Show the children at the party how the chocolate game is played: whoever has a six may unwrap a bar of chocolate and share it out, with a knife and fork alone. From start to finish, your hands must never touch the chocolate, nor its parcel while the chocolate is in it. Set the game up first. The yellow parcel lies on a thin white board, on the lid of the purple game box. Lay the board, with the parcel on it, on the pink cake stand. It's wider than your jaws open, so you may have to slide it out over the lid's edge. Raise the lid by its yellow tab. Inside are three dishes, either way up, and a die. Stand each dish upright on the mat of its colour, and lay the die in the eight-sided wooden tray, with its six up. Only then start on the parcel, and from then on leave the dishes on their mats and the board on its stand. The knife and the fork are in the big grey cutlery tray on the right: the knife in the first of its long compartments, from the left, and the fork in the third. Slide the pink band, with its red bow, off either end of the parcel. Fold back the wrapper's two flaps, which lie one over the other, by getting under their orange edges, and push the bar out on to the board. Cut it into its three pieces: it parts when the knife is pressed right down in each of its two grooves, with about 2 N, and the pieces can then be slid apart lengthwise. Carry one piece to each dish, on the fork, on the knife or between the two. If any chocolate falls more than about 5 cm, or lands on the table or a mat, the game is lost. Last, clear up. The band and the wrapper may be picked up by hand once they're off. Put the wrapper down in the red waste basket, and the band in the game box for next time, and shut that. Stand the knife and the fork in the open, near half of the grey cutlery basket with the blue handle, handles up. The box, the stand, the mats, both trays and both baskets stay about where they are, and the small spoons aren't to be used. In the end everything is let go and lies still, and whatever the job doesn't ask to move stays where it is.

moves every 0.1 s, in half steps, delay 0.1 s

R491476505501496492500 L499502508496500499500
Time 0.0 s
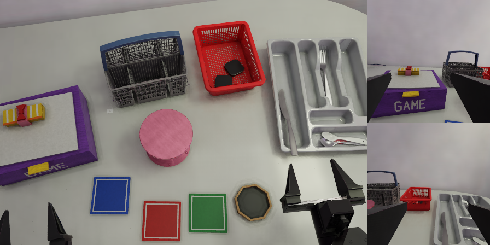C567 R572671297490506599599496510090 L422668274482502598598496518090

R482450509503494482500 L495504515492498499500
R463414526507490471493 L495510530484498497493
R447394540508484463493 L493514539481500495493
R411384568510480455489 L491522563469500493486
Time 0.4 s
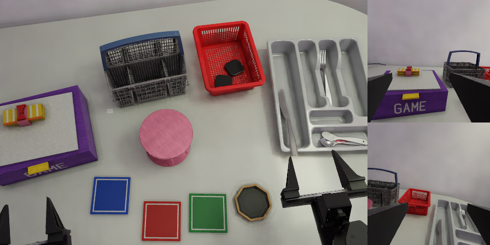C567 R567658301486505599596475515084 L422667279481506598598497519083

R387380590511480449492 L486526581461496491489
R344406603511476449490 L481530612447496489479
R323426608512478451494 L479532636440496486483
R297464593512480453491 L475534660430494484474
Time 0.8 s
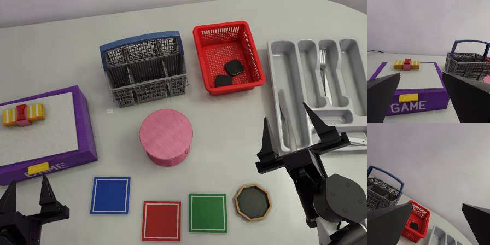C567 R538636321475501597576438521070 L419670297481535592598496522053

R286490579512480455494 L471536680424494483482
R278522551511480457492 L471536684424494483477
R283540534513484462495 L469534683426494483484
R284562506512484464493 L471534670431494486481
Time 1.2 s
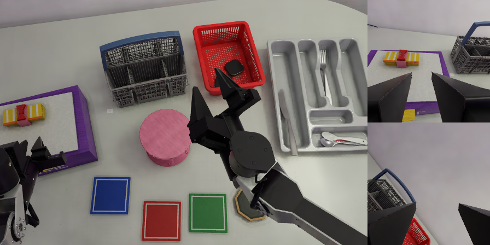C567 R503637330466501594554418521061 L416673317483564575597496525026

R287578486514484466495 L473532660437496487488
R298594459514484468493 L477530636447496489489
R309606445513486470495 L478528616455496490494
R324620423513486470493 L483524588467496492500
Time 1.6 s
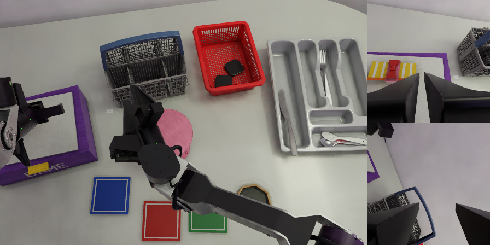C567 R465652325458501591531406515052 L413675337486583554596498527007

R339628411515486472495 L485520564477496494500
R358636394515486472494 L490514537490498498500
R374642385515488474500 L494510513
R403630390512488478495 L496504501
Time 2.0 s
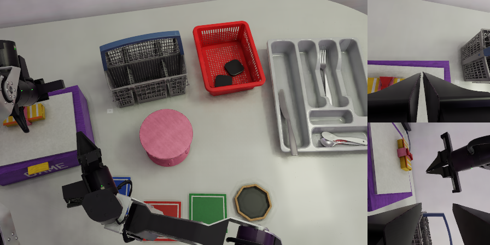C567 R438676306452500588510401506045 L412678345488588545596499528007

R426618398509490481500 L496502499
R452588425509494485500 L496502499
R465564441508494491500 L496502497
R483530469 L496502497
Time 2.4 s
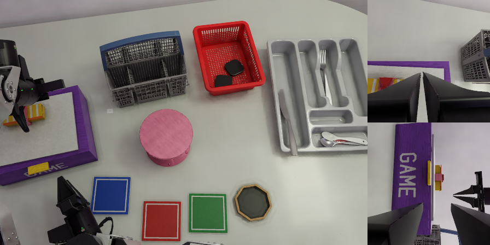C567 R428696291447501585498400500042 L412678345488588545596499528007

R492510488 L494502497
R498496498 L494504497
R498492500 L496504497
R498494500 L496502497
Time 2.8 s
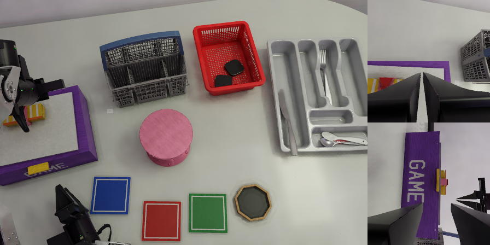C567 R427697289446501584497400499042 L412678345488588545596499528007

R498496500 L496502497
R500494500 L494504497
R500496500 L494502497
R500496500 L496504497
R498494502 L496504497
R498494502 L496504497
R500496500 L496504497
R500496500 L494504497
R498496500 L496502497
R498494500
R500496500 L498510510498498500500
L497518518496498499500
R498496500 L496534534494498497500
R498494500 L495546544492498497500
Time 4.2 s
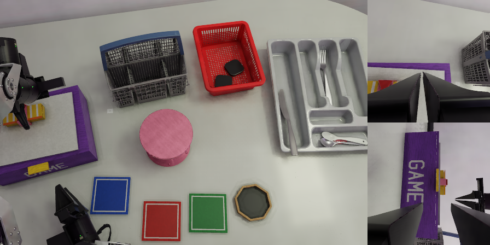C567 R427697289447501584498400499042 L411680348488589544596499529007

R498496500 L495558544490500498500
L497566540488500498500
R500496500 L498562524490500496500
R500494500 L500556510492500497500
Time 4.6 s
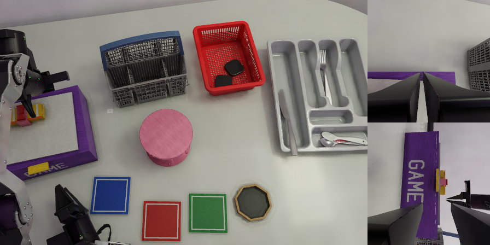C567 R427697289447501584498400499042 L410691355489592538596500529007

R500496500 L502546500492500497500
R498494500 L500538500494500497500
R498494500 L500532500
R498496500 L500530498494500499500
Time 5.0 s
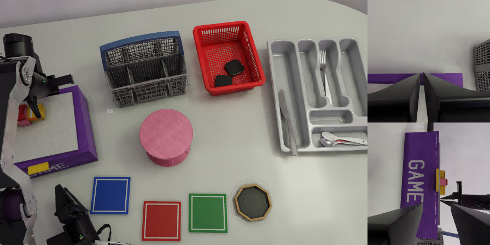C567 R427697289447501584498400499042 L411696355490593536596499529007

L500520498
R500496500 L500510500
R500494500 L501512494496498497500
R500496500 L504512489494498497500
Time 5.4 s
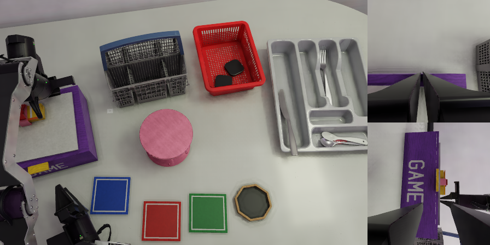C567 R427697289447501584498400499042 L411697355490593535596499529007

R500496502 L506514479489500496500
R498494502 L507516471485500495500
R498494500 L511516461481500495500
L514518454477500492500
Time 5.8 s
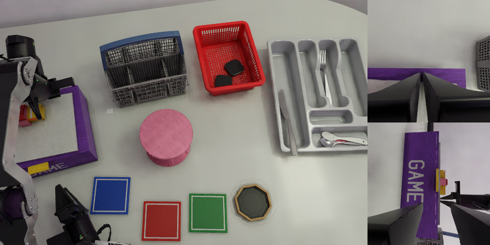C567 R427697289447501584498400499042 L411697352491595530596499530007

L517518448475500492500
L515516446475500492500
L515518448475500494500
L514518452477500494500
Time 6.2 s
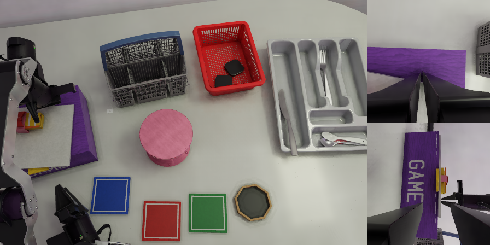C567 R427697289447501584498400499042 L414698344495598519596499529007

L513518460479500494500
L512516466481500495500
L508518477487498496500
L504518487492498497500
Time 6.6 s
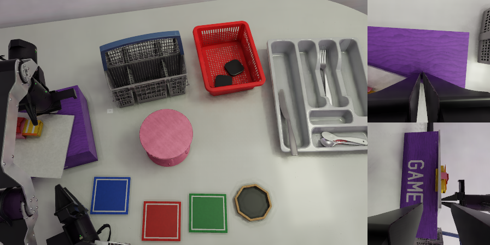C567 R427697289447501585498400499042 L415698340497599511595499530007

L503504494498500500500
L502494498502500500500
L499470506510500502500
L498448512515500505500
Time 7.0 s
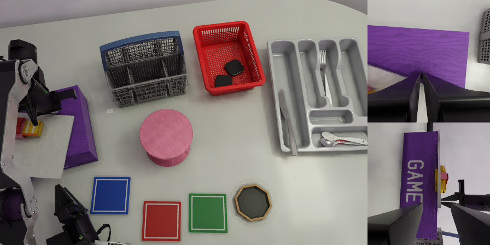C567 R427697289447500585498400499042 L415696340496599514595499530007

L499412506523500506500
L503388496526500504500
L499398467530500505500
L493418448531500507500
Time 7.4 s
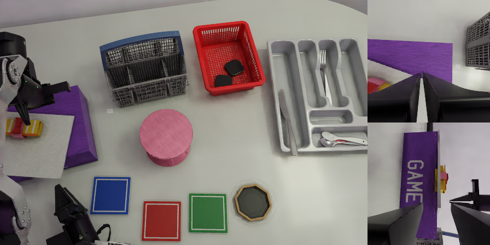C567 R427697289447500585498400499042 L415680341493595530595497530007

L487448412529500509511
L479466397529500511511
L472470378536500512523
L469470359540498515518
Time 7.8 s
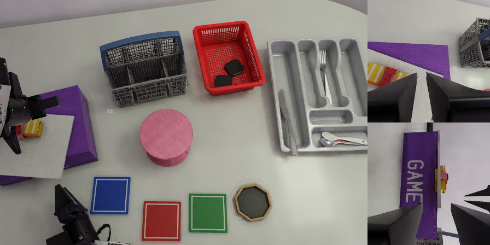C567 R427697289447500585498400499042 L412673327488587548596497528025

L469466347546498516526
L469464340548498516518
L472468353544498514521
L475474372538498513513
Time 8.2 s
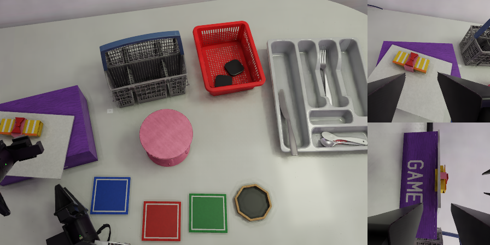C567 R427697289447500585498400499042 L407666303481569570596498528057

L481482408529496511513
L485486436521496508508
L492494466511498504500
L494498485
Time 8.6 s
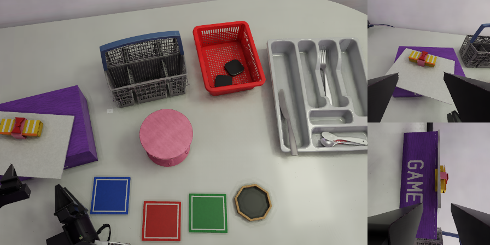C567 R427697289447500585498400499042 L404663290477557579596499529070

L499500496
hold
hold
hold
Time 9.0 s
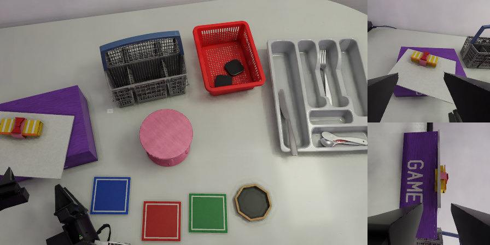C567 R427697289447500585498400499042 L404663290477556579596499529070

hold
R500496510500506500500
R499490518500512500500
R492490523500508500500
R487498526500504500500
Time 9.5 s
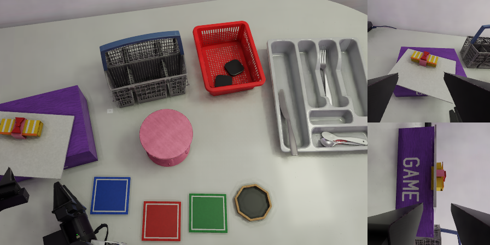C567 R426694290450500587499400499042 L404663290477556579596499529070

R486506536
R483508540
R484506536
R485504530
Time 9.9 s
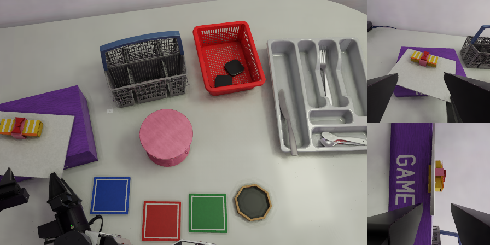C567 R423694297452500588499400499042 L404663290477556579596499529070

R488506524
R490506521
R494508513
R497506506
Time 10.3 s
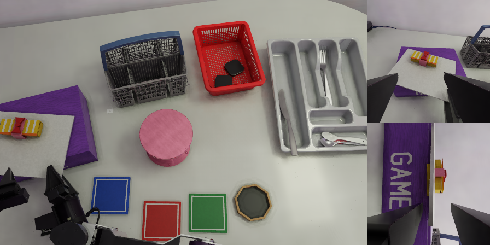C567 R421694300452500588499400499042 L404663290477556579596499529070

R500506502498500498460
R500506502498498498460
R500506502500498500474
R500504502500500500494
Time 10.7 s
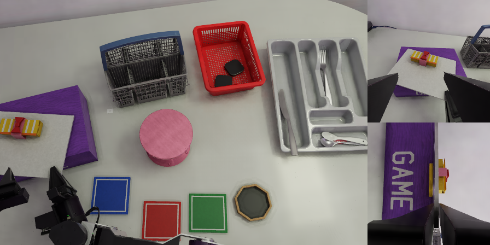C567 R421695300452500588498400499005 L404663290477556579596499529070

hold
hold
hold
R500494500
R502488500
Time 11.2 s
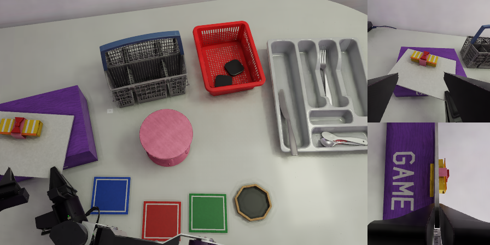C567 R421695300452500588498400499005 L404663290477556579596499529070

R504478499
R507468497
R507462495
R507456495
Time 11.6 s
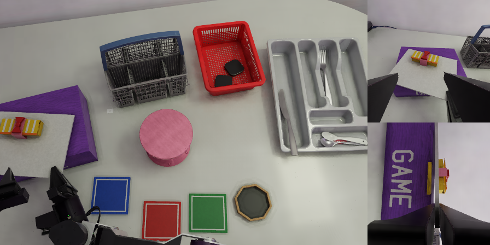C567 R422693300452503588494400500005 L404663290477556579596499529070

R507454497501500506496
R504454499501500508496
R500460498501500508496
R498468498501500508496
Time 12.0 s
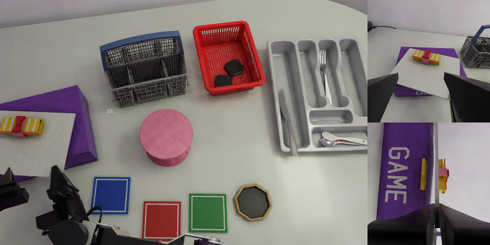C567 R423690300452503588494400500005 L404663290477556579596499529070

R498472500501500508496
R500474500501500508496
R498474500501500508496
R498472500501500508496
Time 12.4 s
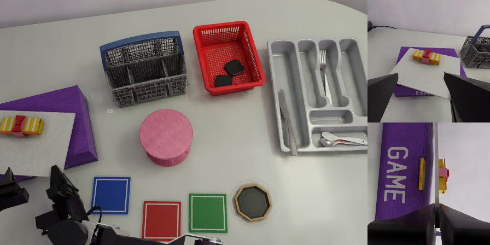C567 R423690300452503588493400500005 L404663290477556579596499529070

R498472498500500510496
R498472498502500511496
R498470500502500511496
R498472500501500508496
R498474500501500508496
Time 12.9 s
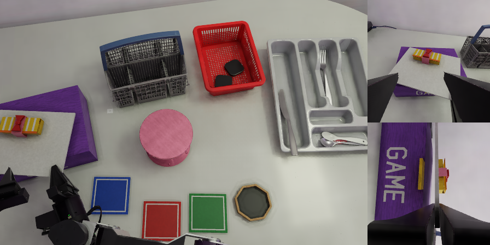C567 R423690300452503588494400500005 L404663290477556579596499529070

R498474500501500508496
R498472500501500508496
R496472497501500508496
R498472498501500508496
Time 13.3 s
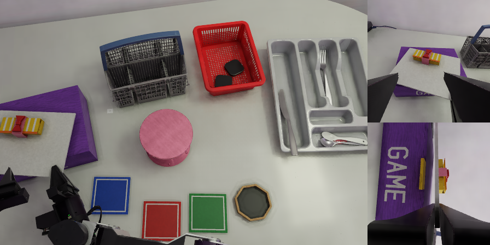C567 R423690300452503588493400500005 L404663290477556579596499529070

R498470500502500511496
R498470500502500511496
R498472500501500508496
R498474500501500508496
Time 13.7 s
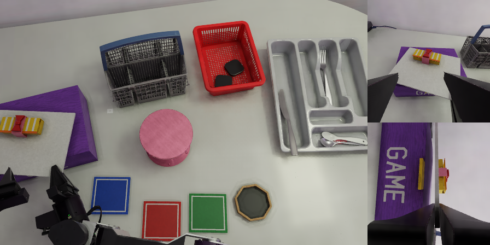C567 R423690300452503588494400500005 L404663290477556579596499529070

R498474500501500508496
R498472500501500508496
R498472498501500508496
R510466502501496508496
R523458506500492510496
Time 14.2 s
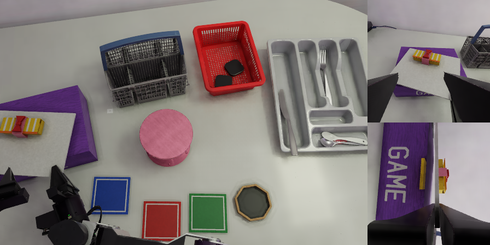C567 R424691300451504587493400500005 L404663290477556579596499529070

R541448511500486510496
R559440520500484510496
R579432526500480510496
R589426527501476508496
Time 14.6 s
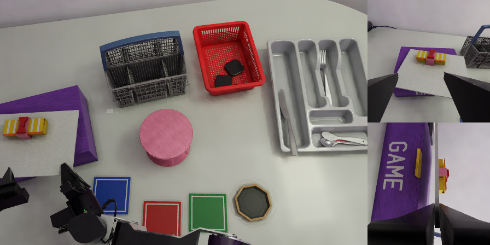C567 R433686302440504580493400500005 L404663290477556579596499529070

R597426527501476508496
R602426530502476511496
R604432532502474511496
R608438535501474508496
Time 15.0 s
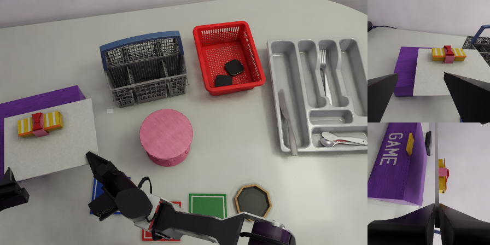C567 R451678307425505566494400501005 L404663290477556579596499529070

R611446539501474508496
R613448542503474509496
R614456546505474509496
R613464550505474509496
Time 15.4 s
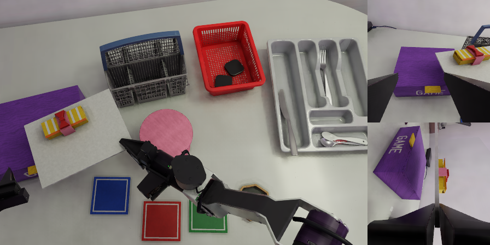C567 R471673313412506547494400502005 L404663290477556579596499529070

R613470552505474507496 L506514501
R613474554505474505496 L510528504
R613476554505474505496 L517550505
R612478556505476505496 L523564506
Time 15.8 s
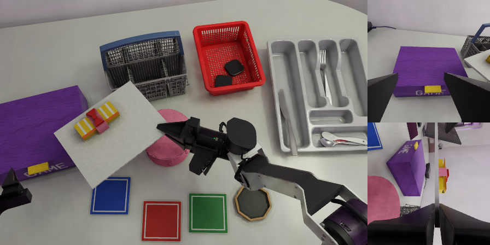C567 R493672322404504526496400503005 L405667291476555580596500529070

R608488555506476503496 L529584507
R604500554504476501496 L533598508
R572532543504484501496 L534600506492502497500
R544558530504492503496 L532592505492502497500
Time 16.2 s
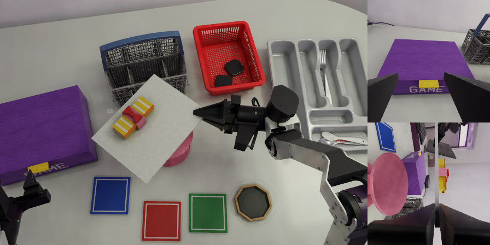C567 R513674332401502510498400500005 L410683293476554580596499529070

R516568511 L524570504494502497500
R504568501 L520558501494502497500
R500546500 L510534500
R500532500 L506518499
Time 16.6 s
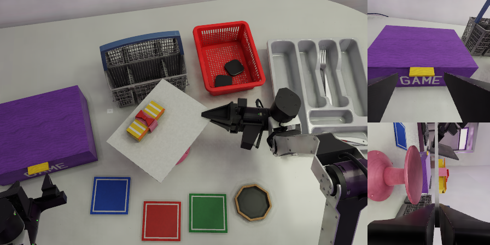C567 R514685332400502508498400500005 L413691293477556580596499528070

R500514500 L502506500
L502504500
R500492500 L502504500
R500492500 L502504500
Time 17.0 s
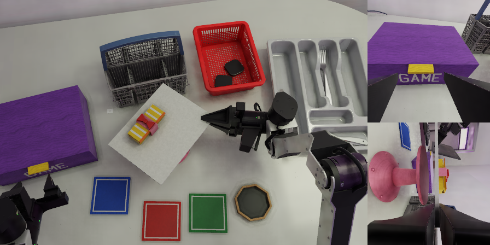C567 R514688332400502508498400501005 L413692293477556579596499528070

R500492500 L502504498
R500492500 L502504500
R500492500
R500492500
R500494500
R500494500
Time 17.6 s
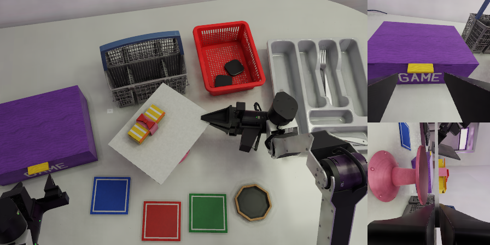C567 R514688332400502508498400500005 L413692293477556579596499528070

R502496500
R502496500
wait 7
R498506500500500500504 L497504506
R498512500 L496510511
R498520500 L492520521
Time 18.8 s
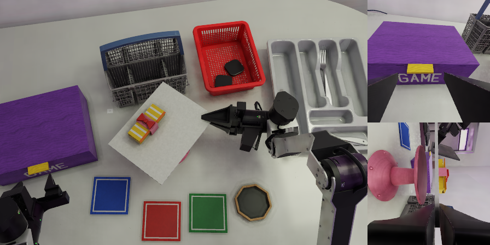C567 R514687332400501508499400499005 L413693294477556580596499528070

R498526500 L489526529
R496528499 L488530532
R496528499 L488532532
R496526499 L488528524
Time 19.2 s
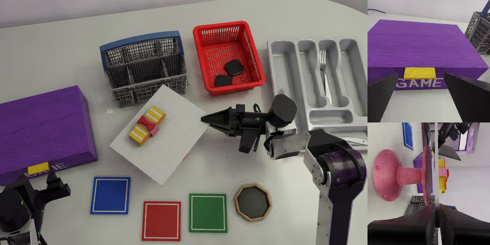C567 R514691332400501508499400499005 L411697300477556580596499528070

R496522499 L491522519
R496514499 L494512511
R496508499 L497504506
R496506499498500500521 L498498502500500502494
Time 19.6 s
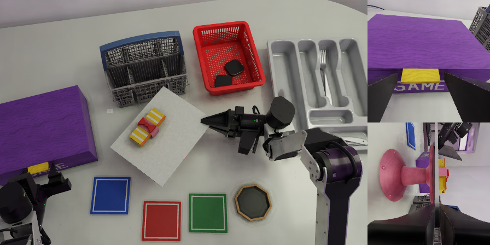C567 R514693332400501508499400499005 L410700303477557579596499529070

R496506497498500500521 L498496502502500502494
R498508498498500498513 L498496502502500500487
R498508498 L498498502500500500487
R498508498 L498498500500500500487
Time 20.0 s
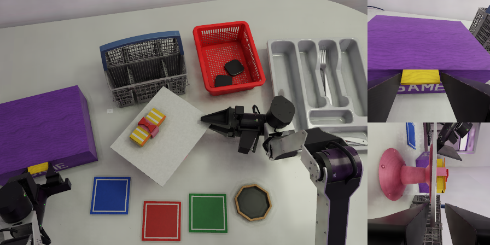C567 R514693333400502508498400498025 L410700303477556579596499529055

R498508498 L498498502500500500487
R500510498 L500498502500500500487
R500510498 L500498502500502500487
R498510498 L500498502500502500494
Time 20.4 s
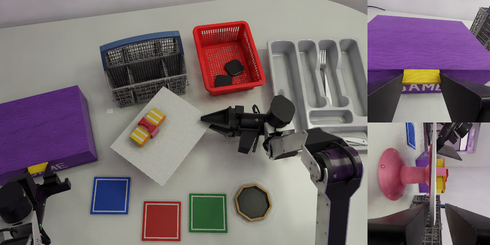C567 R514693333400502508498400498025 L410700303476556579596499529050

R498510498 L500498502500500500494
R507510495496502499500 L500490502500500500494
R515510496496504499500 L500482502500502500504
R527508495496508497500 L499460504
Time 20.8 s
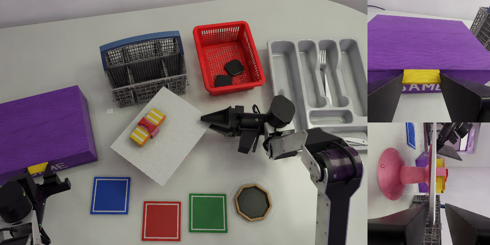C567 R515693332400502509498400498025 L410699302477558578596499529050

R537508496496512497500 L499440508
R552500495495520493500 L494390523
R562494494494526489500 L487346540508500501500
R558458492485536479500 L478318571515500505500
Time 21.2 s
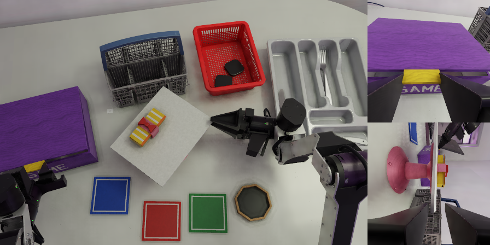C567 R523692332402506520494400499025 L410689303478564574596500529050

R550428490478544472500 L469312596519500505500
R543422473464546486500 L462334615515500505500
R543436461453552504500 L458360625510500502500
R545468453445554513507 L454392638508500501500
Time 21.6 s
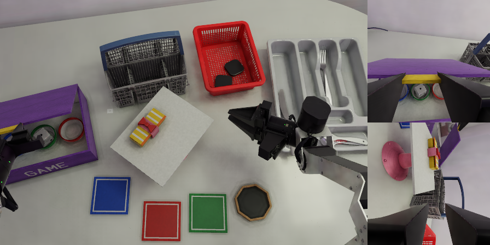C567 R533679330415523548489405528025 L405659322477559577596499529050

R543480451445552515507 L452412648508500503500
R539480452444552517509 L449442656
R538480454444552517506 L448464660
R535478451446548517509 L451488642
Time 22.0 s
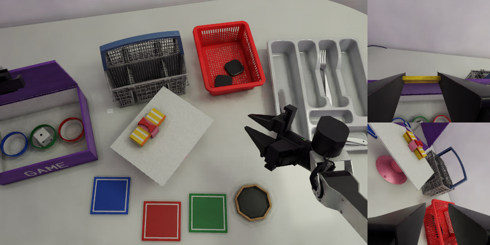C567 R544675321437540566525430566038 L396647351477558578596500529050

R534476453446548517507 L456504626
R536474455446550517509 L468510590
R536472457446550517506 L478514557
R535472459449550516509 L487510526500500500514
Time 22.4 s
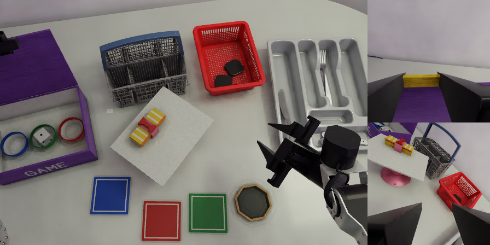C567 R551671313453558567556461573048 L392648366477556579596500529050

R535472459447548515506 L492504509500500500508
R528476464453540514507 L494500501
R527480472460536511505 L494494499
R522490479468528507500 L496496497
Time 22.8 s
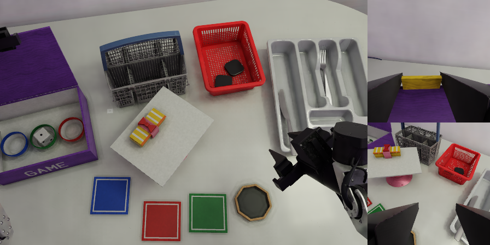C567 R556666306465573558580491559058 L391649367476556579596500529058

R519498485475520504500 L494498497
R512504492484510501500 L494498497500500500511
R507508497492504499500 L496498497500500500511
R503510496 L496498497500500500506
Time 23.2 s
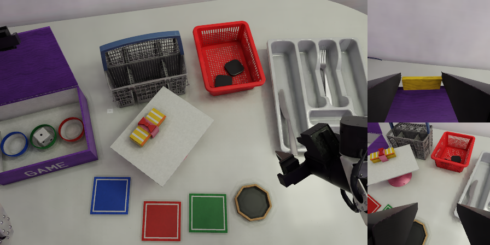C567 R558664304468578554585499552058 L391649367476556579596500529068

R503512496 L496498497
R503512496 L496498497
R503512496 L496498497
R501512496 L502484478
R503512496 L507470461
R503512496 L522486417489500496500
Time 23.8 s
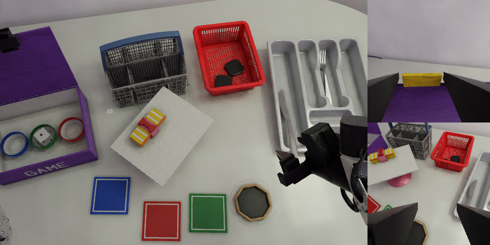C567 R558664304468578554585499552058 L392649364477558578596500529068

R501512496 L532506382479500492500
R501512496 L545566345460500487510
R501512496 L554614325446502483510
R503512496 L551624332446502483511
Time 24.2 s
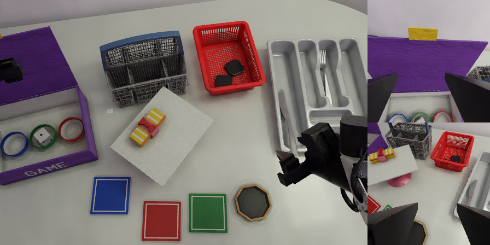C567 R558664304468578554586499552058 L399660339481576562596500529078

R503512496 L546616350450500485507
R501510496 L536586386463500490506
R501508496 L529560414473500491500
R501508496 L514528454487500496500
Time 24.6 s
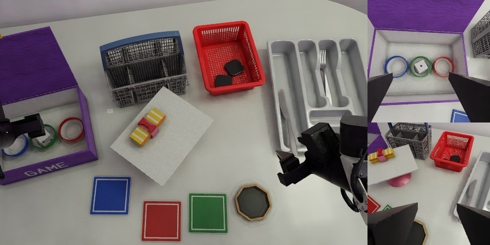C567 R559664304468578554586499552058 L406679316489591539596500529086

R501508496 L505508481
R501508496 L503498496
R502508498 L500496498
R502508498
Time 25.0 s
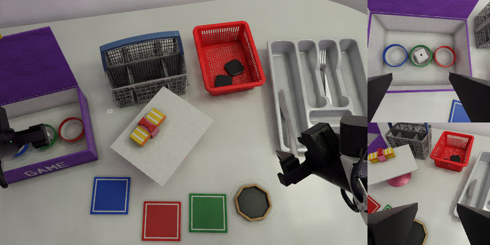C567 R559664304469578554586499552058 L407681313489592537596500529086

R500506498
R500506498
R500506498
R500506498
R500506498
R500506498
R500506498
hold
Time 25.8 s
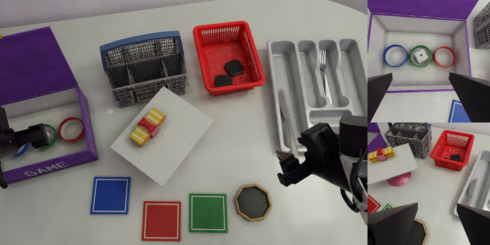C567 R559665304469579553586499552058 L407680313489592537596500529086

hold
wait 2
L499510508495492495495
L495520515491486492495
L491534531483476491487
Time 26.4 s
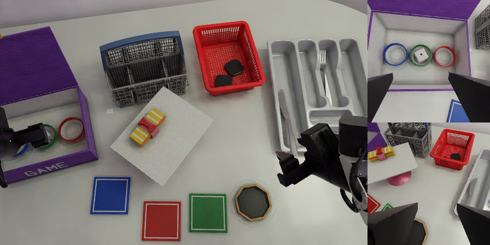C567 R559665304469579553586499552058 L407681314490593534594498534082

L490546537478468488488
L487560551472462483487
L486568558469456480487
L484564556472462483487
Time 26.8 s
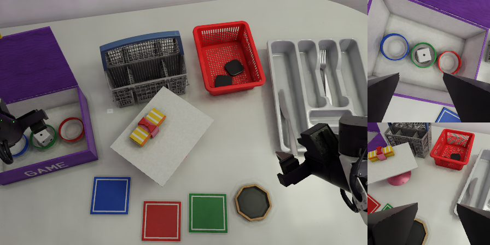C567 R559665304469579553586499552058 L404689321494599515580496560062

L488558549476470488487
L490540535483478491487
L491528527491486494490
L493518515496492497495
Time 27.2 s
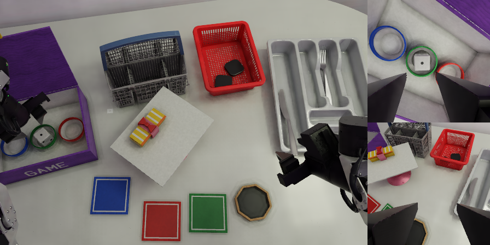C567 R559665304469579553586499552058 L403698327499600501569500572044

L497508508
hold
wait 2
L498510502
L498520502
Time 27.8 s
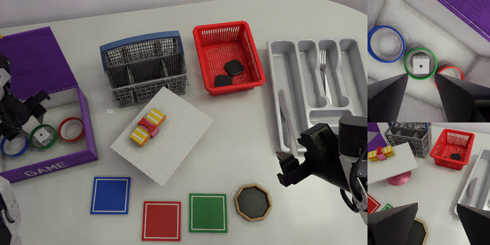C567 R559665304469579553586499552058 L403699328499600501568499573043

L498538500
L498550498
L499550496
L499546494
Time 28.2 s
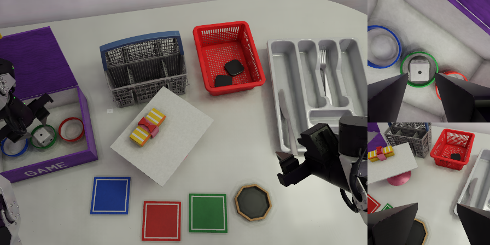C567 R559665304469579553586499552058 L403707329499600502568499573043

L499536496
L501530496
L500524498
L500522498
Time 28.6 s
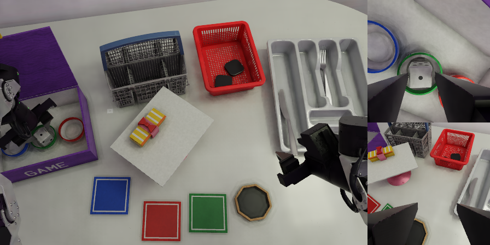C567 R559665304469579553586499552058 L402711329499600502568499573043

L501514496
L501510496
L500506498498500498478
L500504500500500500478
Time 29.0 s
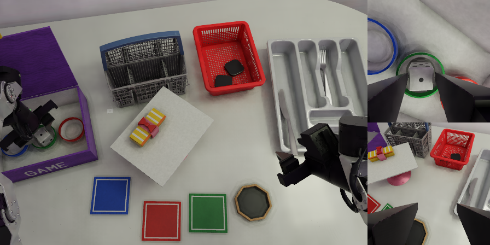C567 R559665304469579553586499552058 L403713328500600502568499573034

L498504500500500500488
L498504500500500500488
L498504500498500500488
L498486500500500500490
L498470500
L498442502506500501490
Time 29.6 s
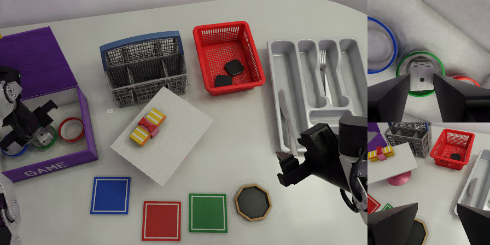C567 R559665304469579553586499552058 L403710328500600500568500573034

L497418506510500504490
L497402506511500504490
L497400508511500504490
L497420508510500502490
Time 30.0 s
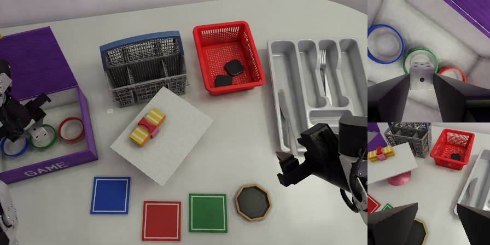C567 R559665304469579553586499552058 L403694328499600505568497573034

L497440508508500501490
L497468504
L498488502
hold
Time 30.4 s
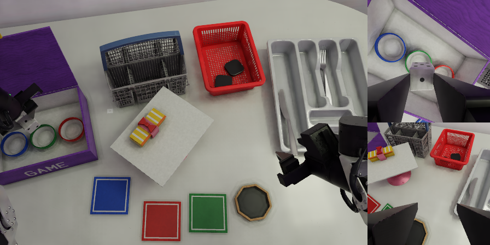C567 R559665304469579553586499552058 L403688328498600508568495573034

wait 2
R487492496503488505500 L511496494503502496490
R473486489507476507500 L526490488508504491490
R454478482512462512500 L557474473518510481490
R441470478517452517500 L582460461525516472490
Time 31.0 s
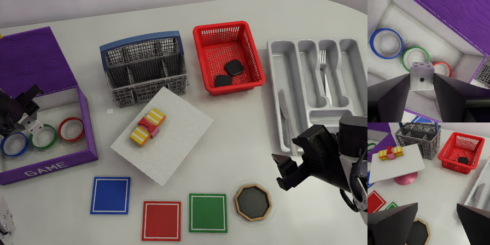C567 R552662301453574549572500569058 L410687326510598516569482570034

R426464471521438522500 L614442438533520463490
R416458467524430524500 L638434426540524456490
R414458467522428524500 L650430418545528453490
R410458466522424524500 L648432416545528453490
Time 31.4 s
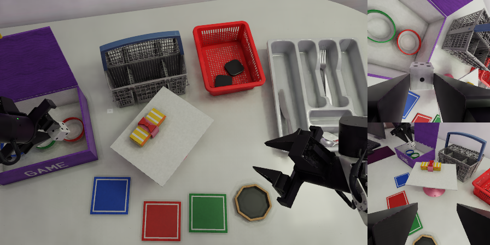C567 R537656296425559532536496593058 L433676316540585535567447551034

R410458466522424524496 L648438416545526453490
R410460466520426524500 L650440416545526453490
R420464470517434521500 L651440414545528453490
R427468475515440519500 L649440414545530451490
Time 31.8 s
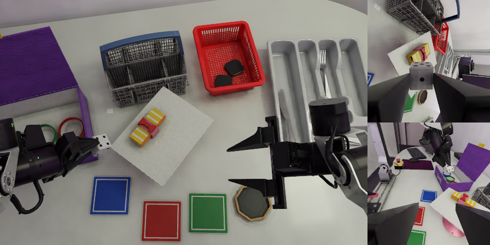C567 R520648289410542496487481597055 L462663303572551547548414519034

R444476482510456514500 L642446417542528454490
R457480489507468509500 L634454419540528458490
R477488494503482505500 L618462427536526466490
R490492498502494502500 L603470434531522471490
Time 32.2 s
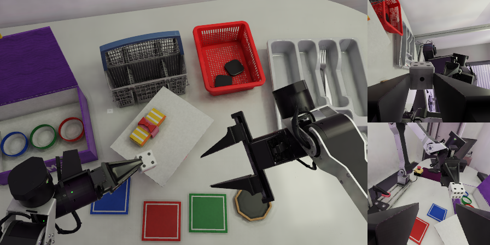C567 R512645286410537476465474590055 L487651290589513543520403487034

R498496500 L577480450522516477490
R498494498 L561486462515514482490
R498494498 L536500482506508491490
R498496498 L516506491
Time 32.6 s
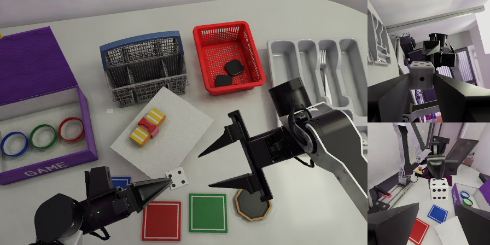C567 R512645287410537476465474590055 L499646282593495536505404473034

R498496498 L504506499
R498496498
R498496498
R498496498
R498496498
R498496498
R498496498
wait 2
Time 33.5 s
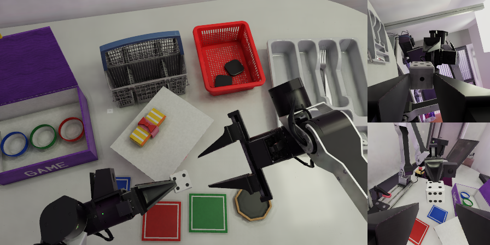C567 R512645286410537476465474590055 L499647282593496535505404474034

hold
R492500497
R487502496
R479506490
R475510490
R468514486
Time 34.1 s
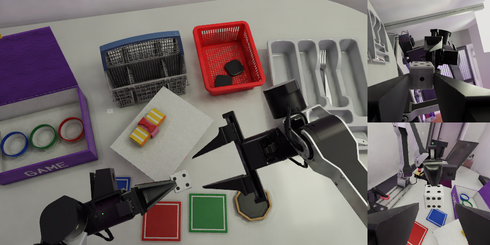C567 R508644285410536476465473590055 L499647282593496535505404474034

R464516486
R466516484
R472514485
R477512490
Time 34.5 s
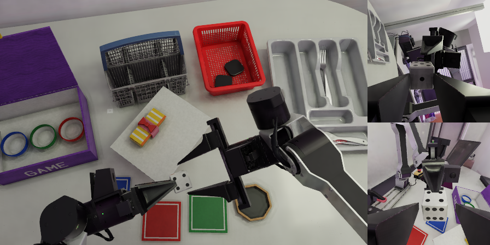C567 R501647283410536476465473590055 L499647282593496535505404474034

R483510493
R492508497
R498506500
R500504502500500500462
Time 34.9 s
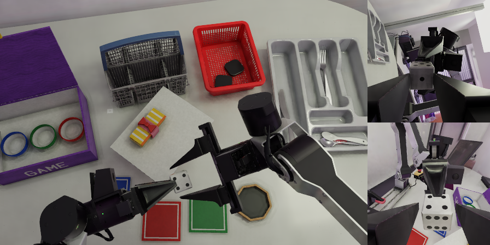C567 R499648282410536475465473590055 L499647282593496535505404474034

R500502502500500500462
R500504500500502498477
R500502502500502498484
R500502500500500500484
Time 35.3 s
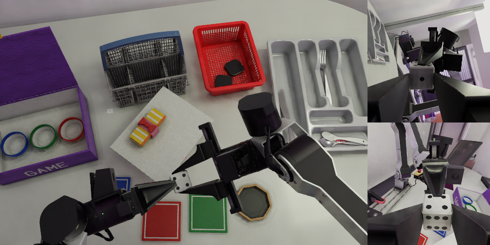C567 R499647282410536476465473590034 L499647282593495535505404474034

R500504500498500500484
R500504502 L500500500500500500518
L500500500500500500518
L500500500500500500512
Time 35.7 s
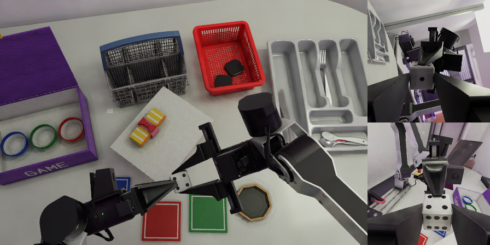C567 R499647282410536476465473590034 L499647282593495535505404474049

hold
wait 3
L483500493
L466500486
L439502479
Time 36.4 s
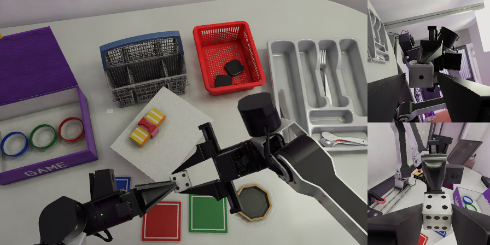C567 R499648282410536476465473590034 L497648281594496534505404474050

L423502475
L428502480
L442500484
L467500492
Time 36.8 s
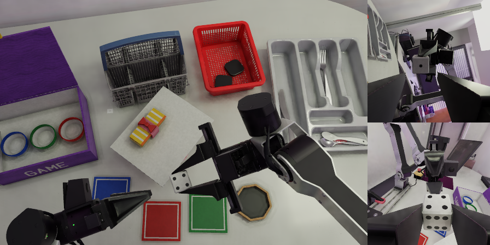C567 R499648282410536476465473590034 L485648276594496534505404474050

L484500499
L494500499
hold
hold
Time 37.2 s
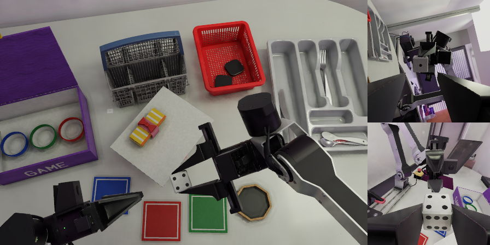C567 R499648282410536476465473590034 L483648276593496535505404474050

hold
hold
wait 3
R514516500502502488506 L490508510491494503500
R526532502504506476500 L480516521485488506500
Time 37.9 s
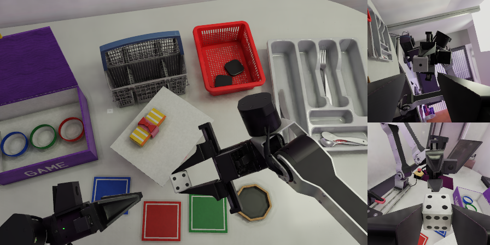C567 R500651281412541476464475590034 L482650277593499537507402480050

R544550503505510460500 L463524538476478512505
R556560507508514453500 L450528552469472517505
R572576508508516441500 L432536567458462521508
R582588506510518431500 L419544580449456526506
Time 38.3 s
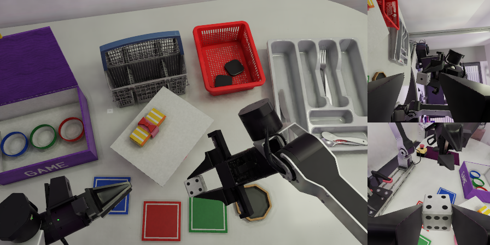C567 R510663282428568485464482592034 L473658285584518551519402504057

R586594505509518426500 L414550587443454527508
R587594501509516426500 L413554591441454526506
R588598497507516424500 L415556591443454527508
R588602497507516422500 L415560591441454526506
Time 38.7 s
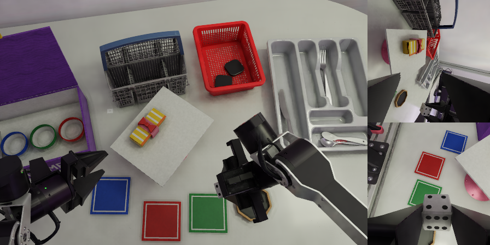C567 R531683285478598501473493596034 L454671303553561559527422557069

R586604496505516424500 L418562589439456526508
R588606495505516424500 L417562591439456526506
R574602494503512436500 L417564593439456526508
R558596494501506449500 L419566594441456526506
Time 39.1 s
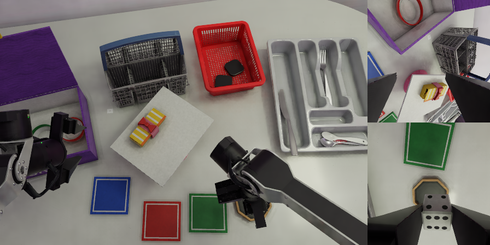C567 R545700285521598506483498598034 L438681316525587542515454587078

R533574496499502471500 L428564589447462523507
R515554494496500487500 L433560582452466522505
R507536497 L448550566462474518500
R504528499 L458542556469478513500
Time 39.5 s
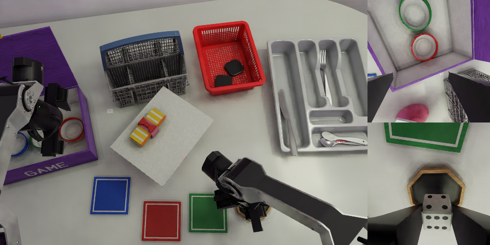C567 R548712285533594505484501599034 L426691328505599514496486599085

R504522499 L471532542480486509500
R504518499 L480526531489492506500
R502510500 L489516518495496503500
R502504500 L496508510
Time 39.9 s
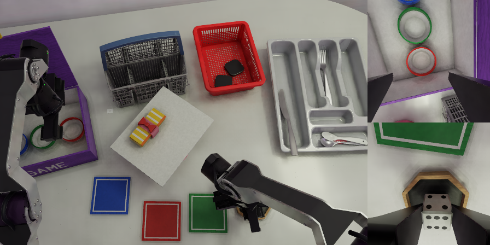C567 R548715285533594504484501599034 L422695333500600504490496599085

R502500500502498498517 L497502504
R502500502502498498517 L497500504
R502500500500500498510 L497500504
L497502504
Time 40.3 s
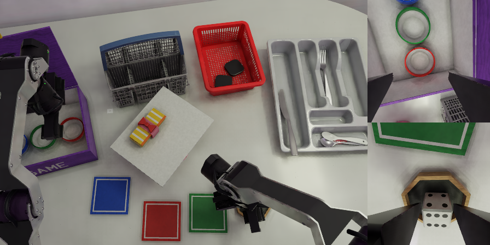C567 R549716285533594504484501599050 L422695334500600504489496599085

L498504502
L498504502
R500488500
R498478500
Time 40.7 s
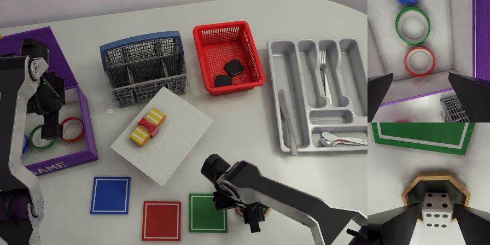C567 R549715284534594504485502599050 L422695334500600504489496599085

R491464503
R487452504
R485448504
R486448502
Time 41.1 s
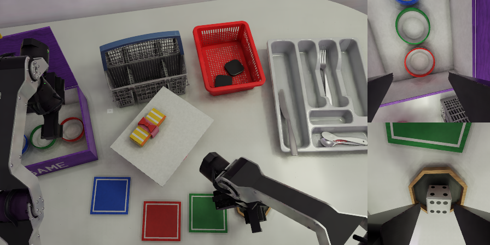C567 R548707284535594503485502599050 L422695334500600504489496599085

R487458502
R487466502
R491480503
R496490501
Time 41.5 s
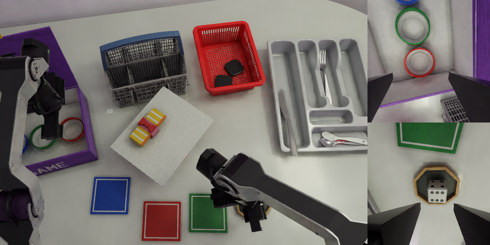C567 R546702284535594504484501599050 L422695334500600504489496599085

R498496500
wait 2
R506496513502510500500 L500514500
R514496527504522501500 L498528500
R526496549504538503500 L497548493494500499500
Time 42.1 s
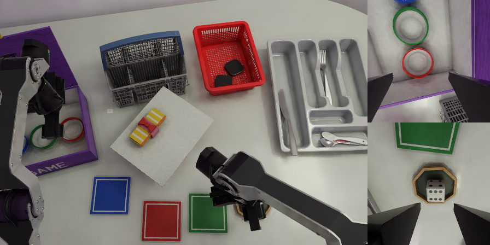C567 R547701286534594504491499600050 L421698335499600505489495599085

R536496561504550503500 L495560491492500499500
R545494581506564503495 L497562493
R549492592507572505495 L499568492494500499500
R552492600507578505494 L501558492494500499500
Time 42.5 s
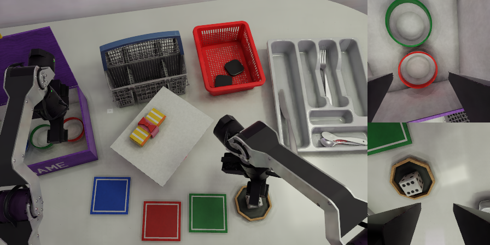C567 R555700300532595494532495595046 L421709334500600503489497599085

R554492601507578505500 L501546494
R555494603507578505495 L501532494
R555494603507578505500 L501524494
R555494603508576503500 L501514496
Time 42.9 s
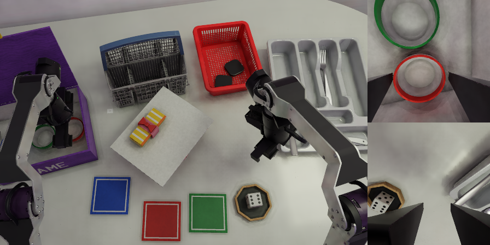C567 R565698318522596484578493562039 L421715334500600502489498599085

R553494603508574503500 L500506498
R547496591507566505495 L502502498498500500472
R543498582507556505495 L502500498500500500472
R534498563506542503500 L500500498500500500484
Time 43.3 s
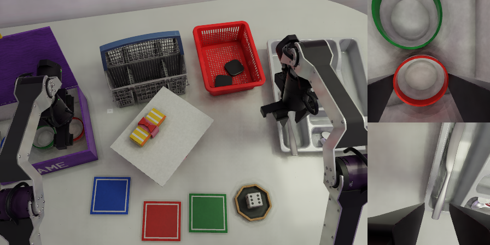C567 R575696336510597480599493516035 L421716334500600501489499599072

R526498549506530501500 L500500498500500500486
R514500527502516500500 L502500498500500500486
R506500511 L502500498500500500486
L500482498
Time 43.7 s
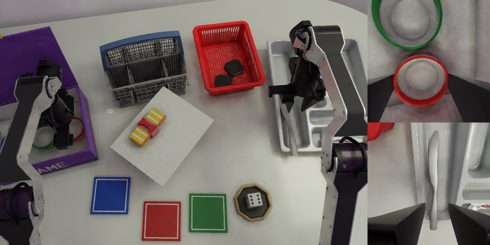C567 R577696341508598481600493506035 L421716334500600501489499599072

L502464500502500500490
L502434500506500501490
L501408506510500500490
L501392508512500500490
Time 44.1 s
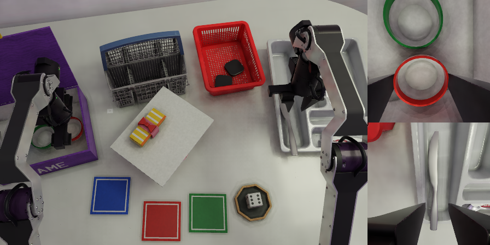C567 R577696341508598481600493506035 L421706333499600502489498599072

L500390510512500500490
L499412506510500502490
L499432508510500502490
L500462502
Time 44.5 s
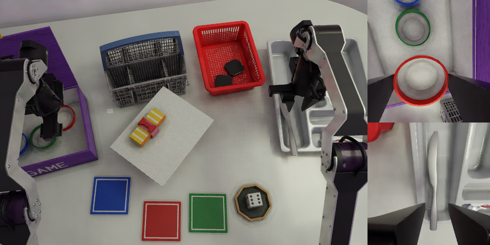C567 R577696341508598480600493505035 L421693333499600506489494599072

L500482502
L500494500
L500494500
L500494500
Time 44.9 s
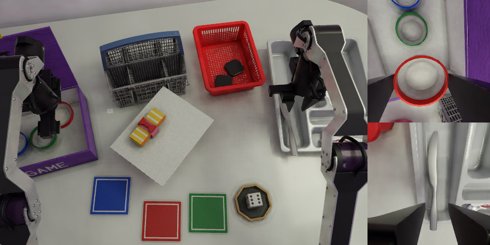C567 R577696341508598480600493505035 L421691334499600508489492599072

L500494500
L500496498
hold
hold
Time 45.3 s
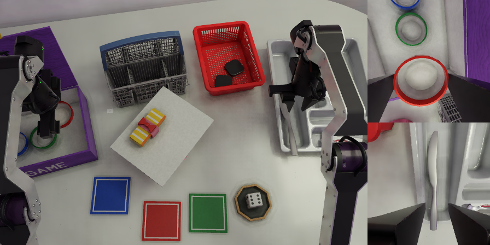C567 R577696341508598480600493505035 L421691334499600507489492599072

hold
hold
L500496500
L500496500
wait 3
L508496491500504500505
L516496480500508500500
L536492455498516500500
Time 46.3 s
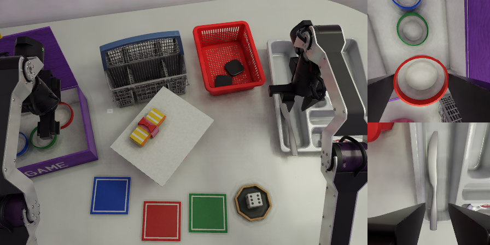C567 R577696341508598480600493505035 L422691331499600508491492599072

L554488434498524500500
L582480400498538502500
L601476375498546502500
L611472361496550501500
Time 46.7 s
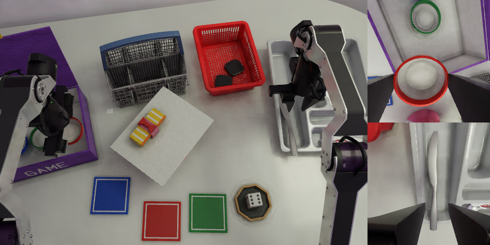C567 R577696341508598480600493505035 L434689316500600506512494599072

L609474358496550501500
L607476360498550500500
L607476360498550500500
L614496369498554502500
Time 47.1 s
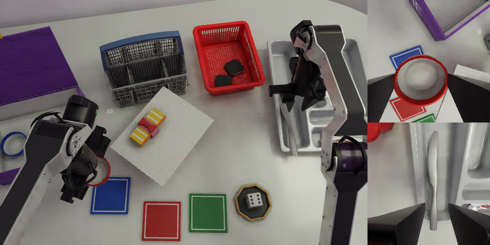C567 R577696341508598480600493505035 L455685290501600504543496590072

L620514381498556502500
L622562415496554501500
L620600450496550501500
L598618472493540503500
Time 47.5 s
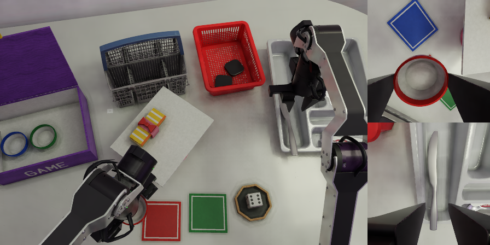C567 R577696341508598480600493505035 L478693275503600505571494570072

L574622480491532507500
L539594486493518505500
L514570488495508503500
L502548490
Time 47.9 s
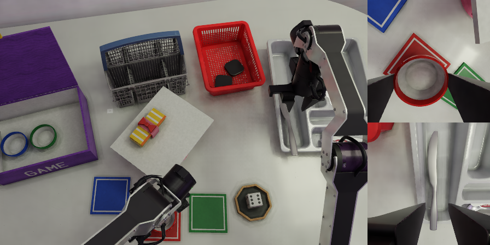C567 R577696341508598480600493505035 L488711273501600502579498561072

L501538494
L501530494
L501526494
L501516494
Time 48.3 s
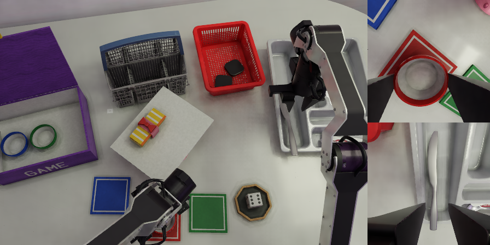C567 R577696341508598480600493505035 L488716273501600502580498561072

L501508496
L501504496498502502516
L503504496498502502516
L503504496498502502510
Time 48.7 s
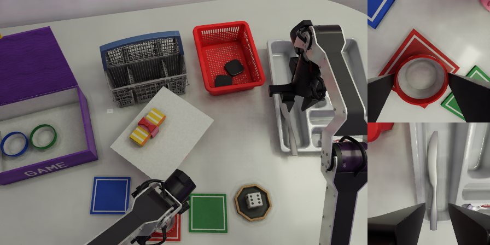C567 R577696341508598480600493505035 L488716273501600502580498561086

L503504496
L503504496
L502504498
L502502498
L503488496
L503472496
L504452501
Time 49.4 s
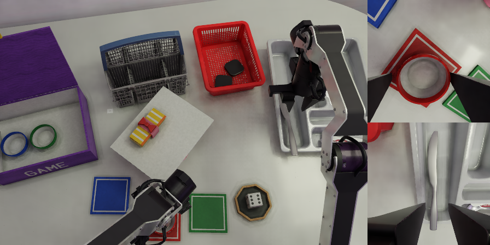C567 R577696341508598480600493505035 L487715272499600500580501560087

L508438503
L508442503
L508452503
L506472503
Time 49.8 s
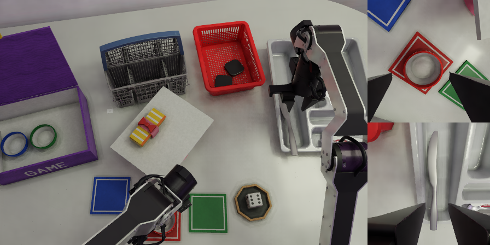C567 R577696341508598480600493505035 L487705272500600500580500560087

L506488501
hold
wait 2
L480480497500498500500
L460460497500494500500
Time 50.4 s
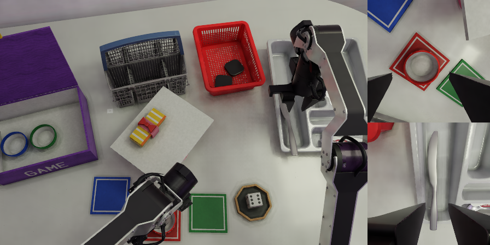C567 R577696341508598480600493505035 L487702272500600500580500560087

L425426501500488498500
L398408503500484498500
L366416538502476498500
L346432571505470497500
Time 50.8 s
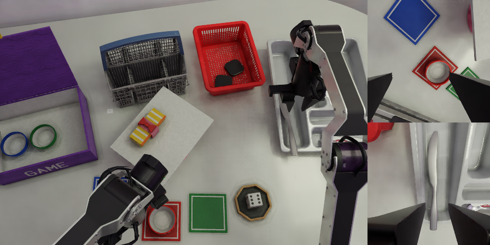C567 R577696341508598480600493505035 L469688273500600499575501566087

L338476606504466499500
L341512625502466500500
L345536634498468500500
L343544635496468499500
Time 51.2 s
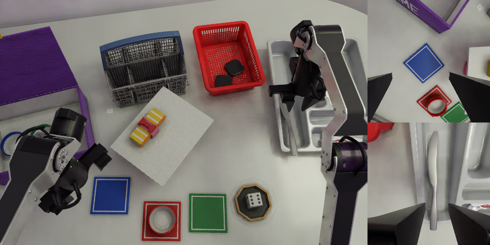C567 R577696341508598480600493505035 L439686295500600502562498579087

L345544636498468500500
L345546636498470500500
L373542612496478499500
L397538590498482500500
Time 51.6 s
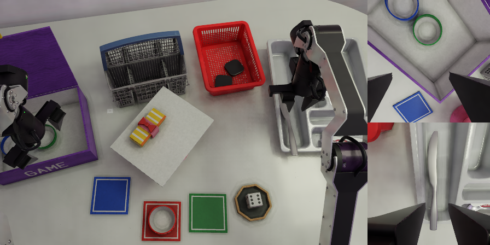C567 R577696341508598480600493505035 L411691319500600502546499589087

L433528562498488500500
L456520541500494500500
L478514521
L492510509
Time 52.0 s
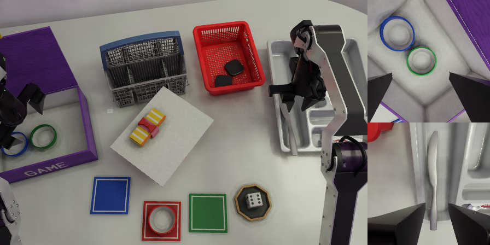C567 R577696341508598480600493505035 L403694328500600502541499591087

L496506501
L496504499
L498504500
L498504500
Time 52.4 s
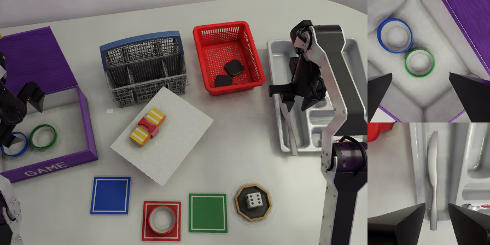C567 R577696341508598480600493505035 L402694328500600502541498591087

L496506499
L498506500
L498506500
L498506498
L498506498
L498504498
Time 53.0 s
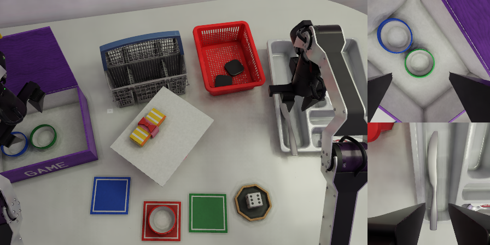C567 R577696341508598480600493505035 L403695328500600502541499591087

L496506499
L498506500
L496518499
L496532497
L497552495
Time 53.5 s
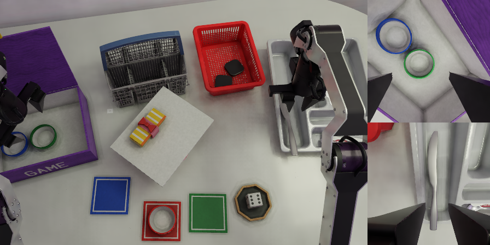C567 R577696341508598480600493505035 L402698329500600502541498591087

L497566493
L497568491
L497568491
L499556492
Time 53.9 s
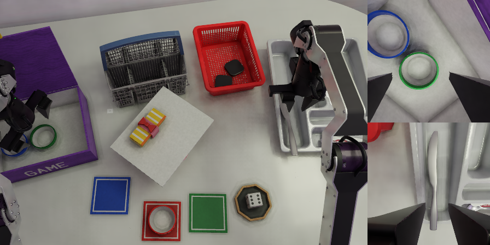C567 R577696341508598480600493505035 L402709329500600502541498591087

L499548494
L499538494
L499530494
L499520494
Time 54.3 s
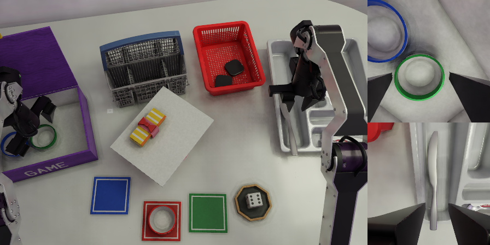C567 R577696341508598480600493505035 L402714329499600502541498591087

L499512496
L498508498498500500469
L498508498498500500469
L498508498498500500483
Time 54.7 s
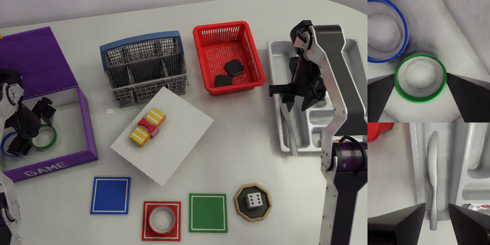C567 R577696341508598480600493505035 L402715328499600502541499591072

L498508498498500500486
L498508498498500500486
L498508500500500500486
L498490500
L498472500
L498440500502500500490
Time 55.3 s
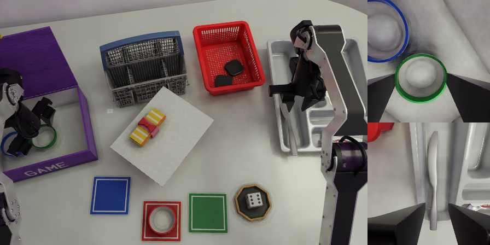C567 R577696341508598480600493505035 L402714328500600500541500591072

L497416506506500501490
L495398507508500501490
L494396509510500502490
L495416507508500501490
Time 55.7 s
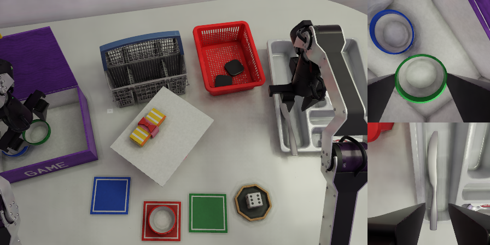C567 R577696341508598480600493505035 L402698327500600501541499591072

L495436507508500503490
L495466505
L497488504
hold
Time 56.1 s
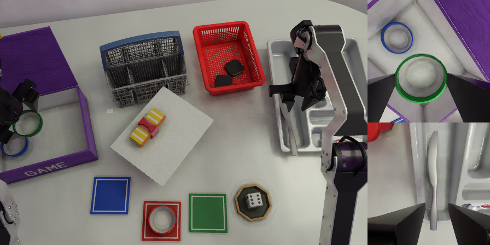C567 R577696341508598480600493505035 L402690328499600505541496591072

hold
hold
hold
L512498492500504500505
L523496484500508500500
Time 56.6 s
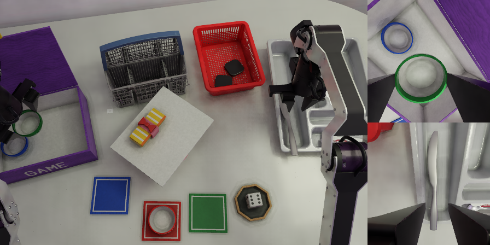C567 R577696341508598480600493505035 L402690328499600505541496591072

L555492465498518500500
L583486451500528500500
L618480429500540500500
L635478413500548500500
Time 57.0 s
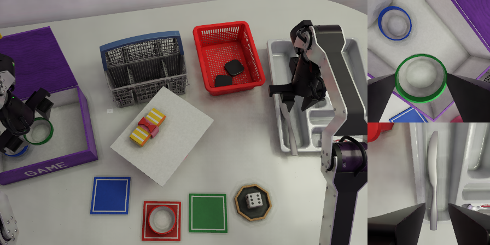C567 R577696341508598480600493505035 L415690320499600504556497583072

L646476405498550500500
L648478404500550500500
L646480405500552500500
L646480405500552500500
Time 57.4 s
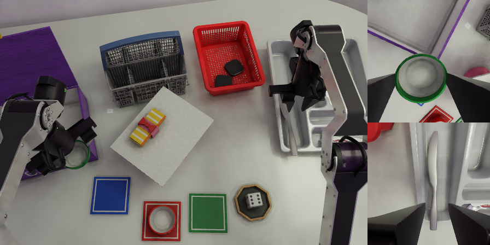C567 R577696341508598480600493505035 L443687303500600502580498559072

L644480407500552500500
L644482407500552500500
L647494412500552500500
L650504418500554500500
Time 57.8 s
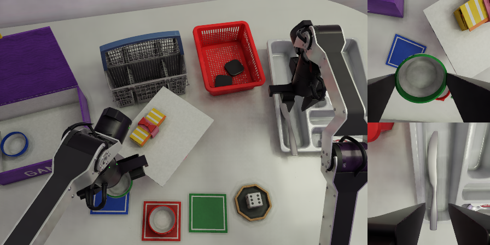C567 R577696341508598480600493505035 L474684284501600502597498524072

L651530437498552500500
L653552457498550500500
L649582481498546502500
L645598492497544504500
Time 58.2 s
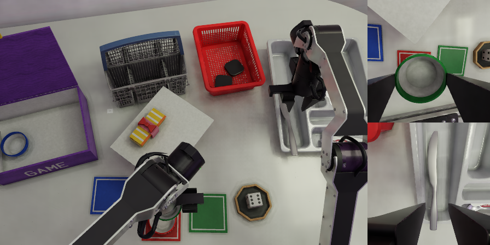C567 R577696341508598480600493505035 L499691277502600503600498496072

L618602498497536504500
L598602498496528501500
L553580499496514501500
L522560500
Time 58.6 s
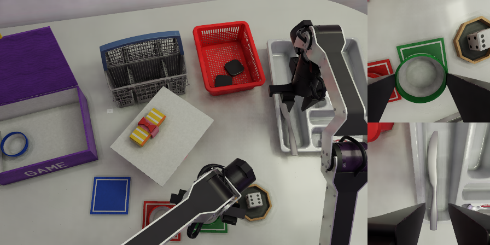C567 R577696341508598480600493505035 L518709277501600501597499477072

L504540499
L501534496
L497528495
L497524495
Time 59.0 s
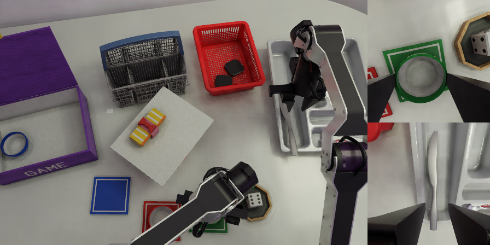C567 R577696341508598480600493505035 L519715278502600501597499477072

L499514496
L499508496
L499506496500502500516
L498506498500502500516
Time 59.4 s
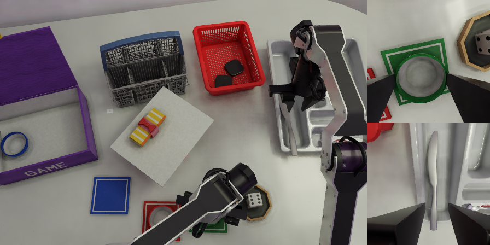C567 R577696341508598480600493505035 L519716278502600501597499476077

L499506496498500502510
L500504498
L498504498
hold
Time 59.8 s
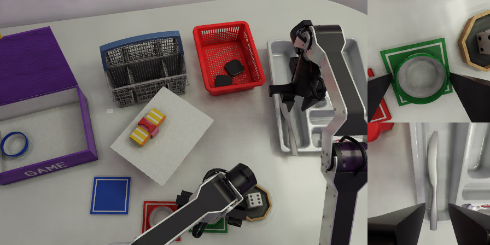C567 R577696341508598480600493505035 L519716278501600501597499476087

hold
L500488498
L500472498
L502452500
L504436503
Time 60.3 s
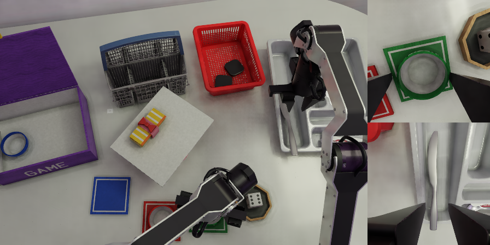C567 R577696341508598480600493505035 L518713277499600499597501476087

L506438503
L508446503
L504470501
L504488503
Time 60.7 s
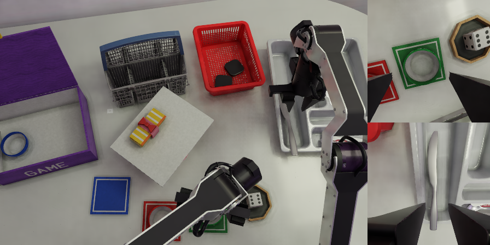C567 R577696341508598480600493505035 L518704277501600500597500476087

hold
hold
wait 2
L473490502500490500500
L446480505502480500500
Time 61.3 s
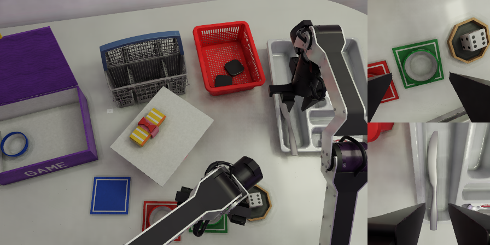C567 R577696341508598480600493505035 L518703277501600500597499477087

L407466510502462498500
L380456514502452498500
L345444518502440498500
L324436519502432498500
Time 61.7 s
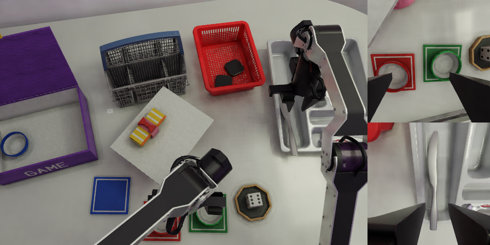C567 R577696341508598480600493505035 L497696280501600501600499508087

L311438522502428498500
L309444526504426499500
L309460538502422498500
L309472546502420498500
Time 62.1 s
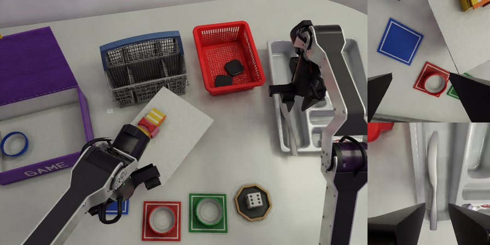C567 R577696341508598480600493505035 L456685287501600503580498560087

L311490559502420498500
L314500568502422500500
L318520578500424500500
L323534585500426498500
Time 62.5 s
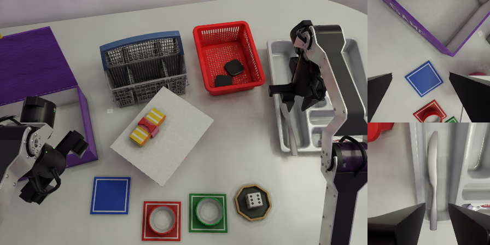C567 R577696341508598480600493505035 L422685301499600505540496592087

L326546590498426498500
L330550593498428498500
L356546581498442498500
L379542568500452500500
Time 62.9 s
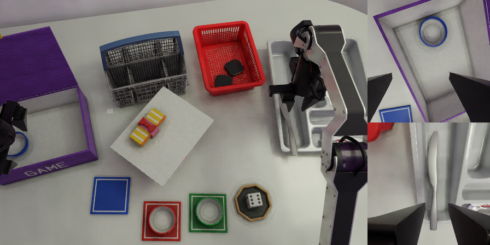C567 R577696341508598480600493505035 L394691315498600504500496600087

L419532545500468500500
L446522533500480500500
L475514516500490500500
L488506510
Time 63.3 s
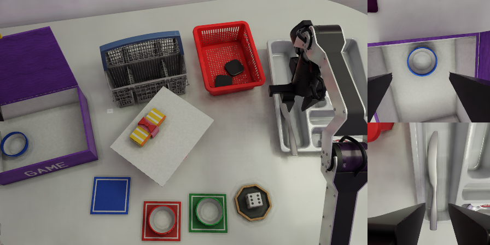C567 R577696341508598480600493505035 L384695322498600504484496599087

L496502501
hold
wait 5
L500516500498500498500
L498530500
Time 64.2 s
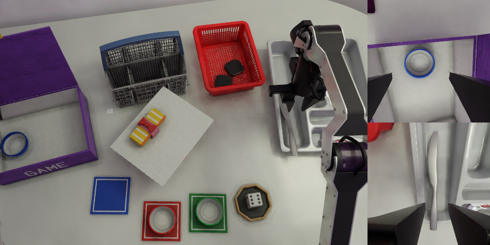C567 R577696341508598480600493505035 L383696323498600505483495598087

L498552498494498497500
L499568492492500497500
L501574494492500497500
L503572492492500497500
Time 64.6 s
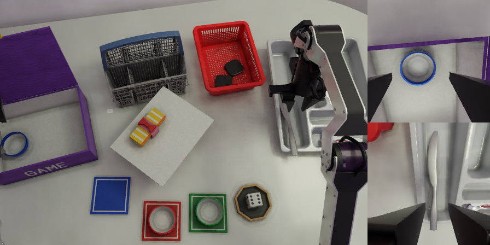C567 R577696341508598480600493505035 L382707323498600503482497598087

L503560494
L505548493
L503536494
L503528494
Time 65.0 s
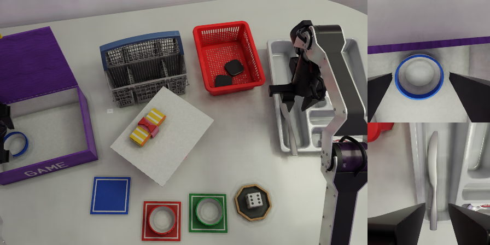C567 R577696341508598480600493505035 L382714323499600502482498598087

L503516496
L503508496
L502504498500500498469
L502504498500500498469
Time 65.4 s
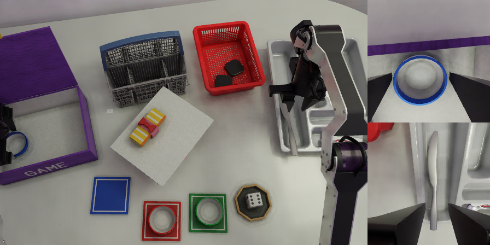C567 R577696341508598480600493505035 L382716322499600501482498598074

L502504498498500500483
L502504498498500500486
L502504498498500498486
L502504498498502498486
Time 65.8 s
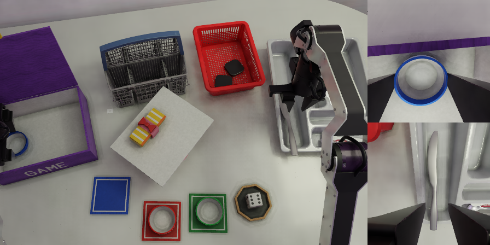C567 R577696341508598480600493505035 L382716322499600501482499598072

L502486498500502500490
L502468498
L502438498504500501490
L499410506510500504490
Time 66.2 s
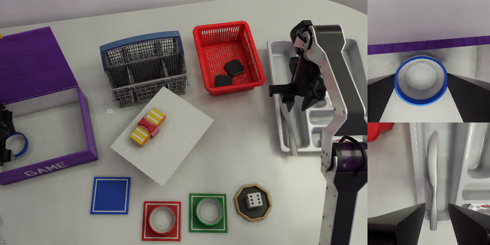C567 R577696341508598480600493505035 L383710321500600500482500598072

L499394508511500506490
L499394508511502504490
L499414506510502504490
L497434506508500503490
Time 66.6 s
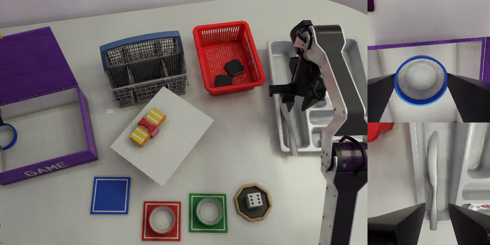C567 R577696341508598480600493505035 L382695322497600505482494598072

L499464504
L499486504
hold
hold
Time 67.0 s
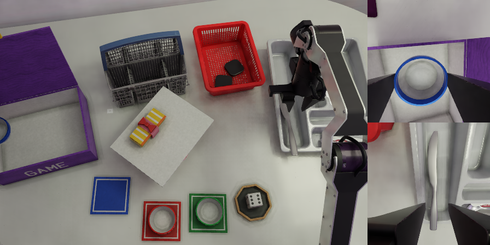C567 R577696341508598480600493505035 L382690322496600507482492598072

hold
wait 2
L510498491500508500505
L519498485500514500500
L543496465498528500500
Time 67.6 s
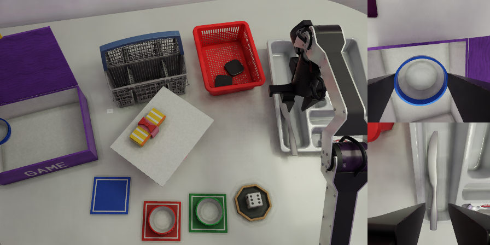C567 R577696341508598480600493505035 L383691321497600506486493599072

L561490452500540502500
L596486425498560502500
L619484407498574502500
L631488399498580500500
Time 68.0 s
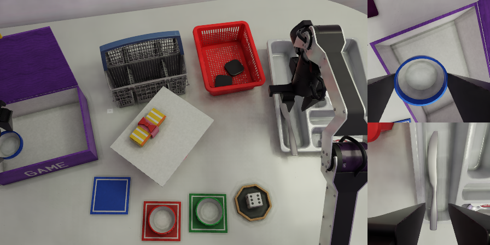C567 R577696341508598480600493505035 L398690309498600506525495597072

L631490401498582500500
L624504416498582502500
L621516432498582502500
L618530451498582502500
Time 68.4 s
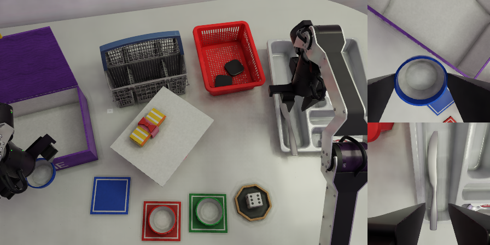C567 R577696341508598480600493505035 L421691294500600505575497566072

L616540463496582501500
L614550477496584501500
L611556482496584501500
L600566487496576501500
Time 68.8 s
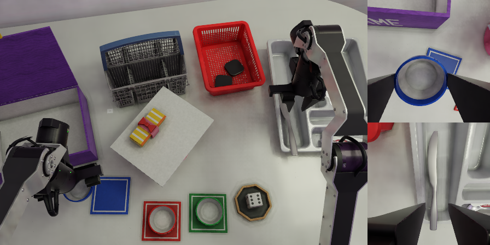C567 R577696341508598480600493505035 L443699290501600504599498514072

L590574485493568503500
L555568485494540501500
L524558488496514501500
L504546490
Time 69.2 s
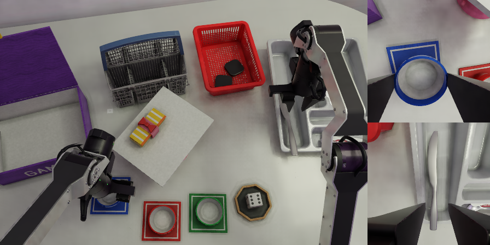C567 R577696341508598480600493505035 L455711288502600502599499485072

L501538494
L501530494
L501524494
L501514494
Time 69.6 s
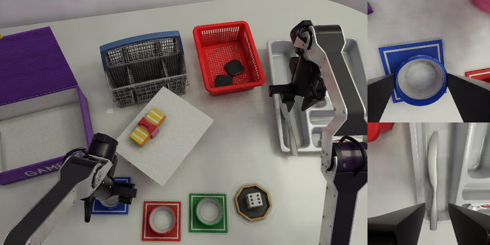C567 R577696341508598480600493505035 L455716288501600501599499484072

L501508494
L501506494500502500516
L501506496500502500516
L501504494498502502510
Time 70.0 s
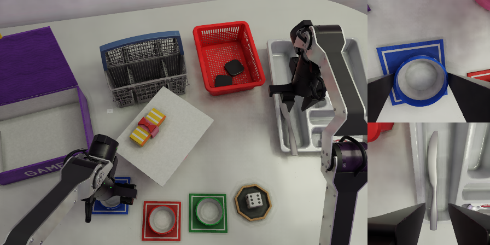C567 R577696341508598480600493505035 L455716288501600501599499484086

L501502496
L501502496
hold
hold
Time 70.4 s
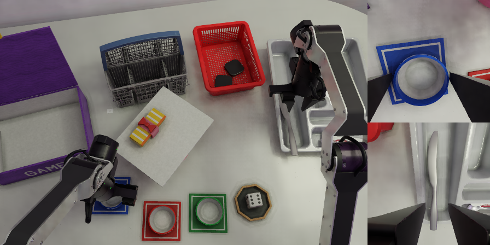C567 R577696341508598480600493505035 L455717288501600501599499484087

L502488498
L502472498
L502452500
L503436505
L503440507
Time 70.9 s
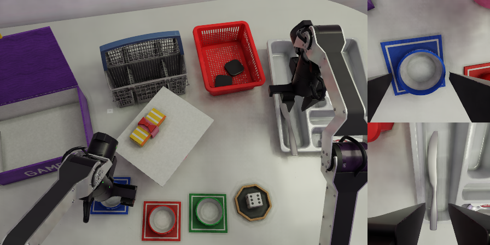C567 R577696341508598480600493505035 L454710287500600498599499484087

L503450507
L501472504
L502488502
hold
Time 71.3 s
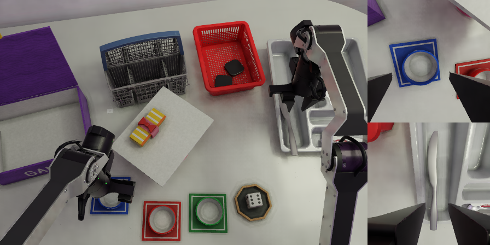C567 R577696341508598480600493505035 L455704288501600500599499484087

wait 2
R501514496496500501495
R499528494492500501495
R500550490488502500492
R500566486484502501494
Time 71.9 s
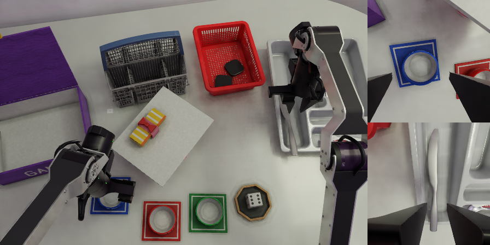C567 R577700341508597477600493505028 L455703288501600501599499484087

R502566486486502502494
R502560488492502501500
R501546492
R501536492
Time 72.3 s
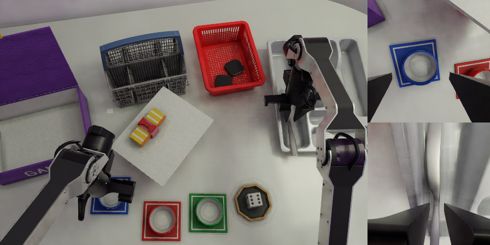C567 R578712339507596472600494505022 L455703288501600501599499484087

R501528494
R501522494
R501512496
R500506498
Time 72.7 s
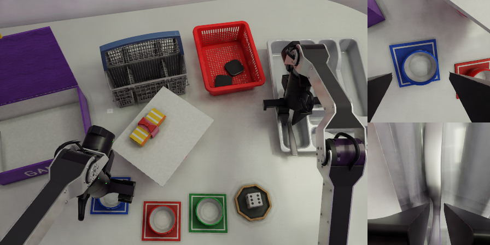C567 R578715338508596472600494505022 L455703288501600501599499484087

R498504500498500500478
R498504500498500500478
R498504498498500500491
R498504498498500500491
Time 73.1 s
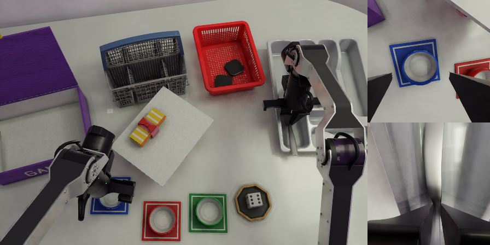C567 R578715338508595471600494505010 L455703288501600501599499484087

R498502498500500500491
R498488498
R498474498504500501491
R498450500508500501491
R498428502510500500491
R498420502512500500491
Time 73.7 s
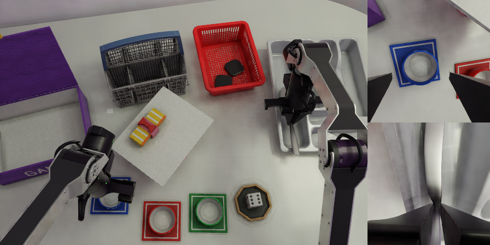C567 R578708338507596473600494505010 L455703288501600501599499484087

R499420504512500500491
R499434504510500500491
R499450504508500499491
R498474502
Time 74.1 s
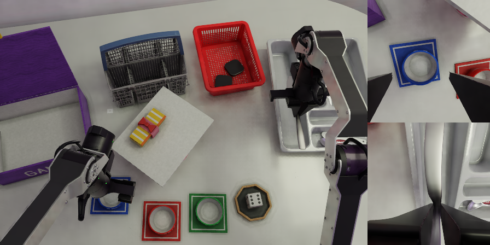C567 R578696338507598479600493504010 L455703288501600501599499484087

R498488500
hold
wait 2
R483488483499508504491 L509492497507508505500
R465480468498516510491 L517484495512516512500
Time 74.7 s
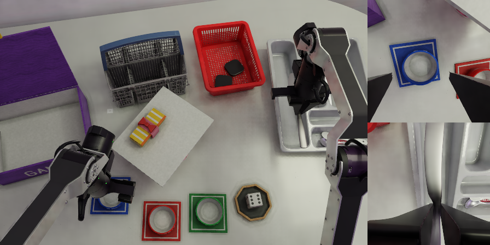C567 R577694336505598480600495499010 L455703287497600503598503481087

R436468444495524515491 L536472490521530520493
R419460429495530517491 L547464486526540525493
R400448410494536523491 L563452478533552532489
R388442396493540527491 L571446476538560537492
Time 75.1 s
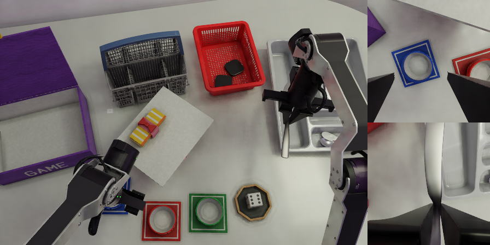C567 R560686322485596477596508472010 L463695285479594525585530457076

R385438389491542527491 L580442473540564537489
R385438387491544527491 L580444471538564537492
R387440389493544527491 L580444471538562537489
R387440387493542527491 L580444471538562539492
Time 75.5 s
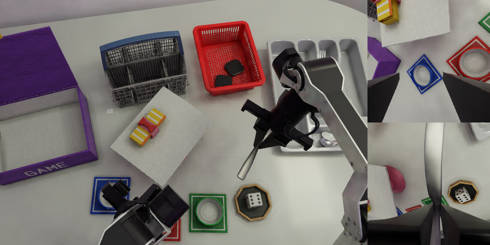C567 R536674302459589481576521439010 L476683281472575560548565441061

R400446398496536524491 L580446469538562539489
R412454408498530522491 L578448469538562539492
R433466432499522518491 L576448468538562539489
R449474445500514514491 L576448468538560539492
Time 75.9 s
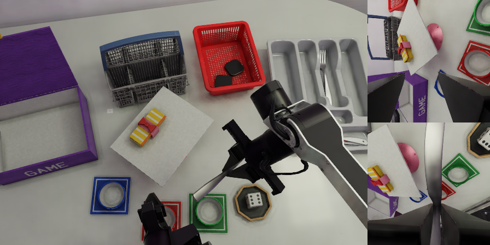C567 R521666288446583489558528423010 L489673277483550585504586450049

R473486471501506508491 L574448468538558537489
R500500500500500500491 L500500500500500500493
R500500500500500500491 L500500500500500500500
L519484509511516520500
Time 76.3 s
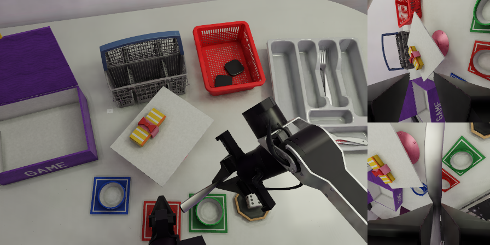C567 R519665284444582490555528421010 L491670278486544589490588454039

R496498497 L507494505506504501500
hold
hold
hold
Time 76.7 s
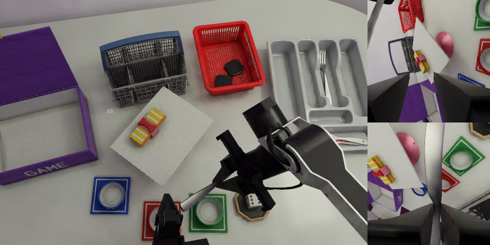C567 R518665284443582490555528421010 L492670278488542590488589457039

hold
hold
hold
R495494505
R483482517496506499491
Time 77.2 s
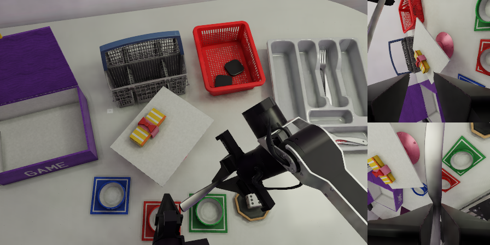C567 R518665284443582490555529421010 L492670278488542590488589457039

R466468533492512499491
R450460544488514498491
R441458551488516498491
R438462552488516498491
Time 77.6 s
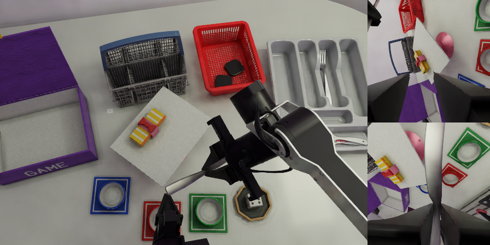C567 R510657291443581490545521414010 L492670278488542590489589457039

R443468547490514498491
R453478539492512499491
R469486525494506499491
R486496512
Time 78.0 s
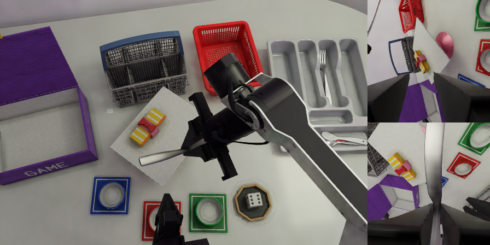C567 R501652299443581490538516409010 L492670278488542590489589457039

R495500503
hold
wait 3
L497500504496502501500
L497500508492506501500
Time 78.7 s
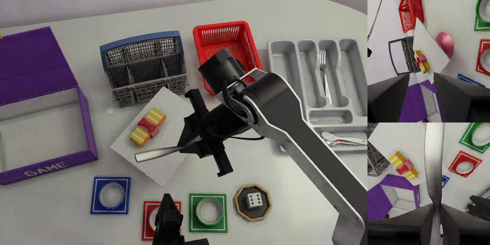C567 R500652299443581489538515409010 L492670278488542590487589456039

L494498511488510500500
L491494515488514498500
L491488519488516498500
L491482519490520496500
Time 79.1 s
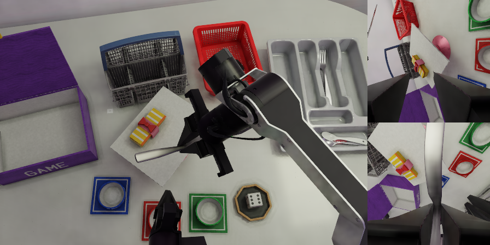C567 R500652299443581489538515409010 L492669281497550586480585450039

L490474521494524497500
L490466521500526498500
L490458521505530497500
L491450517511532498500
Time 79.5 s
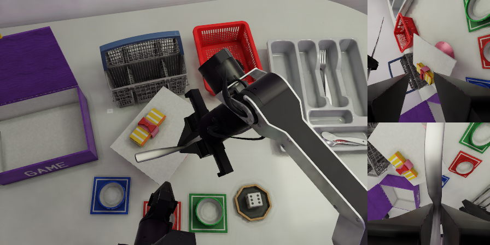C567 R500652299443581489538515409010 L492664284516552584469583454039

L487444516516530499500
L488442512520528499500
L484442509522526502500
L485444506524524502500
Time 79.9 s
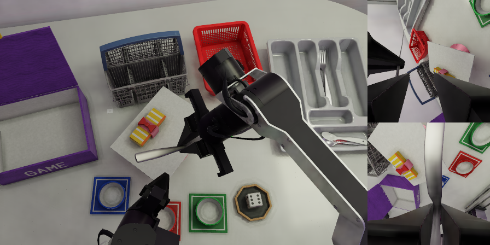C567 R500652299443581489538515409010 L491652286536540584457588477039

L483446503524520502500
L486456502522516504500
L488466500518510503500
L492480501510506502500
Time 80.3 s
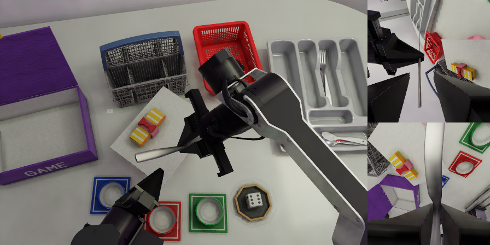C567 R500652299443581489538515409010 L489644287544529585454588493039

L496492499
hold
hold
hold
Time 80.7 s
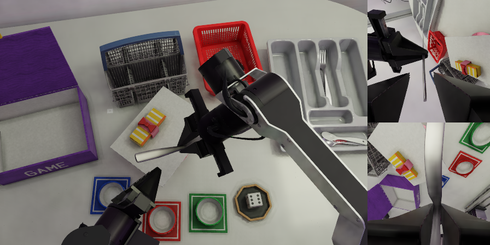C567 R500652299443581489538515409010 L489643287545528585453588495039

hold
L503502507
L506506513
L509510520
L512516526
L515520533
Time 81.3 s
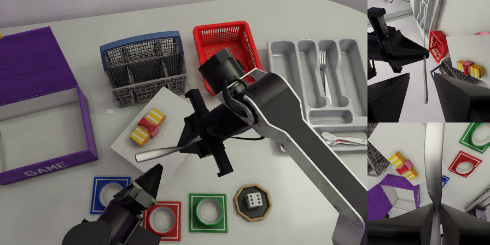C567 R500652299443581489538515409010 L490644289545527585454589496039

L516522537
L516520535
L515516533
L514512527
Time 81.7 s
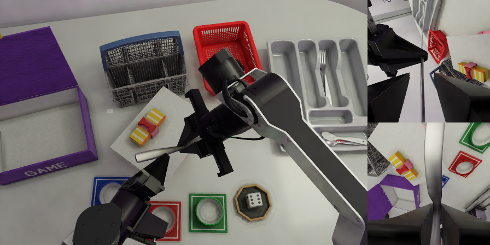C567 R500652299443581489538515409010 L493647296545528585454588495039

L510510522
L506506511
L503504507
L504500503500498500462
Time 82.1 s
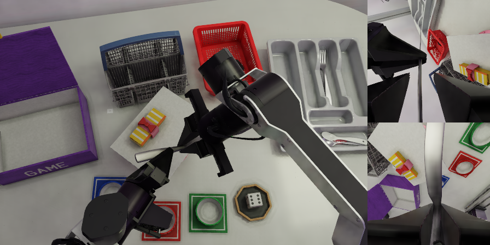C567 R500652299443581489538515409010 L494649298545528585453588495039

L502500502500500500462
L504500503500500498478
hold
hold
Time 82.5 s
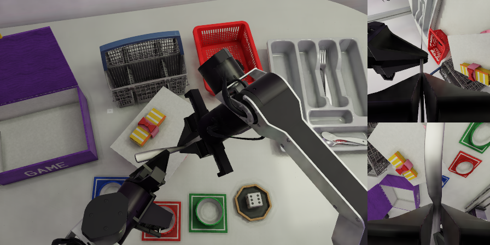C567 R500652299443581490538515409013 L494648298545528585454589496005

hold
R500500502500500500521
R500500502500500500521
R500500500500500500515
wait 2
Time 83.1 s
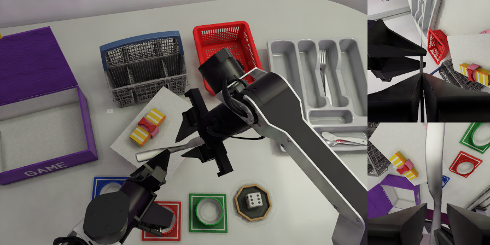C567 R500652299443581490538515409030 L494649298545528585454588495005

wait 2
R512486502
R524470504
R535448508
R544434514
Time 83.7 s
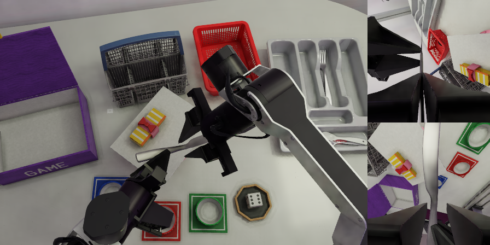C567 R504648298444582488539514409030 L494649298545528585454588495005

R538440515
R530452513
R517474509
R507490509
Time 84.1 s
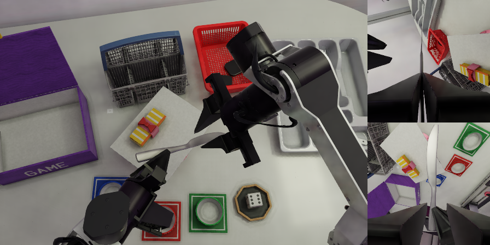C567 R510638300443582489539515409030 L494649298545528585454588495005

R501500504
R501502504
hold
hold
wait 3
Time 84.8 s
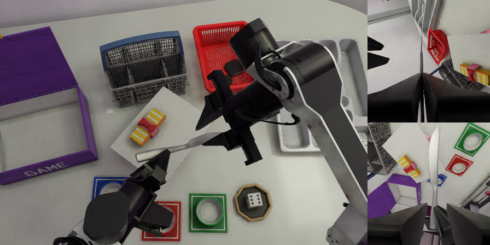C567 R510638300443582489538515409030 L494649298545528585454588495005

hold
hold
R522512514507496495500 L490506498493494495496
R544526530514490490500 L480510497486490487496
R576548552522486479500 L466516496477482480496
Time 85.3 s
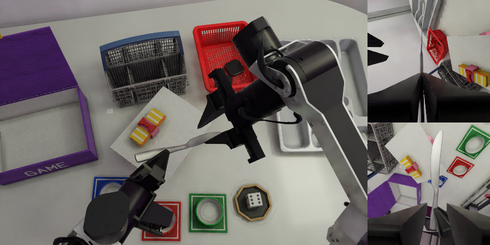C567 R516641305447584493545521413030 L492651298542532585460591486005

R595562563527482474500 L454518496472476473496
R618576581532478469500 L438526495465468466496
R634586592536474466500 L430532494458464458496
R644590596539474464500 L424534493455462456496
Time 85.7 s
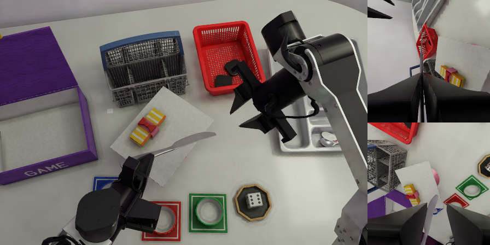C567 R536653319464593506564529429030 L483656297535543583488590459005

R643592591537474464500 L422534493455460456496
R643590589539474464500 L422532495455460456496
R643590591539474464500 L422532495455460456496
R643592589538474466500 L421530497455458456496
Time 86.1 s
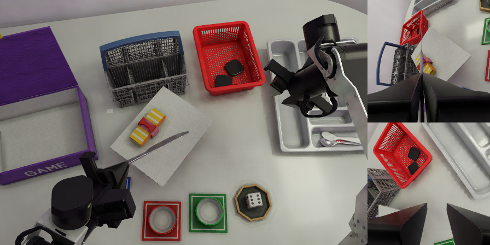C567 R564671339484594529585528456030 L469665295530561574530567433005

R643594589538472466500 L421530497455458456496
R645600588536474466500 L421530497455458456496
R644600585536476466500 L421534499455458456496
R625592576532478469500 L431530498460464463496
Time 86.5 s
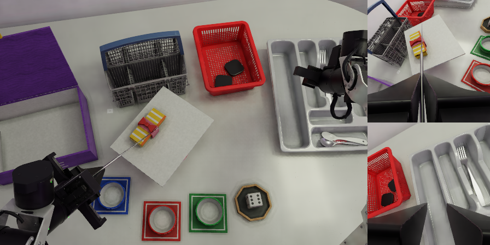C567 R595688361499582558599511487030 L454671293534573559569524431005

R609584565529480474500 L439528500465470468496
R579566550521484483500 L455520500474478475496
R563552535514490488500 L464516500479482482496
R531530520507494493500 L482506501490490490496
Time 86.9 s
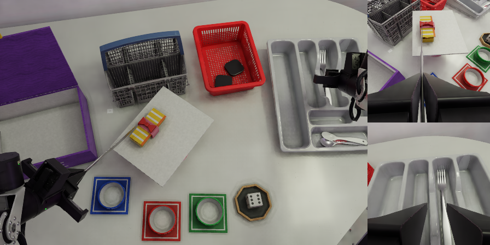C567 R610700370501573568600500499030 L446675293537577552579502439005

R511510508 L491502503497496495496
R499496504
R497494504
R498496502
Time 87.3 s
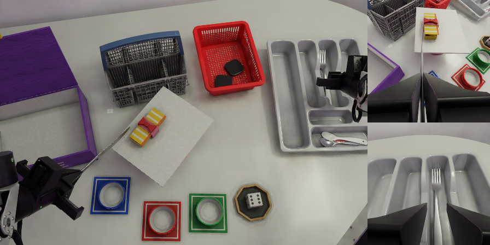C567 R611701371501573569600499499030 L445676293538577551581500441005

R498496502
R498498502
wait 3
R496498501
hold
hold
R501510504
R500524510
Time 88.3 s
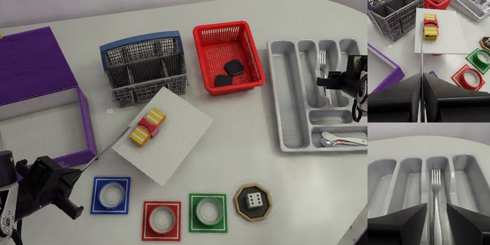C567 R612701371502572569600499499030 L445675293538577551581500441005

R500542514498500500495
R500558514498500502495
R500558514498500502494
R498554512
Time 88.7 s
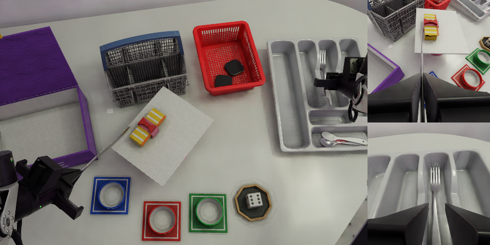C567 R612709374502572569600499499024 L445675293538577551581500441005

R496542510
R496534510
R495526507
R495520505
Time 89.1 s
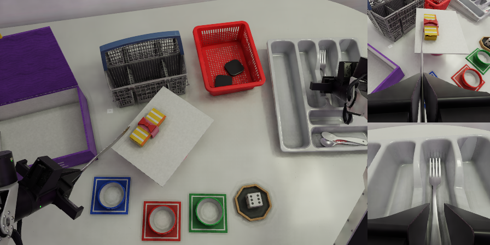C567 R612715376502572570600499499022 L445675293538577551581500441005

R496514501
R494512499
R494510499498500500478
R494510499498500500478
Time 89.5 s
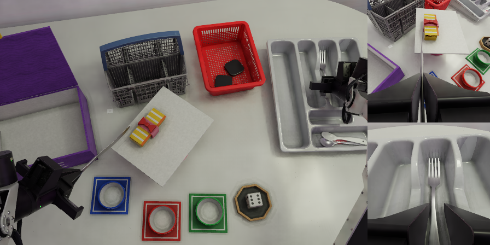C567 R613716376502572570600499499009 L445675293538577551581500441005

R494506499498498502492
R496506499498498502495
R496508499498500500495
R496508497498500500495
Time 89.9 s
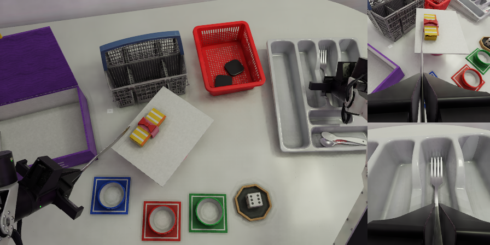C567 R612716377501572570600499499006 L445675293538577551581500441005

R496494497
R496478497
R496454497
R497430504
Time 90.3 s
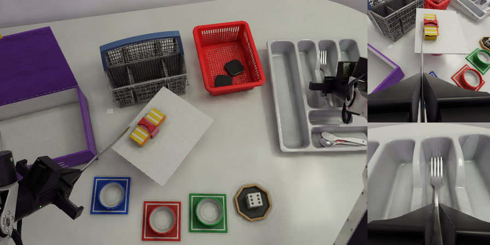C567 R612714375501573568600500499006 L445675293538577551581500441005

R499416506
R499414508
R499430506
R497446506
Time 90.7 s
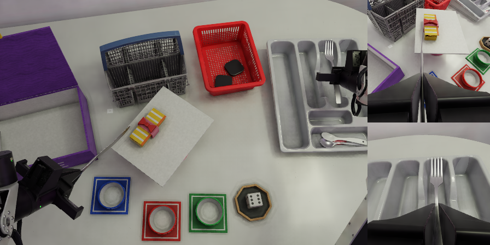C567 R612700376501573569600499499006 L445675293538577551581500441005

R497472504
R496488501
R496498499
R496500499
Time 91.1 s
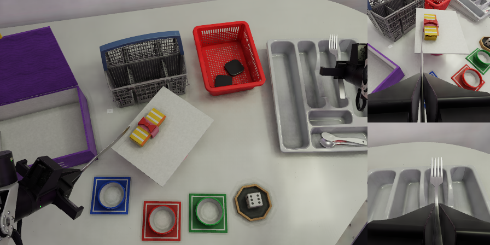C567 R612696376501572569600499499006 L445675293538577551581500441005

R496498501
R496498501
R496498501
R496500499
R496498499
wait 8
R480500484500494500495
R461498469502490500495
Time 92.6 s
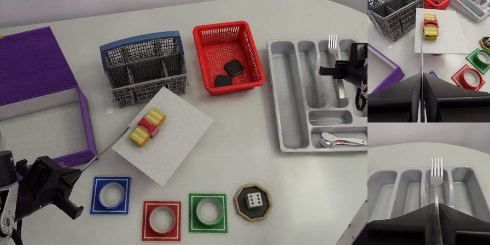C567 R611696375501572569600499500006 L445675293538577551581500441005

R430496445502480502495
R411494428502474502495
R392492406504470503495
R376492394504464503495
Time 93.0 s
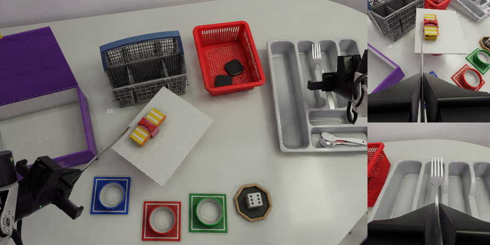C567 R595695363488571570599500517006 L445675293538577551581500441005

R370492384504462503495
R370492384504462503495
R370492384504462503495
R370490384506462503495
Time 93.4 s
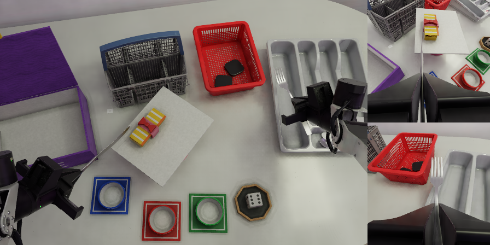C567 R569693342469569566591501542006 L445675293538577551581500441005

R370490384506462503495
R370490384506462503495
R371490387506462503495
R373490389506462501495
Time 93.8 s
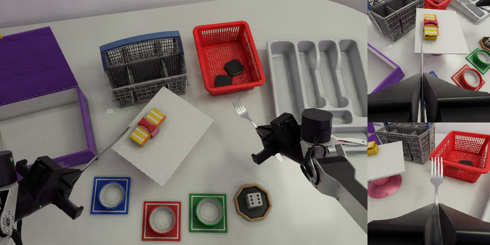C567 R540691317450566556575500566006 L445675293538577551581500441005

R387492401506466501495
R399492412504468503495
R426494435504478503495
R443496452504482501495
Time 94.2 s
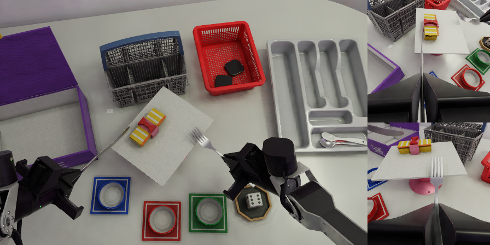C567 R524690303440564548562500579006 L445675293538577551581500441005

R472498475502490500495
R489500492
hold
hold
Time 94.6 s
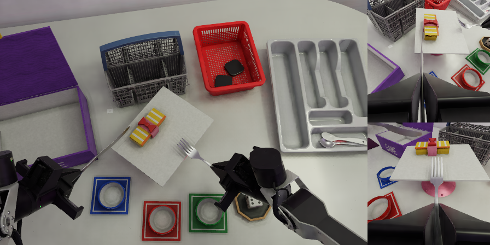C567 R520690300438564545558499581006 L445675293538577551581500441005

L502506500495498505496
L502512498490496510496
L511516496486494512496
L518518491486496510496
L527512484493500505496
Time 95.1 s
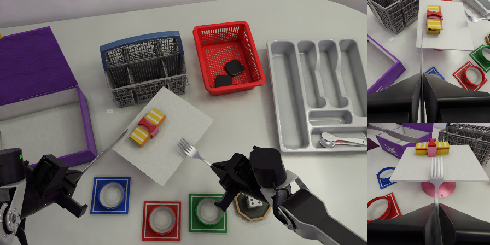C567 R520690300438564546558499581006 L446678292530583546583501445005

L528506476
L531502473
L533498473
L538498478
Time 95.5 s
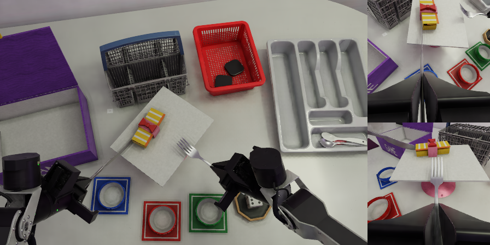C567 R520690300438564546558499581006 L451679288530584545584500445005

L540500482
L537500488
L534500492
L527500495
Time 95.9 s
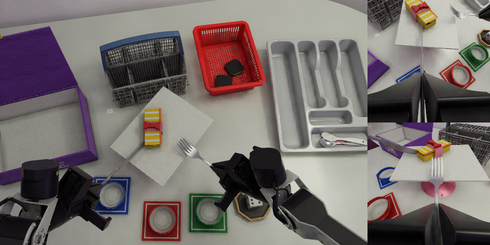C567 R520690300438564546558499581006 L458679286530584545583500445005

L521500495
L511500498
L504500499
hold
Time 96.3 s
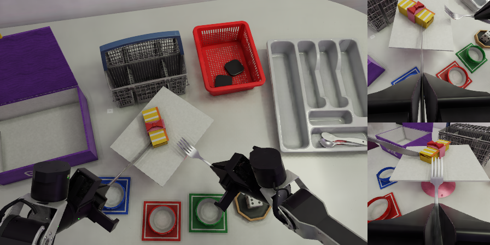C567 R520690300438564546558499581006 L460679286530584545583500444005

hold
L506500503500502500496
L509500506498506500496
L517502507
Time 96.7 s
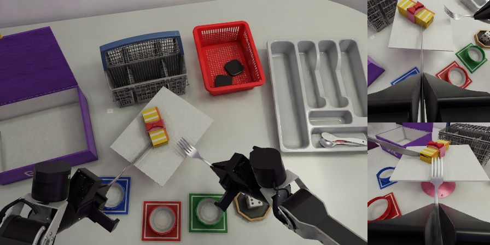C567 R520690300438564546558499581006 L461679286530584544583500444005

L525500508
L527500509
L527498511
L523498510
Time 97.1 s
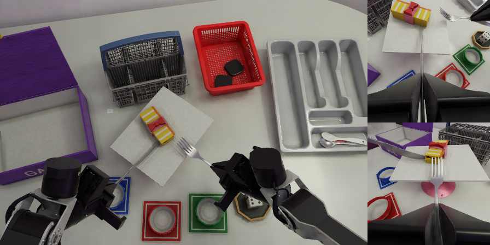C567 R520690300438564546558499581006 L465679287531585543582499442005

L519498509
L509500508
L503500505
L498496500
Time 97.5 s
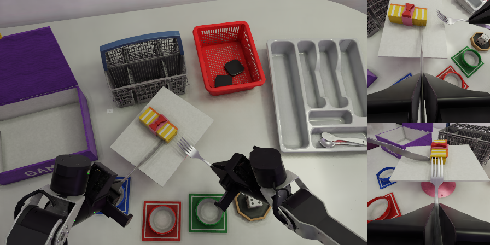C567 R520690300438564546558499581006 L467679288531585543581499442005

L495494495
L489474494509500493496
L485454493518500489496
L478466533520498487496
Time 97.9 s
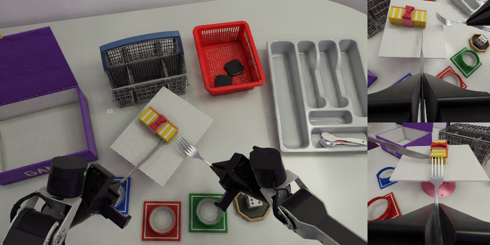C567 R520690300438564546558499581006 L466675287535581547581499442005

L479488574520498487496
L477512585512498492496
L481524578505498495496
L485518562505498497496
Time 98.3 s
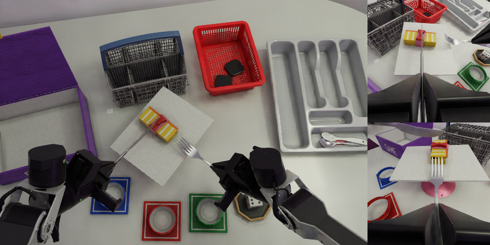C567 R520690300438564546558499581006 L463674301540573556581499442005

L490514549503500496496
L494508525
L494502513
L497500504
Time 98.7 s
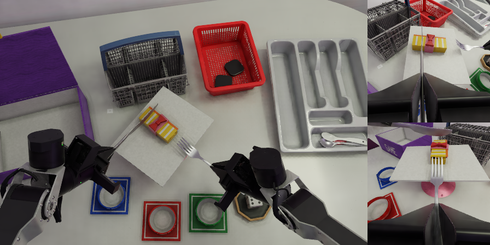C567 R520690300438564546558499581006 L462676307541572556582498442005

L499496504
L499496504
L500498502
hold
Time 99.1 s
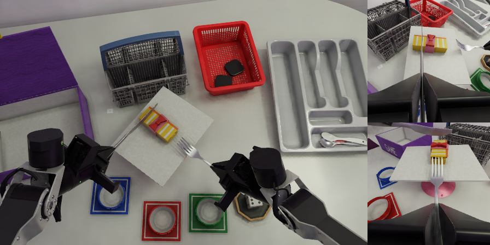C567 R520690300438564546558499581006 L462676307541571556582499442005

hold
R498494500495502493495 L499504504502502500496
R496490501488502486495 L499510504502504500496
R488476508482500477495 L497518504502506498496
R483468513477502470495 L497526504500506498496
R477458516470502460495 L495526503500506500496
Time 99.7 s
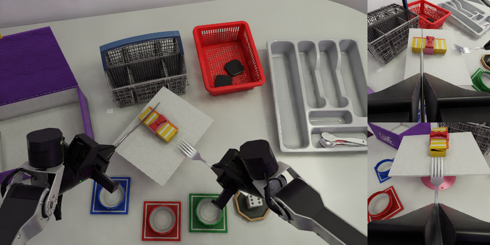C567 R520688300455582534560500580006 L463678308544569557579500439005

R473454516465502455495 L497524504500506500496
R473458518468502460495 L498516502
R475464518473502467495 L496510499
R482474513482502475495 L498504500
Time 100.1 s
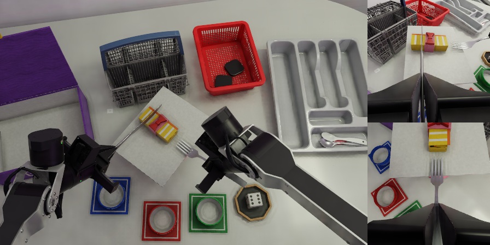C567 R517681301478596517562501578006 L462680308546569556578500437005

R484480511487500482495
R486490508493500491495 L500502498
R488496512 L503502494
R490500509 L510502490
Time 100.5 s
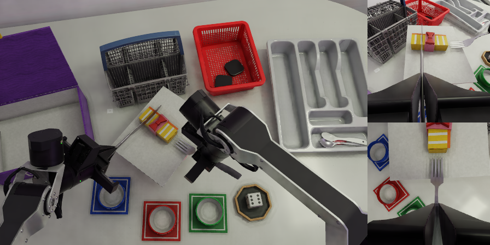C567 R514679303485598512562500578006 L462680308546569556578500437005

R493500507 L515502486
R495500503 L523498482
L526498478
L531498475
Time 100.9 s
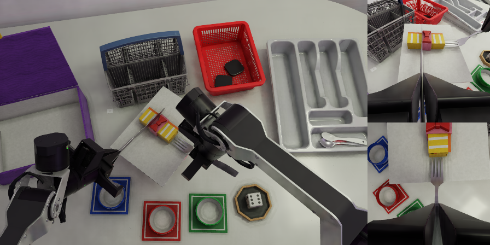C567 R513679304485598511562500578006 L466681306545570556578500438005

L531500473
L533500471
L533500471
L533498471
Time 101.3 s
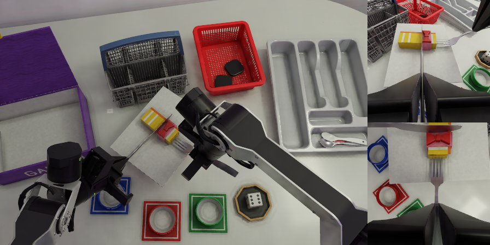C567 R513679304485598512562500578006 L471681301545570556578500438005

L531498473
L526498476
L524500480
L519500483
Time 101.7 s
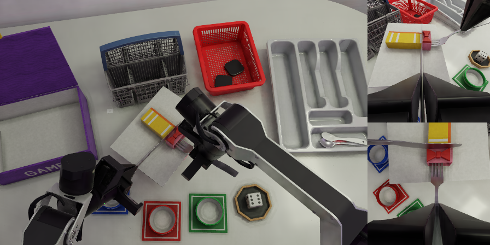C567 R513679304485598511562500578006 L476681297545570556578500437005

L517500485
L510498490
L505498495
R502500498 L500490500
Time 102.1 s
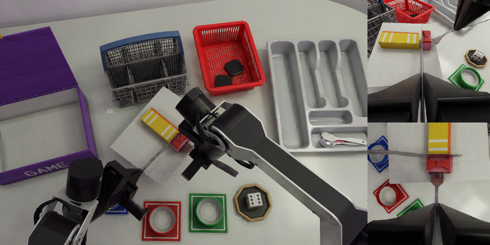C567 R513679304485598511562500578006 L478681295546569555577500437005

R505500497 L498482502
R503500496 L493464505
L488450508
L457440517500496502496
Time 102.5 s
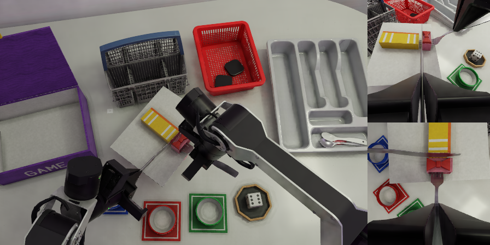C567 R513679304485598511562500578006 L476676295545571554577499437005

L427440522495492507496
L414446526493488507496
L423454523493490507496
L438468518493492505496
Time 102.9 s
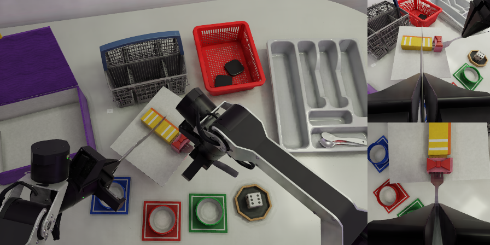C567 R513679304485598512562500578006 L462667298539576552580500441005

L453476516495494503496
L474486510
L489494506
hold
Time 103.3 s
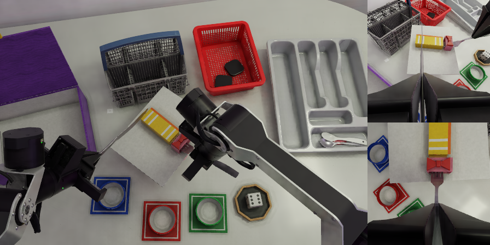C567 R513679304485598512562500578006 L458664300537577552582500442005

hold
hold
hold
R497500495
R492500488500498500495
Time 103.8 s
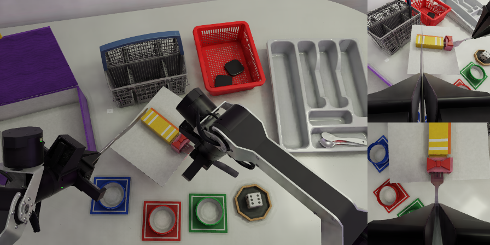C567 R513679304486598512563500578006 L458664300537577552582500442005

R486500477
R481500470500496502495
R476500463500494502495
R472498461
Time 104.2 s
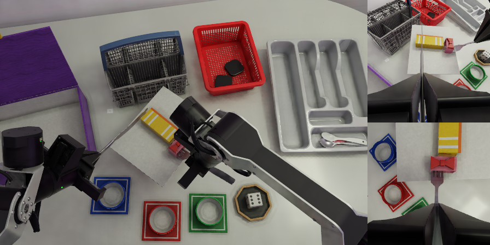C567 R510679298485598511561500579006 L457664300537577552582500442005

R471498458500494500495
R473500459500492500495
R476500461
R477500466500496502495
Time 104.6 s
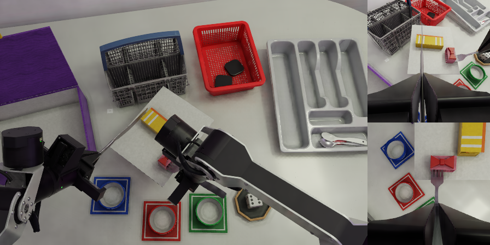C567 R504679290484598510558501581006 L457664300537577552582500442005

R482500475
R487500482
R493500491
R496500497
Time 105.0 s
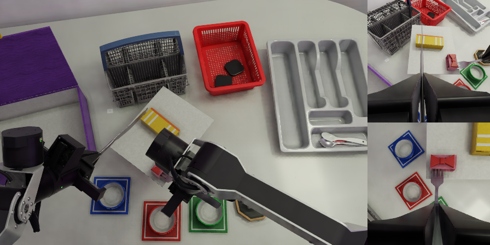C567 R502679286484598510557501582006 L457664300537577552582500442005

R502500500
R508500501
R519498495
R526498490
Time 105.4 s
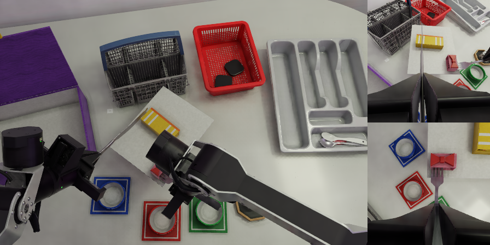C567 R503679286484598510557501582006 L457664300537577552582500442005

R529498485
R531498483
R527500486
R520500489
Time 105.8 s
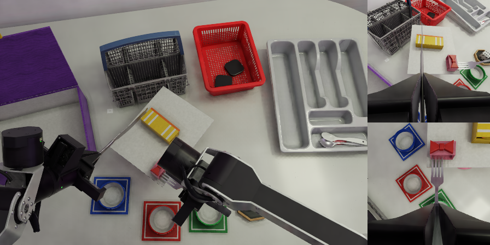C567 R509678282484598510557501582006 L457664300537577552582500442005

R519498507
R522498524
R533496546
R541496558
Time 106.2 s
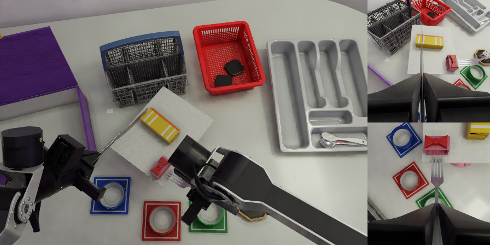C567 R513678286484598511556500583006 L457664300537577552582500442005

R544496573
R543496582500506502495
R534498587502510502495
R526500588502512502495
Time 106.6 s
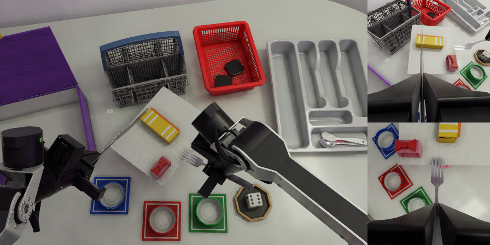C567 R522677302484598512559500581006 L457664300537577552582500442005

R498502581500508502495
R477504575498506502495
R462504558
R460504546
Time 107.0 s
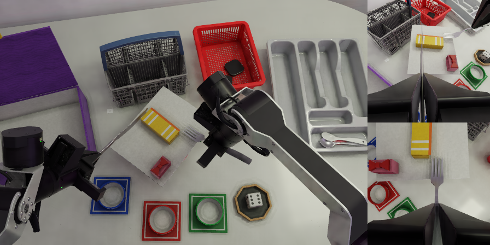C567 R519678314484598512561500579006 L457664300537577552582500442005

R466502533
R473502526
R483502513
R491500505
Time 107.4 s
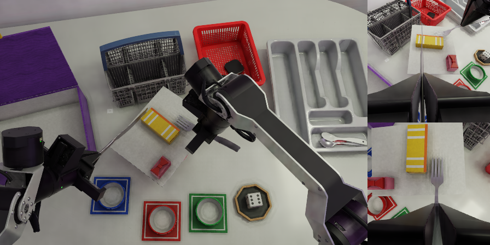C567 R514678319484598513562500579006 L457664300537577552582500442005

hold
hold
hold
hold
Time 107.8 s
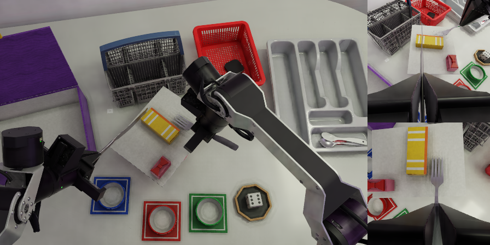C567 R514678319484598512562500579006 L457664300537577552582500442005

R496504497
R494504497
R493504495
R491506494
R489504492
R491504490
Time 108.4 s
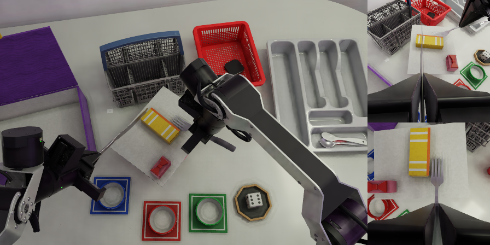C567 R512678318483598512562501579006 L457664300537577552582500442005

R493502491
R495502493
hold
hold
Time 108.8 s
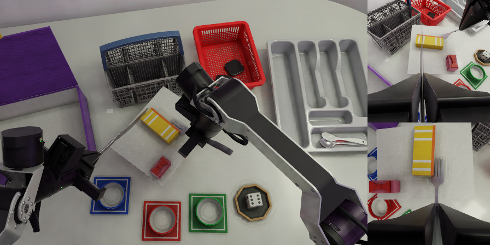C567 R511679316483598512562501579006 L457664300537577552582500442005

R502494502
R502490502
R502484500
R502480502
R493476495
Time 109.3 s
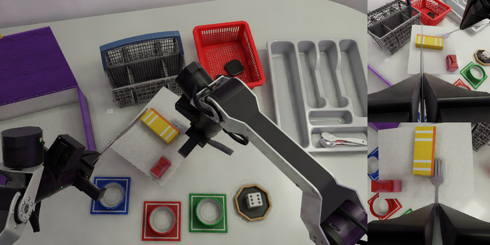C567 R511677316484598511562501579006 L457664300537577552582500442005

R486476487
R475482479498498498495
R468488476497498495495
R464494474497498495495
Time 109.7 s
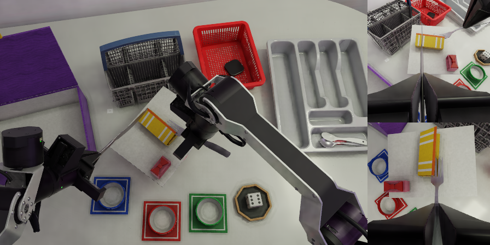C567 R507673312484598510562502579006 L457664300537577552582500442005

R464498472497498495495
R470498475
R473498477500500498495
R483500483
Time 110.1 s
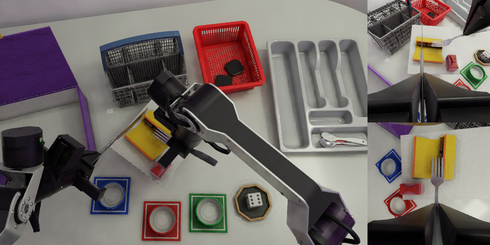C567 R500672307486599509562502579006 L457664300537577552582500442005

R486502487
R489502494498508498495
R489502496500516498495
R484504497500526498495
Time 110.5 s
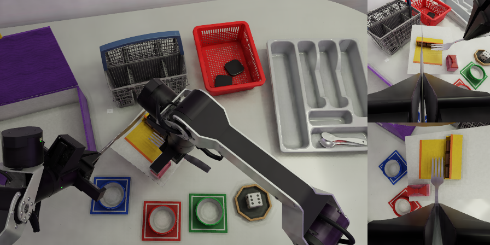C567 R498673305487599509566502575006 L457664300537577552582500442005

R479504494500532498495
R471506493500540498495
R467506492500548498495
R469506493500542498495
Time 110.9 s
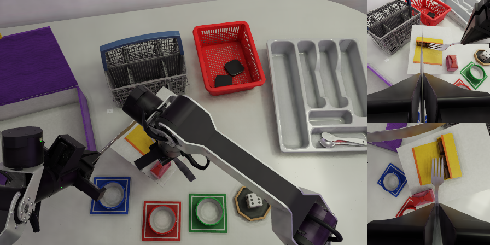C567 R493673303491599512587501550006 L457664300537577552582500442005

R472506495500536500495
R480504499502528500495
R484502499502520498495
R492502499500510498495
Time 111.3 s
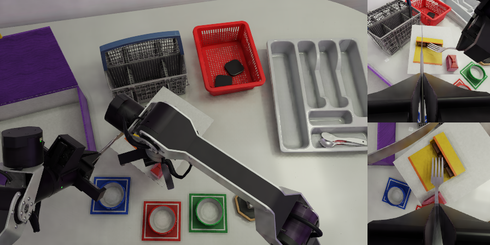C567 R488674302494599514595501530006 L457664300537577552582500442005

R496502501
hold
hold
hold
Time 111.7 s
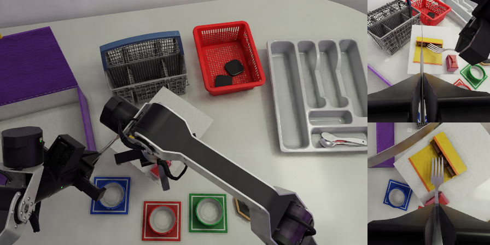C567 R488674302495599514596501529006 L457664300537577552582500442005

hold
R502504502
R500506502
R500508502500504500495
R500510502
R500510500502502500495
R500510500502504500495
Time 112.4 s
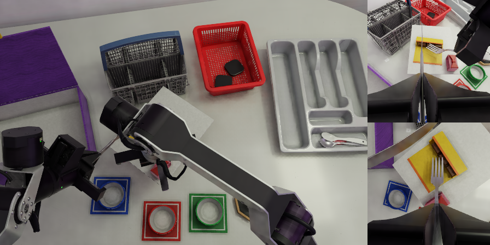C567 R487676302495599515596501527006 L457664300537577552582500442005

R500506498
hold
R502498502
R503500505
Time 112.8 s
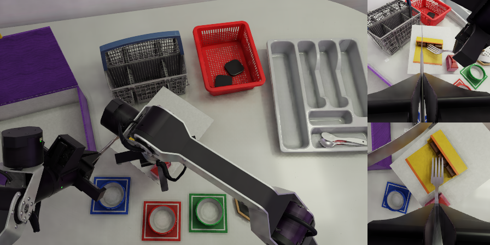C567 R488677302495599515597501526006 L457664300537577552582500442005

R507500509
R509500510
R510492512
R512486514
R517484519
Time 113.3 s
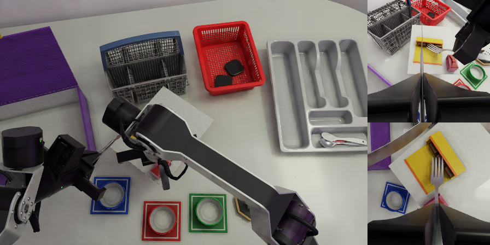C567 R489676303496599515596500526006 L457664300537577552582500442005

R520484526
R525492531
R527500533
R526506529
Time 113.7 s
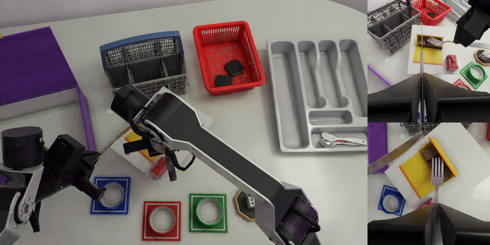C567 R493674309495599516596500527006 L457664300537577552582500442005

R522506524
R517506517
R514504515
R508498503500488502495
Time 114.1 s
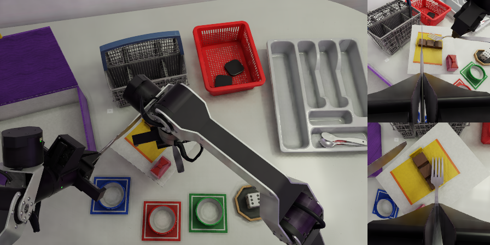C567 R496675312496599516596500526006 L457664300537577552582500442005

R503494496502478502495
R500490490504464503495
R496488485504452503495
R491496482501450504495
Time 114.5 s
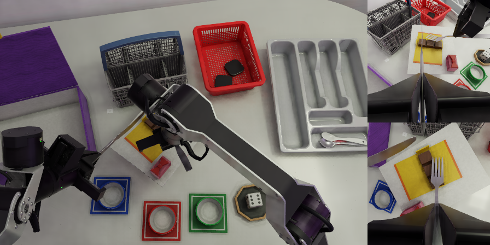C567 R496674311491598516587500550006 L457664300537577552582500442005

R485508481501450504495
R484516485500460502495
R484518485498470500495
R487510492500484500495
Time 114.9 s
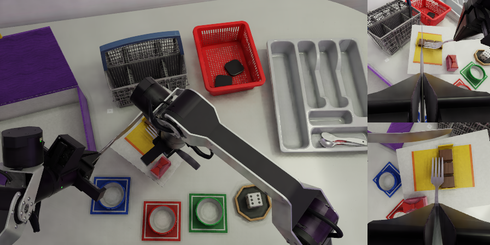C567 R494676309486598513568500573006 L457664300537577552582500442005

R493506495
R498504498
R498502498
hold
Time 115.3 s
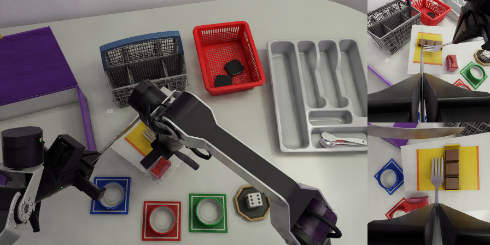C567 R493677308486598512567500574006 L457664300537577552582500442005

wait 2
R498504498
R500508498
R503512496
R503510494
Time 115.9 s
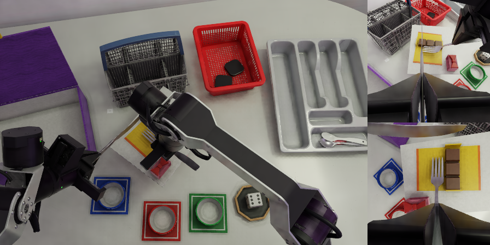C567 R493678308486598512567500574006 L457664300537577552582500442005

R503508496
R503508496
R501504496
hold
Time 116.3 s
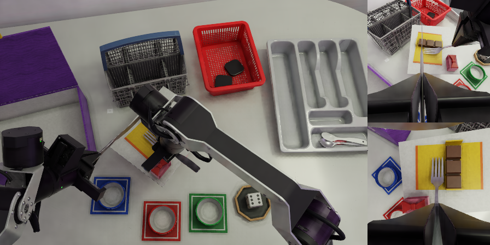C567 R494680308486598512567500574006 L457664300537577552582500442005

R503498505
R509498510
R515498517
R522498524
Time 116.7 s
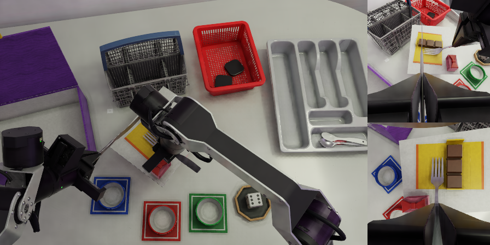C567 R495680309486598512566500575006 L457664300537577552582500442005

R529498531
R531498534
R530498536
R528500535
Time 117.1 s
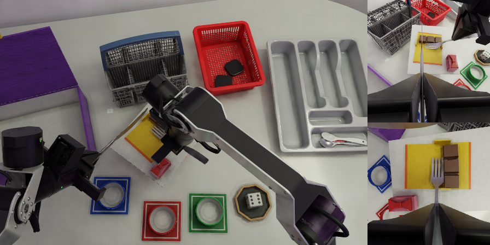C567 R500680314486598512566500575006 L457664300537577552582500442005

R529500533
R531502534
R529500531
R527500529
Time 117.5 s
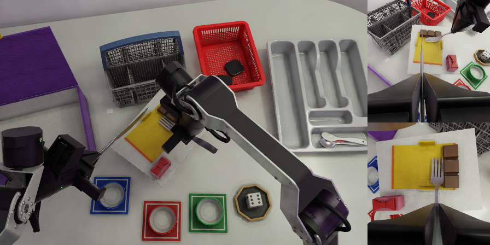C567 R505680320486598512566500575006 L457664300537577552582500442005

R520500524
R517500519
R510500512
R505500505
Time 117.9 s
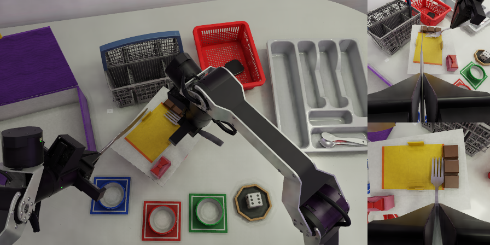C567 R507680323486598512566500575006 L457664300537577552582500442005

R504494499
R503490492
R523488482500498502495
R542486471502494502495
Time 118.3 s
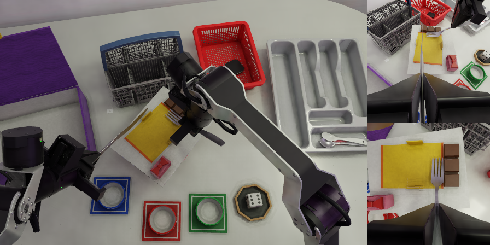C567 R509679321485598512565500576006 L457664300537577552582500442005

R576492460502492502495 L511502506498502502496
R601498456501490504495 L522504514495502503496
R615504455501490504495 L542506526493506505496
R614504453501490504495 L555508532491508507496
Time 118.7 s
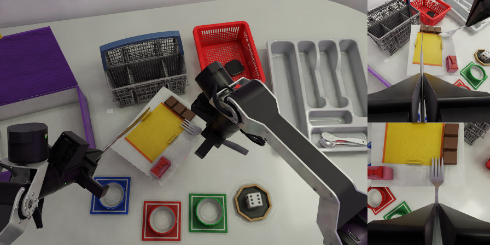C567 R525679314482598512558501582006 L461665302536579549581500441005

R578516471 L570510540488508508496
R546524494 L579512548488510510496
R519526505 L583516549488512510496
R513520504 L581522548486510508496
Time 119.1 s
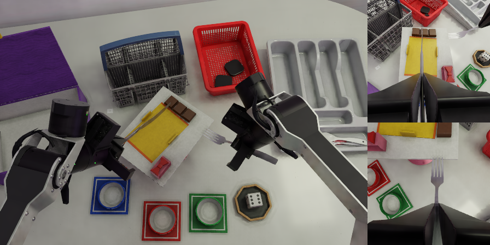C567 R535682311481597512556501583006 L476666311533585540577500436005

R506510503 L553530531491506505496
R504506503 L528538517495504503496
L508534503
L502526500
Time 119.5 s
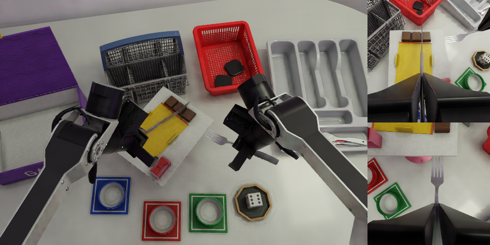C567 R536683311481597512556501583006 L481672315533587537575499434005

L500516498
L500508498
hold
hold
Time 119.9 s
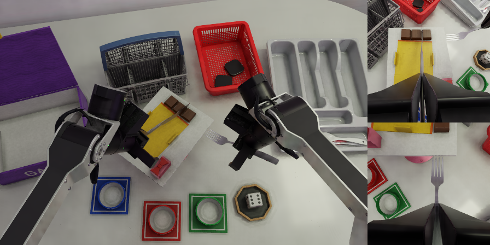C567 R536683312481597512556501583006 L481673315532587536575499434005

hold
hold
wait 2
L501502496500496500496
R500502502 L503504494
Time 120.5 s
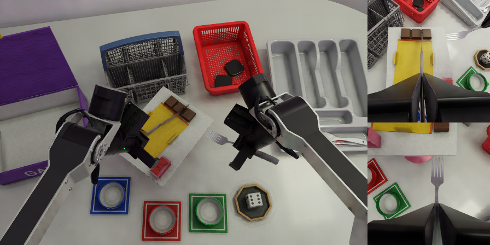C567 R536683312481597512556501583006 L481674315532587537576499436005

R499502504 L504508490502494500496
R501502504 L506508491502492500496
L504512490
L501518494
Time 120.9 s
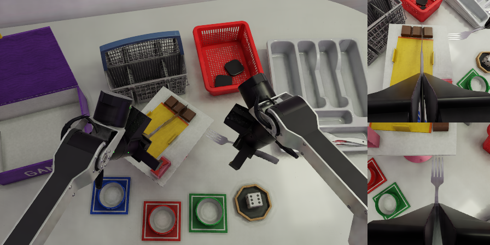C567 R536684312481597511556501583006 L482676313530587538579500439005

L498518498
L499520496
L499520496
L497520493
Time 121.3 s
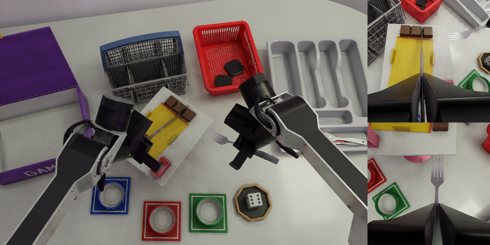C567 R536684312481597511556501583006 L482678314531586541579501438005

L495518493
L495516493
L495514493
L495514493
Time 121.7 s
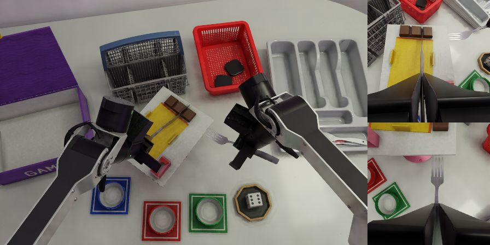C567 R536684312481597511556501583006 L482678314531586541579501438005

L495510493
L495504493
L495500493
L495496493
L497494495
L496490499
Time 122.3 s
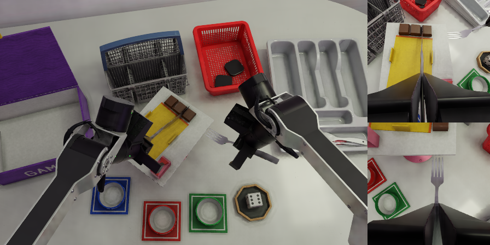C567 R536684312481597511556501583006 L482678313531587539579500438005

L495492503
L493496507
L490498509
L488498510
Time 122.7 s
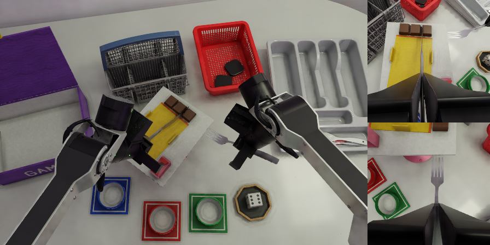C567 R536684312481597511556501583006 L481677313530587538579500439005

L486496510
L486498510
L488498510
L488498508
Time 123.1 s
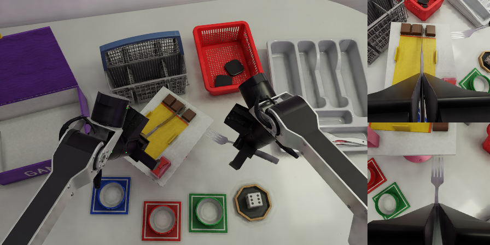C567 R536684312481597511556501583006 L480677315530587539579500439005

L491498507
L495498503
L500494500
L502492498
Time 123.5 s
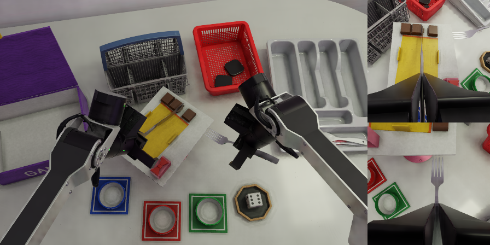C567 R536684312481597511556501583006 L479677315530587539579500439005

L507492495
L509492493
L512492492
L510492491
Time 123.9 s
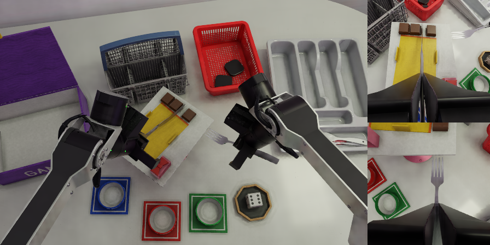C567 R536684312481597511556501583006 L480677314530588538579500439005

L505494495
L503496496
L500496498
L500496498
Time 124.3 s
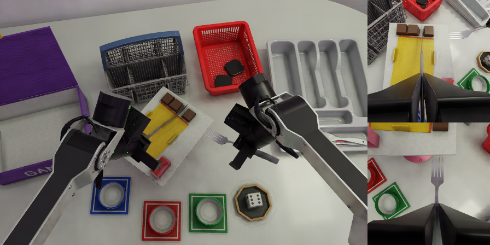C567 R536684312481597511556501583006 L481676314530587538579500439005

hold
L500496498
L498496498
L498496498
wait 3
R498500502 L498502500
R498498502 L498506502
R497498504 L498508502
R495496503 L500508502
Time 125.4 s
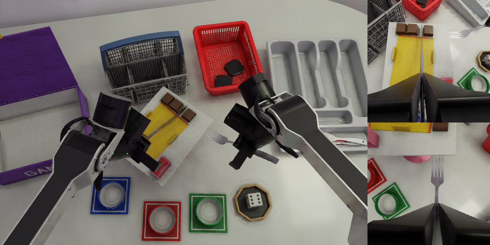C567 R536684312481597512556501583006 L481676313530587538579500439005

L502506500
L505504497
L509502493
L516500489
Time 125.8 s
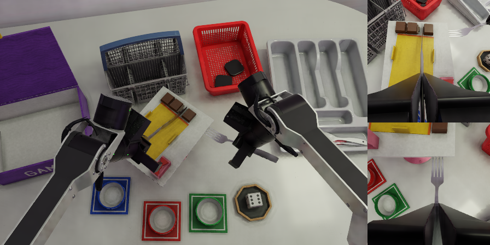C567 R536684313481597512556501583006 L481678313530588538579500439005

L528498480
L537498476
L537498474
L533498475
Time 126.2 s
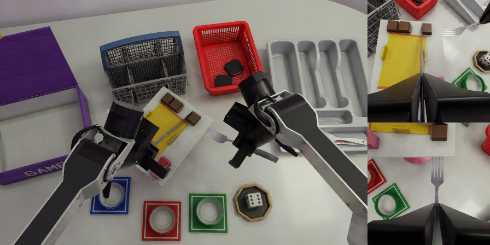C567 R536683313481597512556501583006 L487678308530588538579500439005

L525498482
L521498485
L516498491
L512500492
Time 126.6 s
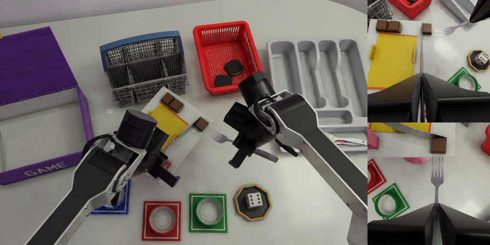C567 R536683313481597512556501583006 L491677305530588538579500439005

L512500492
L514500490
L518500489
L520500487
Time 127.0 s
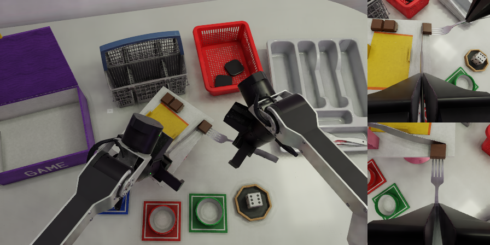C567 R536683313481597512556501583006 L493678303530588538579500439005

L520500487
L521502485
L518504487
L514504488
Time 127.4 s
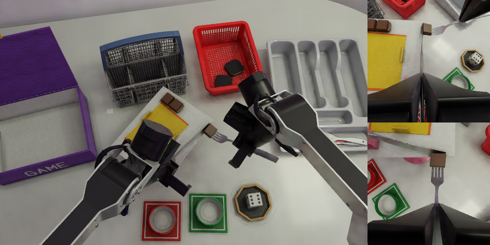C567 R536683313481597512556501583006 L496678301530587538579500439005

L512502492
L509500493
L507498497
hold
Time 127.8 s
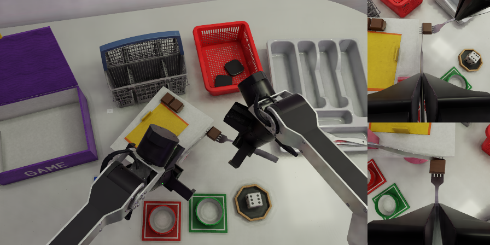C567 R536683313481597512556501583006 L498678299530588538579500438005

L500490502
L497482504
L490468512
L484456520
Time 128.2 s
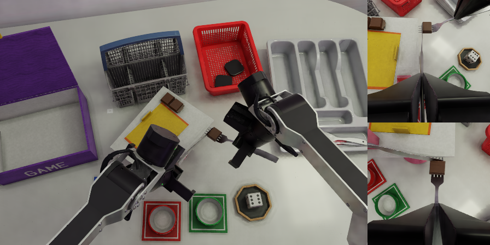C567 R536683313481597512556501583006 L497676299529588537579500439005

L456466545
L430480565
L412492576
L410500576
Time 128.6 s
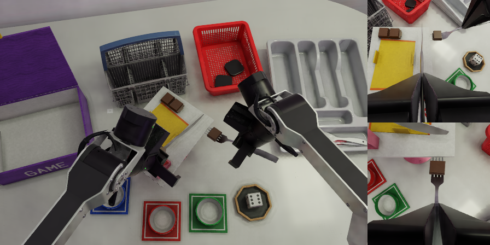C567 R536683313481597512556501583006 L486671309531587538578500437005

L419502567
L429502561
L457508539
L480516521
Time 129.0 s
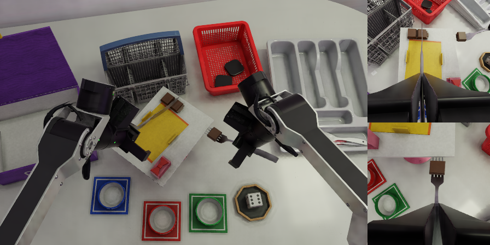C567 R536683313481597512556501583006 L473672319529587539580500439005

L497514508
L500508502
L502504500
L502504502
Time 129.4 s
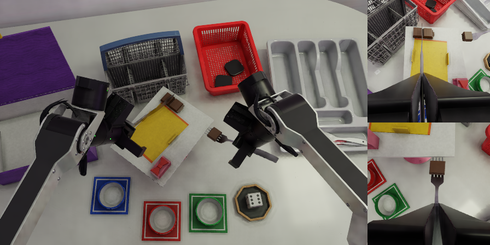C567 R536683313481597512556501583006 L473673320530587539580500439005

hold
hold
hold
hold
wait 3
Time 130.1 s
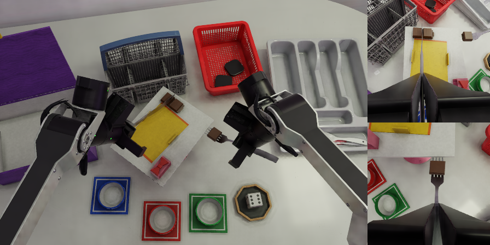C567 R536683313481597512556501583006 L473673320530587539579500439005

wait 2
R505502495502500502495 L500502500
R510502491 L500506500
R513506474503500505495 L500512500
R517508462503500505495 L500516500
R510514431 L500520498
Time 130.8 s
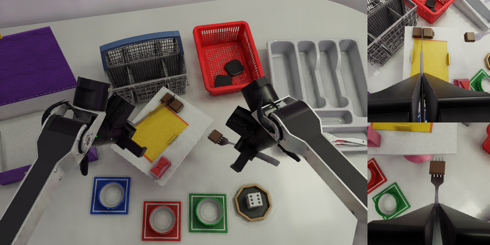C567 R537685309479597513556501583006 L473675320530587539579500439005

R499522409 L500520498
R492526393502496500495 L498520498
R490526391502494500495 L498518498
R492526393 L499518496
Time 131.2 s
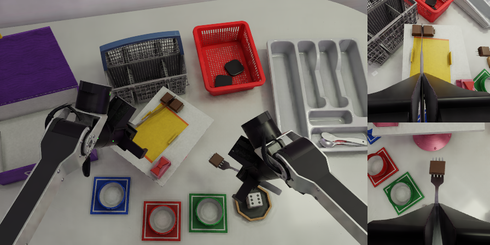C567 R536689291478597514557501582006 L473678321530586540579500439005

R492528395 L499518496
R494524408 L497516493
R494522418500492500495 L497514493493500503496
R496516438502494500495 L495514491493500503496
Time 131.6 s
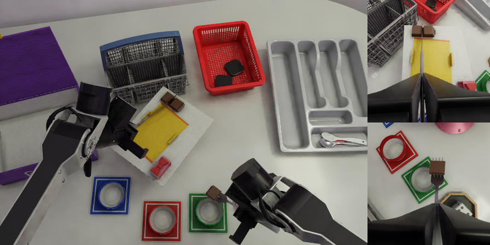C567 R535693273478597513556502583006 L474678321531586541579501439005

R498512455 L495514491493500503496
R500506476 L495508491494500501496
R500502490 L497504491494500501496
L497500491493498503496
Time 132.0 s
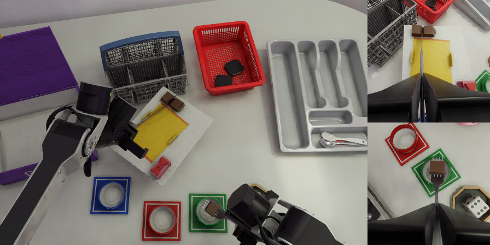C567 R534695267477596513555501584006 L474678321531586540579500438005

L497496493
L497494495
L498490500
L500492498
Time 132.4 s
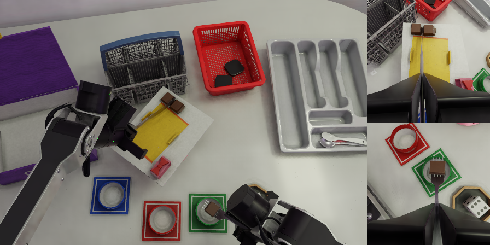C567 R534695267477596514555501584006 L473677320530587538579499438005

L505496497
L507498493
L510498491
L510498490
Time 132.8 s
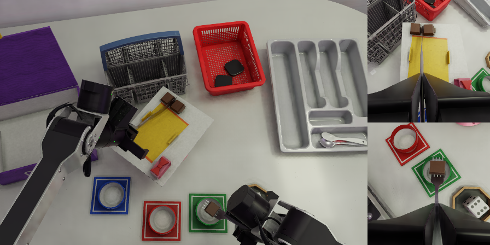C567 R534695267477596514555501584006 L474677319530588538579499439005

L512496490
L510496490
L510496491
L505498495
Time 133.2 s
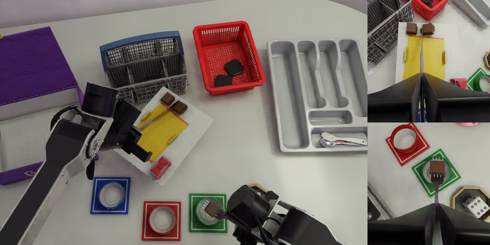C567 R534695267477596514555501584006 L476677318530588538579499439005

L503498496
L498496498
L498492498
L498490500
L496490499
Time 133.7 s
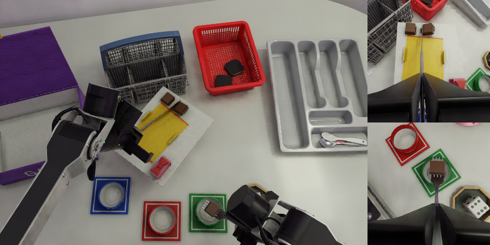C567 R534695267477596514555501584006 L476677318530588537579499438005

L498490502
L498492500
L498494500
L498494502
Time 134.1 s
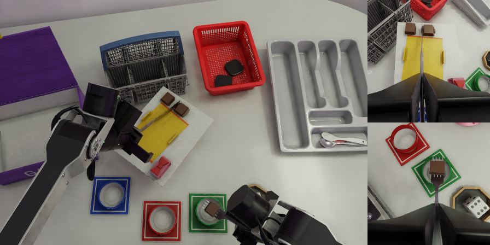C567 R534695267477596514555501584006 L476677317530588537579499438005

L498494500
L500494500
L500494500
L498494500
L498494500
L498494500
L498494500
L498494500
L500494500
L500496502
L500496502
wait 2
R498502502495500493495
R495504503492500488495
R491506505485500479495
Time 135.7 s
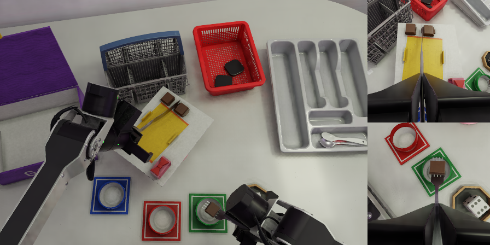C567 R534695267482598510555501584006 L476676318530588538579500439005

R489508504480500472495
R485508507477500468495
R484506509476500465495
R484498509476500465495
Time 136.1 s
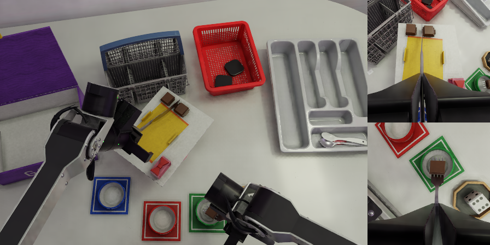C567 R532696268501600497555502584006 L476676318530588538579500439005

R484494509476500465495
R486492510479500470495
R486492510482500475495
R491494507487500482495
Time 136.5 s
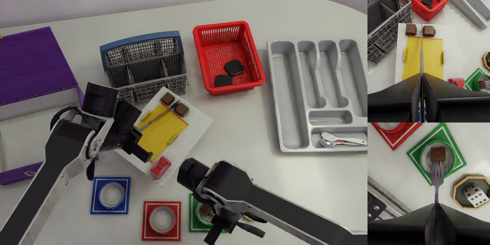C567 R530694270522596483555503583006 L476676318530588538579500439005

R491494507490500486495
R495498503493500491495
hold
hold
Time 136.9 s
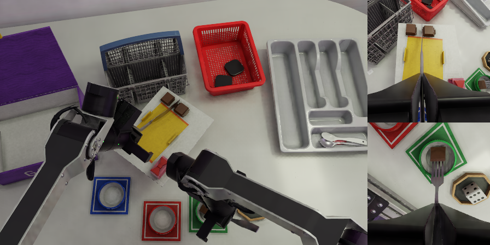C567 R529694271527594479556503583006 L476676318530588538579500439005

hold
R505498497
R509496493
R514494490
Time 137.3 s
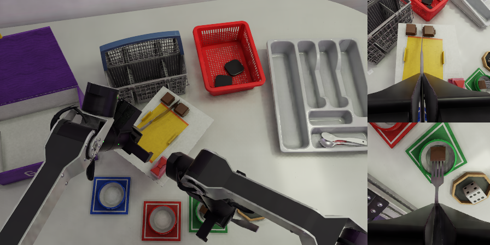C567 R529693270527594479556503583006 L476676318530588538579500439005

R516492489
R528474480506500511495
R537460474515500521495
R540446505524500537495
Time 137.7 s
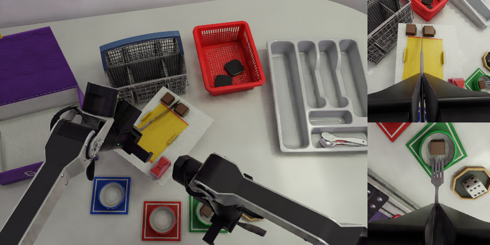C567 R534689267522596482555503583006 L476676318530588538579500439005

R538446541531500546495
R524466599530506540495
R507488637525508531495
R498504656518508527495
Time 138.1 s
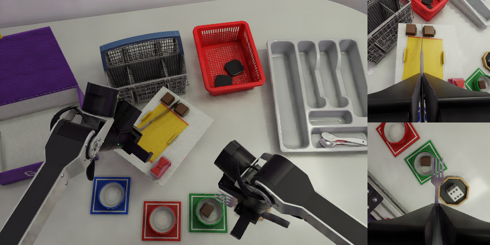C567 R538683286493600503553501585006 L476676318530588538579500439005

R495504657516508527495
R498504632513508520495
R497506603510506514495
R493506562505502507495
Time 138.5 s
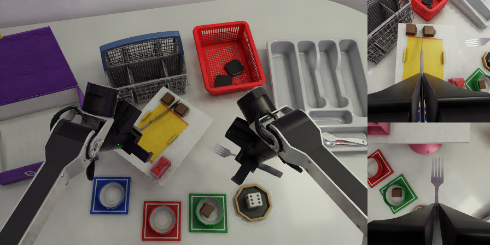C567 R537684308482598511556501583006 L476676318530588538579500439005

R494504535
R498502514
R501500508
R501498504
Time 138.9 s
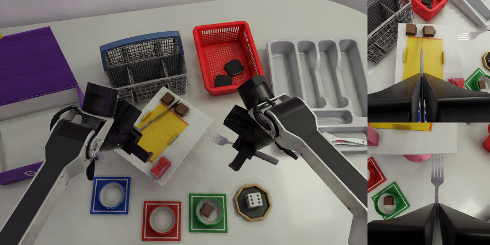C567 R536684312481598512556501583006 L476676318530588538579500439005

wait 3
R499498504 L500502498
R499498506 L502504498
R499498506 L503506496
R499500504 L503506496
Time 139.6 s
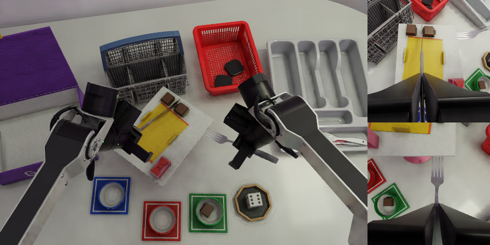C567 R536684313481597512556501583006 L476676318530588538579500439005

L505506493
L507504493
L514504488
L519504485
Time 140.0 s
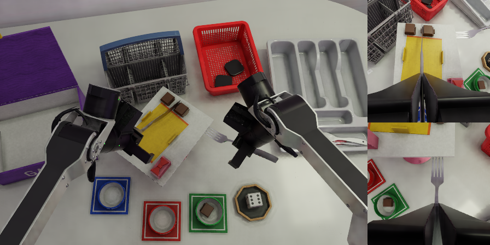C567 R536684313481597512556501583006 L477676317529588538580500440005

L531504475
L538504470
L545502465
L545502465
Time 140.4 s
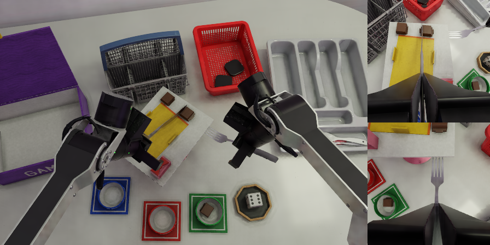C567 R536684313481597512556501583006 L483676312529588538580499440005

L540502468
L535504472
L526504478
L521504481
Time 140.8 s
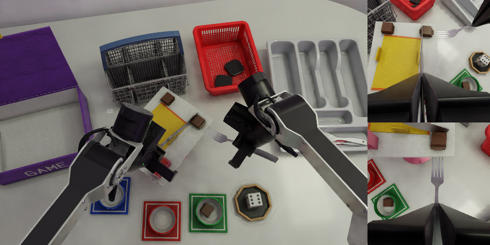C567 R536684313481597512556501583006 L490676307530588538579499439005

L515504486
L512504488
L512504488
L514504488
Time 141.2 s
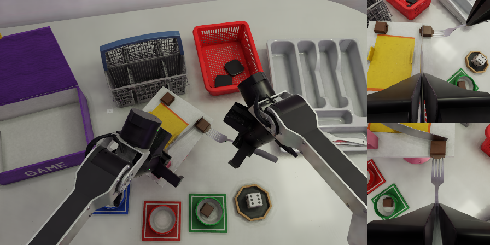C567 R536684313481597512556501583006 L492676305530588538580499439005

L518506487
L521506485
L521508481
L519508481
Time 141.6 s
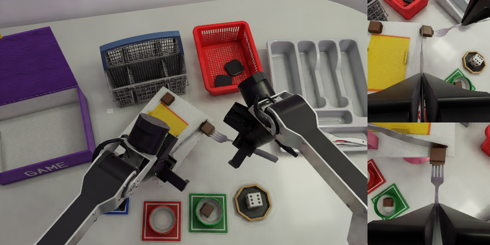C567 R536684313481597512556501583006 L495677303530588538580499440005

L517508485
L515508486
L512506490
L510506490
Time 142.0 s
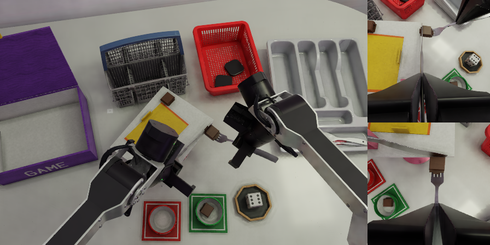C567 R536684313481597512556501583006 L498677300530588538579499439005

L505506493
L503504496
L500496500
L498488502
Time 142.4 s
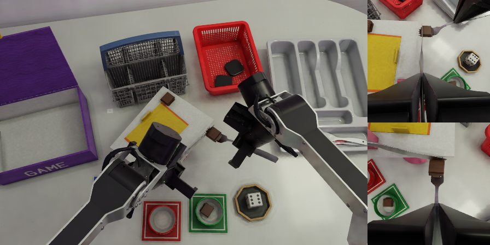C567 R536684313481597512556501583006 L498677300530588538579499439005

L488476510
L481466517
L452476543
L429490561
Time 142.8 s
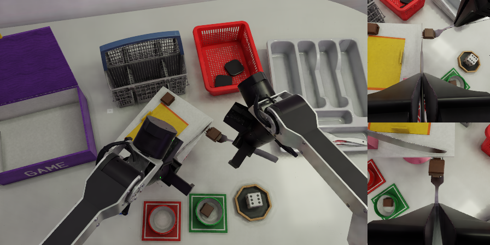C567 R536684313481597512556501583006 L495672303530587538578500438005

L411502572
L409508570498498502496
L411508570
L413506572
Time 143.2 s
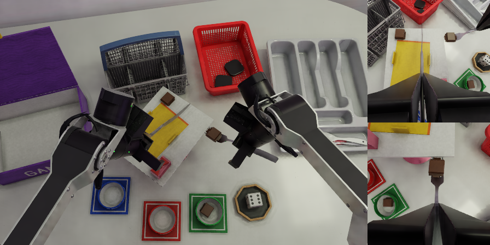C567 R536684313481597512556501583006 L478671316530587538578500437005

L422506566498500500496
L429508557
L457516535
L481524517
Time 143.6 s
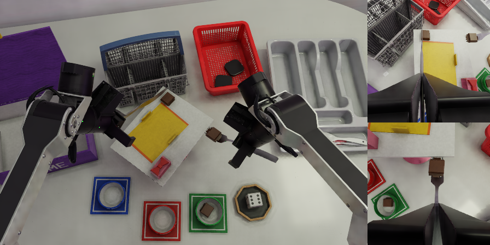C567 R536684313481597512556501583006 L465671326529588538579500438005

L499518504
L502512498
L502510498
L502510498
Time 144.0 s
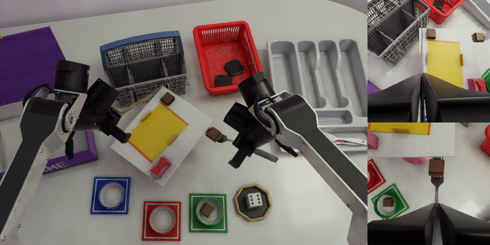C567 R536684313481597512556501583006 L465673327529588538579500438005

L500508498
L500508498
L502508498
L502508498
L502506500
L502506500
L502506498
L502506498
L502506500
R505500497 L502508498
R508500491 L500506498
R510500475501500504495 L502506500
R509500461503500507495 L502506500
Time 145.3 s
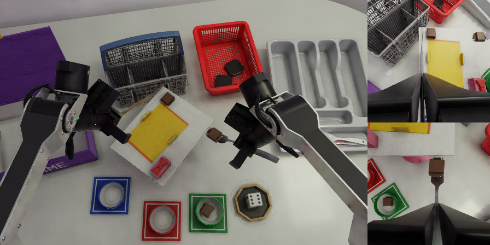C567 R537684311480597512556501583006 L465673327529588538579500438005

R484498438 L502506498
R459498420 L502506498
R441498407502498498495 L502506498
R441498407 L502508498
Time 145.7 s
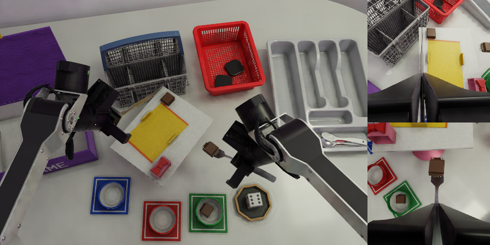C567 R531684298478597513559502581006 L465673327529588538579500438005

R441498407 L500508500
R443498409 L500506500
R443500409502498500495 L502506500
R440500411 L502504500
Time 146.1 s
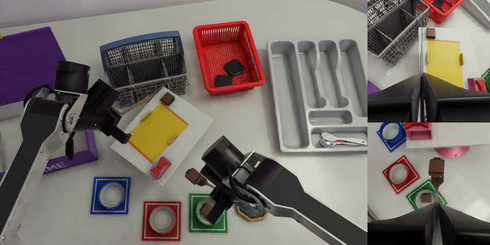C567 R519683281479597514560502580006 L465673327530588538579500438005

R440516415502498500495 L500504500
R441530419502500500495 L500504500
R450546435500502498495 L502504498
R460554449501504496495 L502504498
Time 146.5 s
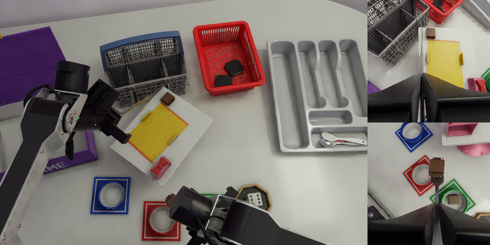C567 R508687266477596515562502578006 L465673327530588538579500438005

R471548467 L500506500
R480538472501502496495 L500506500
R490520486 L502504500
R497508493 L502504500
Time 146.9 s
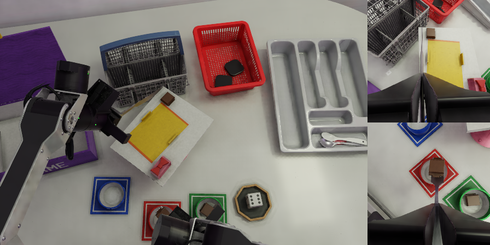C567 R503695261480597516564501576006 L465673327530588538579500438005

L500504500
L500504498
L500504498
L502506500
L502506500
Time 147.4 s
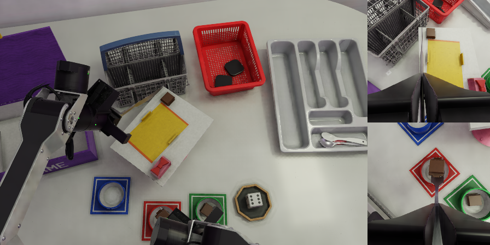C567 R503695261480597516564501576006 L465673327530588538579500438005

L500506500
L500504500
L502504500
L502504500
L500504500
L500504500
R496502501495500495495 L500506498
R494504501490500490495 L502504498
R489506504483500483495 L502504500
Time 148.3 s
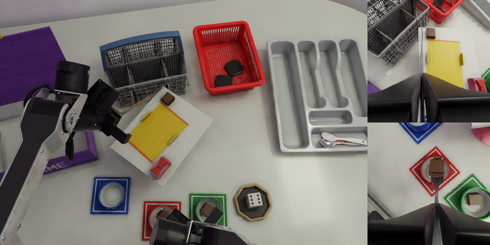C567 R503695260485598512564501577006 L465673327530588538579500438005

R488506510480500476495 L500506500
R483506513474502471495 L500506500
R482504511471502469495 L500504500
R481498515473502471495 L502504500
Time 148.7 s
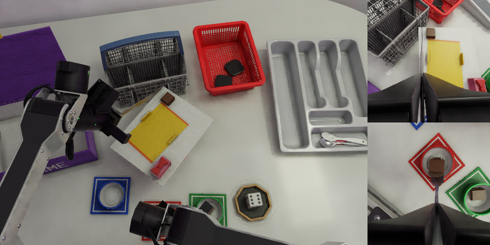C567 R501696261503600497564501577006 L465673327530588538579500438005

R481492515474502473495 L502504498
R483490513478502476495 L500504498
R485492514479502480495 L500504500
R488494510482502485495 L500506500
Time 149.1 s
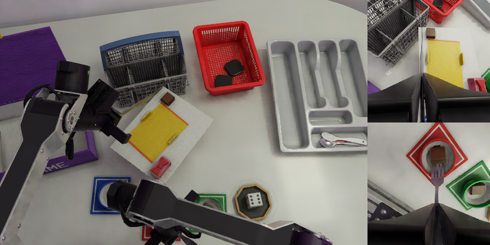C567 R499694262521596480564502576006 L465673327530588538579500438005

R492494511488502488495 L502506500
R495496507493500493495 L502504500
R497498506 L500504500
L500504500
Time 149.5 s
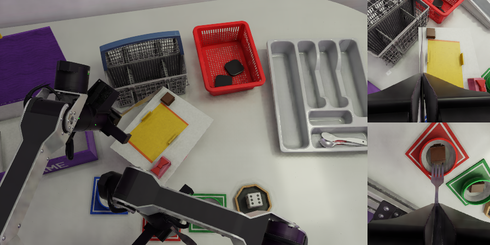C567 R498694263526594477564501577006 L465673327530588538579500438005

L502504498
R504496499 L502504498
R507496495 L500504500
R510492490 L500506500
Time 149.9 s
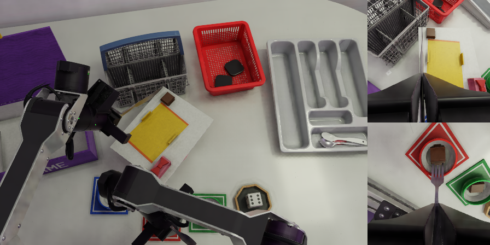C567 R498693263525594476565502576006 L465673327530588538579500438005

R512490488 L500506500
R524474478508500512495 L502504500
R534460467517502521495 L502504500
R557444489525498531495 L500504500
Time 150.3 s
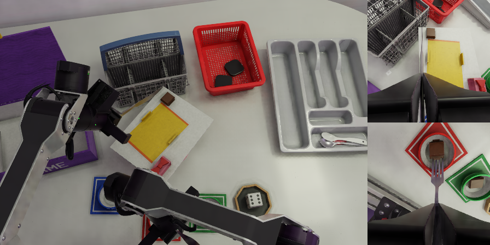C567 R502690260519596480566502575006 L465673327530588538579500438005

R572442518532494536495 L500504500
R584464575527496531495 L500504500
R586486616518496523495 L502504498
R586502638515500517495 L502504498
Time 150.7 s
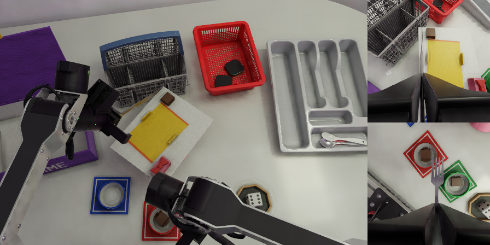C567 R516682272498600498559503580006 L465673327530588538579500438005

R582502636515500517495 L500504500
R581500634515502519495 L500504500
R579500633515500519495 L500506500
R562502612512502514495 L502506500
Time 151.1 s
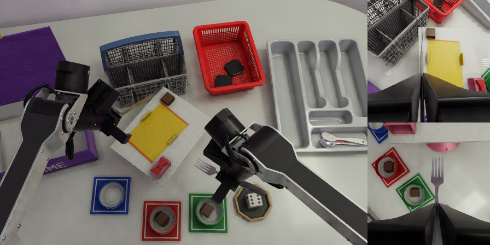C567 R531683299485599508555501583006 L465673326530588538579500438005

R543506591506504511495 L502504500
R515504555503500507495 L500504500
R502504533 L500504500
R496502513 L500504500
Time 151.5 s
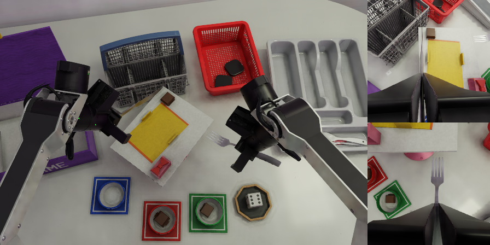C567 R537684311481598511556501583006 L465673326530588538579500438005

R495500507 L502504498
R496500501 L502504498
L500504500
L500506500
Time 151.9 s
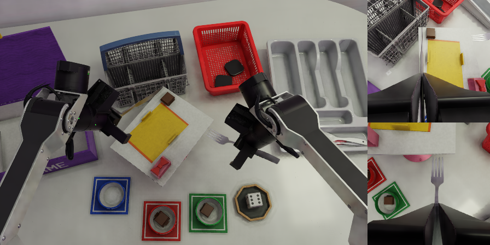C567 R536684312481597511556501583006 L465673326530588538579500438005

L500506500
L502504500
L502504500
L500504498
L500504498
L500504500
L502506500
L502506500
R500500502 L502510498
R497500504 L502512498
R495500503 L505516497
R495500503 L507518495
L507518495
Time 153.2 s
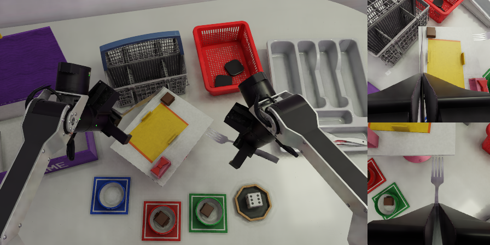C567 R536684313481598511556501583006 L465675327530588538578500438005

L507514495
L507508495
L507504493
L512502490
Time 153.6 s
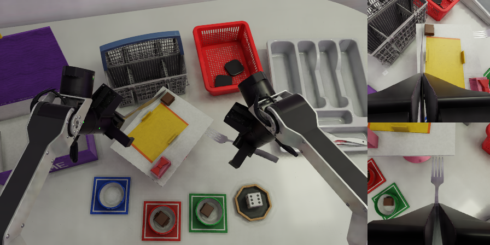C567 R536684313481598511556501583006 L466677326530588537578500437005

L517500487
L528500478
L535500472
L542500467
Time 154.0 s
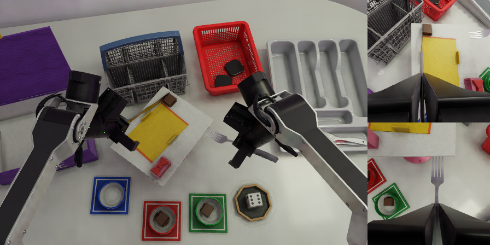C567 R536684313481598511556501583006 L472677322530588537578500438005

L543500465
L541500464
L540502466
L540500466
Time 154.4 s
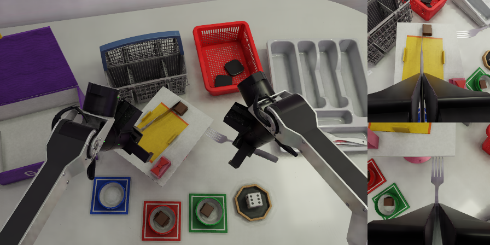C567 R536684313481598511556501583006 L478677316530588537578499438005

L540500466
L540500466
L540502466
L536502470
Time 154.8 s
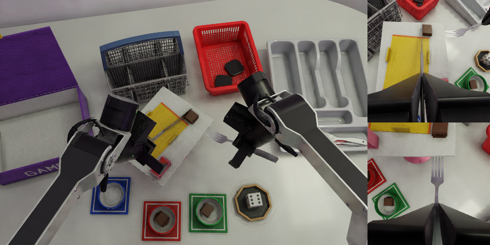C567 R536684313481598511556501583006 L486677310530588537578499438005

L531500471
L524500478
L519500483
L514502488
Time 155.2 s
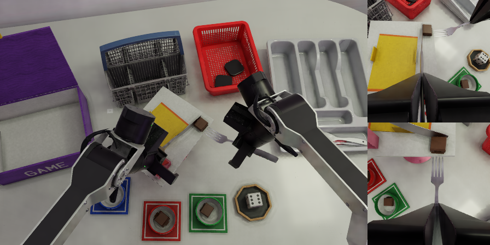C567 R536684313481598511556501583006 L490677306530588537578499437005

L512502490
L512502490
L514502488
L517502487
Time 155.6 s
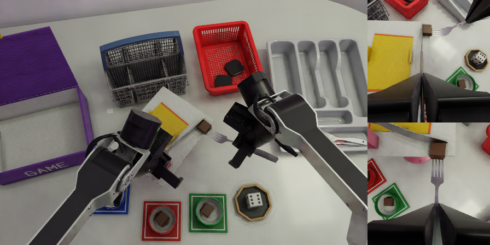C567 R536684313481598511556501583006 L492677305530588537578499438005

L519502485
L519504483
L519506483
L517506485
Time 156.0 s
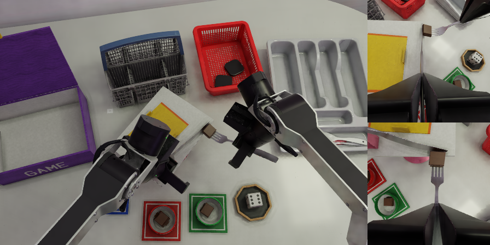C567 R536684313481598511556501583006 L496678302530588537578499437005

L515506486
L510504490
L510502491
L505500495
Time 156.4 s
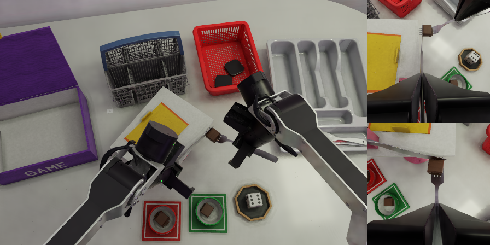C567 R536684313481598511556501583006 L498678300530588537578499437005

L503500496
L500494500
L498486502
L493472507
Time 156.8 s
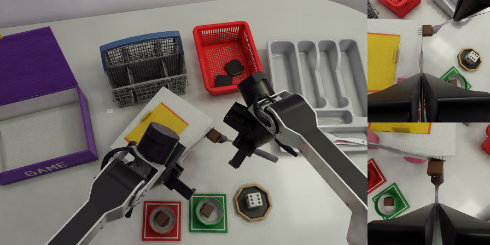C567 R536684313481598511556501583006 L498678300530588536578499437005

L490460510
L480452521
L473446526
L480470523
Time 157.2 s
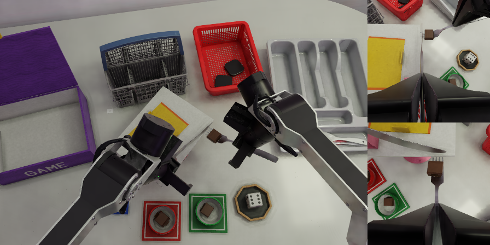C567 R536684313481598511556501583006 L494668302530588537578500437005

L491498515
L497512504
L500512500
L500508500
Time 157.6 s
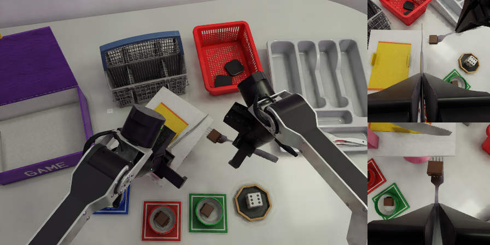C567 R536684313481598511556501583006 L494668303530587538578500438005

L500506502
L500506502
L500506500
L498506500
L500506500
L500506502
L500504502
L500504500
L498506500
L500506500
R505500495 L500494502
R510500490502500502495 L500484502
R510500475503498505495 L471470505500506500496
R509500461503498507495 L442462508500508500496
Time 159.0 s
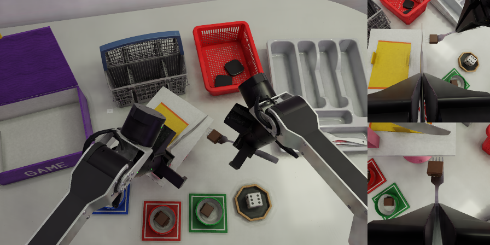C567 R536684311479597512556501583006 L493666303531588536576500435005

R485500436501496504495 L394458514500508498496
R459500418502494500495 L367452518502510498496
R443500405502490500495 L348452521502508498496
R445500405500488500495 L350454521502508498496
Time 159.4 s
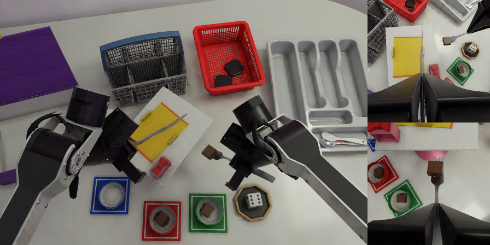C567 R530684297477597513554502584006 L471659305535588532568499427005

R447500408500488500495 L367460520502506498496
R445500409500490498495 L383468519500504498496
R437502416502488498495 L410480515
R430504423502484500495 L431486514498500500496
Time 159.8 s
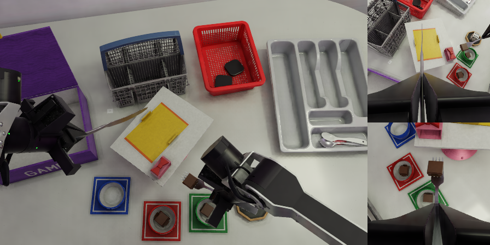C567 R518684280477597512549501587006 L448652307537588531564500423005

R417514451500482500495 L462494510
R406522478500480498495 L485500507
R401528511500480498495 L497502504
R402530528500480498495
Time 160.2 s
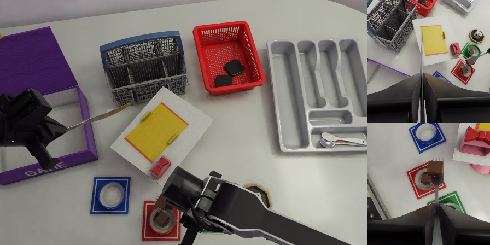C567 R501687274475597509537501593006 L443651308536588530564500423005

R402532538500482500495
R402532538498482500495
R413530536498482500495
R424528532498484500495
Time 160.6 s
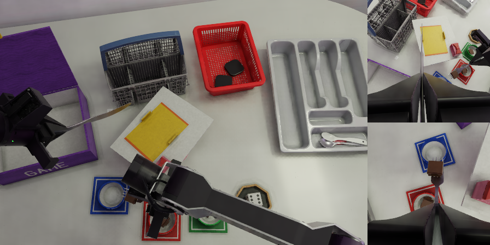C567 R482692281474596506524501597006 L443651308537588530564500423005

R443522525498490498495
R458514521500494498495
R478506512
R493502505
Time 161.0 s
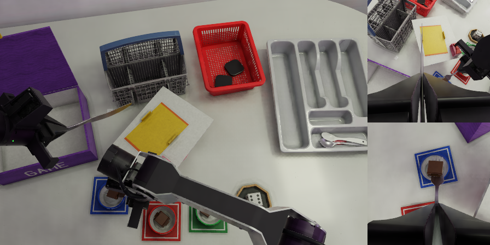C567 R474695285475597504519501598006 L443651308537588530564500423005

hold
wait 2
R498502502497498493495
R496502501496498487495
R487506504496500477495
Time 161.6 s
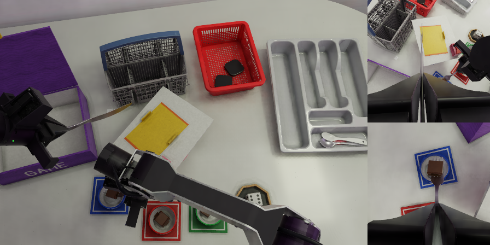C567 R474695285479598502519502598006 L443651308537588530564500423005

R485508504493500468495
R480508501503498468495
R478508500515494470495
R479506490524490478495
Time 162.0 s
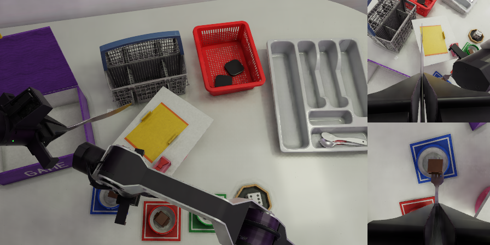C567 R472696286502600504517495598006 L443651308537588530564500423005

R484504487531488485495
R492500486533488485495
R494500485531488485495
R496502485527490486495
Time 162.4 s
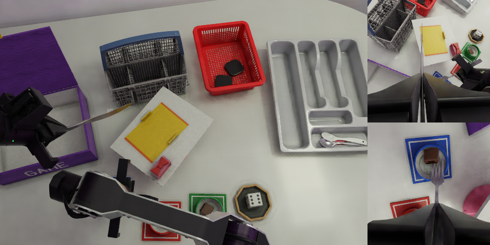C567 R470695284511595528507471596006 L443651308537588530564500423005

R496504487524490488495
R499502492520492489495
R499502494516496491495
R501504496507498495495
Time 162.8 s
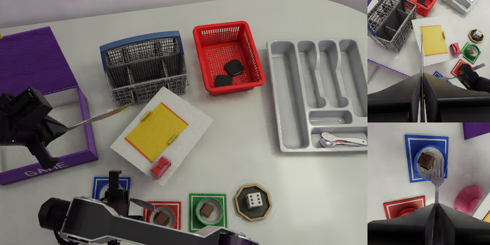C567 R469695282516589542500457590006 L443651308537588530564500423005

R500504498
hold
hold
R502498500
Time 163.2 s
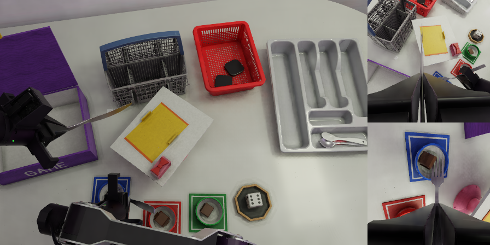C567 R469696281516589543499457590006 L443651308537588530564500423005

R506496501
R510492500
R513488498
R526476502487506516495
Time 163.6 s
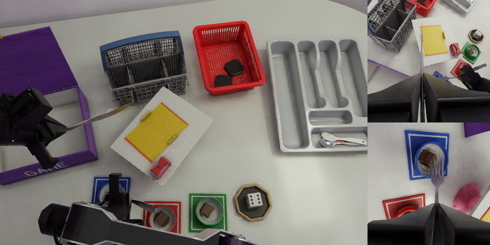C567 R470695280515590541500459591006 L443651308537588530564500423005

R537468506472510532495
R548458516470512535495
R549458523472512534495
R538472513478508525495
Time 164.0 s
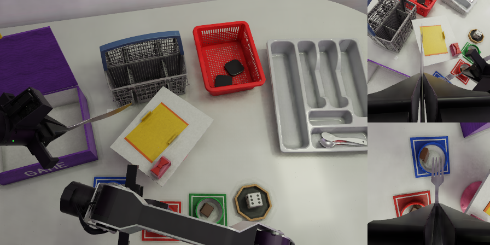C567 R476689282496597523512478597006 L443651308537588530564500423005

R531482509483508517495
R517492505490504509495
R510498504
hold
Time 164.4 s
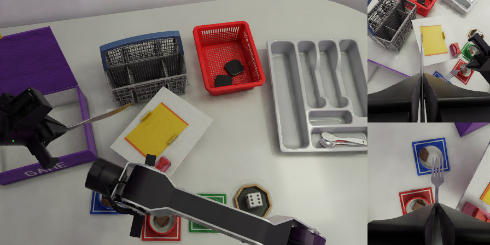C567 R480686283490598516516486598006 L443651308537588530564500423005

hold
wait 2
R510480512495512505495 L502500511504508511496
R518460523492522511495 L505500521507514519496
R533428542489538518495 L510500538510522534496
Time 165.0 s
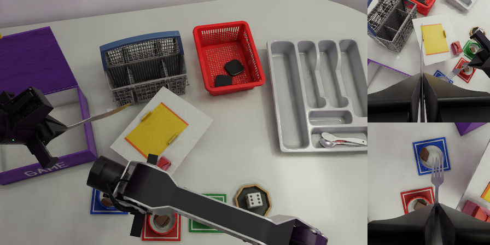C567 R482684284488598513522490597006 L443651310532589531560506420005

R540404551485548526495 L512500549511530544496
R550378565480560531495 L519500564515538557496
R556366575478568535495 L521500577517544564496
R559392581479572537495 L529500582517546566496
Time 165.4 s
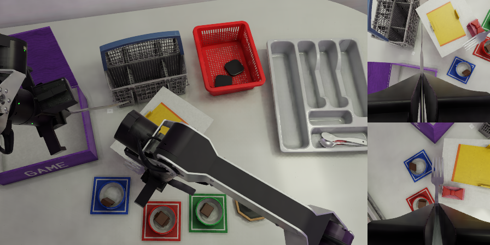C567 R491664294473596505559512580006 L443650321503593536531533411005

R559424579479572537495 L526502584517546568496
R562468576476570532495 L529504582517546566496
R564496576476570532495 L529504582519544566496
R560516565477562527495 L524502571517538558496
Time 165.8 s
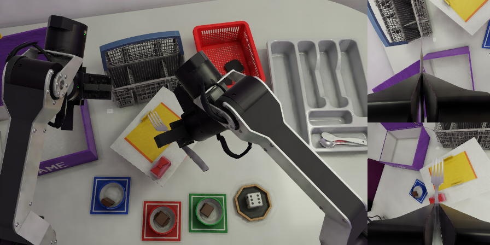C567 R503655311451587511584544532006 L447649339470579554475548416005

R554520554480552523495 L523504557512532549496
R540514539484538520495 L513504541510524538496
R531512530489530514495 L511506530507518528496
R516506515495516507495 L504500511504508515496
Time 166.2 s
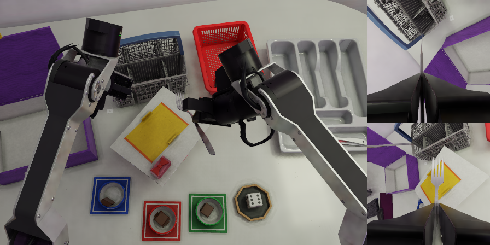C567 R509657318444581516583556506006 L449650348462568563451543424005

R508502503 L502496500
L500492498
L500494498
L500496498
L500496498
L500494498
L498494498
L498496498
L500494498
L500494498
L500496498
L500496498
L500504500
L500514502
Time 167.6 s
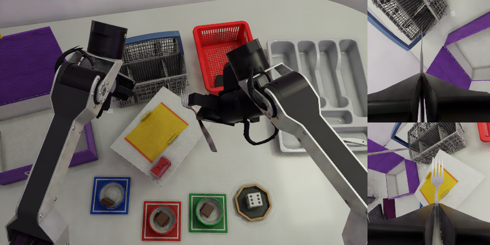C567 R510658319444581517583556504006 L449651348462567564450543425005

L501532504
L503544507
L503560507
L505570509
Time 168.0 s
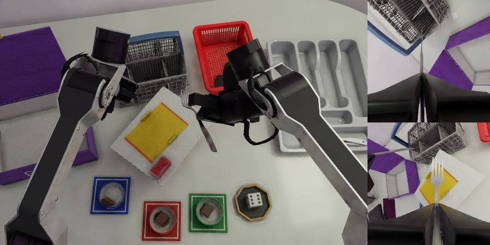C567 R510658319444581517583556504006 L450660350462566565450544425005

L503574507
L505574507
L505566507
L503558507
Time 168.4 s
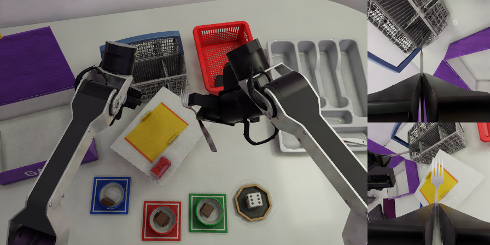C567 R510658319444581517583556504006 L451672353462566565450544426005

L503546505
L502536502
L502528502
L502520502
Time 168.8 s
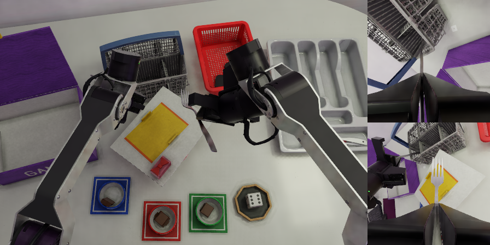C567 R510658319444581517583556504006 L451678353462566564450543425005

L502512500
L500506498
L500502498502500500526
L502502500502500500526
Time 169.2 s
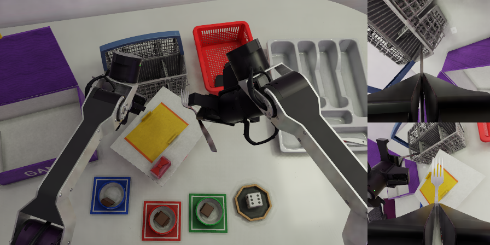C567 R510658319444581517583556504006 L451680354462566564450543425020

L502500498500500500518
hold
hold
hold
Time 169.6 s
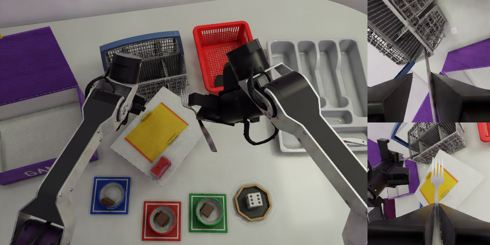C567 R510658319444581517583556504006 L451680354462566564450543425030

hold
L505492493
L506486487
L512474480
L515468472
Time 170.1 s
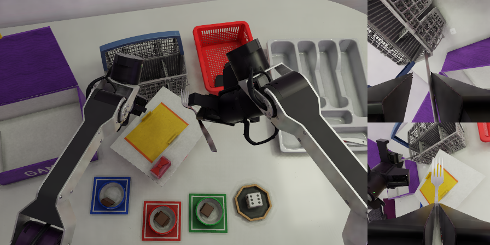C567 R510658319444581517583556504006 L453678351462566564449543425030

L526458458
L534450445501502496500
L552444411499514484500
L565440383498524473500
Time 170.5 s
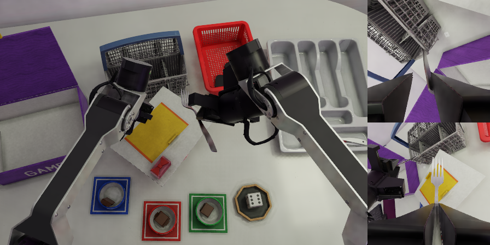C567 R510658319444581517583556504006 L459671341467569565449544426030

L568436364499526467500
L569434360500526465500
L581434370498530465500
L593434382496532463500
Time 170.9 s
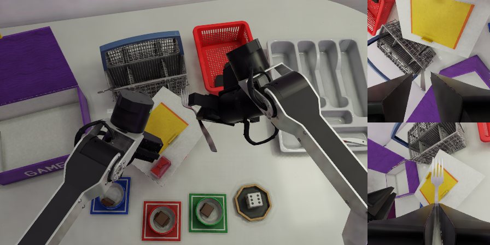C567 R510658319444581517583556504006 L475660316497575566447555435030

L612432405497532461500
L622432426497534461500
L616440449498530465500
L602448463497524469500
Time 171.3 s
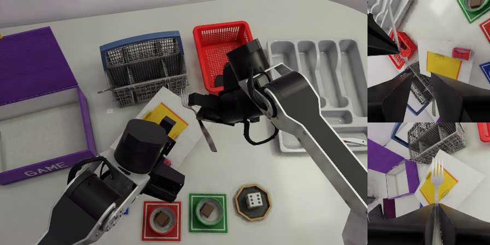C567 R510658319444581517583556504006 L500646299535572560451568446030

L580462473498518477500
L562474482499514484500
L534488492499508492500
L512498500
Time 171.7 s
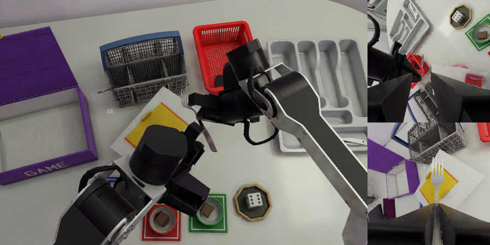C567 R510658319444581517583556504006 L510641296546569556453572449030

hold
hold
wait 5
L504506503
L507512507
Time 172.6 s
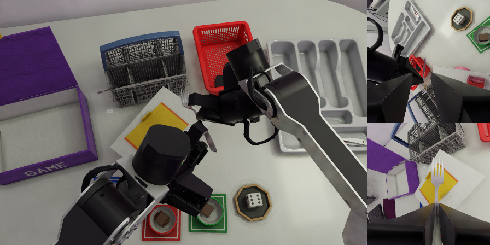C567 R510658319444581517583556504006 L510641296547568556453573450030

L508520512
L510528514
L513536517
L517538519
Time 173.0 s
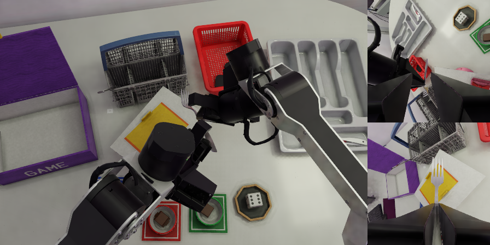C567 R510658319444581517583556504006 L513645299547568556454573450030

L515538517
L511534516
L508528512
L507522509
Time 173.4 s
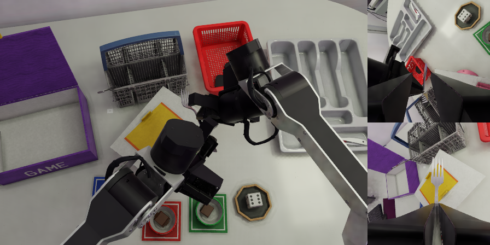C567 R510658319444581517583556504006 L516651302547568556453573450030

L503514505
L502508500
L500504500500500502470
L498502500500500502470
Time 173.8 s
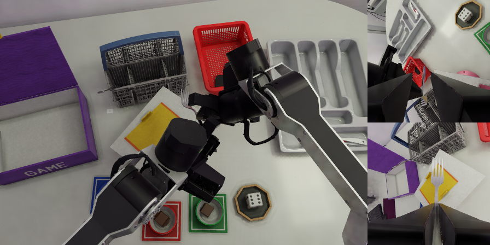C567 R510658319444581517583556504006 L516652303547569556453573450016

L498502500500500502485
hold
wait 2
R498500500500500500525
R500500500500500500525
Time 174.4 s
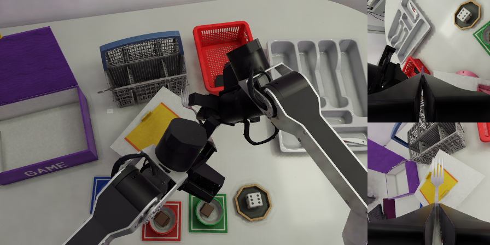C567 R510658319444581517583556504013 L516652303546569555453572449002

R500500500500500500517
hold
hold
hold
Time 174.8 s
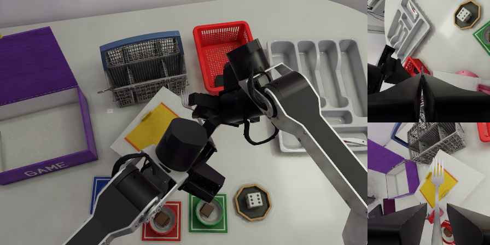C567 R510658319444581517583556504030 L516652303546569555453572449002

hold
R509490497
R515478494
R528458493
R536442492
R542436493
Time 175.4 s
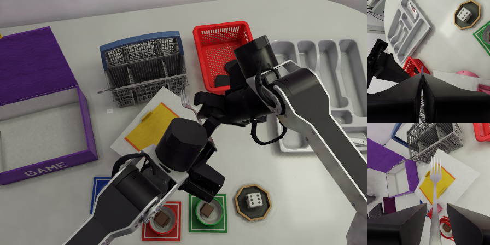C567 R515652317444582515583556503030 L516652303546569555453572449002

R540436493
R532448493
R525458496
R514478498
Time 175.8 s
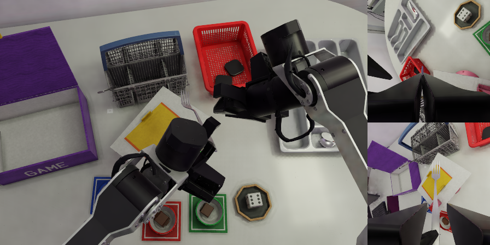C567 R522642315444581516583556504030 L516652303546569555453572449002

R506492503
hold
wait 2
R517502485503500492500
R535500472506500487500
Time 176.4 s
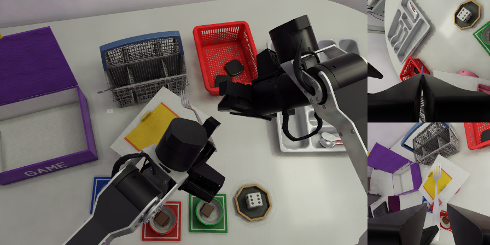C567 R523641315445582517583555504030 L516652303546569555453572449002

R559494449512500478500 L495498519496490489499
R574490438519500473500 L489494539493482481499
R592508435527498462495 L480490570489470468499
R604530437530498452500 L473490589485460459499
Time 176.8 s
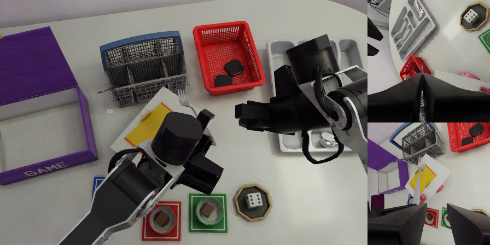C567 R540642304467589530594531511027 L514650311549565558474575439002

R580560471528498454500 L465490612482450450499
R550580506525496460500 L462488625479446444499
R529580519516498468500 L459488633480444442499
R520568514510498475500 L457490635480444442499
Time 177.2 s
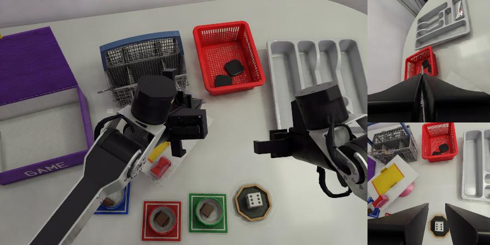C567 R551655305490589545599503515026 L507646334549554568531563428002

R509536506506498487500 L459490633480444442499
R500512498 L461490633482444442499
L466508618484452451499
L470528604487460459499
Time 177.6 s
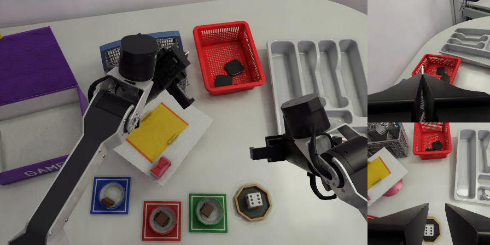C567 R552658305494589545599499515026 L501644355543547577571535439002

L483560566492478478499
L492582535497494493499
L496596513
L497596508
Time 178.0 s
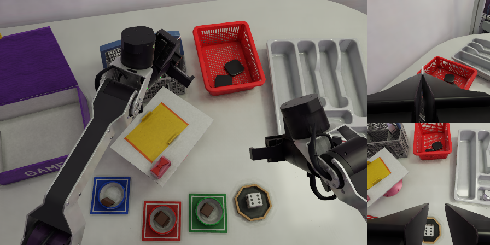C567 R552658305494589546599499516026 L499655364540544581580526446002

L495586507
L495578505
L495560503
L495548503
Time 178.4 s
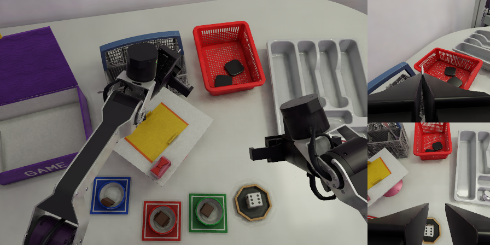C567 R552658305494589546599499516026 L499668366539545580580526446002

L497534504
L498526502
L498516500
L498510500
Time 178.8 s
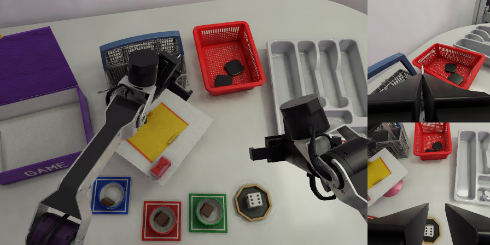C567 R552658305494589546599499516026 L499672366539545580580526446002

L498506500500500500529
L498504500500500500529
L498506500500500500519
L498508500
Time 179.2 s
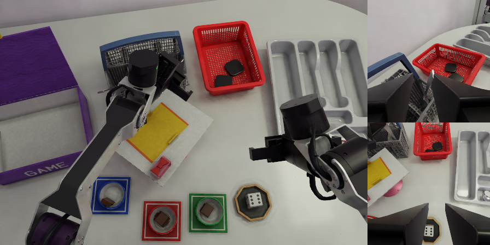C567 R552658305494589546599499516026 L499672366540545580580526446030

L498508500
L498508498
L498508498
L495502491
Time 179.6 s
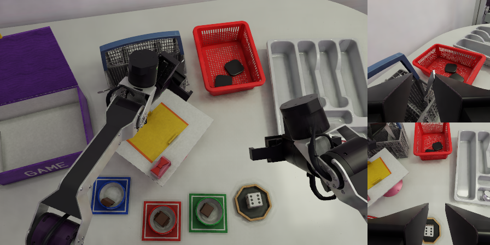C567 R552658305494589546599499516026 L499672366540545580580526446030

L493496485
L487488471
L482478464
L478474462
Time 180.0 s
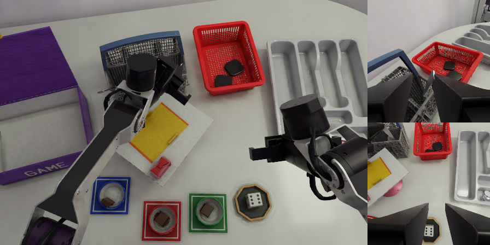C567 R552658305494589546599499516026 L497672362539546580580526446030

L476474461
L481480466
L486484473
L493492485
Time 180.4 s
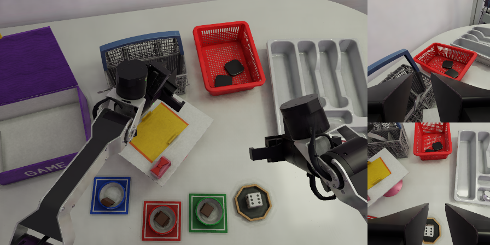C567 R552658305494589546599499516026 L494667356539545580580526446030

L495500493
L497504495
L498504498
hold
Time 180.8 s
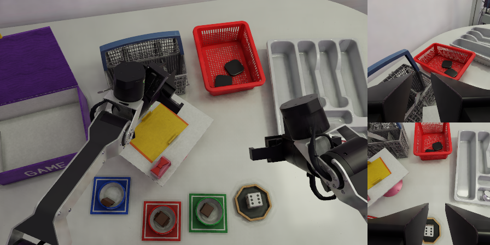C567 R552658305494589546599499516026 L493667356539545580580526446030

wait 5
L495504479489500504500
L495506459478498508500
L495500432467498515506
L498496416460496518506
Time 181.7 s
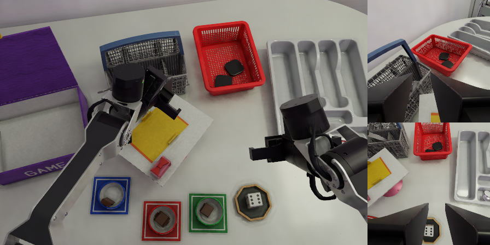C567 R552658305494589546599499516026 L491671348535560572579522443032

L502490393452496520508
L501490376443496523505
L498490368439496524508
L498492370439496526506
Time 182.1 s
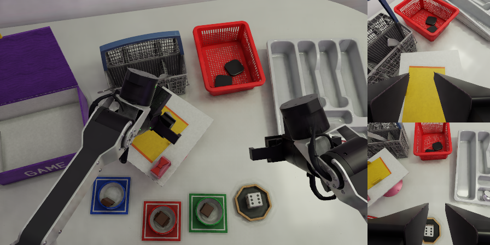C567 R552658305494589546599499516026 L488672323520589542579510440042

L501496391447496523506
L504506407454498521500
L504508432465498514500
L503508446472498511500
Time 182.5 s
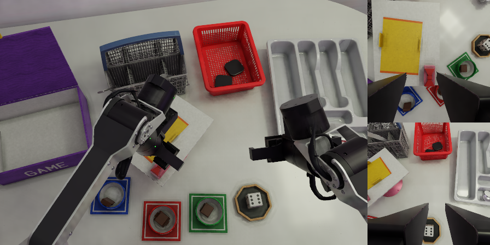C567 R552658305494589546599499516026 L487672303506599510580502440048

L505504472485500506500
L505504493
L504502501
hold
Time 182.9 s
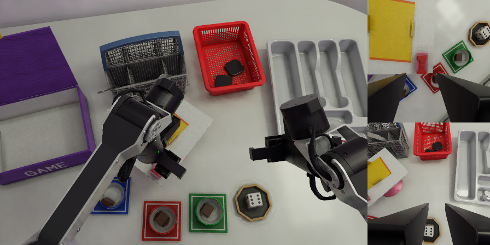C567 R552658305494589546599499516026 L487672299503600504580500441048

hold
L504502501
L504502501
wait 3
L502512500
L502524500500500502500
L500542498495500503500
L501554496495500503500
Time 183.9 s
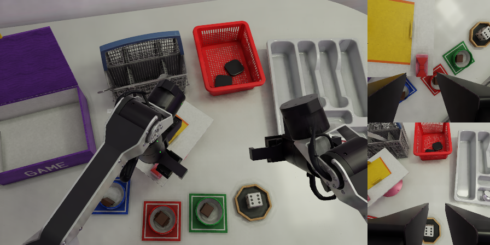C567 R552658305494589546599499516026 L488677300503600503580500440048

L499562496495500503500
L497566493495500505500
L497552495
L497542495
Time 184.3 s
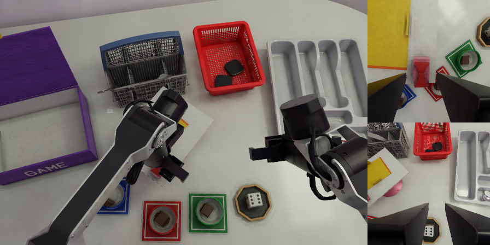C567 R552658305494589546599499516026 L488687300502600501580499440048

L496530497
L497522495
L496514497
L496506497
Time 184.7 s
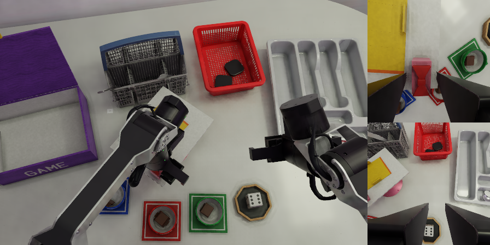C567 R552658305494589546599499516026 L488691300501600501580499440048

L498502500500500500471
L498502500500500500471
L498502500500500500484
L496502499500500500494
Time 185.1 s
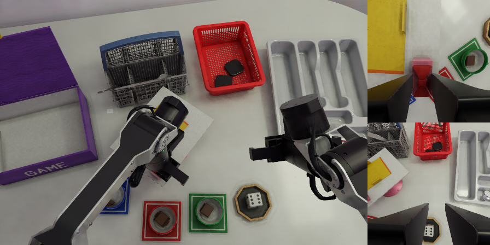C567 R552658305494589546599499516026 L488691300501600501580499440026

L496502499500500502494
L496502499500500502494
L498486500500500500504
L498470500
L498446502
L499432504
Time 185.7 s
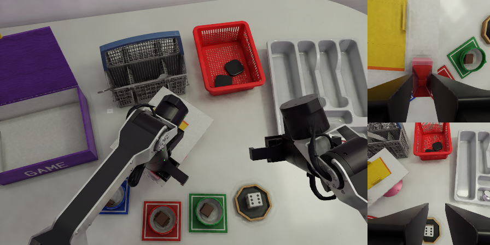C567 R552658305494589546599499516026 L487687299501600500580499440026

L501436506
L501448506
L499474504
L499492504
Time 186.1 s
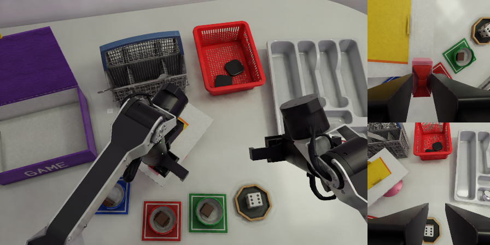C567 R552658305494589546599499516026 L488677299502600501580499440026

hold
hold
hold
hold
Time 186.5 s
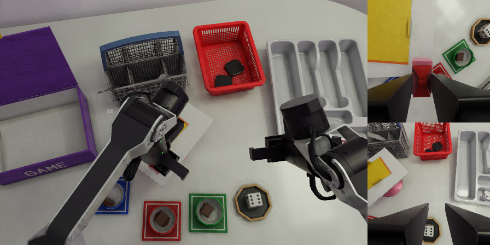C567 R552658305494589546599499516026 L488677299502600501580499440026

hold
R477508504502510502500 L477504506500492500506
R454516508502520502500 L455508513500486500500
R414530514502530502500 L421514525500476500500
R391540520501538504500 L397514531500468500500
R360550523501544506500 L370520539500458500500
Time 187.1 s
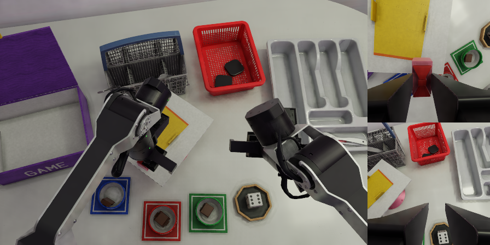C567 R538662307502587550599504490026 L476679304501600501587499450026

R345556526501554506500 L353524542500452500500
R335560527501554504500 L340526544500450500500
R335562528502554502500 L338526543500450500500
R366552526502542502500 L340528546498448500500
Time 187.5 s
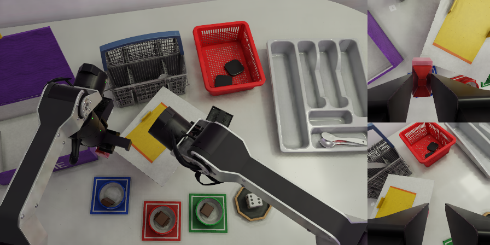C567 R506672313519586548584511447026 L444684314501600502599499484026

R393542522502532502500 L342532548498448500500
R430526516502522500500 L342536548500450500500
R453514512502512500500 L344540546498452500500
R476506508 L389572534498466500500
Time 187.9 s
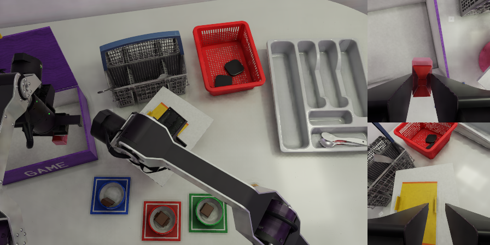C567 R493677316525585546576512436026 L415690323500600502599499516026

R489502504 L431604523500480500500
L475616502496492499500
L495614491494496499500
L500580488
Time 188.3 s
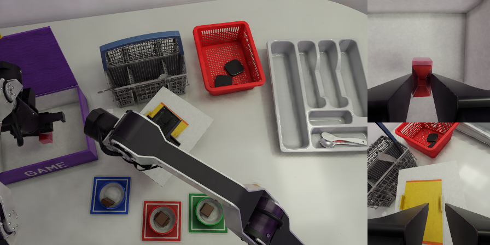C567 R492677316525585546575513436026 L409708326500600503598500522026

L502552490
L501528494
L500516500
L500510498
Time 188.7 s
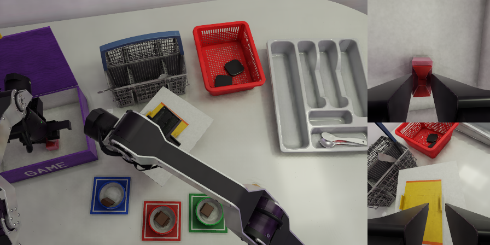C567 R492677316525585546575513435026 L409715325500600502598500522026

L500506498
L500504498498500500525
L500504498498500500525
L500504498500500500515
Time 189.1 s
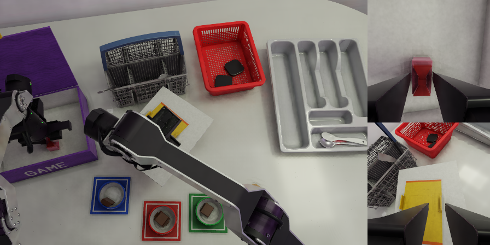C567 R492677316525585546575513435026 L409716325500600501598500522049

hold
hold
hold
hold
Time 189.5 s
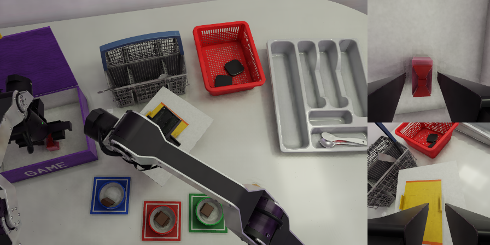C567 R492677316525585546575513435026 L409716325500600501598500522050

L500480500
L500460500
L499428504
L499406508
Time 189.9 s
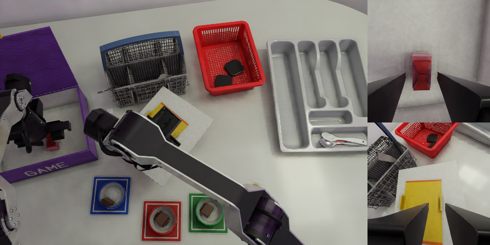C567 R492677316525585546575513435026 L409711323501600499598499522050

L498396510
L498396510
L496416510
L496436510
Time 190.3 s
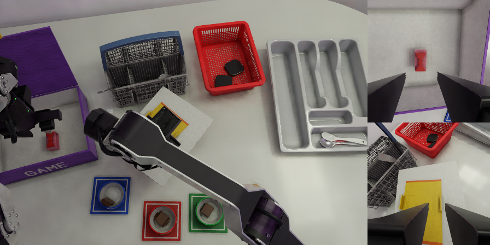C567 R492677316525585546575513435026 L409691324501600501598499522050

L499468506
L499492504
hold
L500504500
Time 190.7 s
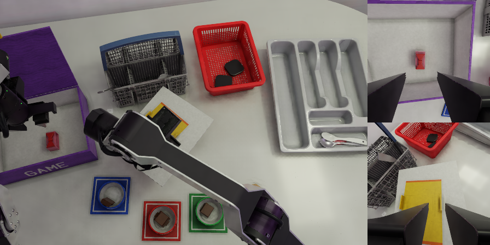C567 R492677316525585546575513435026 L409688325500600502598499521050

hold
hold
hold
R504512503496500497500 L492478513511498504500
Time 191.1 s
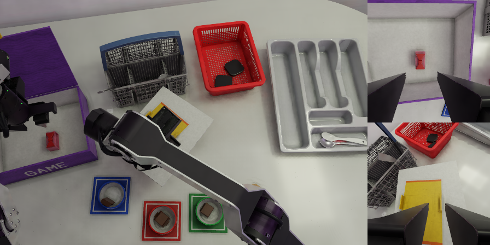C567 R492677316525585546575513435026 L409688325500600502598499521050

R508524503491500492500 L485456528525498506500
R513542508488502488500 L475418549545496512507
R512554512484502485500 L468390557558494516507
R514554515488502488500 L460362570572494518510
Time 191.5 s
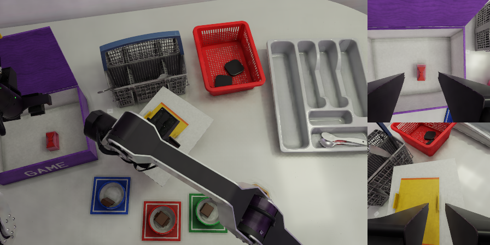C567 R493683316531586541576503435026 L405677334494596527597500523056

R512550514493502493500 L455346575577494521507
R509538508 L458354568574494519508
R509530508 L464372559566494517506
R509520506 L473408542549494512505
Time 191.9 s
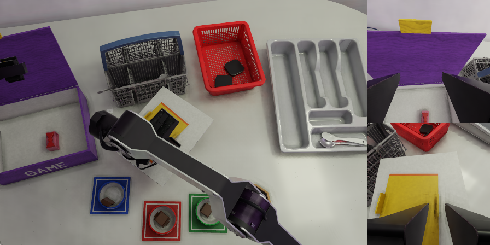C567 R494691318534586538576499435026 L398648350481568570596500527068

R507514505 L480436531535496508500
R505506505 L487470514515498505500
R505502505 L494492501
R505500505500500502475 L496498497
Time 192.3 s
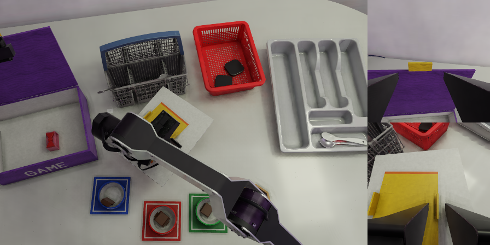C567 R494692318534586538576499435026 L395640354478557579596499528070

R506500503500500502475 L496496497
R506500503498500502489 L496496497
R504500503 L496498497
R504500503 L496498499
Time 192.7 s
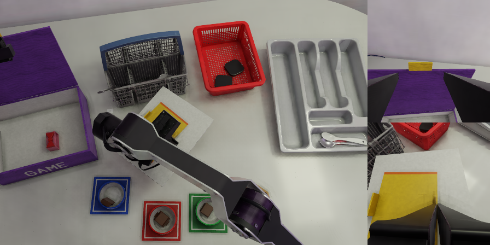C567 R495692318534586538576499435002 L395640354478557579596499528070

R504502503 L496498499
R504488503502502502499 L496498497
R504476503503502505499 L496498497
R501452504505502507499 L496498497
R501436504509502510499 L496498499
R499430506512500514499 L496498497
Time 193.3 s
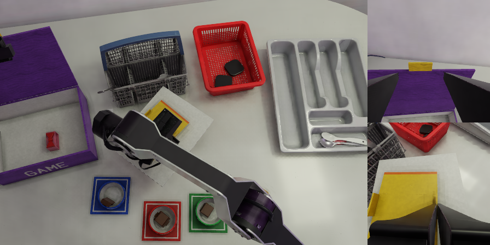C567 R495686318532586540576502435002 L395640354478557579596499528070

R501428504512500512499 L496498497
R502440502509500510499 L496498497
R502454502507500507499
R500476502
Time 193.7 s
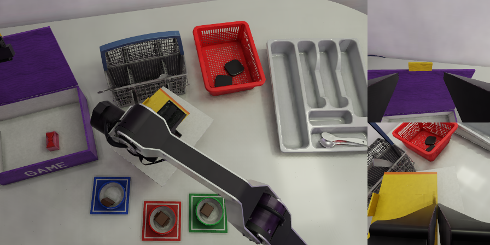C567 R495675319526585545575511435002 L395640354478557579596499528070

R500490502
R500496500
hold
hold
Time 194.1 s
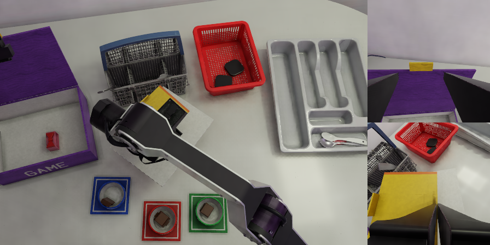C567 R495674319526585546575512435002 L395640354477557579596499528070

hold
R515498507500498500504 L497506508
R528500515500494500500 L495510515
R566504532500486498500 L491520529
R599510549501484496500 L487530540
R643514565501480496500 L486536546
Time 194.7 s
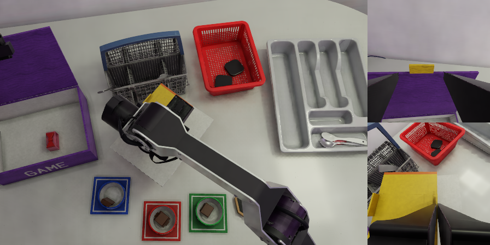C567 R504675324522584550582512445002 L394642358477556579596499528070

R664518575501472496500 L486536546
R662522595503468494500 L489530539
R647524611503464492500 L491524531
R606530638503460492500 L495514517
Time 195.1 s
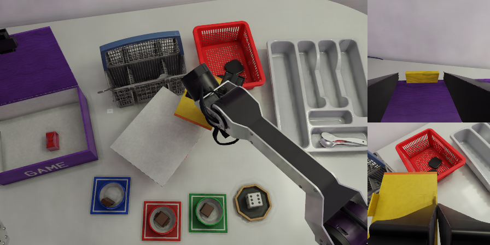C567 R532678343511582556595507471002 L392647365477556579596499528070

R579534658501456492500 L499506508
R546538672503454494500 L500500502500500500494
R528536679503454494500 L502498502500500500494
R515554647501464494500 L502502502500500500487
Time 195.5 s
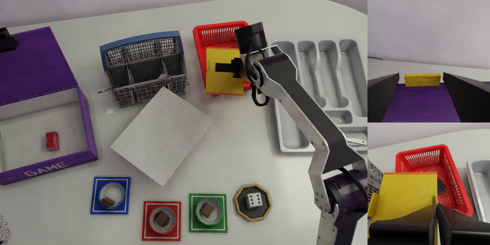C567 R542685377494582557600500509002 L391647365477556579596499528062

R510572617499472496500 L500502502500500500487
R509582568496486497500 L502504500500500498487
R509578530 L502504500500500500487
R503568507496498499500 L503502484500500500487
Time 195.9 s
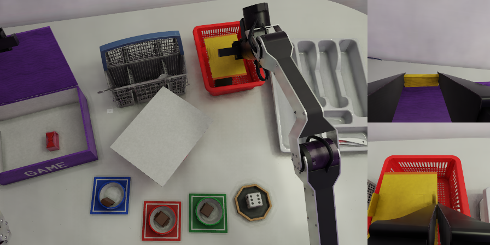C567 R543700389491583555598498518002 L392647366477556580596499528050

R502560500494498501500 L507500469498500500494
R504558499494500501500 L519498436498500500494
R506556501 L525498411496500499494
R506546499496500499500 L538510375496500499504
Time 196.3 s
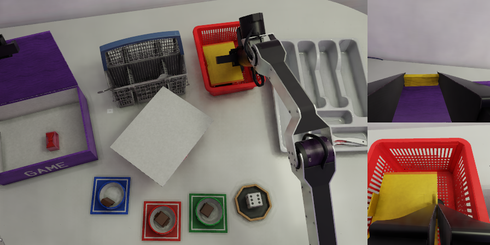C567 R543707389491584554598499519002 L394646357477555580596499528050

R506536499 L544522351
R506526499 L548548338
R507526495494500499500 L551570332
R509526493494500499514 L550598338
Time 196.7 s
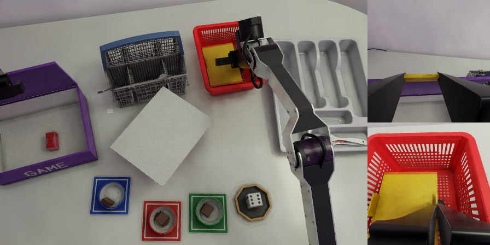C567 R542708390491583555598499519002 L401650333477554581596500528050

R507526493494500499510 L549622346494498497500
R507526493494500499506 L544650363494500497500
R507526493492500499500 L537672379492500497500
R509526493492500499500 L530688406489500496500
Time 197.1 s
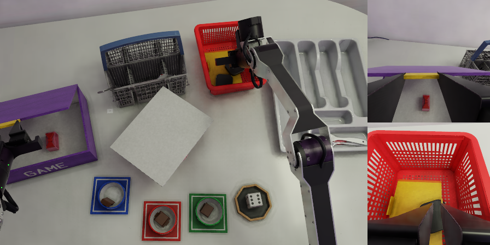C567 R542708390491583555598499519012 L407668312476550583596499528050

R509526493494500499500 L523696427487500496500
R508508491 L516650454487500496500
R508490487 L510602475489500496500
R511458484 L506560489494500497500
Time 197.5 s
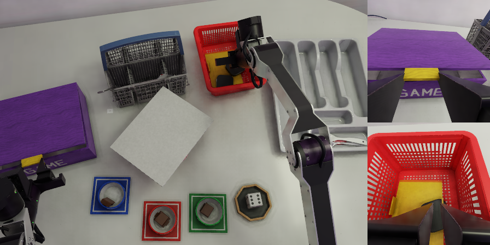C567 R543708389491585553598499519012 L409694304476554581596499529050

R509426485 L505544493
R512388468504498503500 L505528495
R515366446508494503500 L505516495
R523390399506488503500 L505510495496500499519
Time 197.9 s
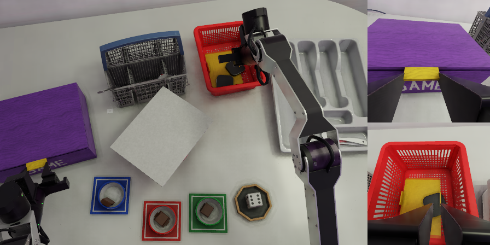C567 R544692382490585552598499521012 L409698303476555580596499529050

R529426365506486503500 L505510495496500499519
R539448322504482503500 L505506497498502500512
R544452290502476502500 L504506499
R550442269506474503500 L504506499
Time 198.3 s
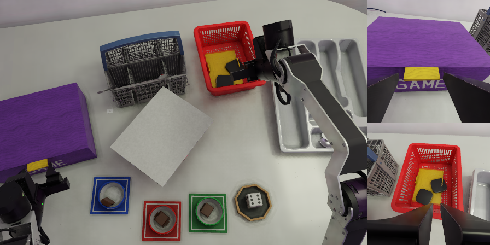C567 R549679351481583552594499535012 L409699303476556579596500529068

R551432263510476504500 L502506498
R545440283510478504500 L507490483
R540448304507480505500 L511476469
R531460357506486503500 L518452454
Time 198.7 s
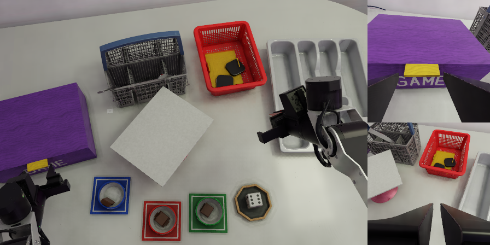C567 R556668316472580552587499548012 L410698300476558578596500529068

R522470404506492503500 L519436446
R510486451 L518436452506500501500
R507496483 L517442462508500501500
L511466482
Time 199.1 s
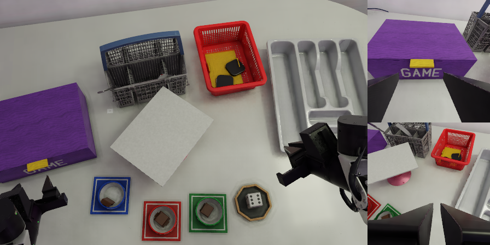C567 R558665304469579553586499551012 L413689290476558578596500529068

L505482495
L504496501
hold
hold
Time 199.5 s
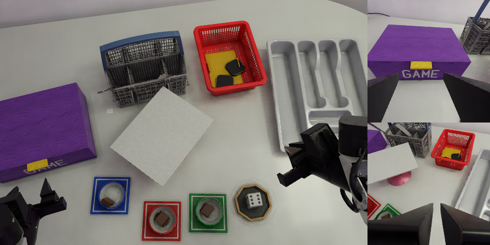C567 R559665304469579553586499551012 L413687290476556579596500529068

hold
hold
hold
hold
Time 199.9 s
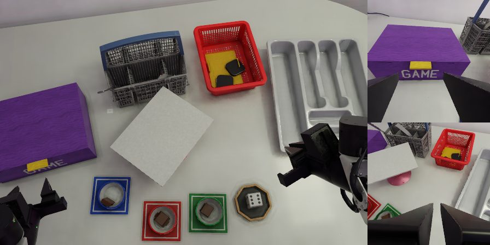C567 R559665304469579553586499551012 L414687290476556579596499529068

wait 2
R500500500500500500540
R500500500500500500540
R500500500500500500534
R500500500500500500515
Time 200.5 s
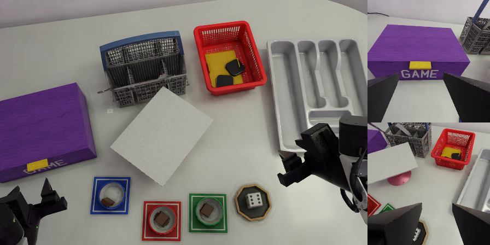C567 R559665304469579553586499551055 L414687290476556579596499529068

R500500500500500500505
hold
hold
hold
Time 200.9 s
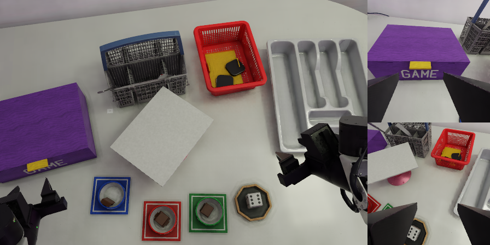C567 R559665304469579553586499551060 L414687290476556579596499529068

hold
hold
hold
hold
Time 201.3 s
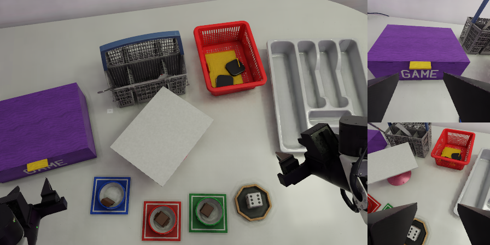C567 R559665304469579553586499551060 L414687290476556579596499529068

hold
hold
hold
hold
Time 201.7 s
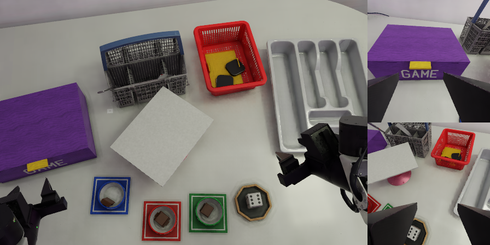C567 R559665304469579553586499551060 L414687290476556579596499529068

hold
hold
hold
hold
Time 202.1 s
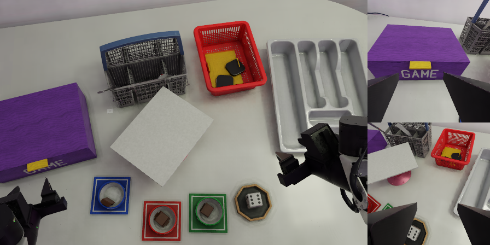C567 R559665304469579553586499551060 L414687290476556579596499529068

done
